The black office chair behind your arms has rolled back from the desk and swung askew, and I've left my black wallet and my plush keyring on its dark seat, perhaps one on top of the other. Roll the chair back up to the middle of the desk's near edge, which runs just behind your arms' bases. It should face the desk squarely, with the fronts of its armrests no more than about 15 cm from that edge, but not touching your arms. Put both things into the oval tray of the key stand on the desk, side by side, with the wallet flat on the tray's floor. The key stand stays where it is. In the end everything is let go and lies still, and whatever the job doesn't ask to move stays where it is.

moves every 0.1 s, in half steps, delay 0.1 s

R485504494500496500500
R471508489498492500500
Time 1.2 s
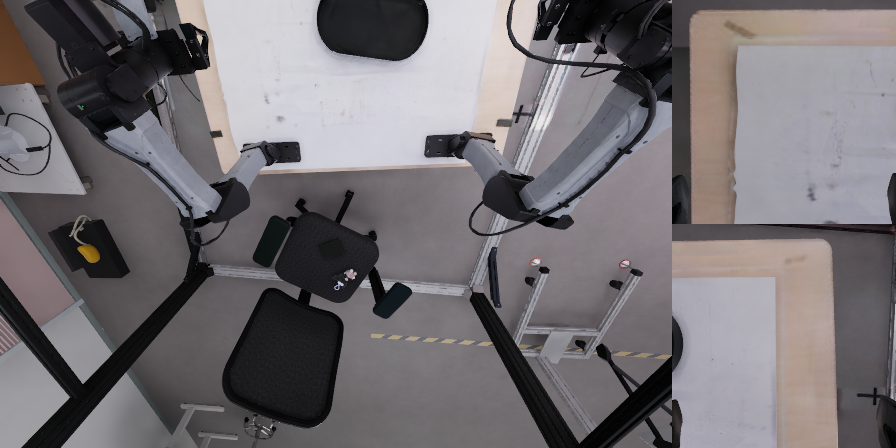C618 R586639288498589545600499505098 L408640277499590543600498506098

R436518479498480498500
R405520471498468498500
R376528454498456498500
R365532443496450498500
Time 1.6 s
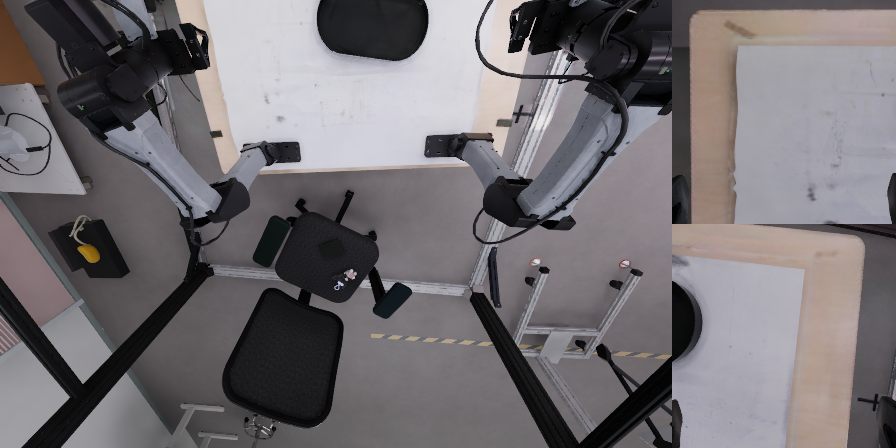C618 R573642285492590542598499521098 L408640277499590543600498506098

R365540425496446498500
R371542415496444498500
R382546402498444496500
R389546397498442496500
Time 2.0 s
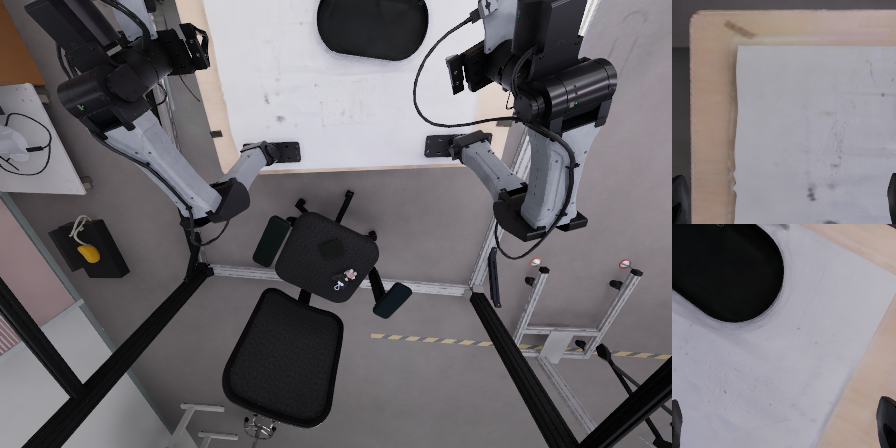C618 R546651269478592532581499559098 L408640277499590543600498506098

R402550388499442494500
R410552383499442494500
R425556375501440494500
R436558370502440496500
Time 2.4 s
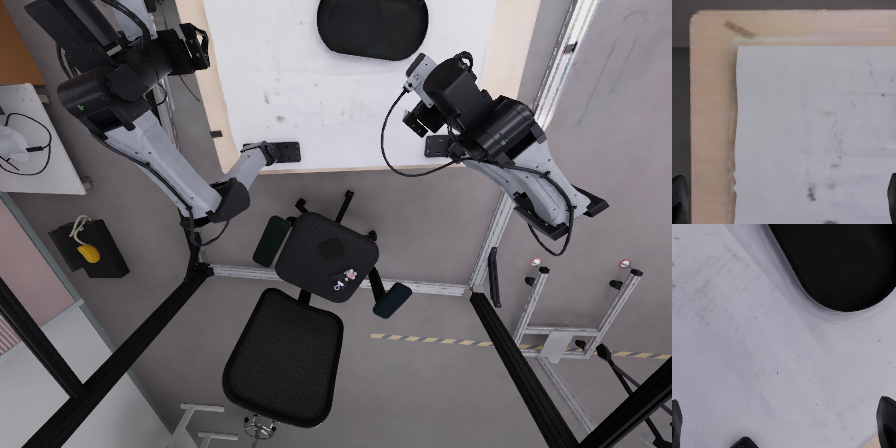C618 R530660247472594519550497587098 L408640277499590543600498506098

R451558364504440498500
R459556361504440500500
R474552356506438505500
R482548355505438507500
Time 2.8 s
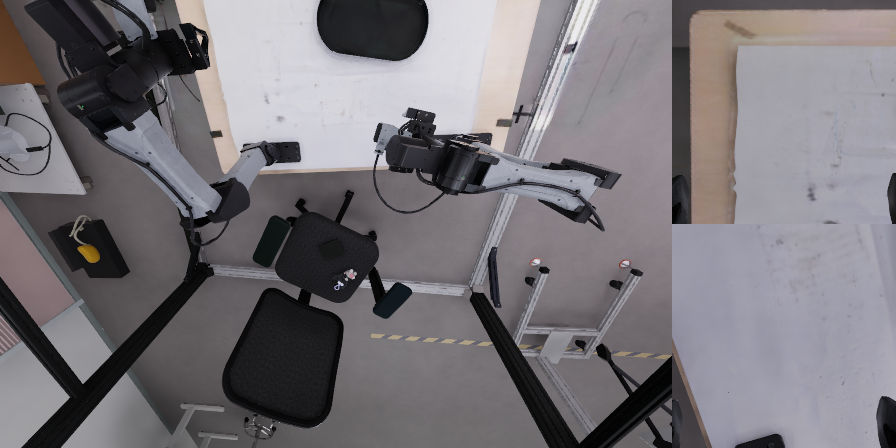C618 R523671221469595507510496599098 L408640277499590543600498506098

R492528350502438514500
R495512347500438520500
R492486340495444524500
R484468333491448523500
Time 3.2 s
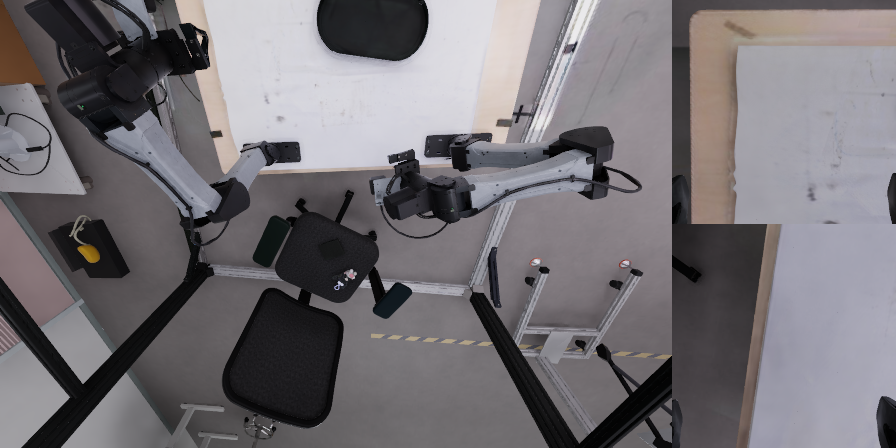C618 R524675194463593493467494594098 L408640277499590543600498506098

R485460331490456519500
R483450329488460519500
R491450328488466519500
R499456329488468515500
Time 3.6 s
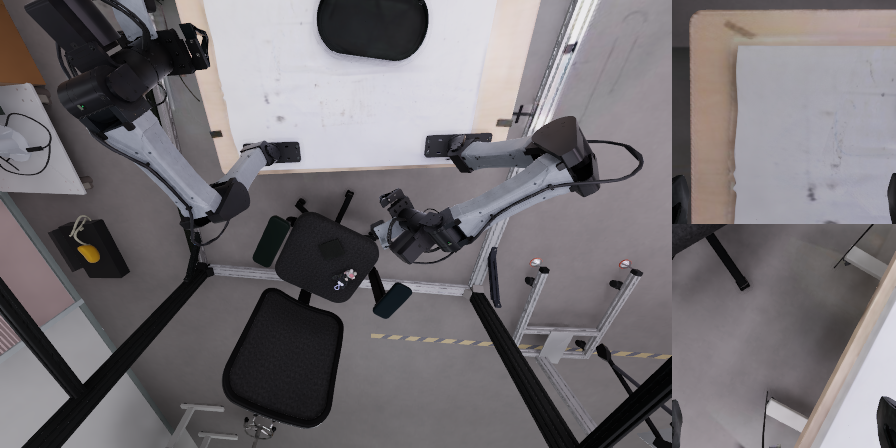C618 R524671165462590478441495581098 L408640277499590543600498506098

R505464329489472513500
R509470330489476511500
R515476329489478509500
R521482327489480509500
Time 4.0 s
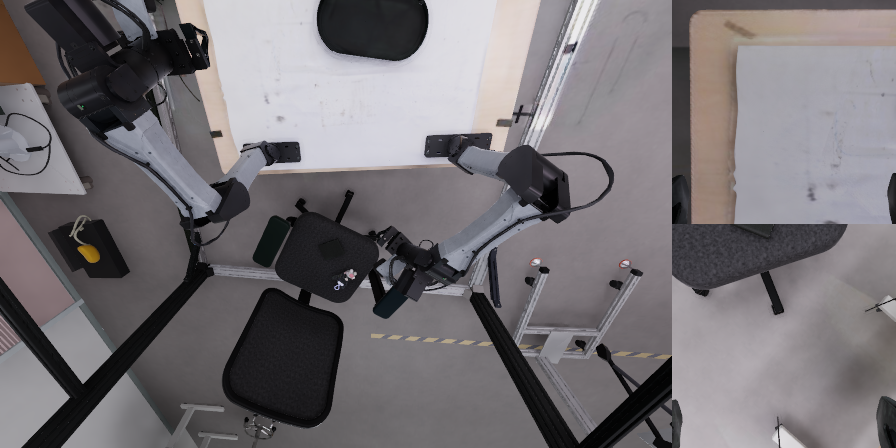C618 R527668137464588468427495568098 L408640277499590543600498506098

R527492330489482507500
R531500332489484507500
R533510333489486505500
R537518333489486505500
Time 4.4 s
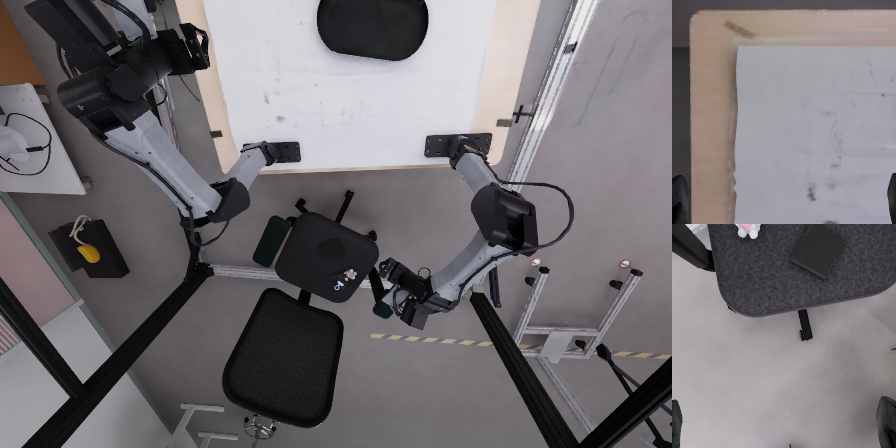C618 R533669109468586460418496558098 L408640277499590543600498506098

R538530337487488505500
R542540340487490505500
R541550350487492505500
R538556357487494505500
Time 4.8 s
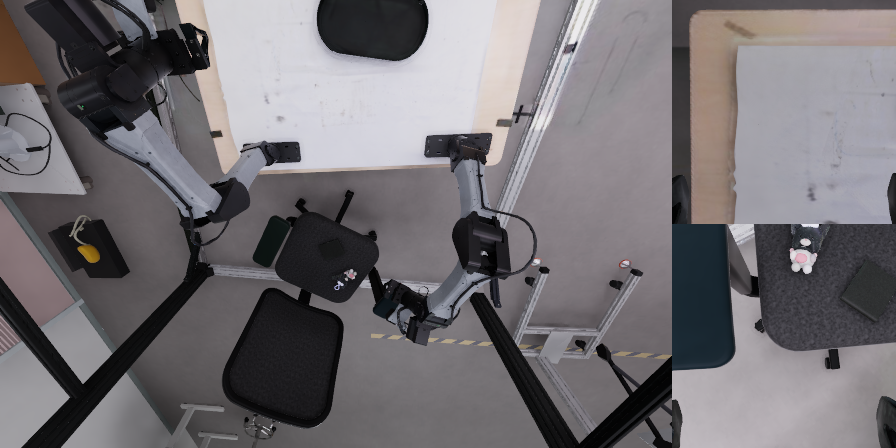C618 R541677082471583453413498550098 L408640277499590543600498506098

R531554385490496503500
R523546406490498503500
R514534429492500503500
R510526443492502503500
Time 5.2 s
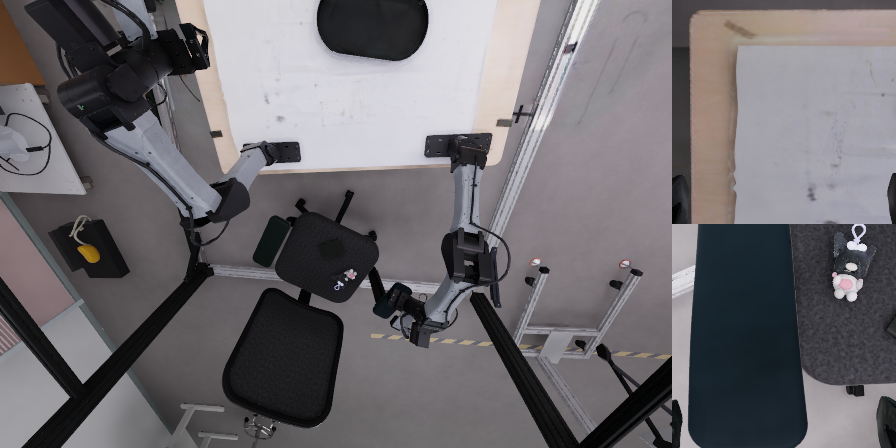C618 R546686067473582450411499546098 L408640277499590543600498506098

R507520455494502503500
R506520466
R504512482498500502500
R502504498502500500500
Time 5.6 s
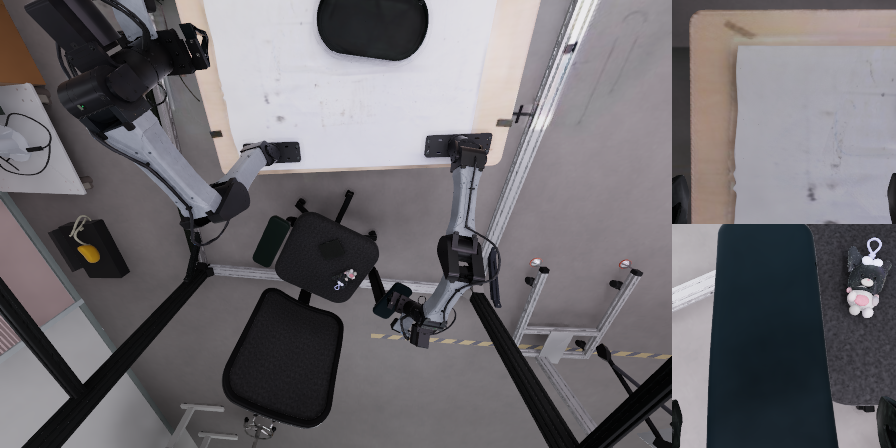C618 R547689060472580447411499545098 L408640277499590543600498506098

R502502504
hold
hold
hold
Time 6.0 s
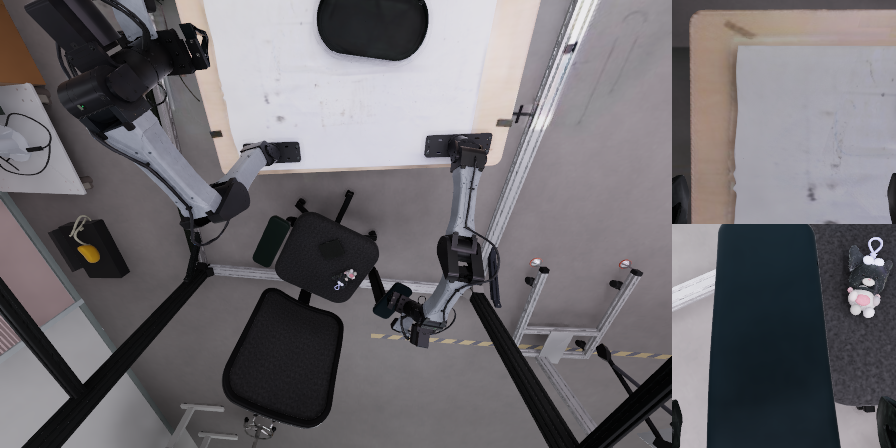C618 R547689061473580447411499545098 L408640277499590543600498506098

R508524499
R513548495504498498500
R519570494504494498500
R521578488502490498500
R517588490500490498500
R511584487498490498500
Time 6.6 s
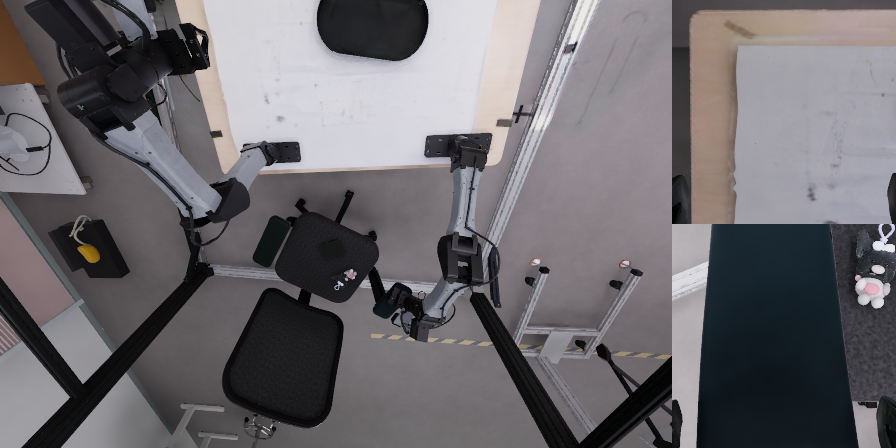C618 R549697061474582449410499543098 L408640277499590543600498506098

R508574487496494500500
R504564486496496500500
R501552488
R503544490
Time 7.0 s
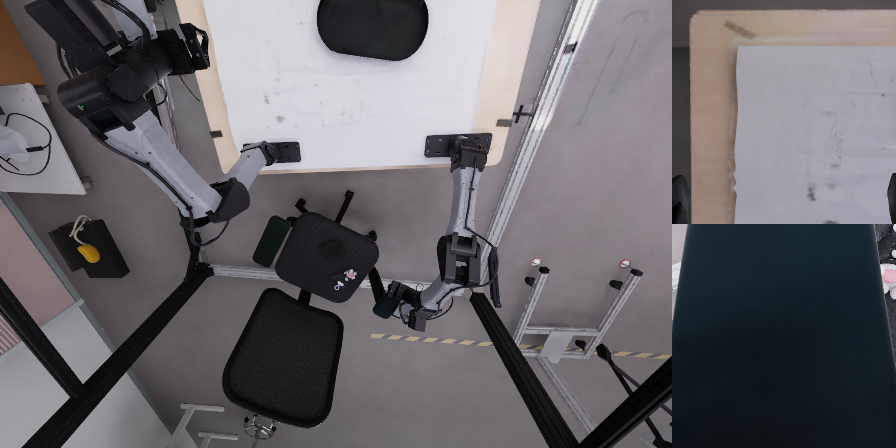C618 R550707061476582448409499542098 L408640277499590543600498506098

R497518492496500502500
R491496493496504504500
R492496495496502502460
R492500497498502502460
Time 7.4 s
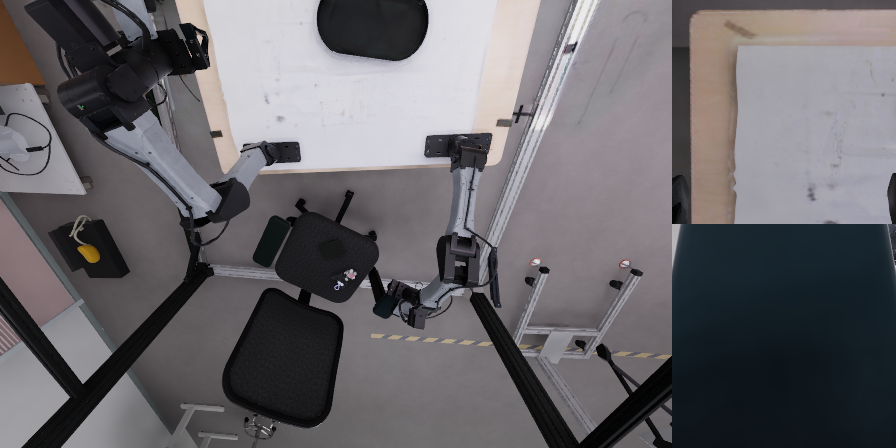C618 R549708061475581448409499542091 L408640277499590543600498506098

R501498492496500500460
R501498492496500500460
R503498492496500500460
R503498492
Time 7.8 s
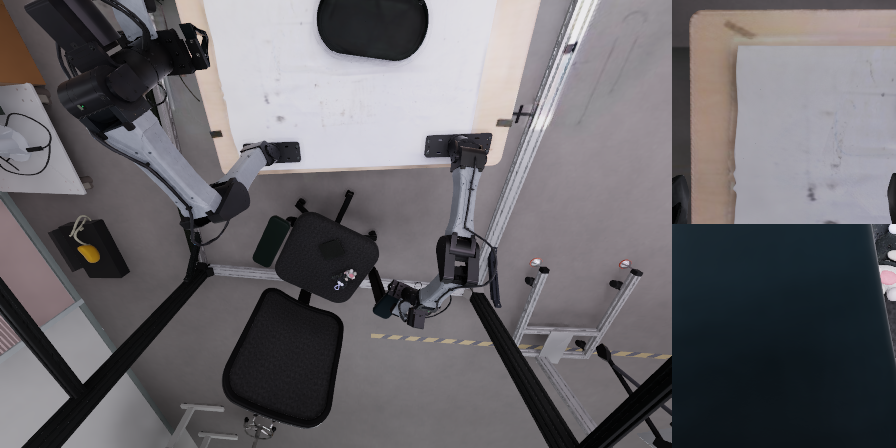C618 R548708061474581448410498543084 L408640277499590543600498506098

R503498492
R503498492
R503498492
R503498492
R503498492
R503498492
R503498492
R503498492
R503498492
R503498494
R503498494
R499504510498502498490
R497510526500504498490
R499512548502504496490
R498516572507504495490
R505516597513500491490
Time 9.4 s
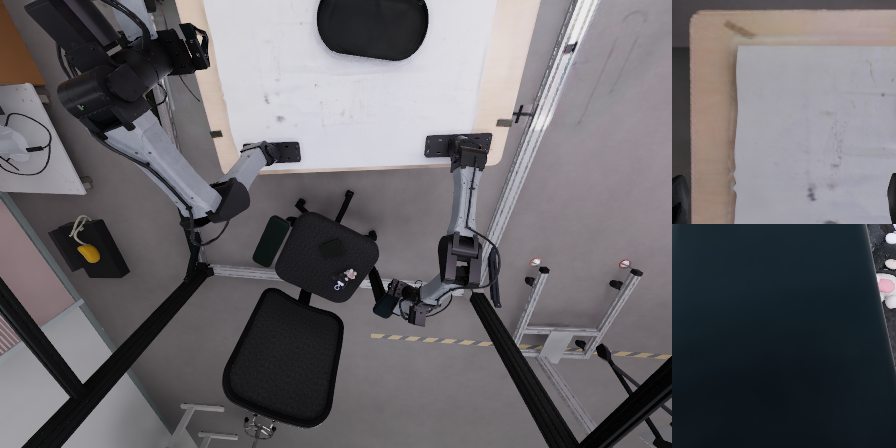C618 R548708063472577443409498542084 L408640277499590543600498506098

R511518614515498490490
R518518625515496490490
R522516629515494490490
R524516629515494488490
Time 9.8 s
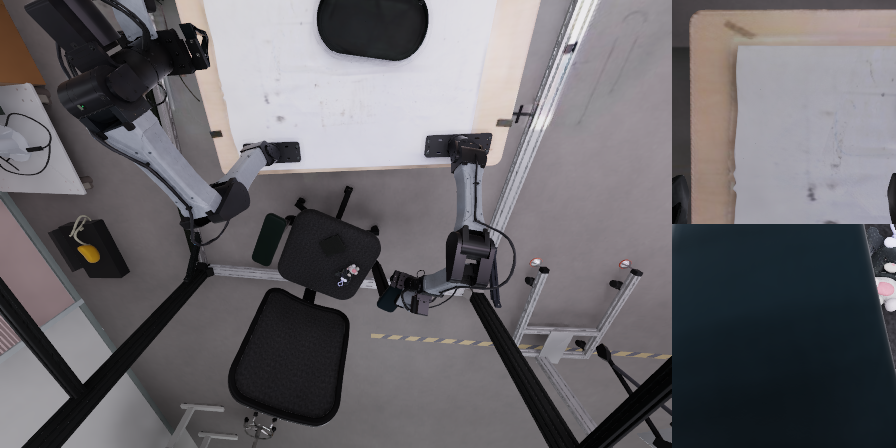C618 R551708076477577441406498535084 L408640277499590543600498506098

R528514628515492488490
R528514630515492488490
R530514630517490488490
R532514630517488488490
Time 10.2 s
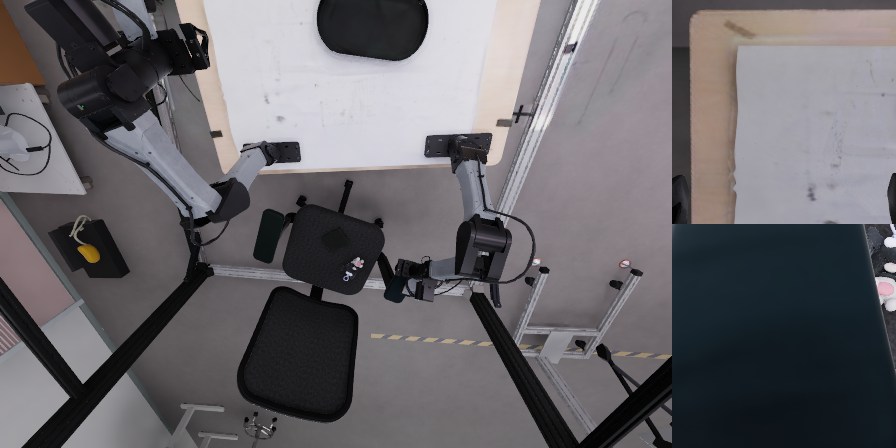C618 R554708089481577439404498528084 L408640277499590543600498506098

R534514631517488488490
R538512631516484486490
R540512631516484486490
R542512629516482486490
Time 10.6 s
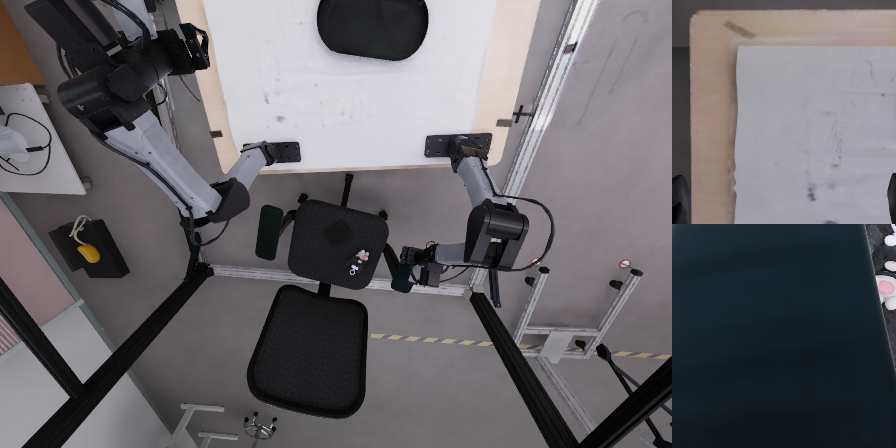C618 R558708107487578439402498519084 L408640277499590543600498506098

R546510626514480485490
R548510626514480485490
R552510627514478485490
R557510625516476484490
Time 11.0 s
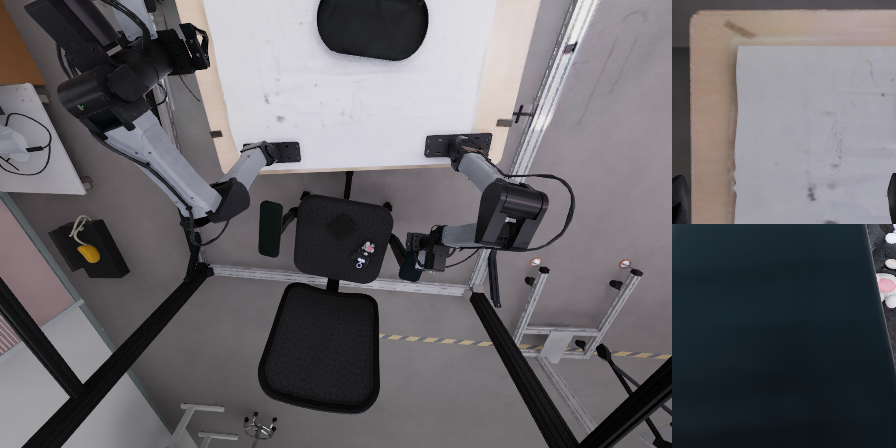C618 R562708123492579439401498511084 L408640277499590543600498506098

R561512625516474484490
R563510624514470483490
R565508620512468483490
R568508614510466483490
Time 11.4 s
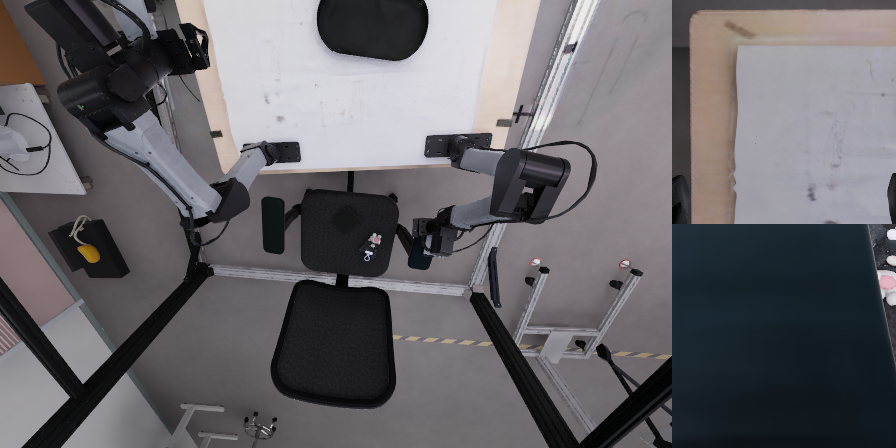C618 R566708137496580439400498504084 L408640277499590543600498506098

R569506606508466483490
R570504594508466483490
R569504586506466481490
R566502572506466481490
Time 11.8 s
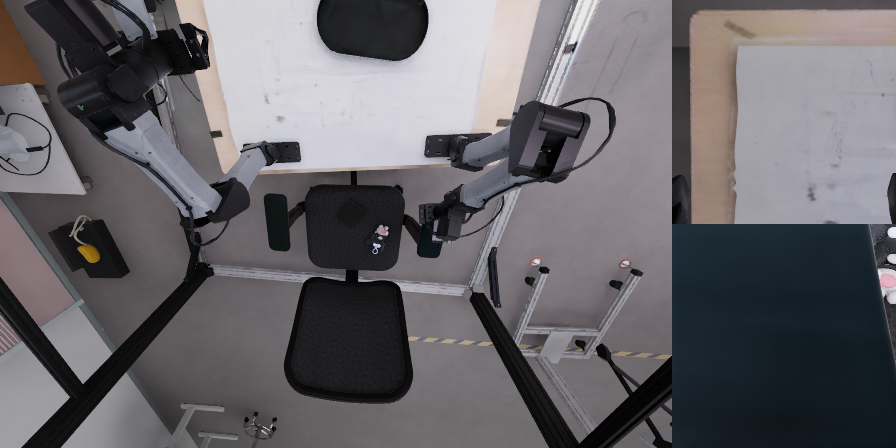C618 R571708153501580440400498496084 L408640277499590543600498506098

R565502564504466480490
R563500551504466480490
R562500543504468480490
R559500533504470480490
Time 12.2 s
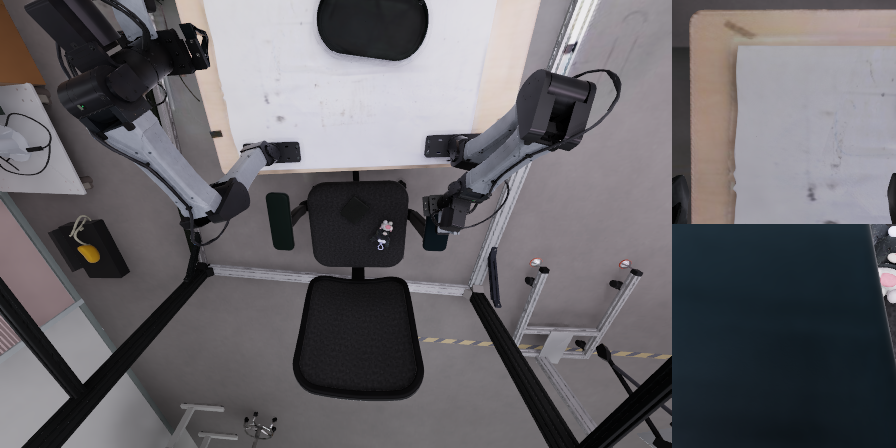C618 R573708158503580441400498492084 L408640277499590543600498506098

R556500524504472480490
R525492509501490488490
R494484495498506496490
R496484496498506496490
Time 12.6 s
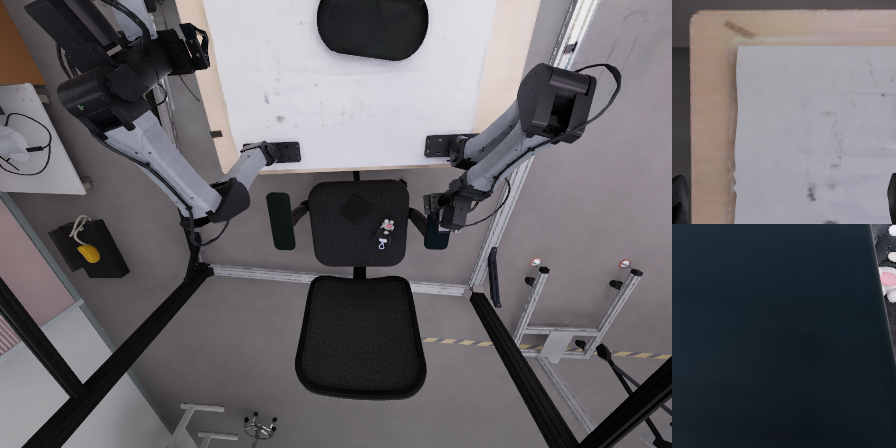C618 R574708160504581441400498491084 L408640277499590543600498506098

R498484496498504496490
R500484496
R498484496
R498484496
R498484496
R500484496
R500484496
R500484496
R500484496
R500484496
R500484496
R500484496
R501486494
R501486492494504497490
R501486490494504497490
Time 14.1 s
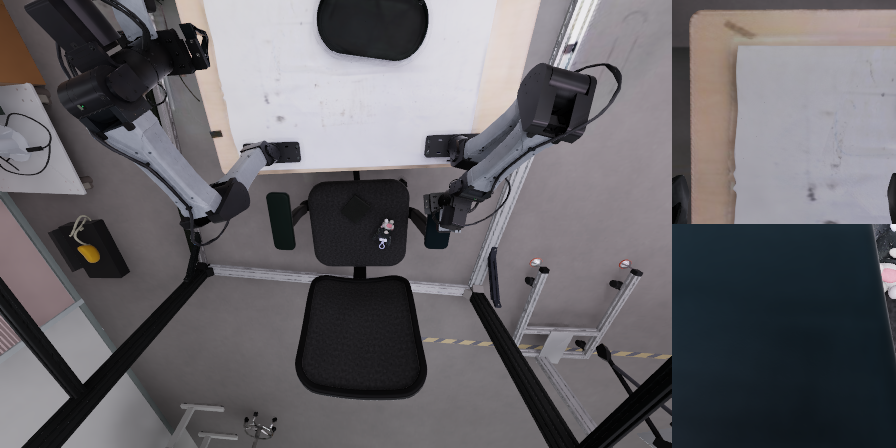C618 R574708161504582443400498491084 L408640277499590543600498506098

R501486490494504497490
R499486490494504497490
R497486490494504495490
R499486490492504497514 L520502498502512500500
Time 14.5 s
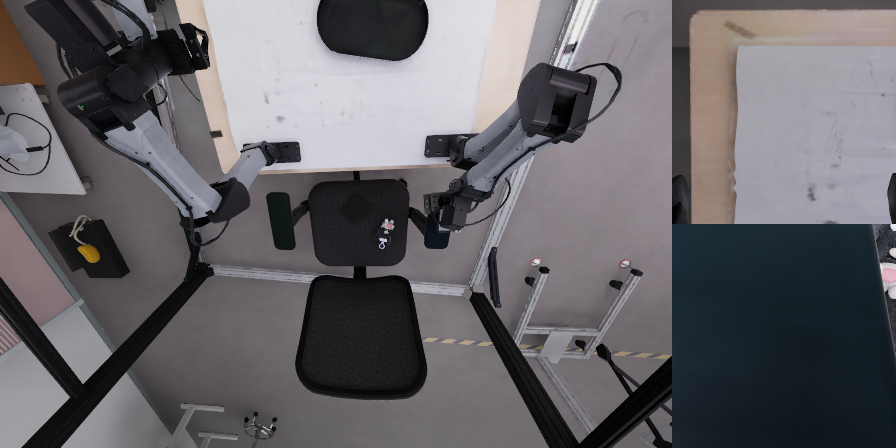C618 R574708161504582443400498491084 L408640277499590543600498506098

R501486490492504497514 L539504494504522500500
R501486488492504497513 L574510484504542500500
R500504502 L601512475508560503500
R501504512506498501500 L621518465508576503500
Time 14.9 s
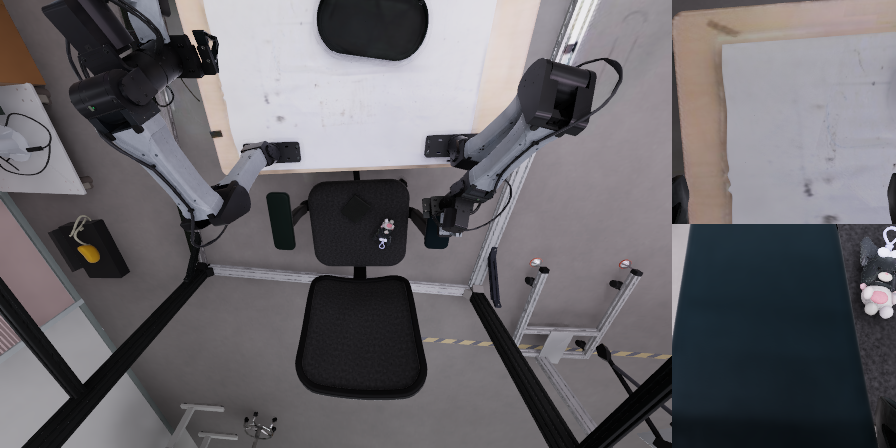C618 R573703157504577437400500494097 L415642276503591542600499495098

R499490512508498503500 L625524458508584503500
R500470514508496503500 L624530453506588503500
R500460518510498503500 L620536451506588503500
R501468526512498503500 L615538446506588501500
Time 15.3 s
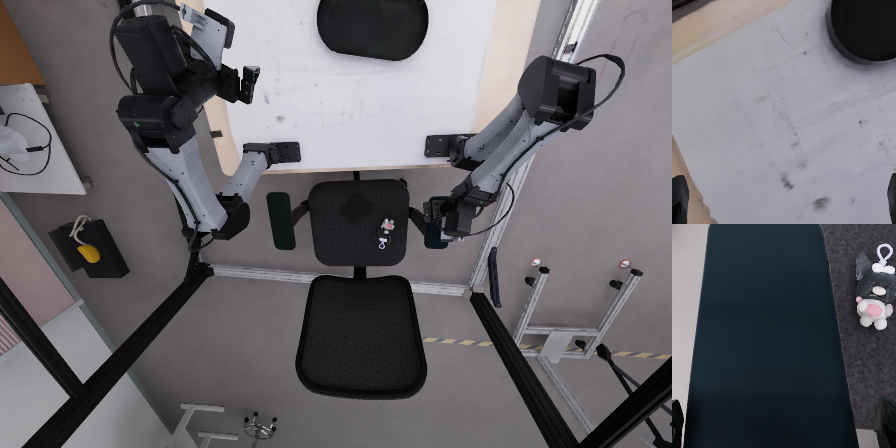C618 R573694155504575434400500494097 L437648267521591537586501448098

R503484530518498502500 L609538442506588501500
R502502532520498502500 L604534437508590499500
R503514530520498502500 L600534435508590499500
R501530528518498502500 L594530430508590497500
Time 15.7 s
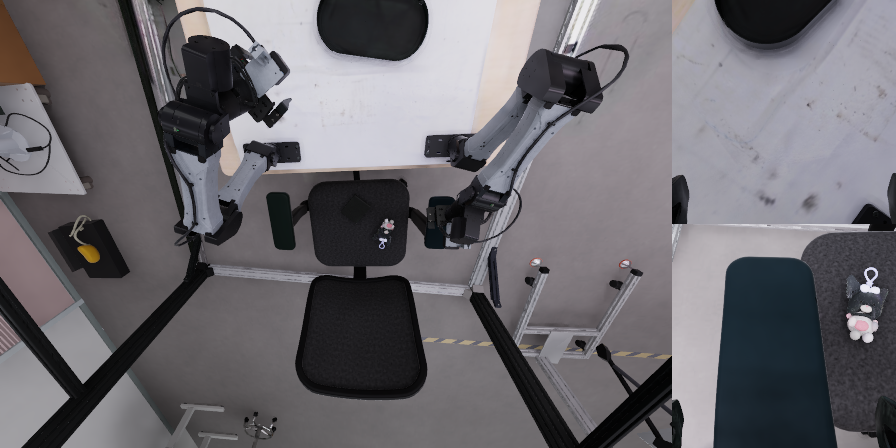C618 R573686156504574433400500494097 L452654258533591526558502418098

R499540524518496502500 L591528426509590495500
R498538520516496504500 L587522421511590493500
R498536518514496504500 L583518419511590489500
R498534516511496505500 L580508416513588487500
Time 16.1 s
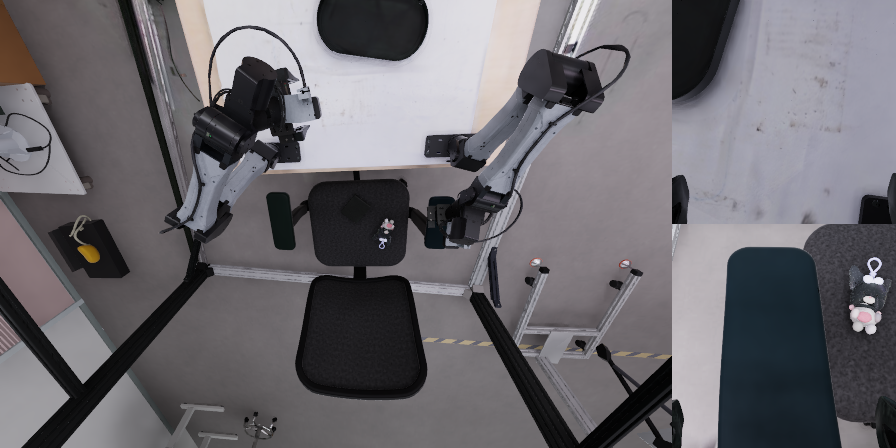C618 R574686157505576435400502494097 L467660244542590508508505400098

R498532516511496505500 L576502414514588483500
R498532516511496505500 L578494412514588481500
R498532516511496505500 L578490412512588481500
R498532514511496505500 L581486408512588481500
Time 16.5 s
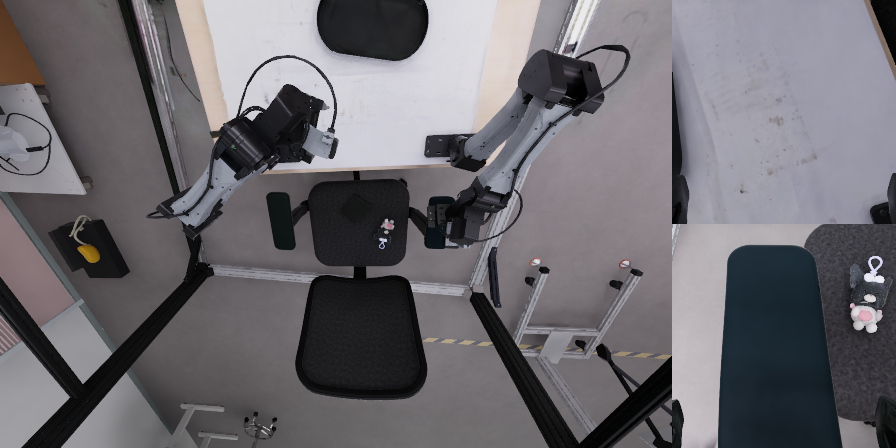C618 R574686157505576436400502494097 L477661232547588496469512406098

R498532514511496505500 L581484406510588479500
R498530514509496505500 L580484398508588479500
R498528514509496505500 L578484394506588479500
R498528514509496505500 L576496382502590482500
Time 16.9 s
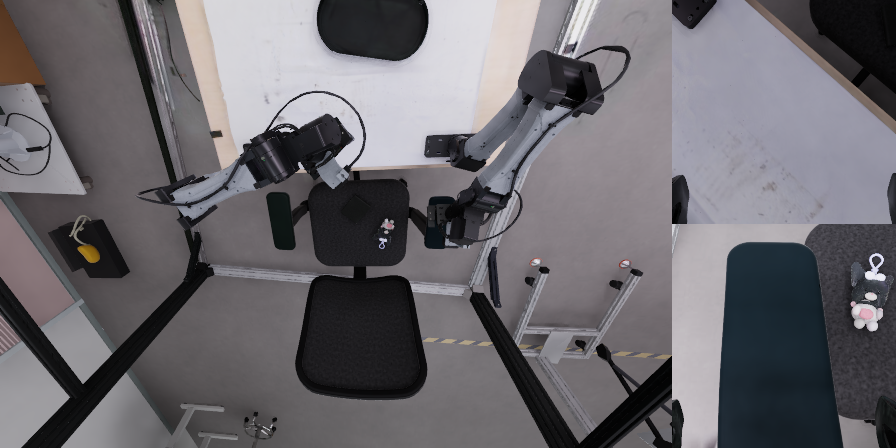C618 R574687157505577436400502494097 L489661216546586478431518430098

R498528514509496505500 L572504377500590484500
R498528514509496505500 L565516366498590486500
R498528514509496505500 L560522358496590485500
R498526514508498505500 L551534349493588489500
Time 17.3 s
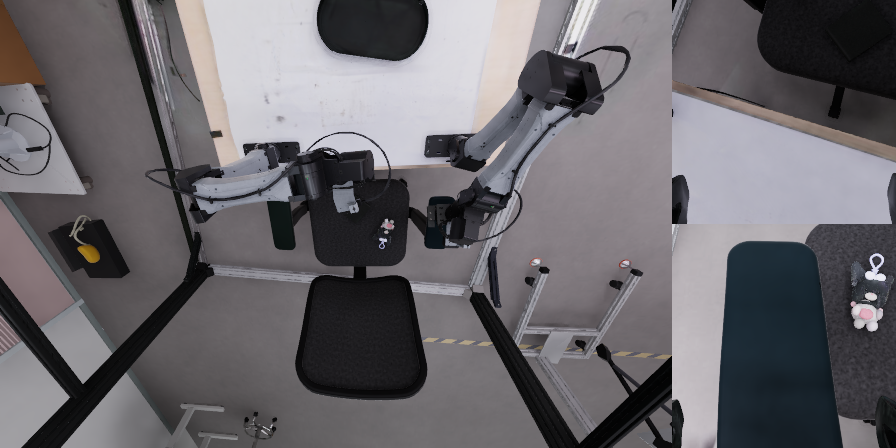C618 R574687157505577437400501493097 L499665197533586460407521469098

R499522512508500503500 L545544344491588491500
R497514506 L533558345491582493500
R498506502 L523568346489578495500
R498506502 L510580352488572499500
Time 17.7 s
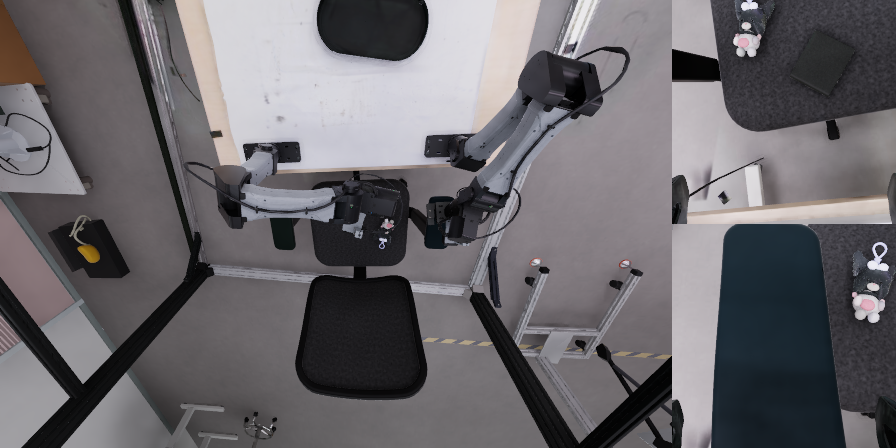C618 R574690159505579439400501493097 L505678170508585448404520518098

R498504502 L506588358488566501500
R498504502 L498604371488558503500
R498504502 L491614382487554505500
R498504502 L489628404489542509500
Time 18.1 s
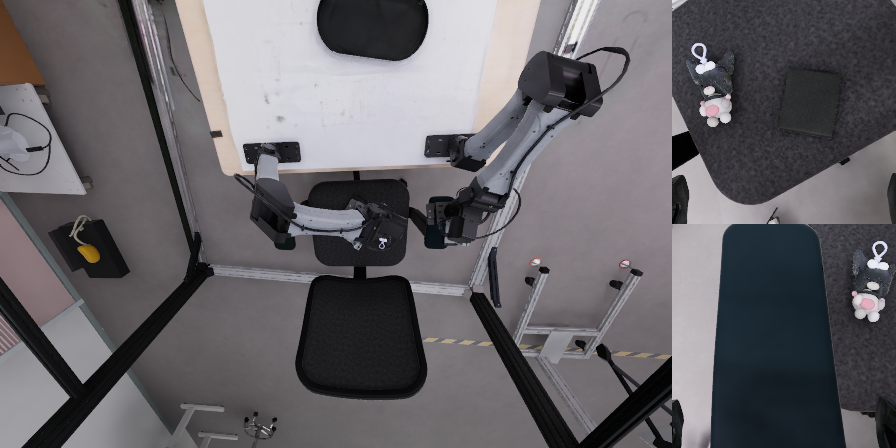C618 R574690159505579439400500493097 L505697149488584447414517548098

R498504502 L489638420491534511500
R500504502 L485646450493522511500
R500504502 L483650472495514511500
R500504502 L487626487493506507500
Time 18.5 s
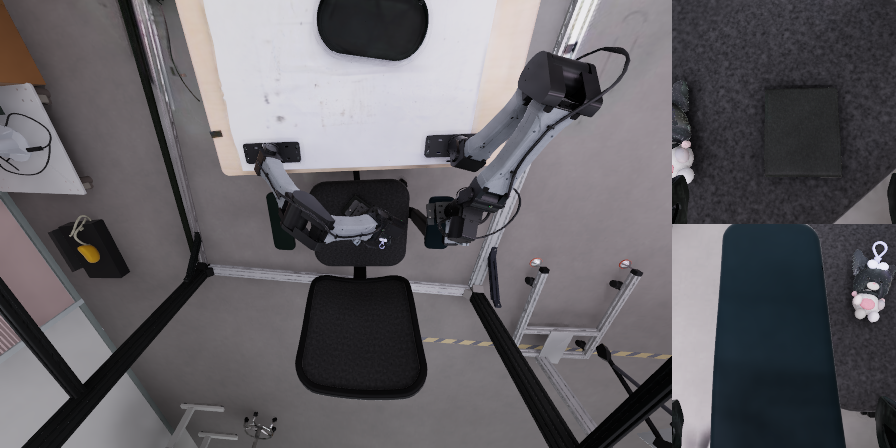C618 R574690159505579439400500493097 L503722141475583450420512559098

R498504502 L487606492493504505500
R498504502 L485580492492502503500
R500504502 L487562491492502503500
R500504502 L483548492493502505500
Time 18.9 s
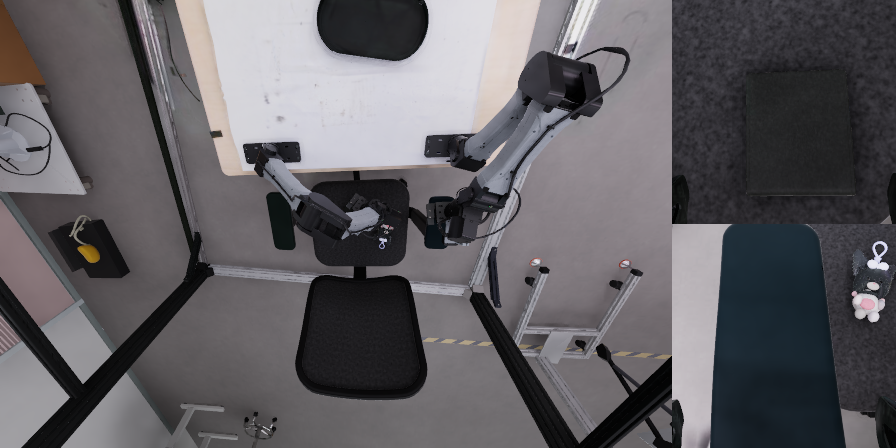C618 R574690159505579439400500493097 L503736141475583450421512559098

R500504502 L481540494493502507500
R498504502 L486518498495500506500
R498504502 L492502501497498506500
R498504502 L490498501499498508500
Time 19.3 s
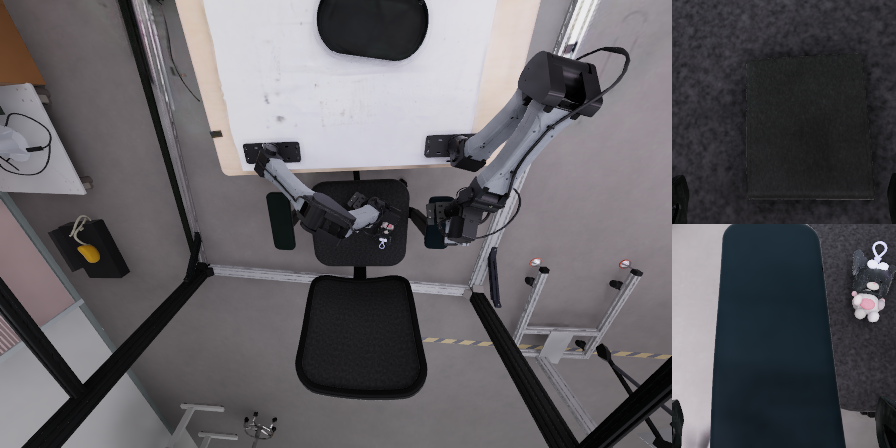C618 R574690159505579439400500493097 L504741141478583449421515559098

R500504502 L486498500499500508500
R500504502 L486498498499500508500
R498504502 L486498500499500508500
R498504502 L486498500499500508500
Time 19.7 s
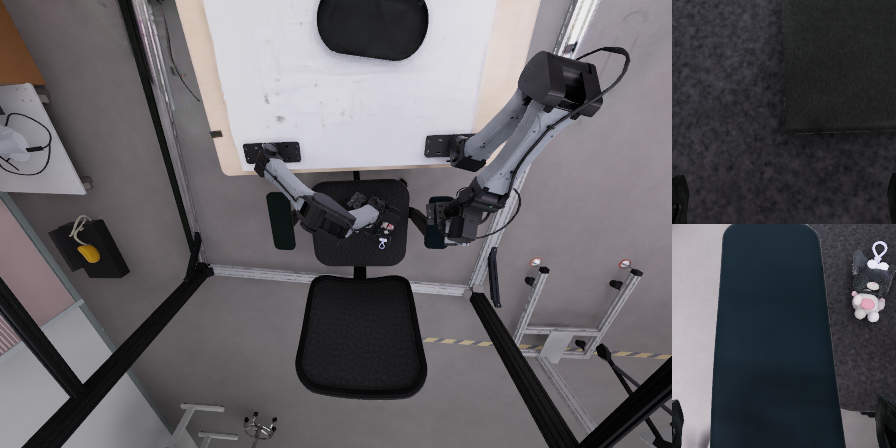C618 R574690159505579439400500493097 L504741141478583449421515559098

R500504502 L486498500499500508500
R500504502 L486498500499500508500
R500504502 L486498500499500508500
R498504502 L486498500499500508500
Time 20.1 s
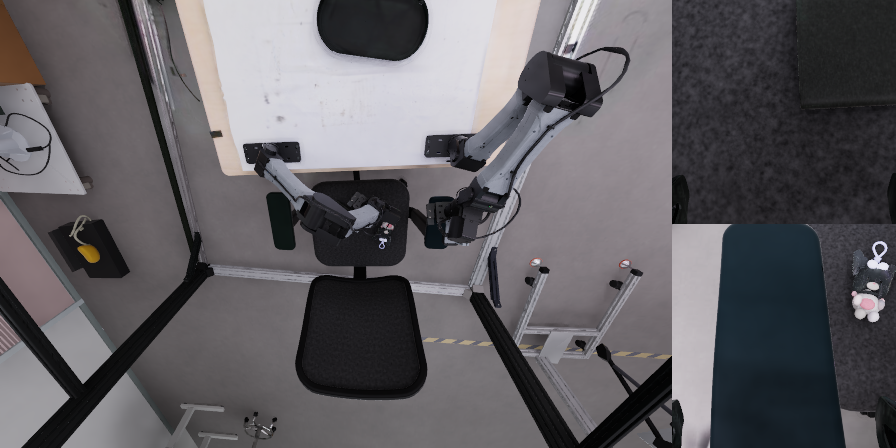C618 R574690159505579439400500493097 L504741141478583449421515559098

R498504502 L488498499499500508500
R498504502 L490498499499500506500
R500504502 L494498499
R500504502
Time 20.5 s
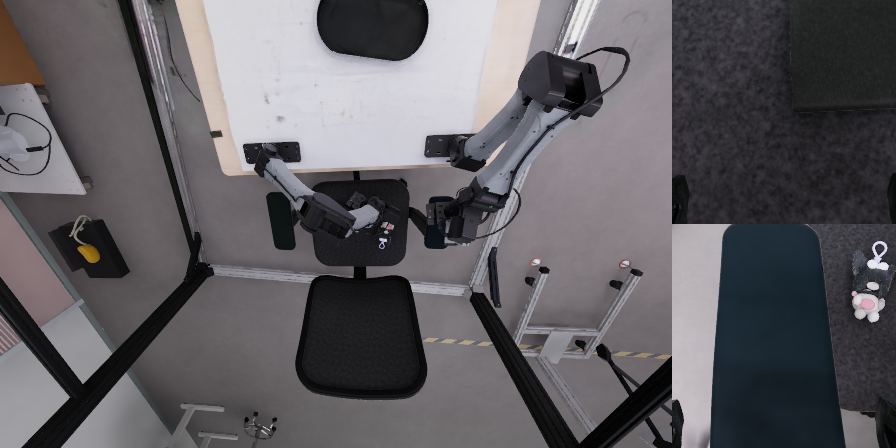C618 R574690159505579439400500493097 L503740141476583450421513559098

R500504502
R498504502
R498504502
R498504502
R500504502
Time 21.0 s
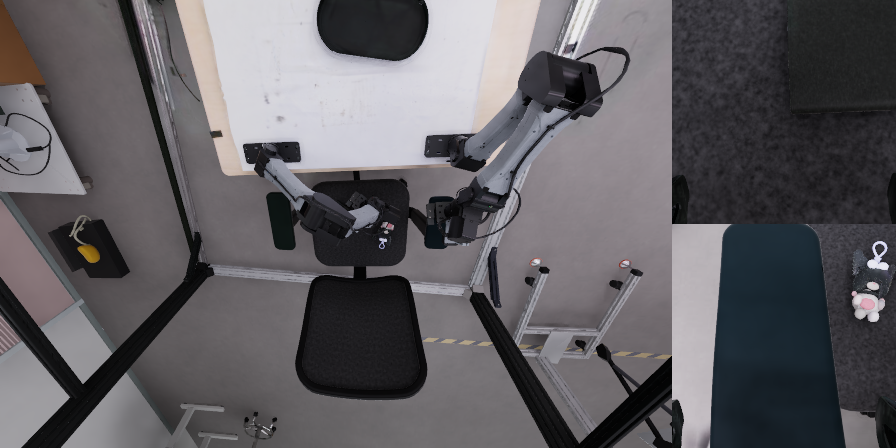C618 R574690159505579439400500493097 L503740141475583450420512559098

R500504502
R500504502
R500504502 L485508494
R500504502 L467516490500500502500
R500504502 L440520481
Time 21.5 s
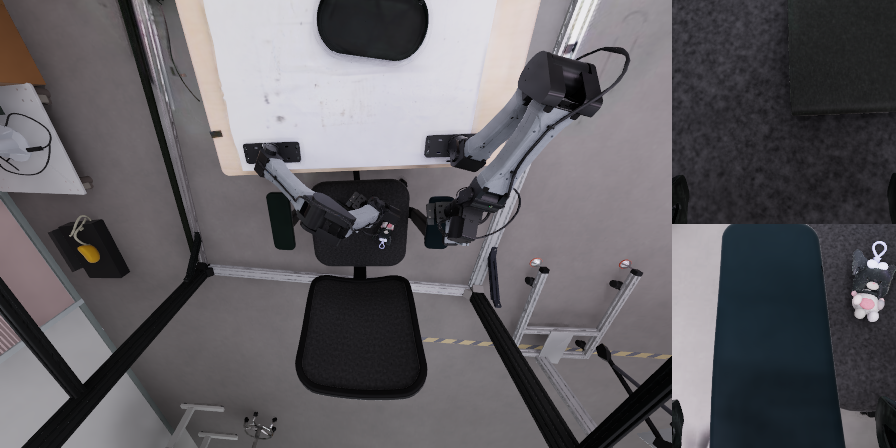C618 R573690159504579439400500493097 L501741141474582449420512559098

R498504502 L423516469498498500500
R498504502 L422510459495498491500
L437498451490496483500
L455498449485494476500
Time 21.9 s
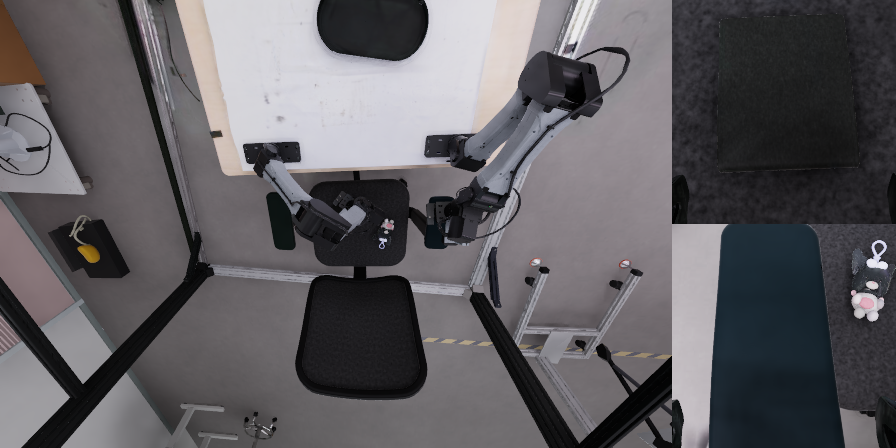C618 R573690159504579439400500493097 L485746139469582452421506561098

L463506450483492474500
L485516458485490476500
L506524464486490478500
L526528469490492481500
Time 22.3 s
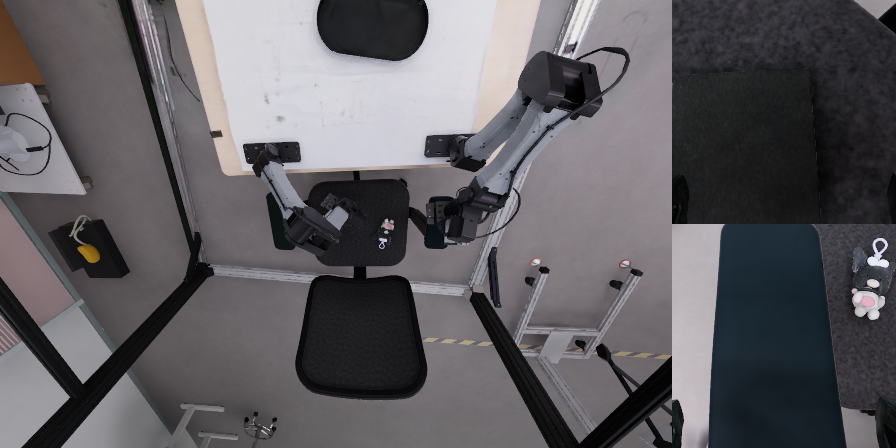C618 R573690159504580440400500493097 L475749134473581448422513561098

L520540480494494485500
L511540491499494492500
L511532491501496492500
L517518488499496490500
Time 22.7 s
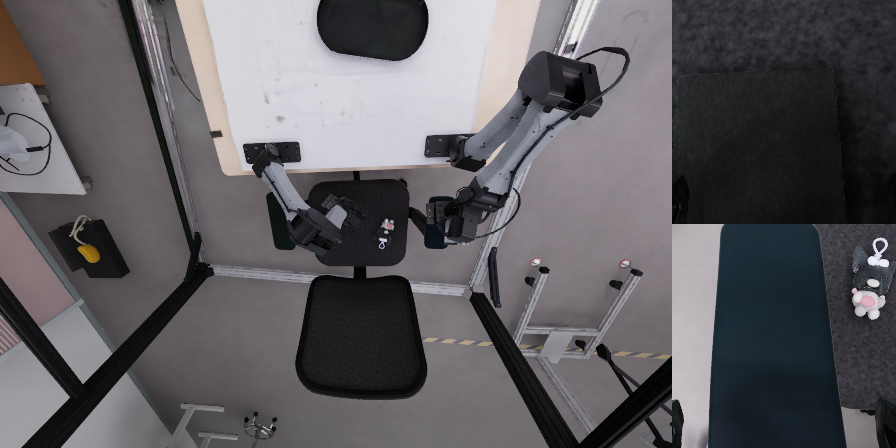C618 R573690159504580440400500493097 L476754132477580445421517558098

L522510486499496490500
L523508489501496492500
L524510487503498494500
L524510487503498494500
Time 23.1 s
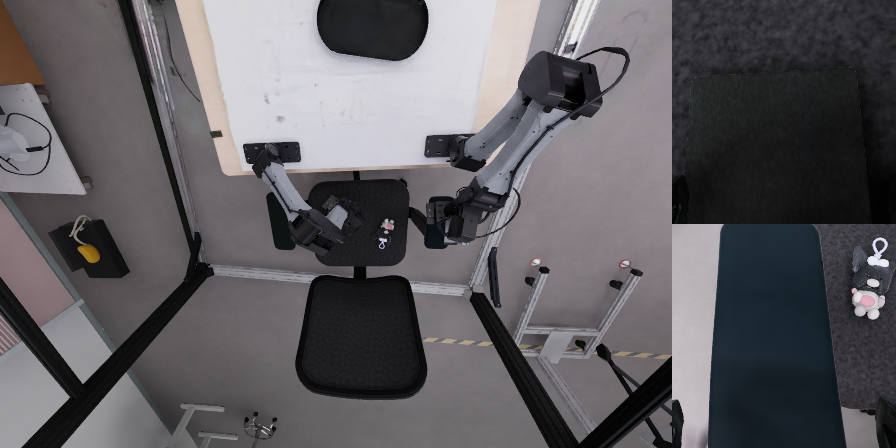C618 R573690159504580440400500493097 L479754129480580443421521558098

L519512492504498496500
L512516497512498503500
L512520497515498512500
L510520497520498516500
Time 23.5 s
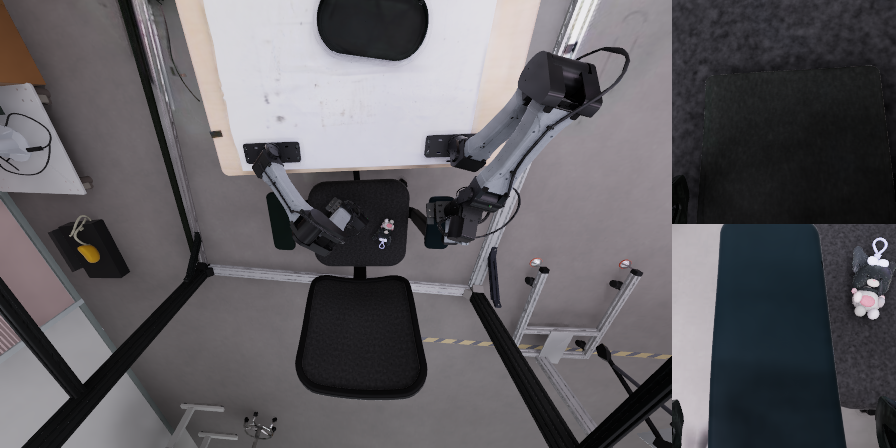C618 R573690159504580440400500493097 L481755127478580445421518558098

L504522500522498521500
L495524508525498525500
L491526511525498527500
L486522515520498520500
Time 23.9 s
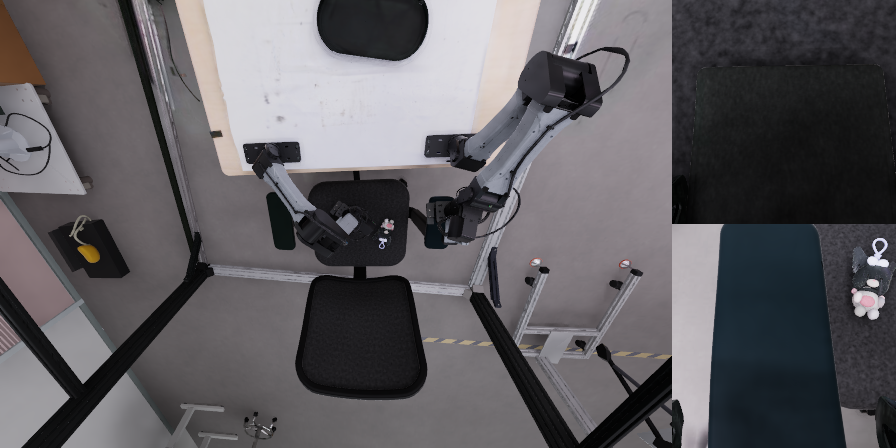C618 R573690159504580440400500493097 L484757124470582451419505559098

L484516516515498514500
L484512516511498507500
L489510513508500505500
L493512511506500503500
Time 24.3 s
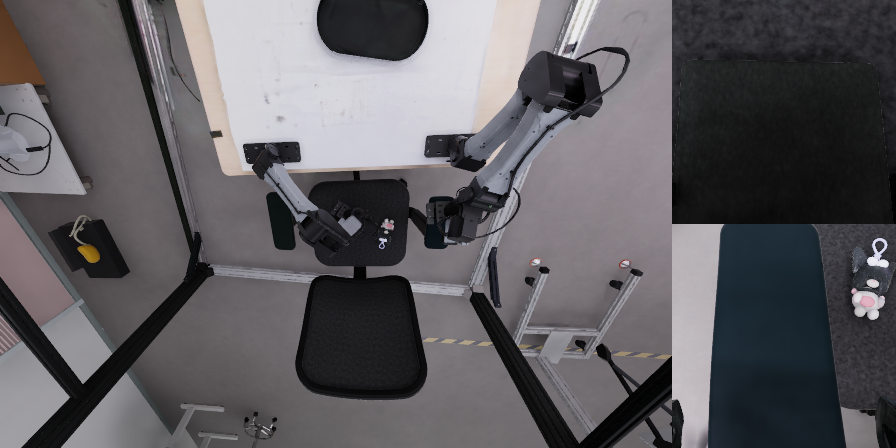C618 R573690159504580440400500493097 L484757125466582454419499559098

L493512509506500503500
L493512509
L493512509
L493512509
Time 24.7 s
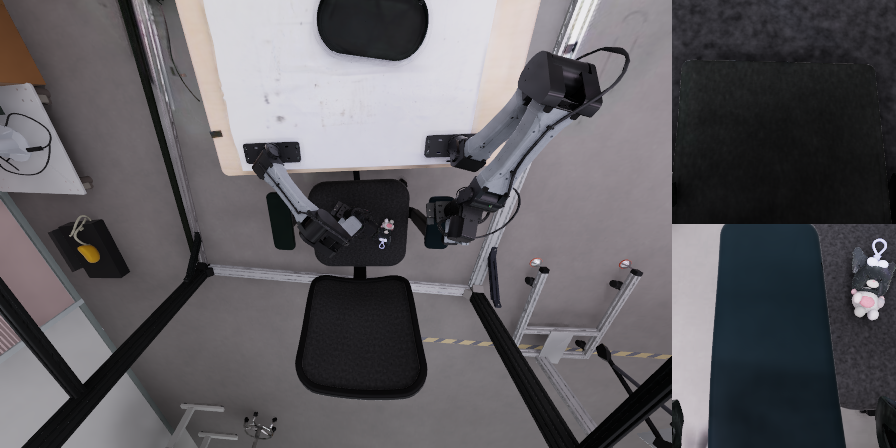C618 R573690159504580440400500493097 L483757125466582455419499559098

L493512509
L493512509
L493512509
L495510509
L495510508
L495510508
L495510508
L495508508
L495508508
L495508508
L495508508
L495508508
L495508508
L495508508
L495508508
L495506508
L495506508504500500494
L495506508504500500494
L495506508504500500488
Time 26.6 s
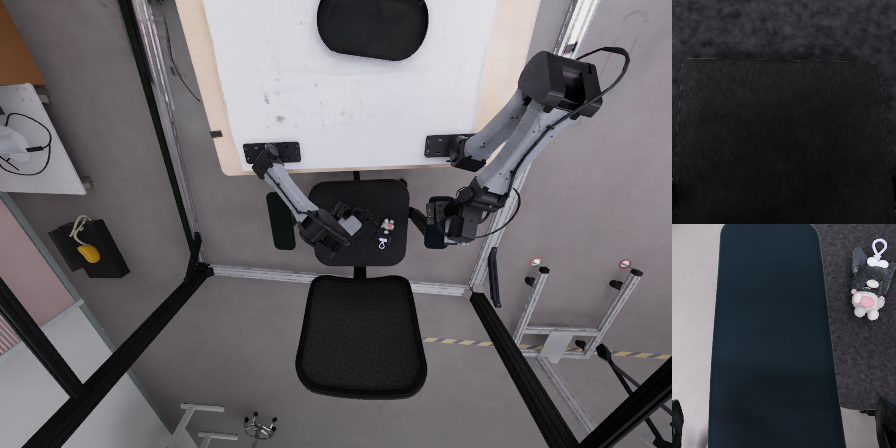C618 R573690159504580440400500493097 L483758125466582454419499559093

L493508509506500501488
L493508509506500503488
L491506511506500503488
L489486513506500503494
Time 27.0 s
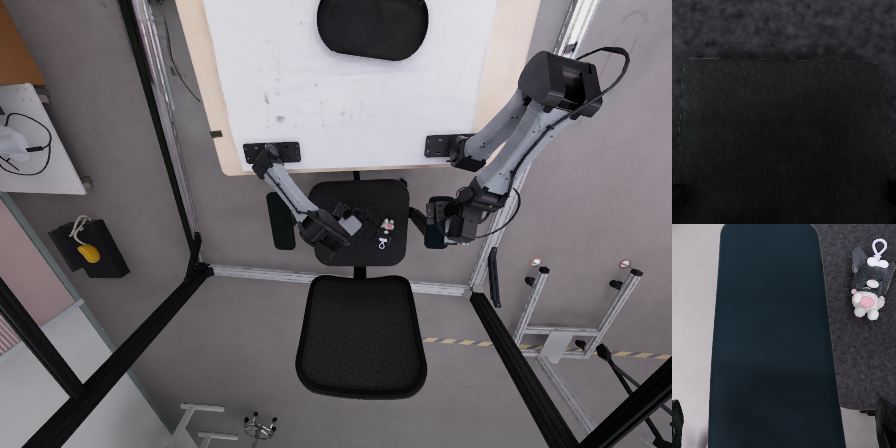C618 R573690159504580440400500493097 L484758125466582454419499559088

L486466515508500505494
L484442516508500505494
L486418515508500503504
L495396506
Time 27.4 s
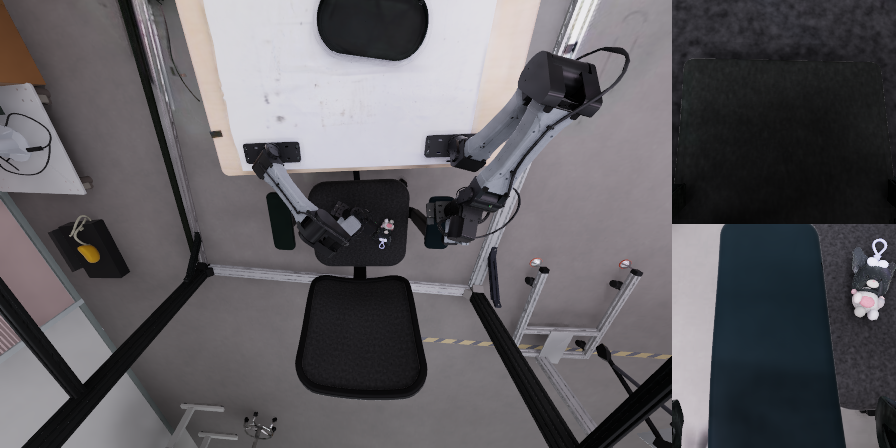C618 R573690159504580440400500493097 L481757127463583458419494559088

L514376485495500493500
L521380478491498493500
L516394480491498493500
L514430481491500495500
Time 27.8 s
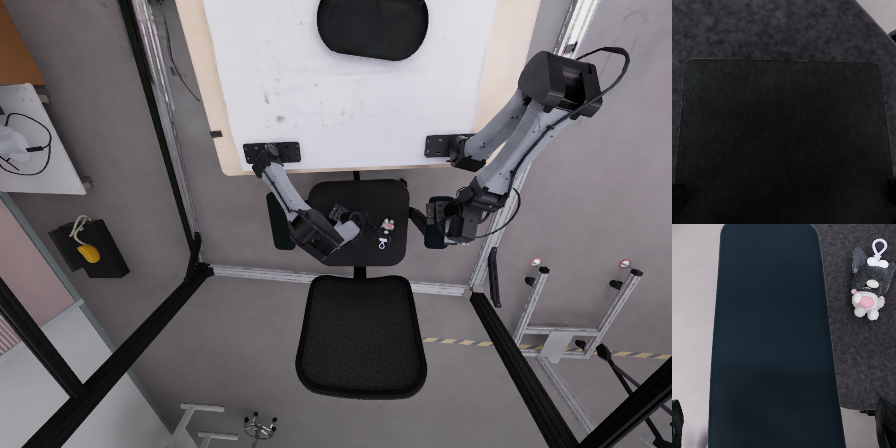C618 R573690159504580439400500493097 L481744128463584460419492558088

L514456481491500495500
L516466480491500495500
L519466478489500493500
L519466478489500493500
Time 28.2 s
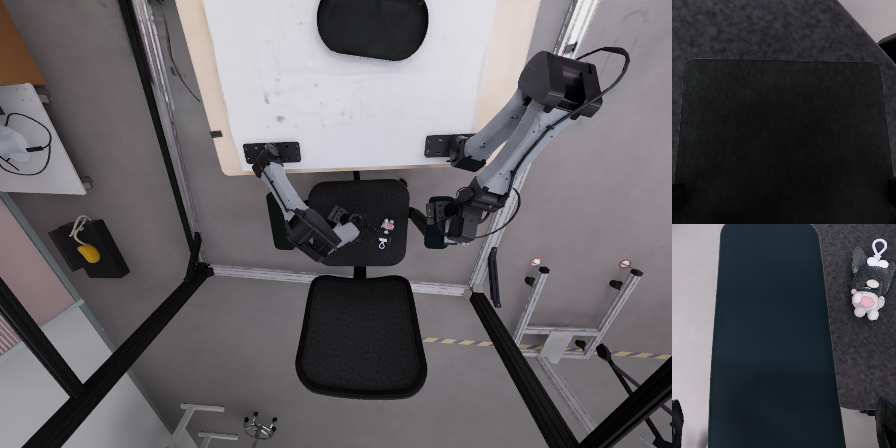C618 R573690159504580439400500493097 L480742129462584460419491558088

L519466478489500493500
L521466476489500493500
L521466476489500493500
L521466476489500493500
L521466476489500493500
L521466476489500493500
L519468478489500493500
L514470481491500493500
L512474485491500495500
L509478487492500495500
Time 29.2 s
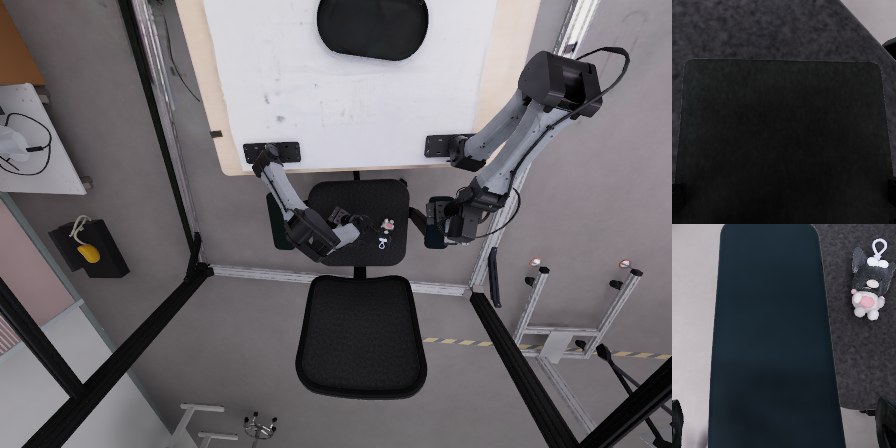C618 R573690159504580439400500493097 L482740128464584459419493558088

L508482487492500497500
L508482487492500497500
L508482487492500497500
L508482487492500497500
L508482487492500497500
L507482489492500497500
L505486491494500497500
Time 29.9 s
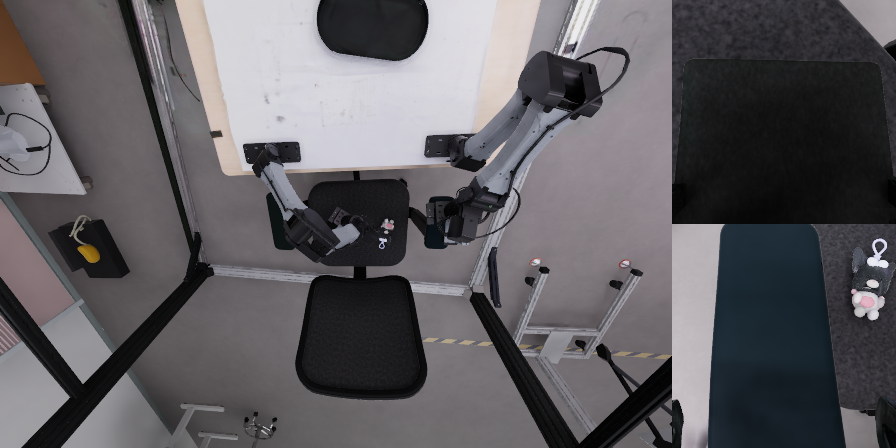C618 R573690159504580439400500493097 L482739127464584458419495558088

L503492492
L500498496
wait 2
L503478494
L507454493
L516418498499494494500
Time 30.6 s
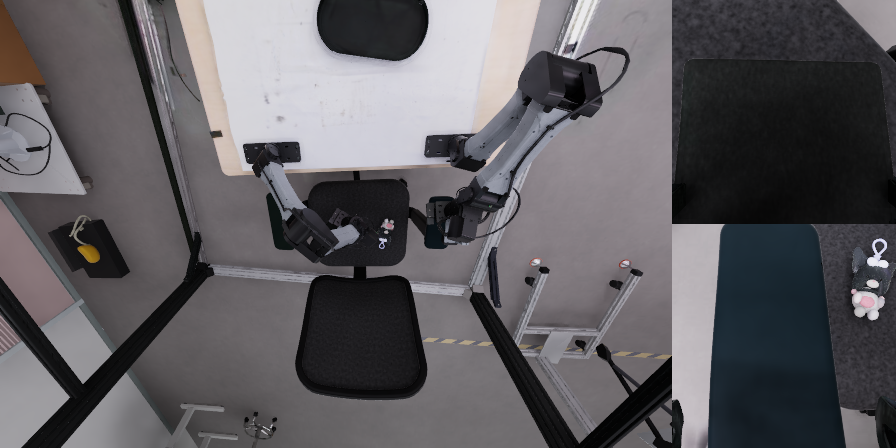C618 R573690159504580439400500493097 L483737126465583457419496558088

L526394503499488490500
L536386534509466491500
L543392563521446496500
L550424596532426504500
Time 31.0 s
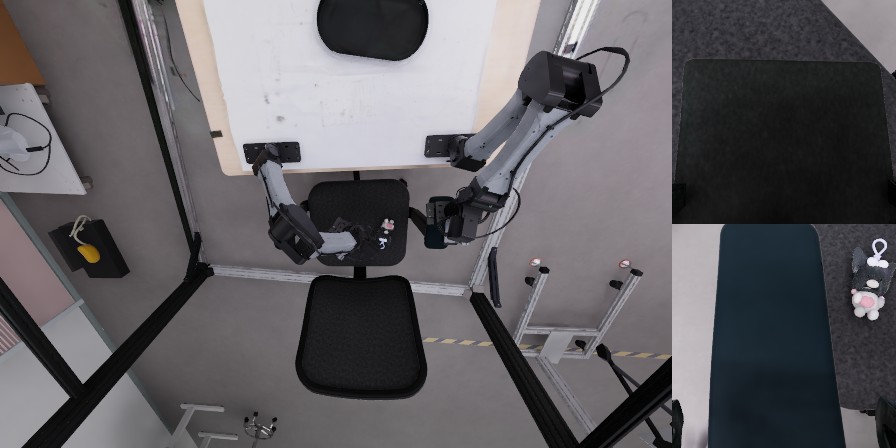C618 R573690159504580439400500493097 L489714125477584450414506550088

L556450613537412508500
L551474618539406512500
L547486620539404512500
L545490620535404512500
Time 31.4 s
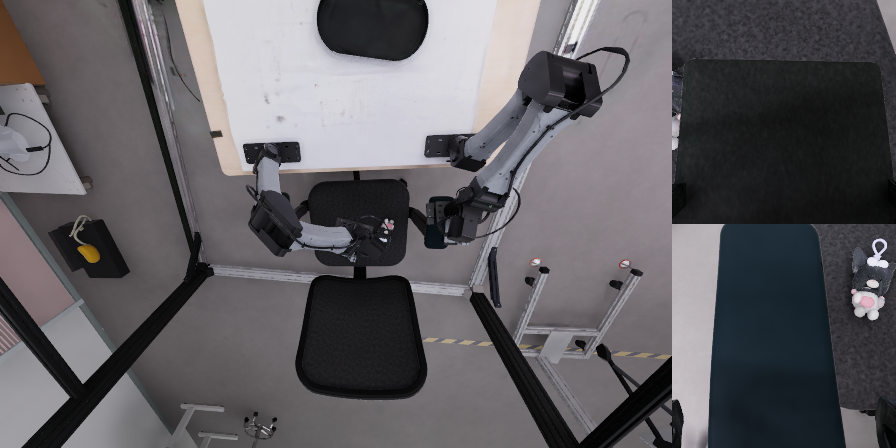C618 R573690159504580440400500493097 L497703139495589455400499510088

L545492622531402509500
R494508501508500497500 L543494623529402507500
R486516502519502494500 L538494625528400505500
R468530498538510486500 L534496627526400505500
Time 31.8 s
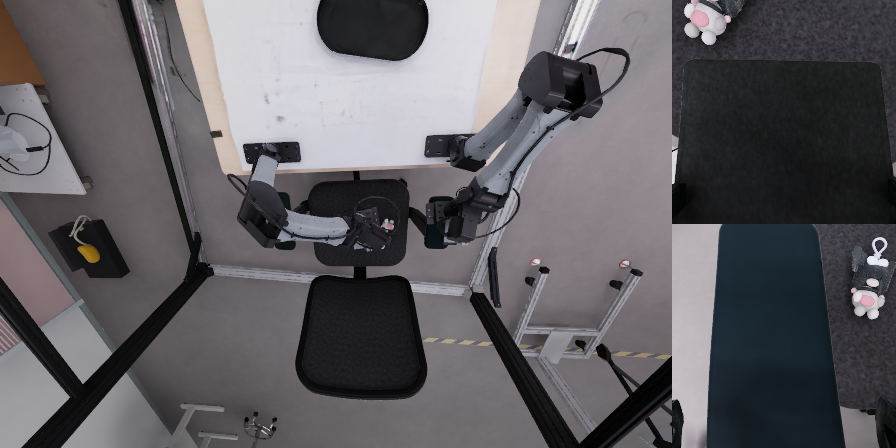C618 R573692159504581441400500494097 L503699153508593465405496469088

R455532493549514479500 L530496628524400503500
R439510453549514475500 L526498632522400500500
R430490422545510475500 L521498633522400500500
R428470391530506479500 L517498635520400498500
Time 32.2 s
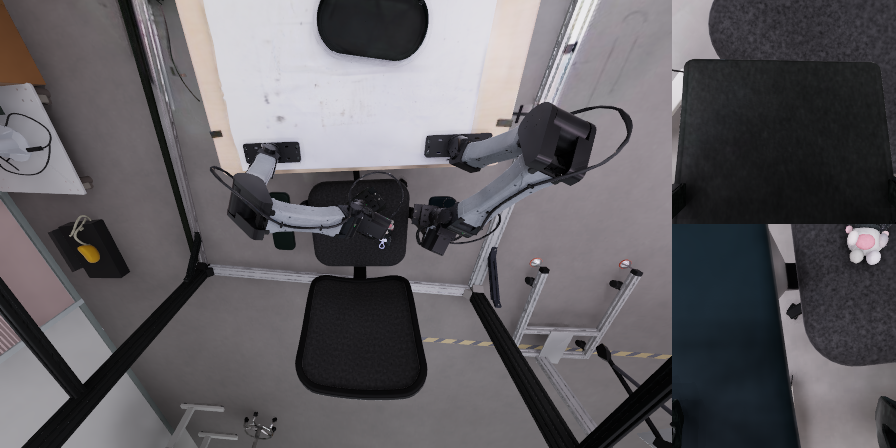C618 R563698155508593465401511506097 L508696170519596478429498429088

R426462383518504484500 L515496635521398496500
R430470392514502485500 L507496638519398494500
R429480396514502485500 L501494637519400492500
R429500398514502485500 L494494640519400490500
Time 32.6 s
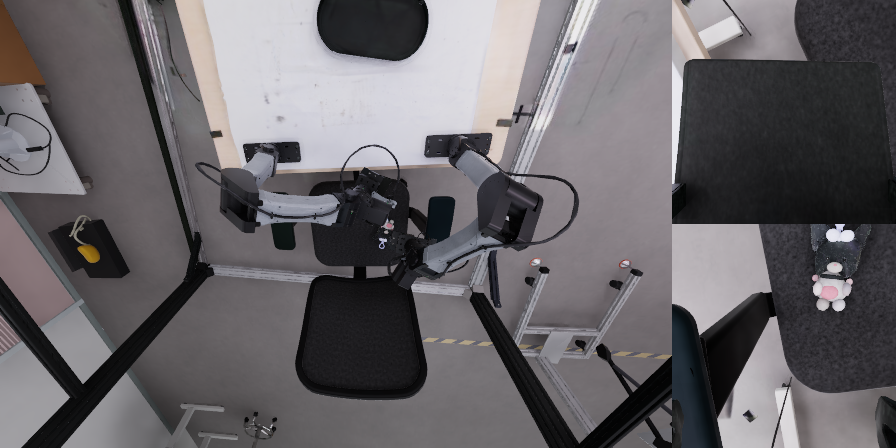C618 R548692132511595472402515511097 L510694187527596494470502405088

R429514400514502485500 L491494640519400490500
R435550412518502484500 L484494641519400488500
R442580425522502482500 L478492640520400486500
R472616467529500477500 L468492641520400486500
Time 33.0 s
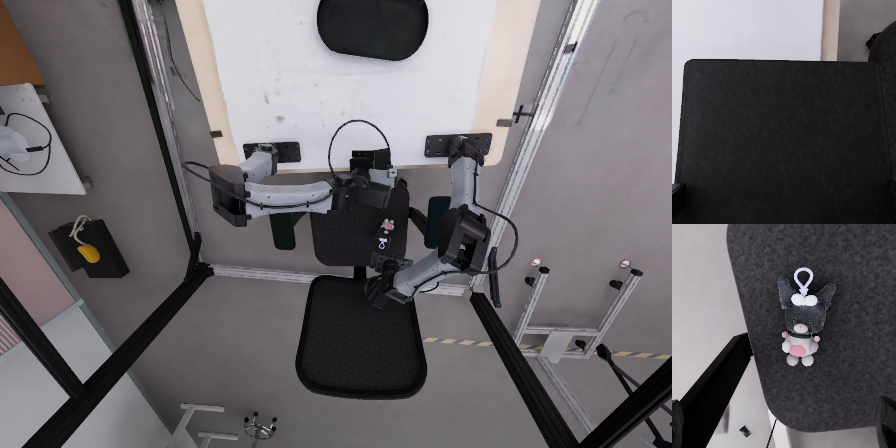C618 R533695111513596474402517513097 L509691205530595511517506402088

R496638502535500474500 L464490643520400484500
R513632524528498479500 L456488644522400482500
R514614520516498486500 L448488643524400483500
R511584511505498492500 L438488642524400483500
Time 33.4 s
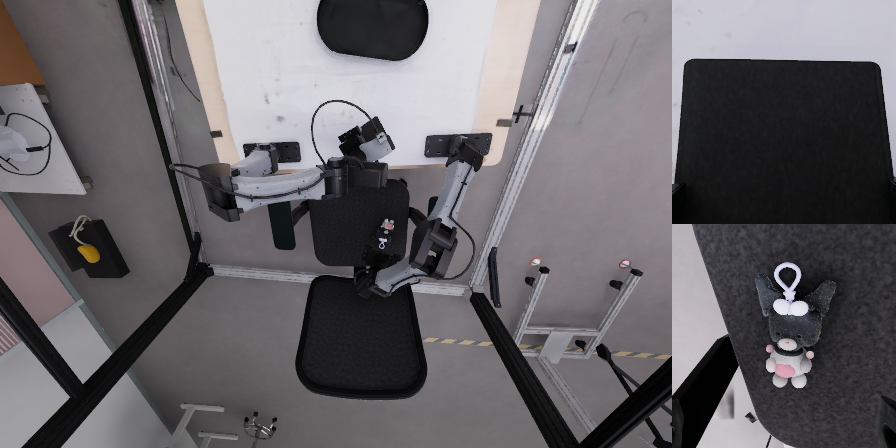C618 R530718109521597487404523517097 L504688226527592530565506424088

R508570505 L432488643526402483500
R508558505 L417488646526402485500
R509552509501500494500 L405488646528402487500
R509530509503500494500 L424496655521418490500
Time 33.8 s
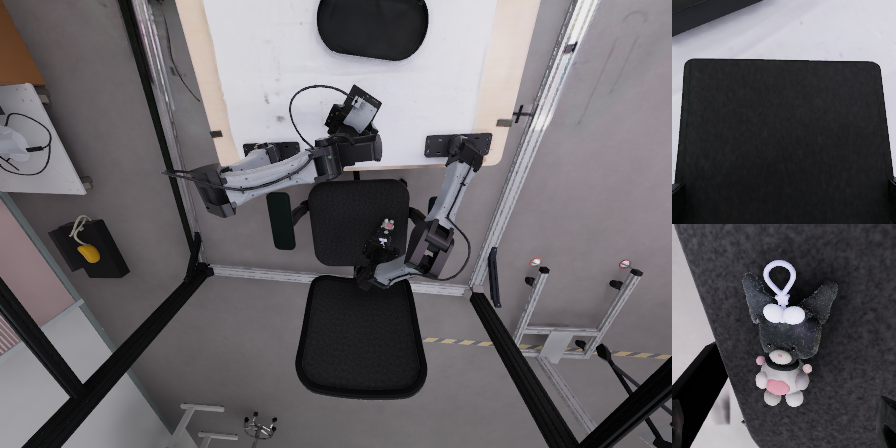C618 R529724108520597486404522516097 L495687243518588543591502458088

R508508505504502496500 L444504659513436493500
R506500503 L478518644508462499500
R508502505504502496500 L510528624506484501500
R505502507504502496500 L528526596506502501500
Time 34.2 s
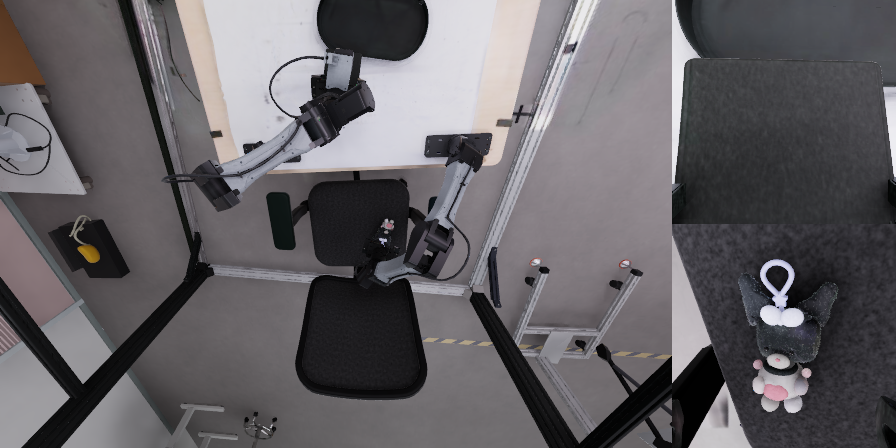C618 R529726108519597485404522516097 L486688265505587548600498492088

R503502506504502496500 L528524578506510503500
R505502507504502496500 L521516565508510503500
R505502509506502497500 L513512560510506503500
R505502509506502497500 L502510540511502505500
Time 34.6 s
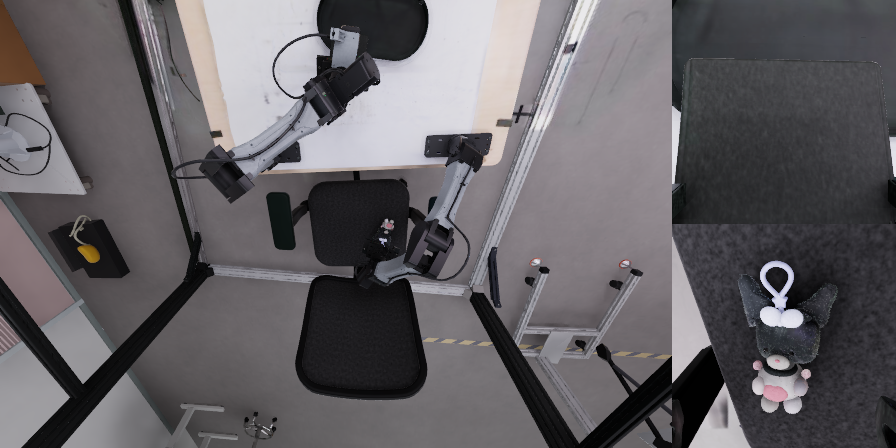C618 R529726108519597485404522516097 L489692273508588546599497489088

R505502509506502497500 L493506527511500509500
R505502509506502497500 L491506523511498509500
R505502509506502497500 L490506521509498509500
R505502509504502496500 L490506521509496509500
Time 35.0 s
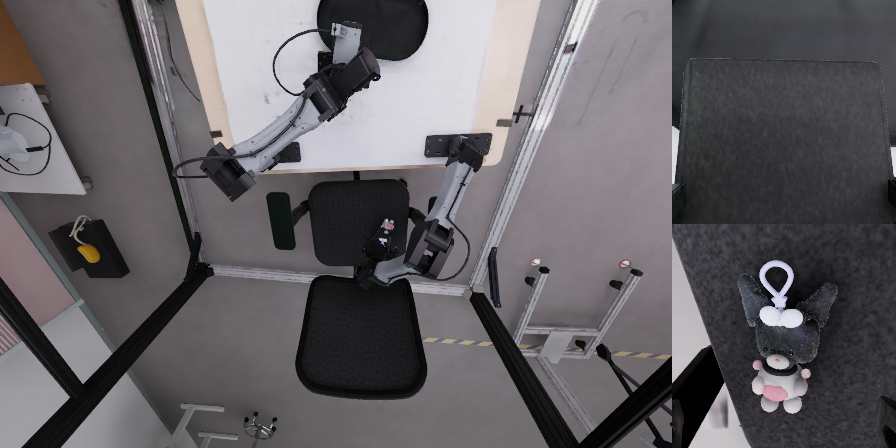C618 R529726108519597485404522516097 L490692275509588546599496488088

R503504506 L490506521509496509500
R503504506 L490506521509496509500
R504506504 L490506521509496509500
R504506504 L490506521509496509500
R504506504 L490506521509496509500
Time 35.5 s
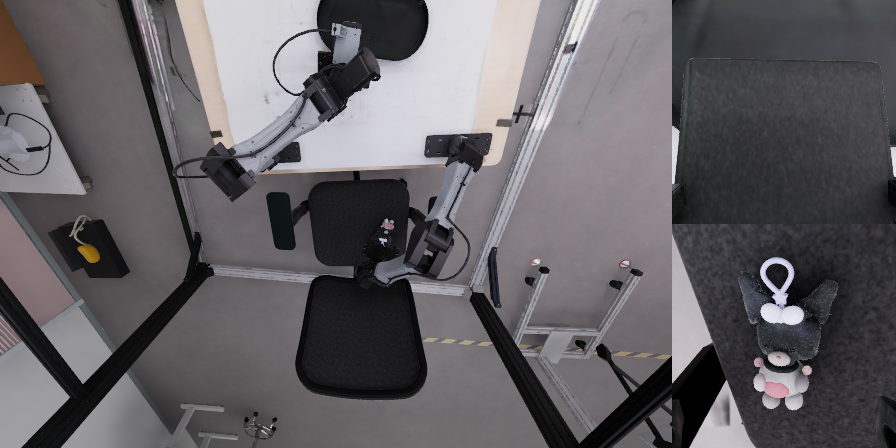C618 R529726109519597486404522517097 L489692275508588547599497488088

R504504504 L492504519509498507500
R504504504 L494500515508498505500
R504506504 L499496510
R504506504 L499498506
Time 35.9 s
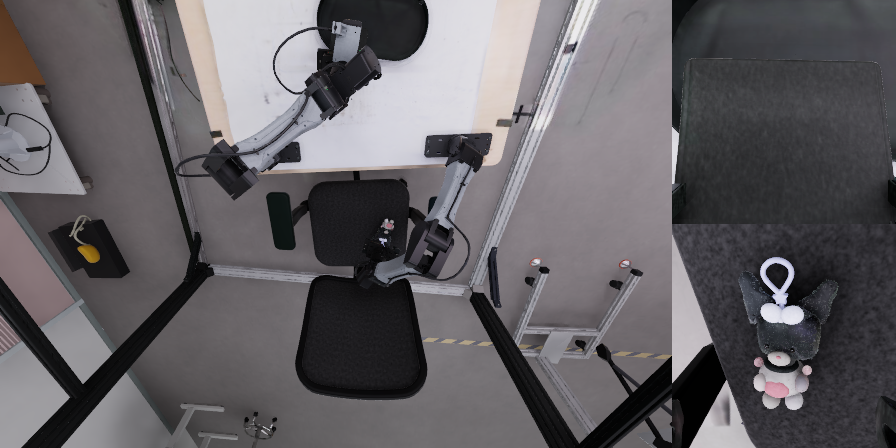C618 R530726109519597486404522517097 L488693277505587549599501489088

R504504504 L500498504
R504504504 L500498504
R506504505 L502498504
R506504503 L502498504
R504506504 L502498504
R504504504 L502498504
R504506504 L502498504
R504506504 L502498504
R504506504 L502498502
R504504504 L502496502
R504504504
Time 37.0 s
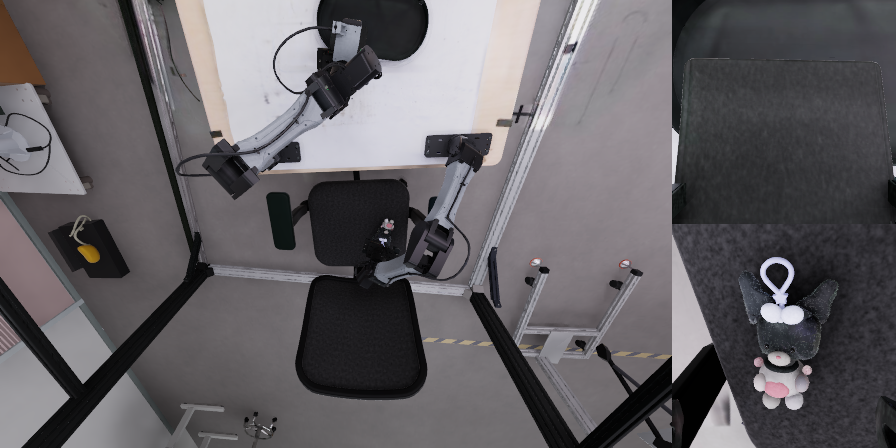C618 R530726109520597486404522517097 L488693277505587550599501489088

R504506504
R504506504
R504506504
R504506504
R515532510507500495494 L507502513498502496500
R527558515509502493494 L513504528499504494500
R530582517509502493500 L517510544494504495500
R532596518507504495500 L521518549492506495500
R531600509 L519522546488506497500
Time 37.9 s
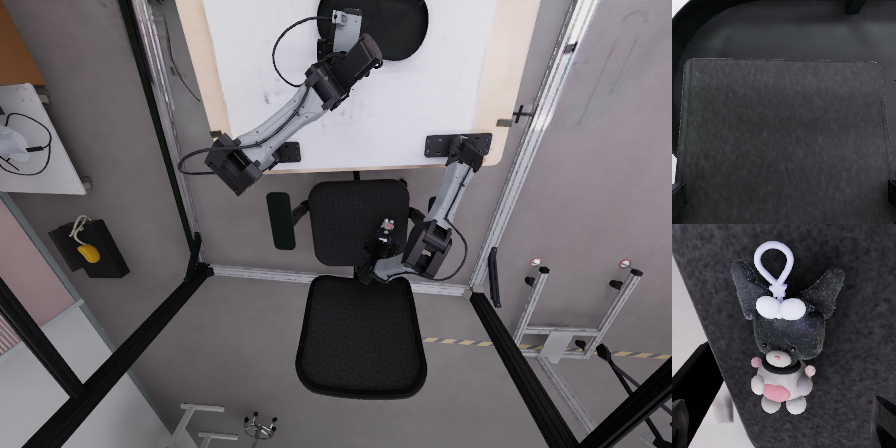C618 R531732111521597489405523519092 L489693283504586550599501490088

R526598499500504500500 L513526542486508498500
R519594494498506502500 L515520542488508497500
R515592494498506502500 L517516542492508497500
R509580493496506504500 L505530531500506500500
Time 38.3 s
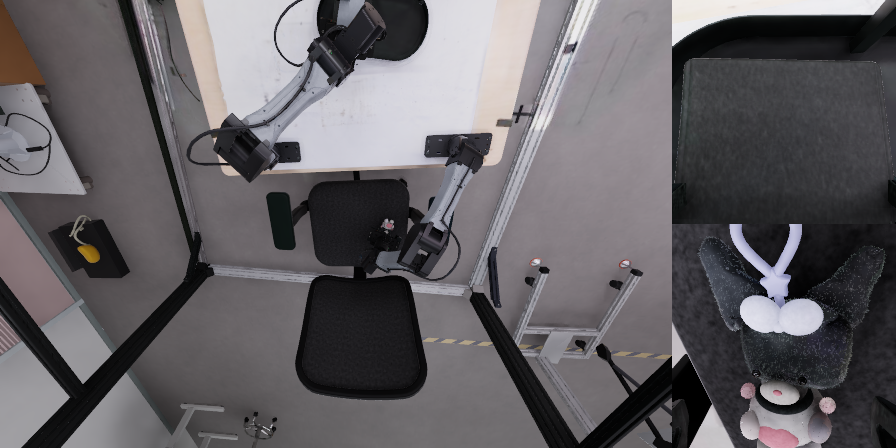C618 R535748112522597490405524522092 L490696294505588547599501489088

R503570490496504504500 L492546521506504505500
R500550486494502503500 L489556509508502505500
R498538484494502503500 L490562501510502503500
R498514486494500503500 L488556501512502501500
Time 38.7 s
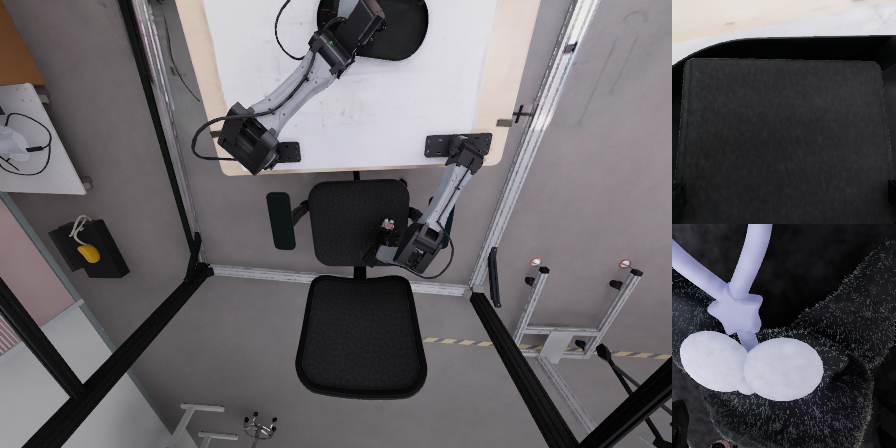C618 R535756112521597489406523524091 L489703297503587550599503488088

R499504492496498502500 L485546504512502499500
R501506494496496502494 L487534505512500497500
R501508494496496502494 L489526505510500497500
R501506494496496502489 L496516500504500496500
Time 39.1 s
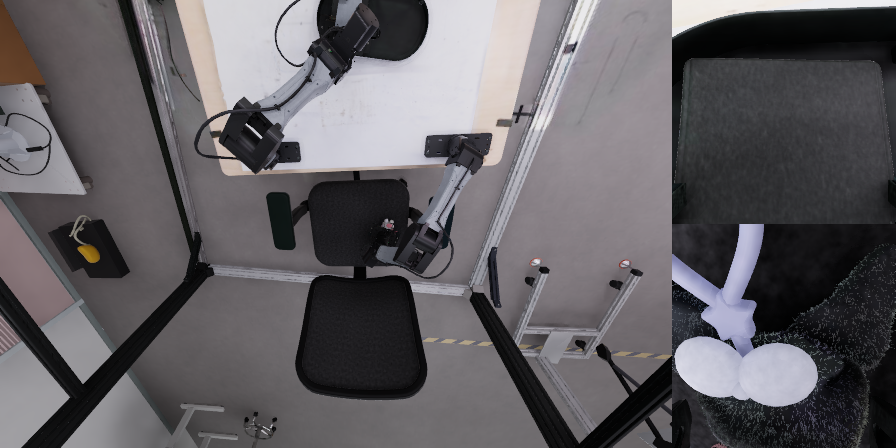C618 R535756111521597488406523525087 L488707297504584555599503488088

R503504494496496500489 L501508492498500496500
R502506498498498500489 L501506490
R504506498498498500489 L501506490
R504506498498496500489 L501506490
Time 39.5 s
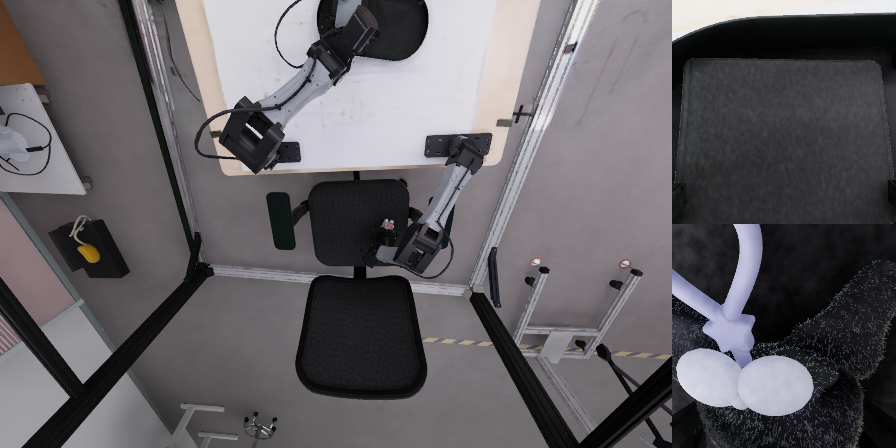C618 R535756110520597487406523524071 L488707298505583556599502488088

R504506498498496500489 L501506490
R506486499500498500489 L501506490
R506468499500500500489 L501506490
R508446501500500500489 L501506490
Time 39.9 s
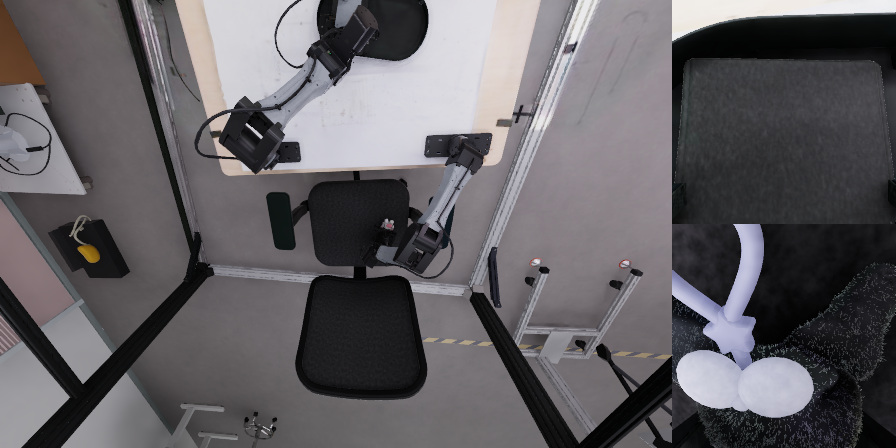C618 R535756110520597487406523524056 L488707298505583556599502488088

R508426503500498500489 L501506490
R506404499498498502489 L499506492
R503392492496498502489 L499506492
R501400490496498504504 L499506492
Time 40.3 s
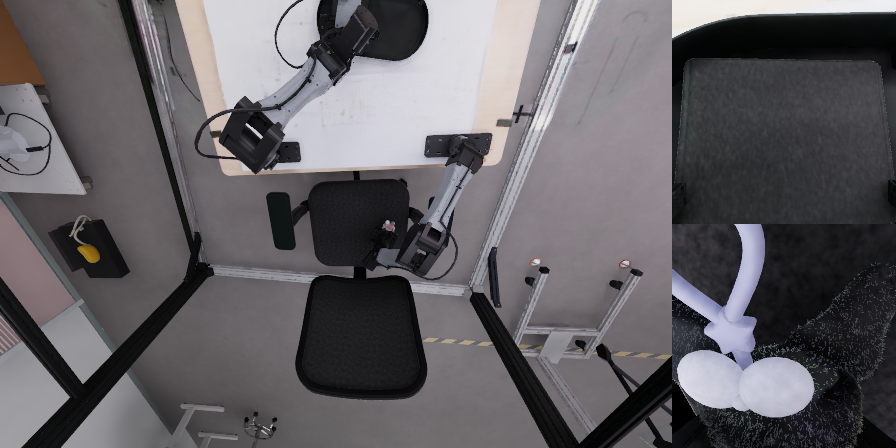C618 R535747111520597488406523525053 L488708298505583556599501489088

R501412490 L499504492
R503448494498498502500 L499504492
R502474496498496500500 L499504492
R502482496 L499504492
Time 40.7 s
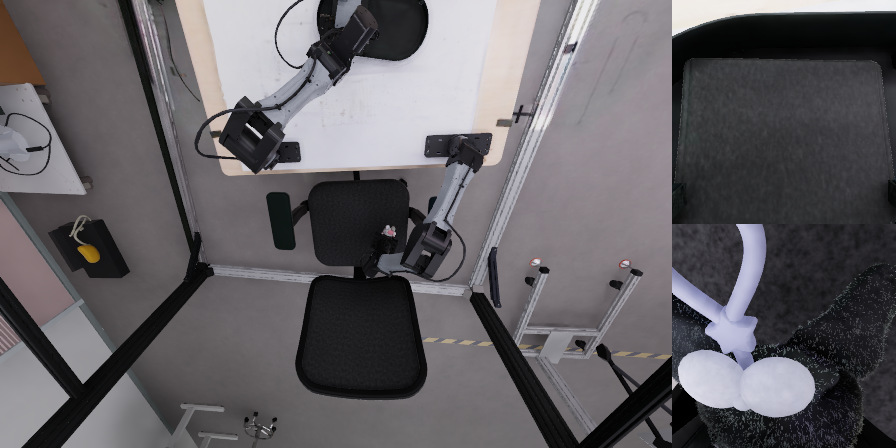C618 R535740110520597488406523525053 L488708298506583556599501489088

R501482494 L499504492
R501482494 L499504492
R501482494494496501500 L499504494
R501482492494496501500 L497502494
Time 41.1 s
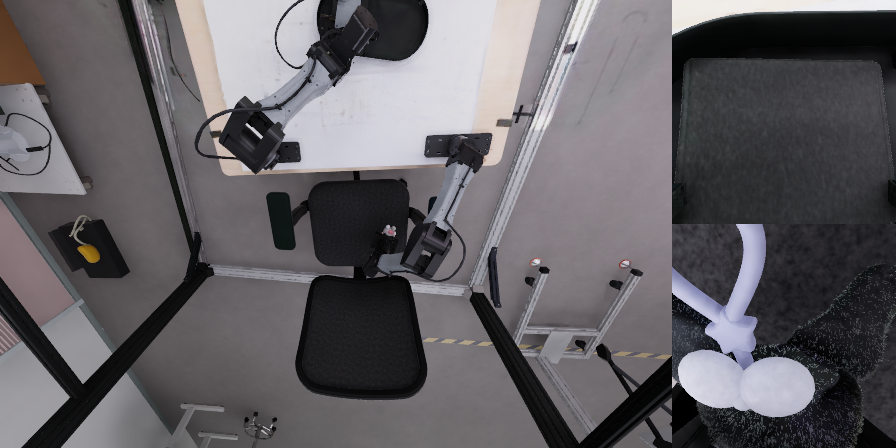C618 R535740111520597488406523525053 L488708298506583556599501489088

R501482492494496501500 L496502496
R501482492494496501500 L496502496
R501482492494496501500 L496502496
R501482492494496501500 L497502494
R501482492494498501500 L497502494
R501484494 L497502494
R501486494 L496502496
R501490494 L496502496
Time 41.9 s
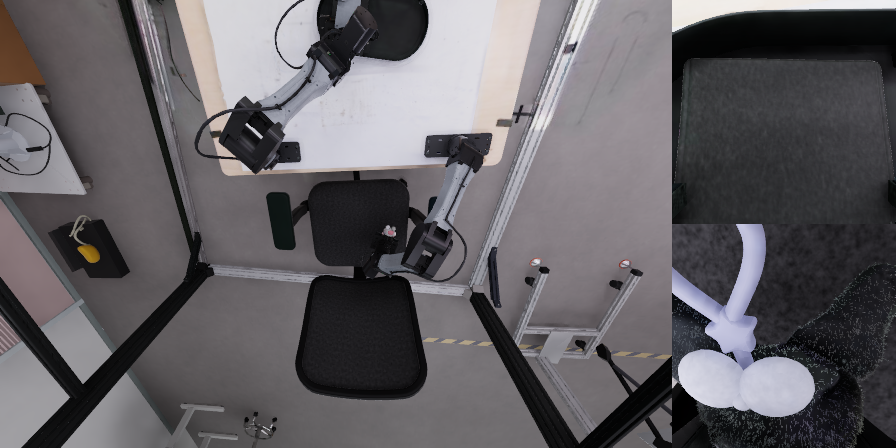C618 R535739111520597487405522524053 L488708298506583556599500489088

R500492496 L496502496
R502492496 L498502496
R502492496 L496502496
R502492496 L496502496
R502492496 L496502496
R502492496 L498502496
R502494496 L498502496
R500494496 L496502496
R500498498 L496502496
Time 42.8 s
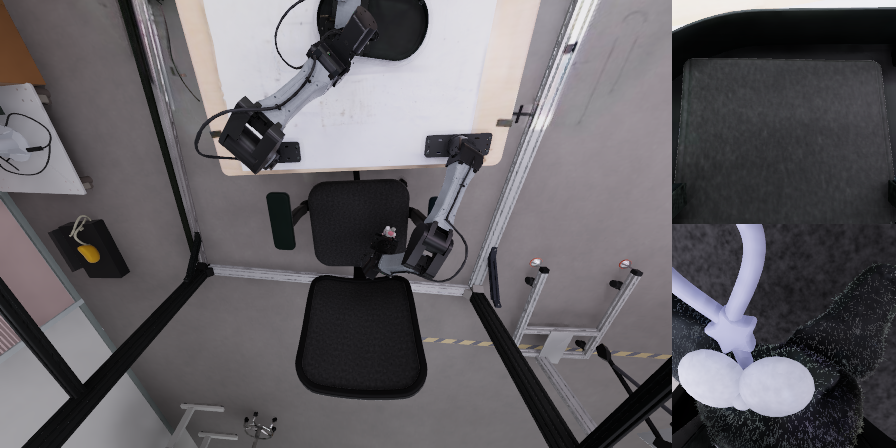C618 R535738110520597486405523523053 L488708297506583556599500489088

L496502496
L496502498
R498474496 L496502498500502502514
R499448494 L496502498500502502511
R491412493494502503500 L498502498500502502508
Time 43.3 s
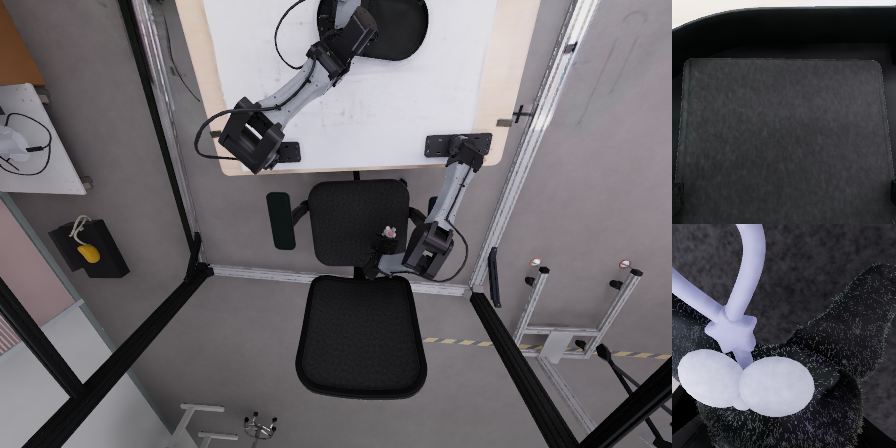C618 R535737110520597487406523523053 L488708297507583555599500488097

R481384488489506507500
R468360500485514512500 L500482498
R462354520484522514500 L502462496502500500500
R454360555489534513500 L503442474502498500500
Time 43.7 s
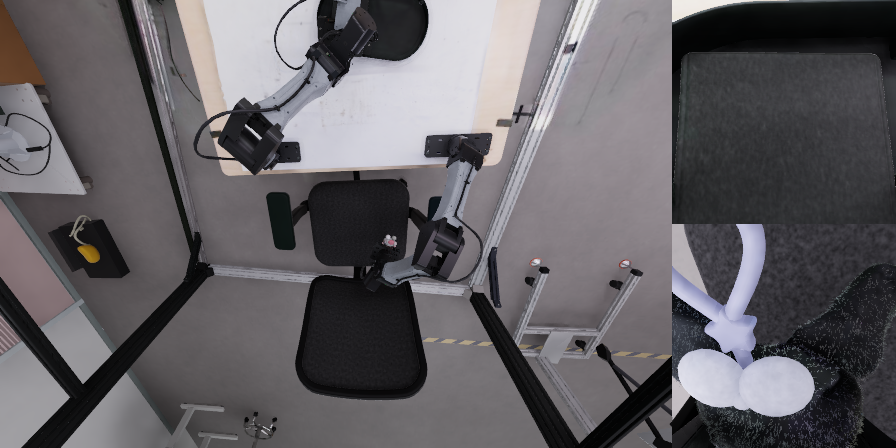C618 R533718108515596478405520522053 L488708296507584555599500488097

R445372580491546511500 L503426458506494503500
R442392606495558508500 L501416422506494501500
R444406621497564506500 L490418392506494503500
R449426635500572502500 L460414391503492506500
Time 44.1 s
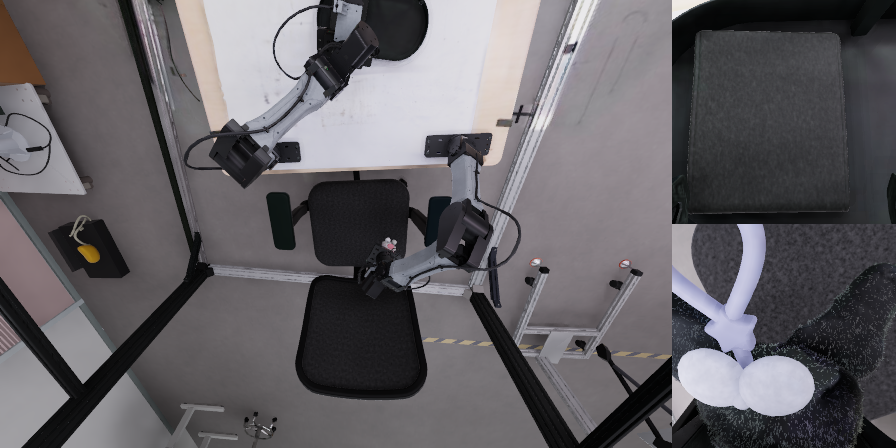C618 R526695120504594467410518540053 L489698286508584554599499486097

R454440646500580500500 L438410403503490510500
R462462657502586498500 L410398440499490508500
R468476661502592496500 L390396462493494509500
R474492658502594496500 L365404479489494511500
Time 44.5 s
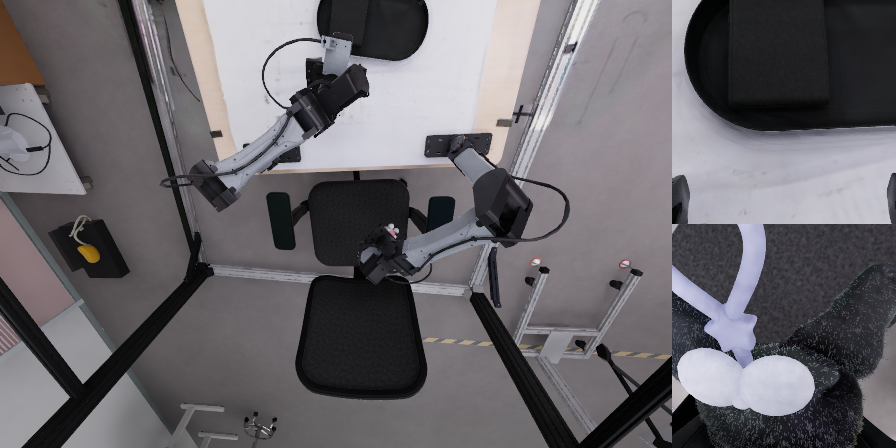C618 R520683144491593466431519570053 L482682270509584553599498485097

R479502655501596494500 L358412488487498511500
R486514645501596494500 L364422491487504509500
R489520640501596494500 L370428492487508507500
R490524630501596494500 L396440492489512505500
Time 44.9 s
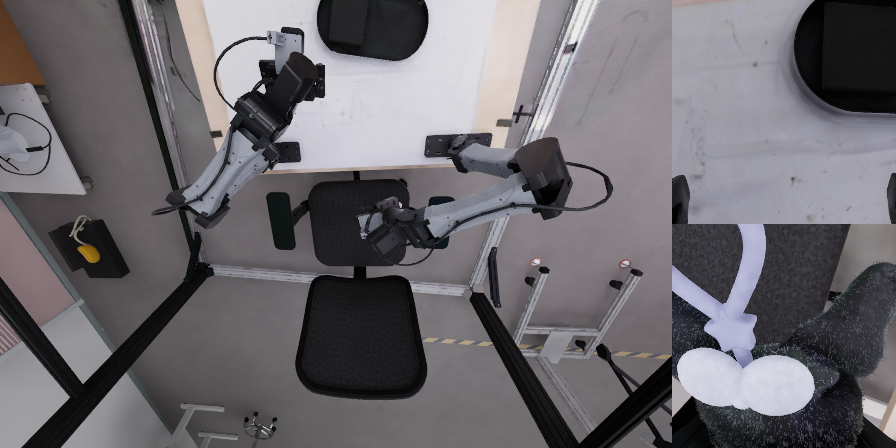C618 R519681168478593471470522593053 L458668269504587548600499493097

R488526625501598494500 L418448495494516503500
R487524617499598494500 L446460496498518502500
R485524615498598496500 L460462500500516500500
R480518608498598496500 L473464503504514500500
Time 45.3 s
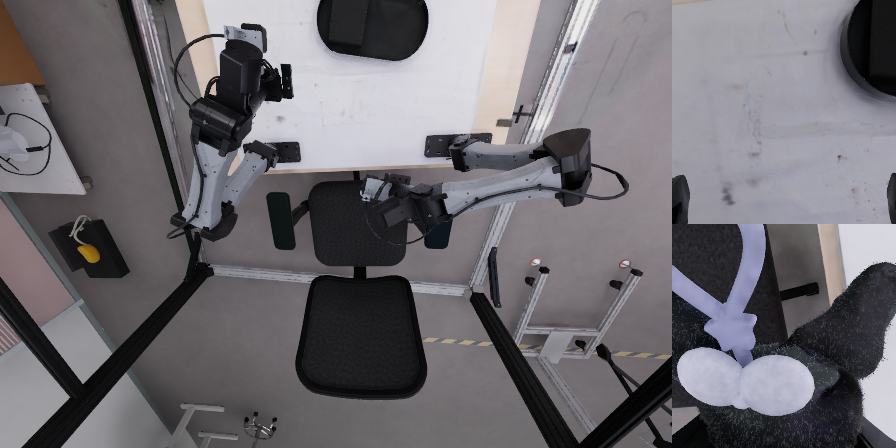C618 R519684188470594481516524596053 L443663267504590543600499493097

R474512606498596498500 L481466508506512501500
R463504599498596502500 L490476515508508503500
R457502598498598504500 L496484520508504503500
R453496595495598508500 L500484522510502503500
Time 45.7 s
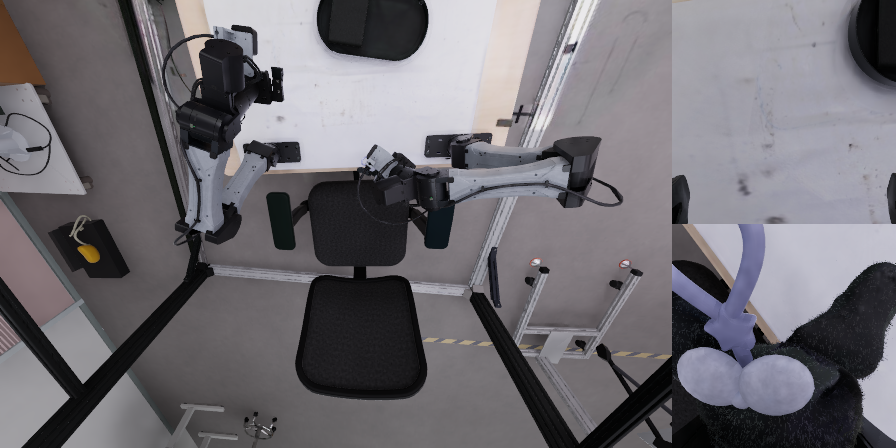C618 R517685203466594493558527577053 L440661266506591541599499489097

R449490597495598511500 L500484522510502501500
R451486599494598513500 L500484522508500501500
R455482602496598516500 L502484522508500501500
R460482604496598518500 L502484522510500501500
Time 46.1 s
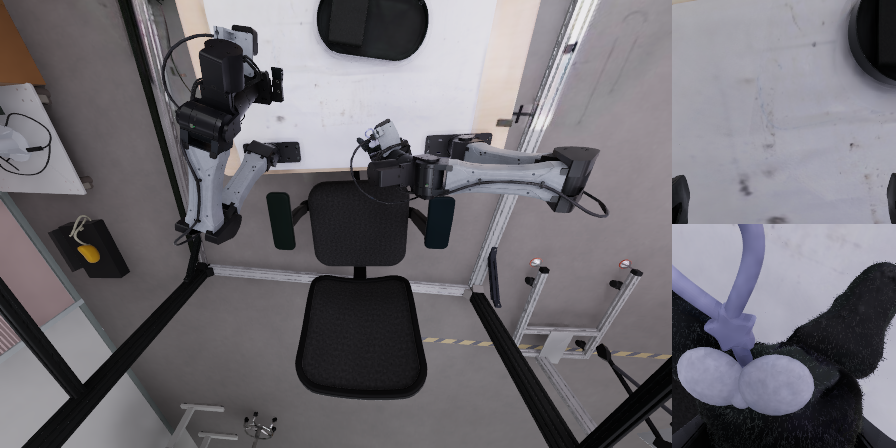C618 R512685218464593507588532536053 L439661266506591541599499489097

R468484607498598518500 L502484522510500501500
R474486612498600518500 L502484522510500501500
R477484616500600518500 L502484522508500501500
R482486623500600520500 L502484522508500501500
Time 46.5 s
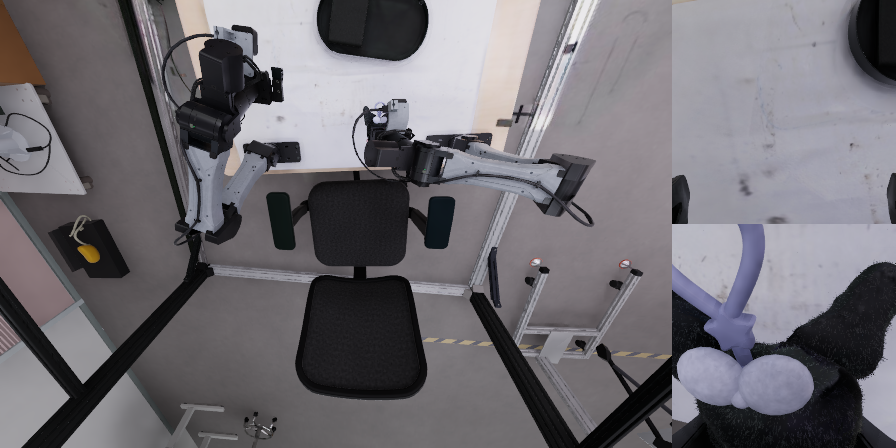C618 R511684231464592518593537497053 L439661266506591541599499489097

R488486627502598520500 L502484520508500501500
R497490636504598521500 L502482520510500501500
R502492643506598519500 L502482520510500501500
R513500654508592515500 L502482520510500501500
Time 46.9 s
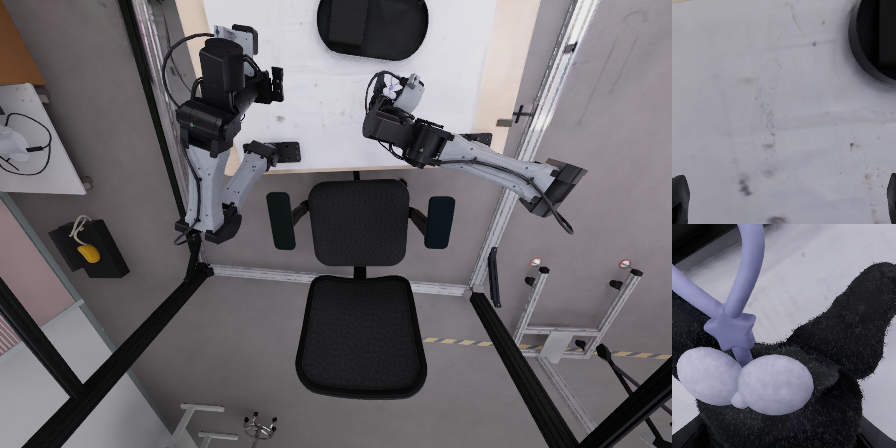C618 R511684248470590532578542454053 L439661266505591541599499489097

R520506663509586513500 L500482520510500501500
R516518645509566507500 L500482520510500501500
R506524623509546505500 L500482520510500501500
R496524594510528501500 L502482520510500501500
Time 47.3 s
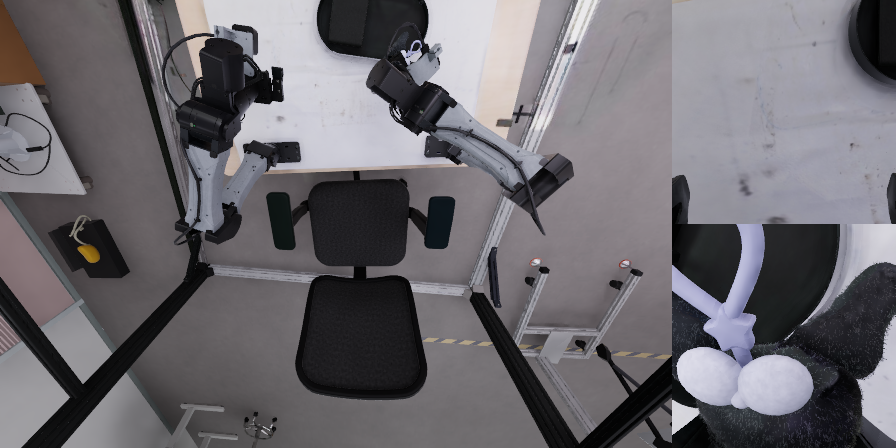C618 R516687269481589541552544427053 L439661266505591541599499489097

R491520580510518501500 L502482520510500501500
R491512565510514501500 L500484518508500501500
R492510557510510501500 L498486516508500501500
R496506536506508499500 L498486516506500501500
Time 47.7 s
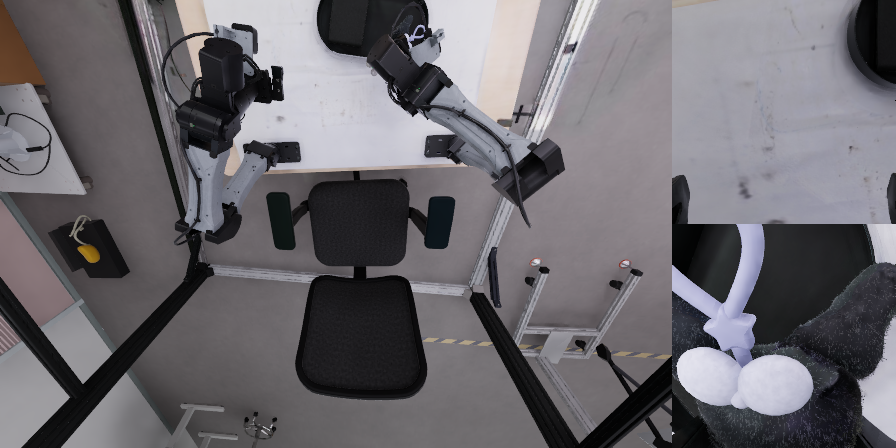C618 R516691278484589543545545423053 L440661267506591542599499489097

R500506522504506496500 L500486516506500501500
R500504516504506496500 L500486514506500501500
R500504516504506496500 L500488514506500501500
R500504516504506496500 L500488514506500501500
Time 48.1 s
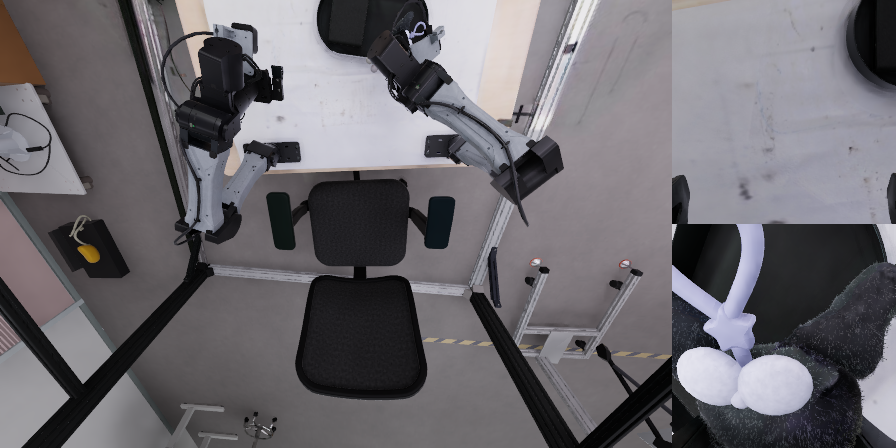C618 R516691279484589544545546423053 L440661267506590542599499488097

R500504516504506496500 L500488514506500501500
R500504516504506496500 L500488514506500501500
R500504516504506496500 L500488514506500501500
R500502514504504496500 L500488514506500501500
R501496512 L501490512
R499494510 L499494508
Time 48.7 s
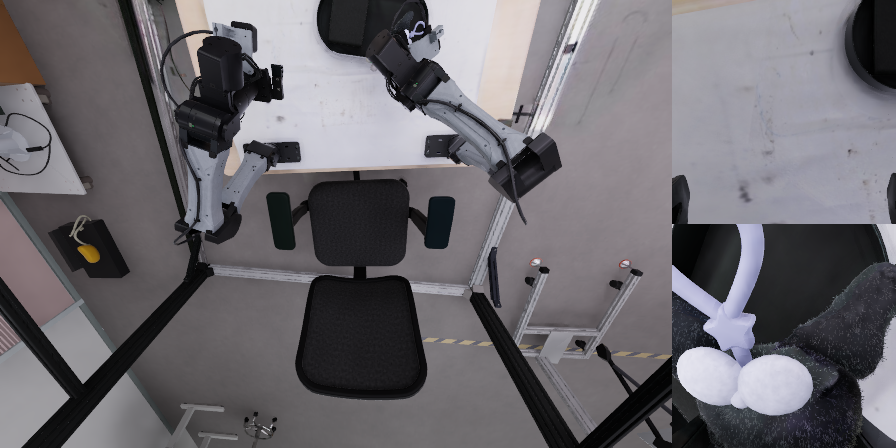C618 R516693280486589544545545423053 L440660268506590544599499488097

R499494510 L497498506
R499496510 L498498504
R501496508 L498498504
R501496508 L498498502
R501496508
R501496508 L496498502
R501496508
R501498508
R501498508
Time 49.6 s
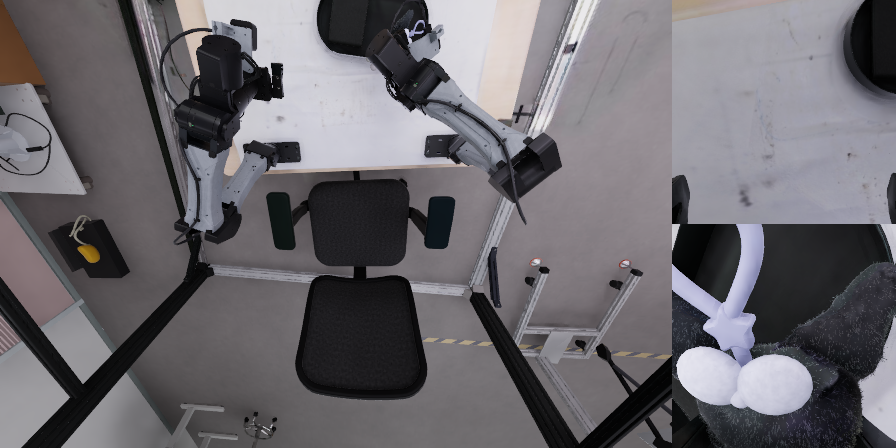C618 R516692280486588545544546423053 L440659268506589544599499488097

R502500504
R502500504
hold
hold
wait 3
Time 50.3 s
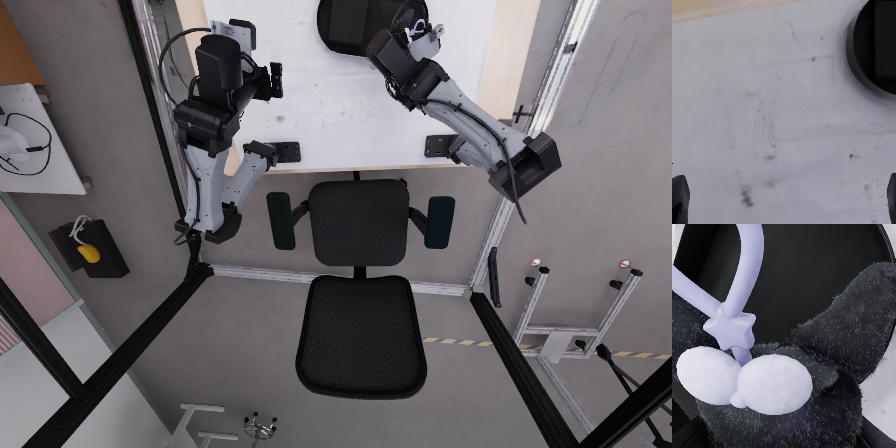C618 R516692281486588545544546423053 L440659269506589545599500488097

R496498518500500502500
R490496533501498506500
R493502547
R494508550500494504500
R495518546498492502500
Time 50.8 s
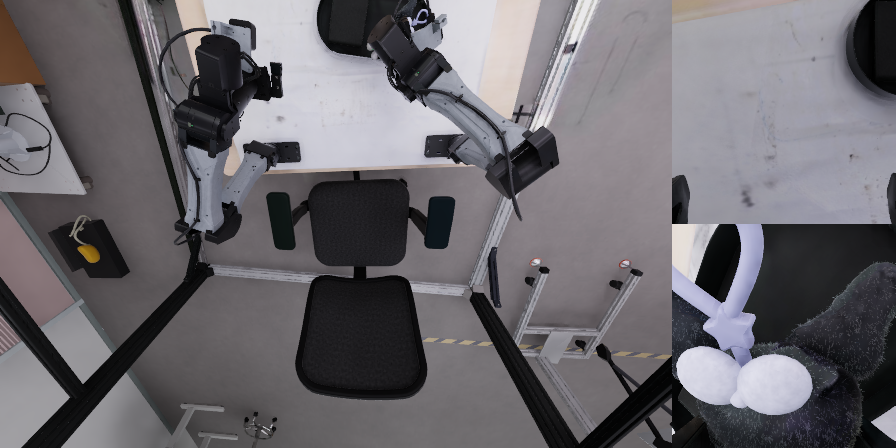C618 R517692288487587547541548422053 L440659269506589545599500488097

R493522544498490502500
R496542522496490502500
R500558502494490499500
R497562490494490499500
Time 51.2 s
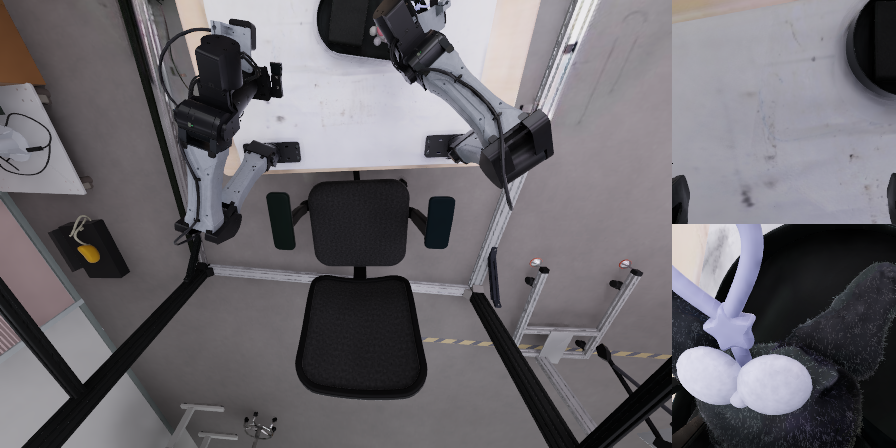C618 R518696294487588547541547422053 L440659269506589545599500488097

R500566482494490499500
R498550486496492502500
R495534489498494502500
R495520491500494504500
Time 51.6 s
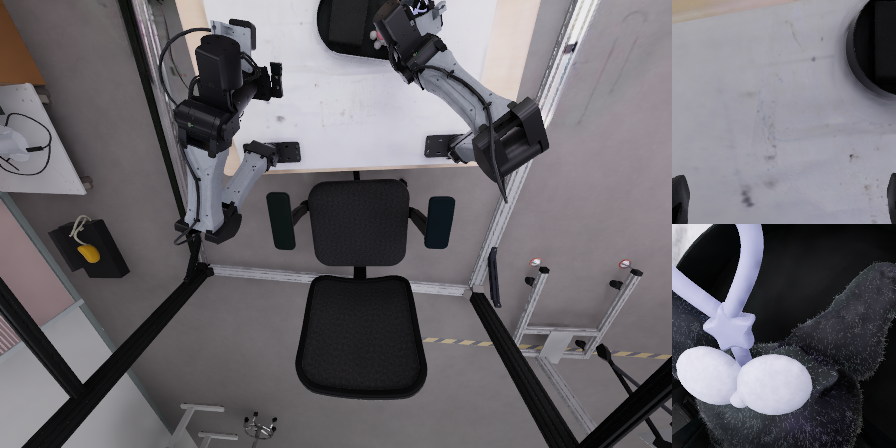C618 R519704294488588545543546422053 L440659269506589545599500488097

R497516490498494502500
R500516486496494500500
R502514486494494499500
R502516486494494499500
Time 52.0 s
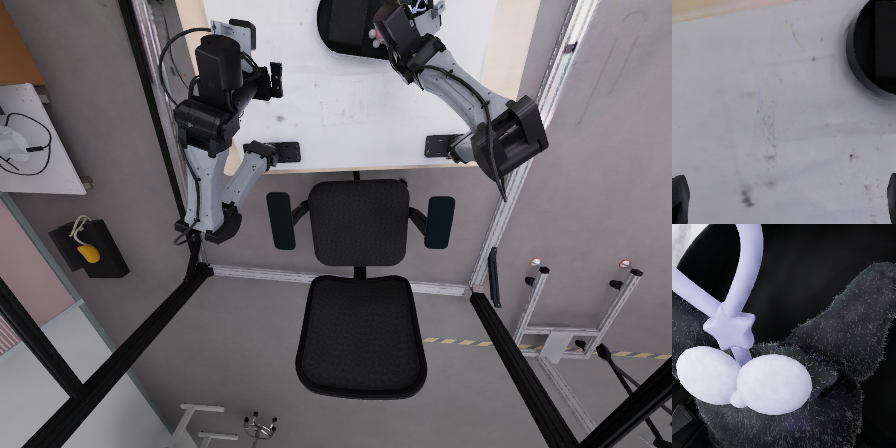C618 R518704294486587547542548423053 L440659269506589545599500488098

R502516484494494499500
R502516486494494499500
R502516484494494499500
R502516484494494499500
R502516484494494499500
R502516484494494499500
R502516484494494499500
R502514486494496497500
R503512488496496498500
R503512488
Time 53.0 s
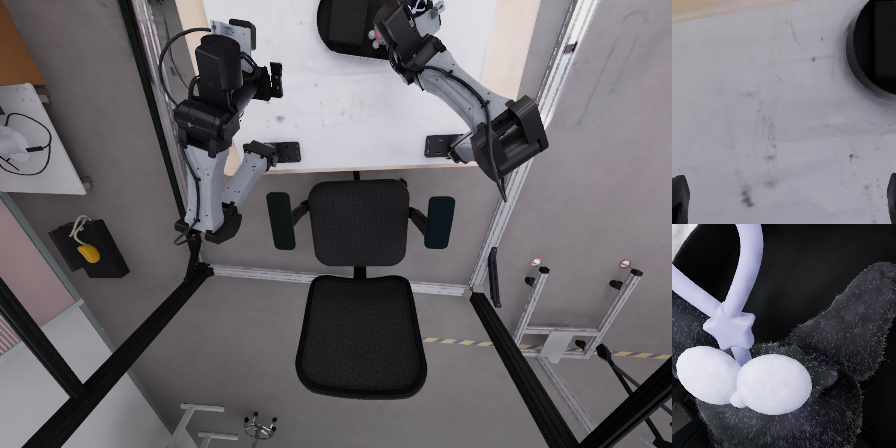C618 R518705294485587546543548423053 L440659269506589545599500488097

R503512488
R504512486494498497500
R506512487494498497500
R506512487494498497500
R506512487494498497500
R506512487494498497500
R506512487494498497500
R506512487
R504516480494496497500
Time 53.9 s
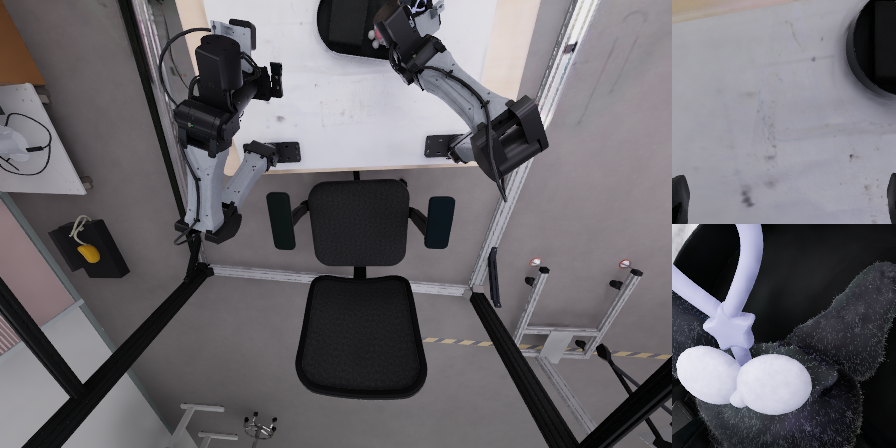C618 R517705294485587547543548424053 L440659269506589545599500488098

R503522472492496495500
R503520474492496495500
R504518478492498495500
R504518478491498493517
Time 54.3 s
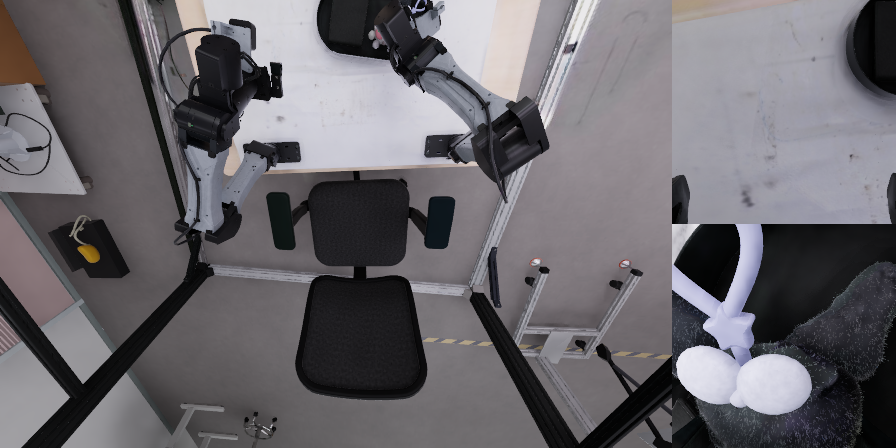C618 R517705294484586548543550425053 L440659269506589545599500488098

R504520478491498493517
R507522477491498493511
R511528469487496491500
R515510477489502491500
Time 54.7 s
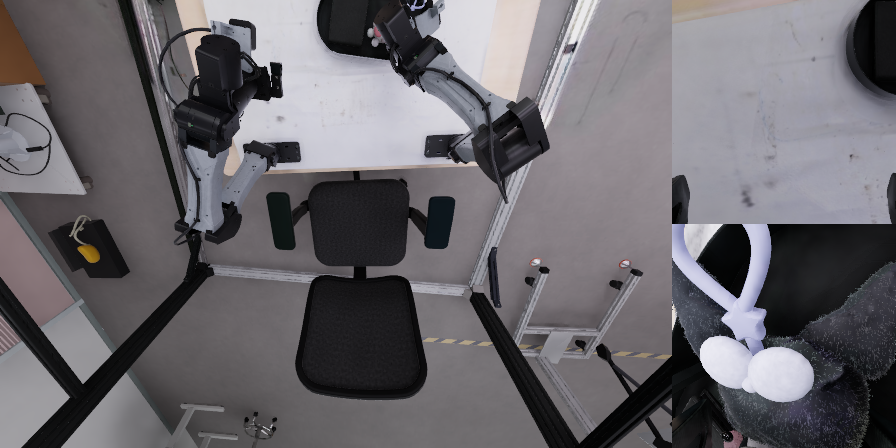C618 R517704295483585550542552426068 L440659269506589545599500488098

R518492486493506491500
R515460488493506493500
R511430489494508495500
R500420448496506496500
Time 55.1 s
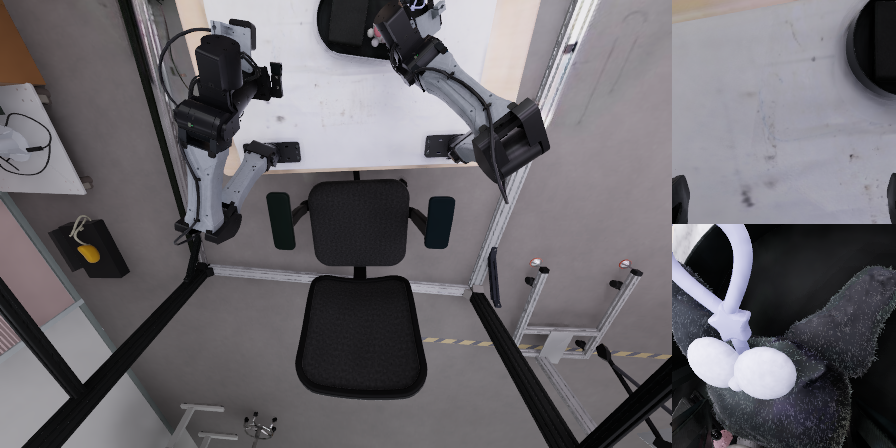C618 R518704293486588546544547423068 L440659269506589545599500488098

R488416410502504500500
R520412394505496494500
R567414403505494489500
R607420425504486480500
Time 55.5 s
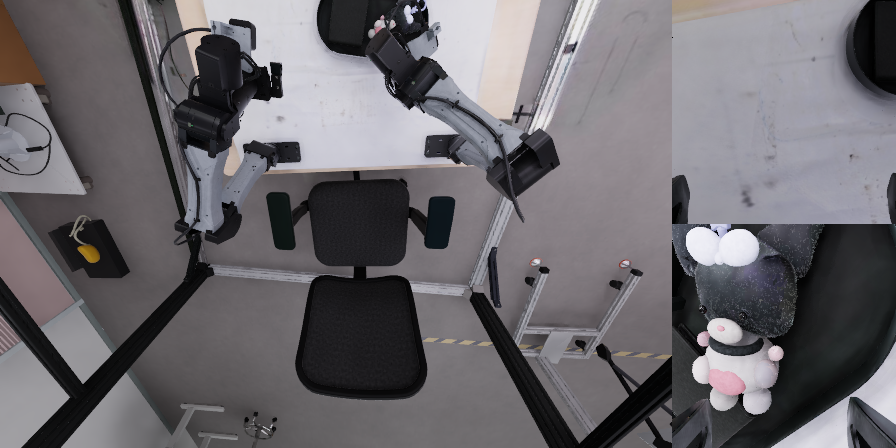C618 R518692276484589542550544425068 L440659269506589545599500488098

R616422436505474476500
R601436445505462474529
R586450451503456472529
R565464461503456474515
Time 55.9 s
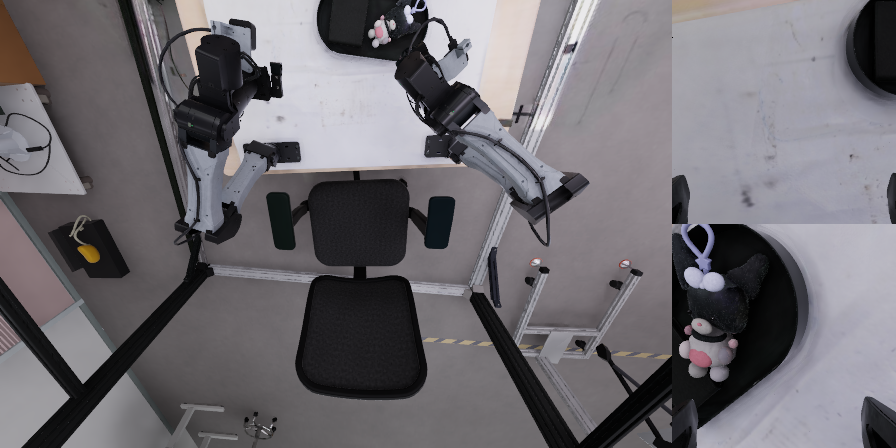C618 R532682268485589542561542433090 L440659269506589545599500488098

R552472468503458476500
R541476478504466480500
R532478483506472485500
R516476498509484491500
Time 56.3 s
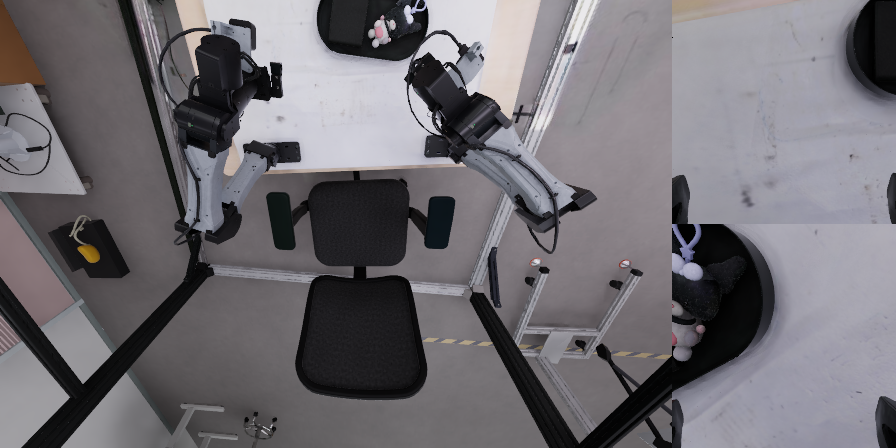C618 R540679262487591539577534446097 L440659269506589545599500488098

R505474511512494497500
R500476514512500501500
R498476516512502501500
R498476516512502503500
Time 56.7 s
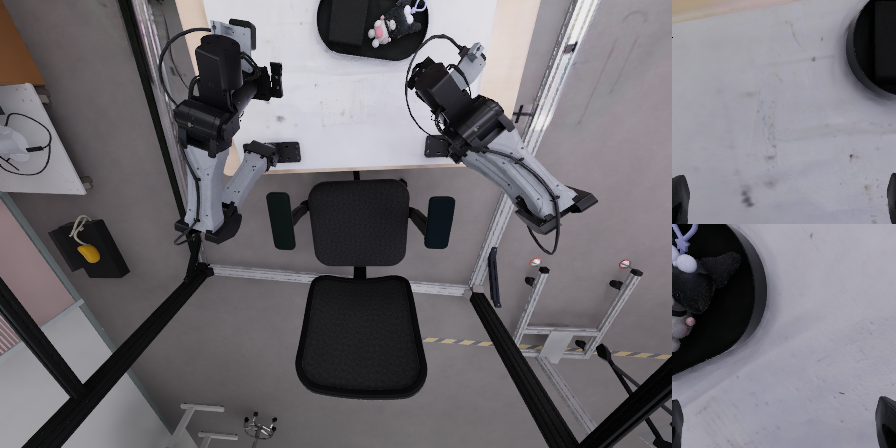C618 R541678261488591538581532450097 L440659269506589545599500488098

R498476516512502503500
R498476516512502503500
R498476516512502503500
R498476516512504503500
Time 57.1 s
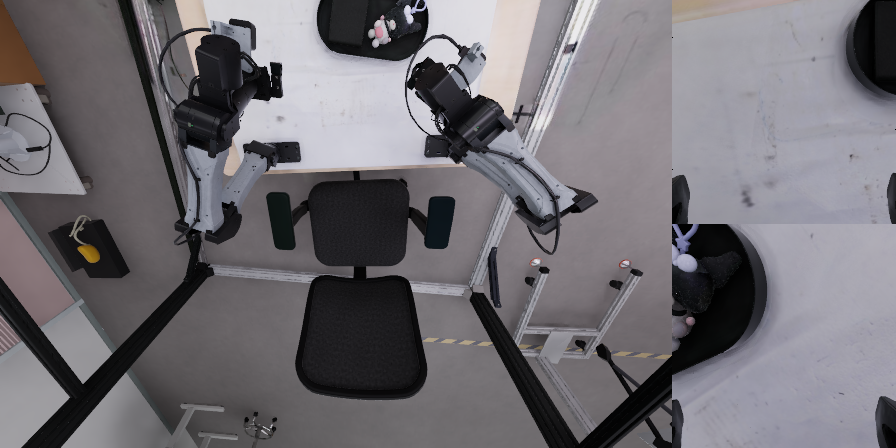C618 R541678261488591539581532451097 L440659269506589545599500488098

R498476516510504503500
R498476514510504503500
R498476514510504503500
R498476514510504503500
R496476514510504503500
R496476514510504503500
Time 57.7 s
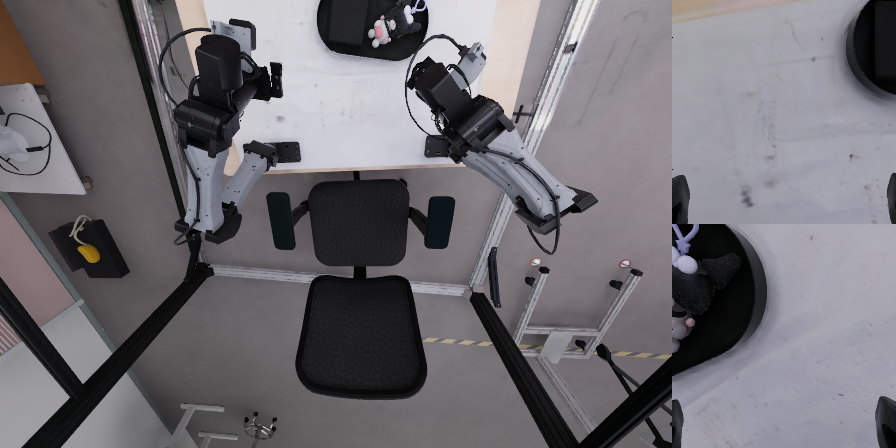C618 R541678262488591539581532451097 L440659269506589545599500488098

R496478514509504505500
R499480512508504505500
R497480512508502505500
R497480510508502505500
R497480510508502505500
R497480510508502505500
R497482510508502505500
R497482510508502505500
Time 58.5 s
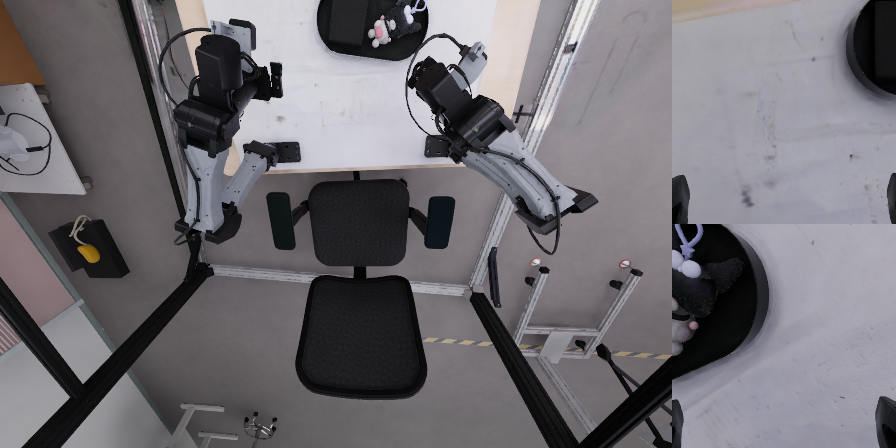C618 R541678262488591540581532451097 L440659269506589545599500488098

R495482509506502503500
R495484509506502503500
R495486509506502503500
R497490508
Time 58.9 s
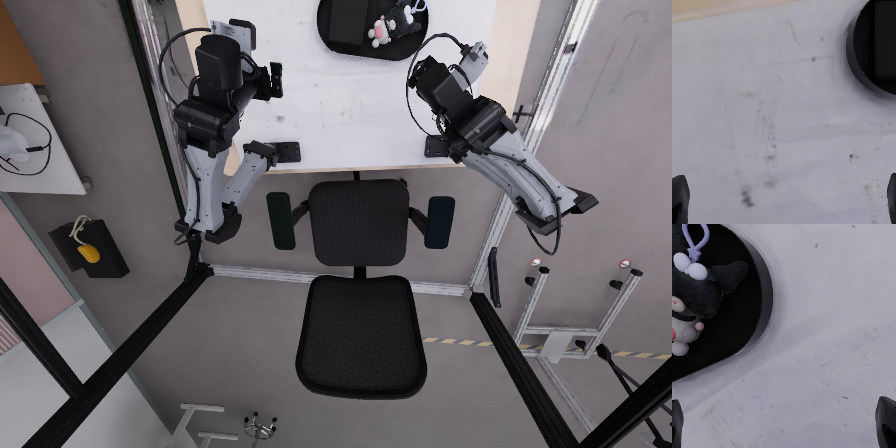C618 R541677262488590541581533451097 L440659269506589545599500488098

R497490508
R497490508
R497490508
R497490508
R497490508
R497490506
R497492506
R498494504
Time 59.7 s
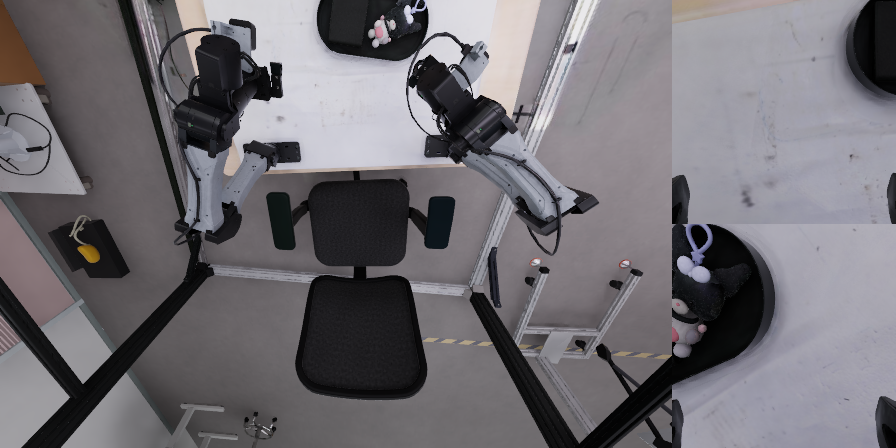C618 R541676263488590543581534452097 L440659269506589545599500488098

R498494504
R498494504
R496494504
R496494504
R498494504
R498496504
R498496504
R498496502
R498496502
R498496502
R498496502
R498496502
R498496502
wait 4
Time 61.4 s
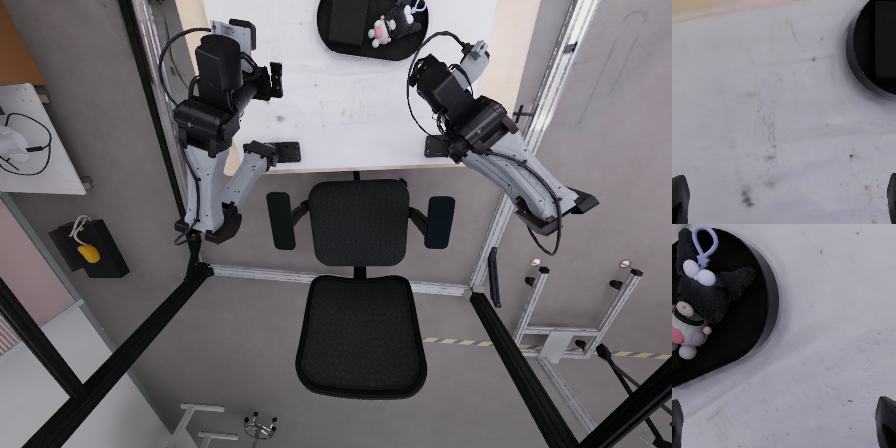C618 R541675263488589543580535451097 L440659269506589545599500488098

done
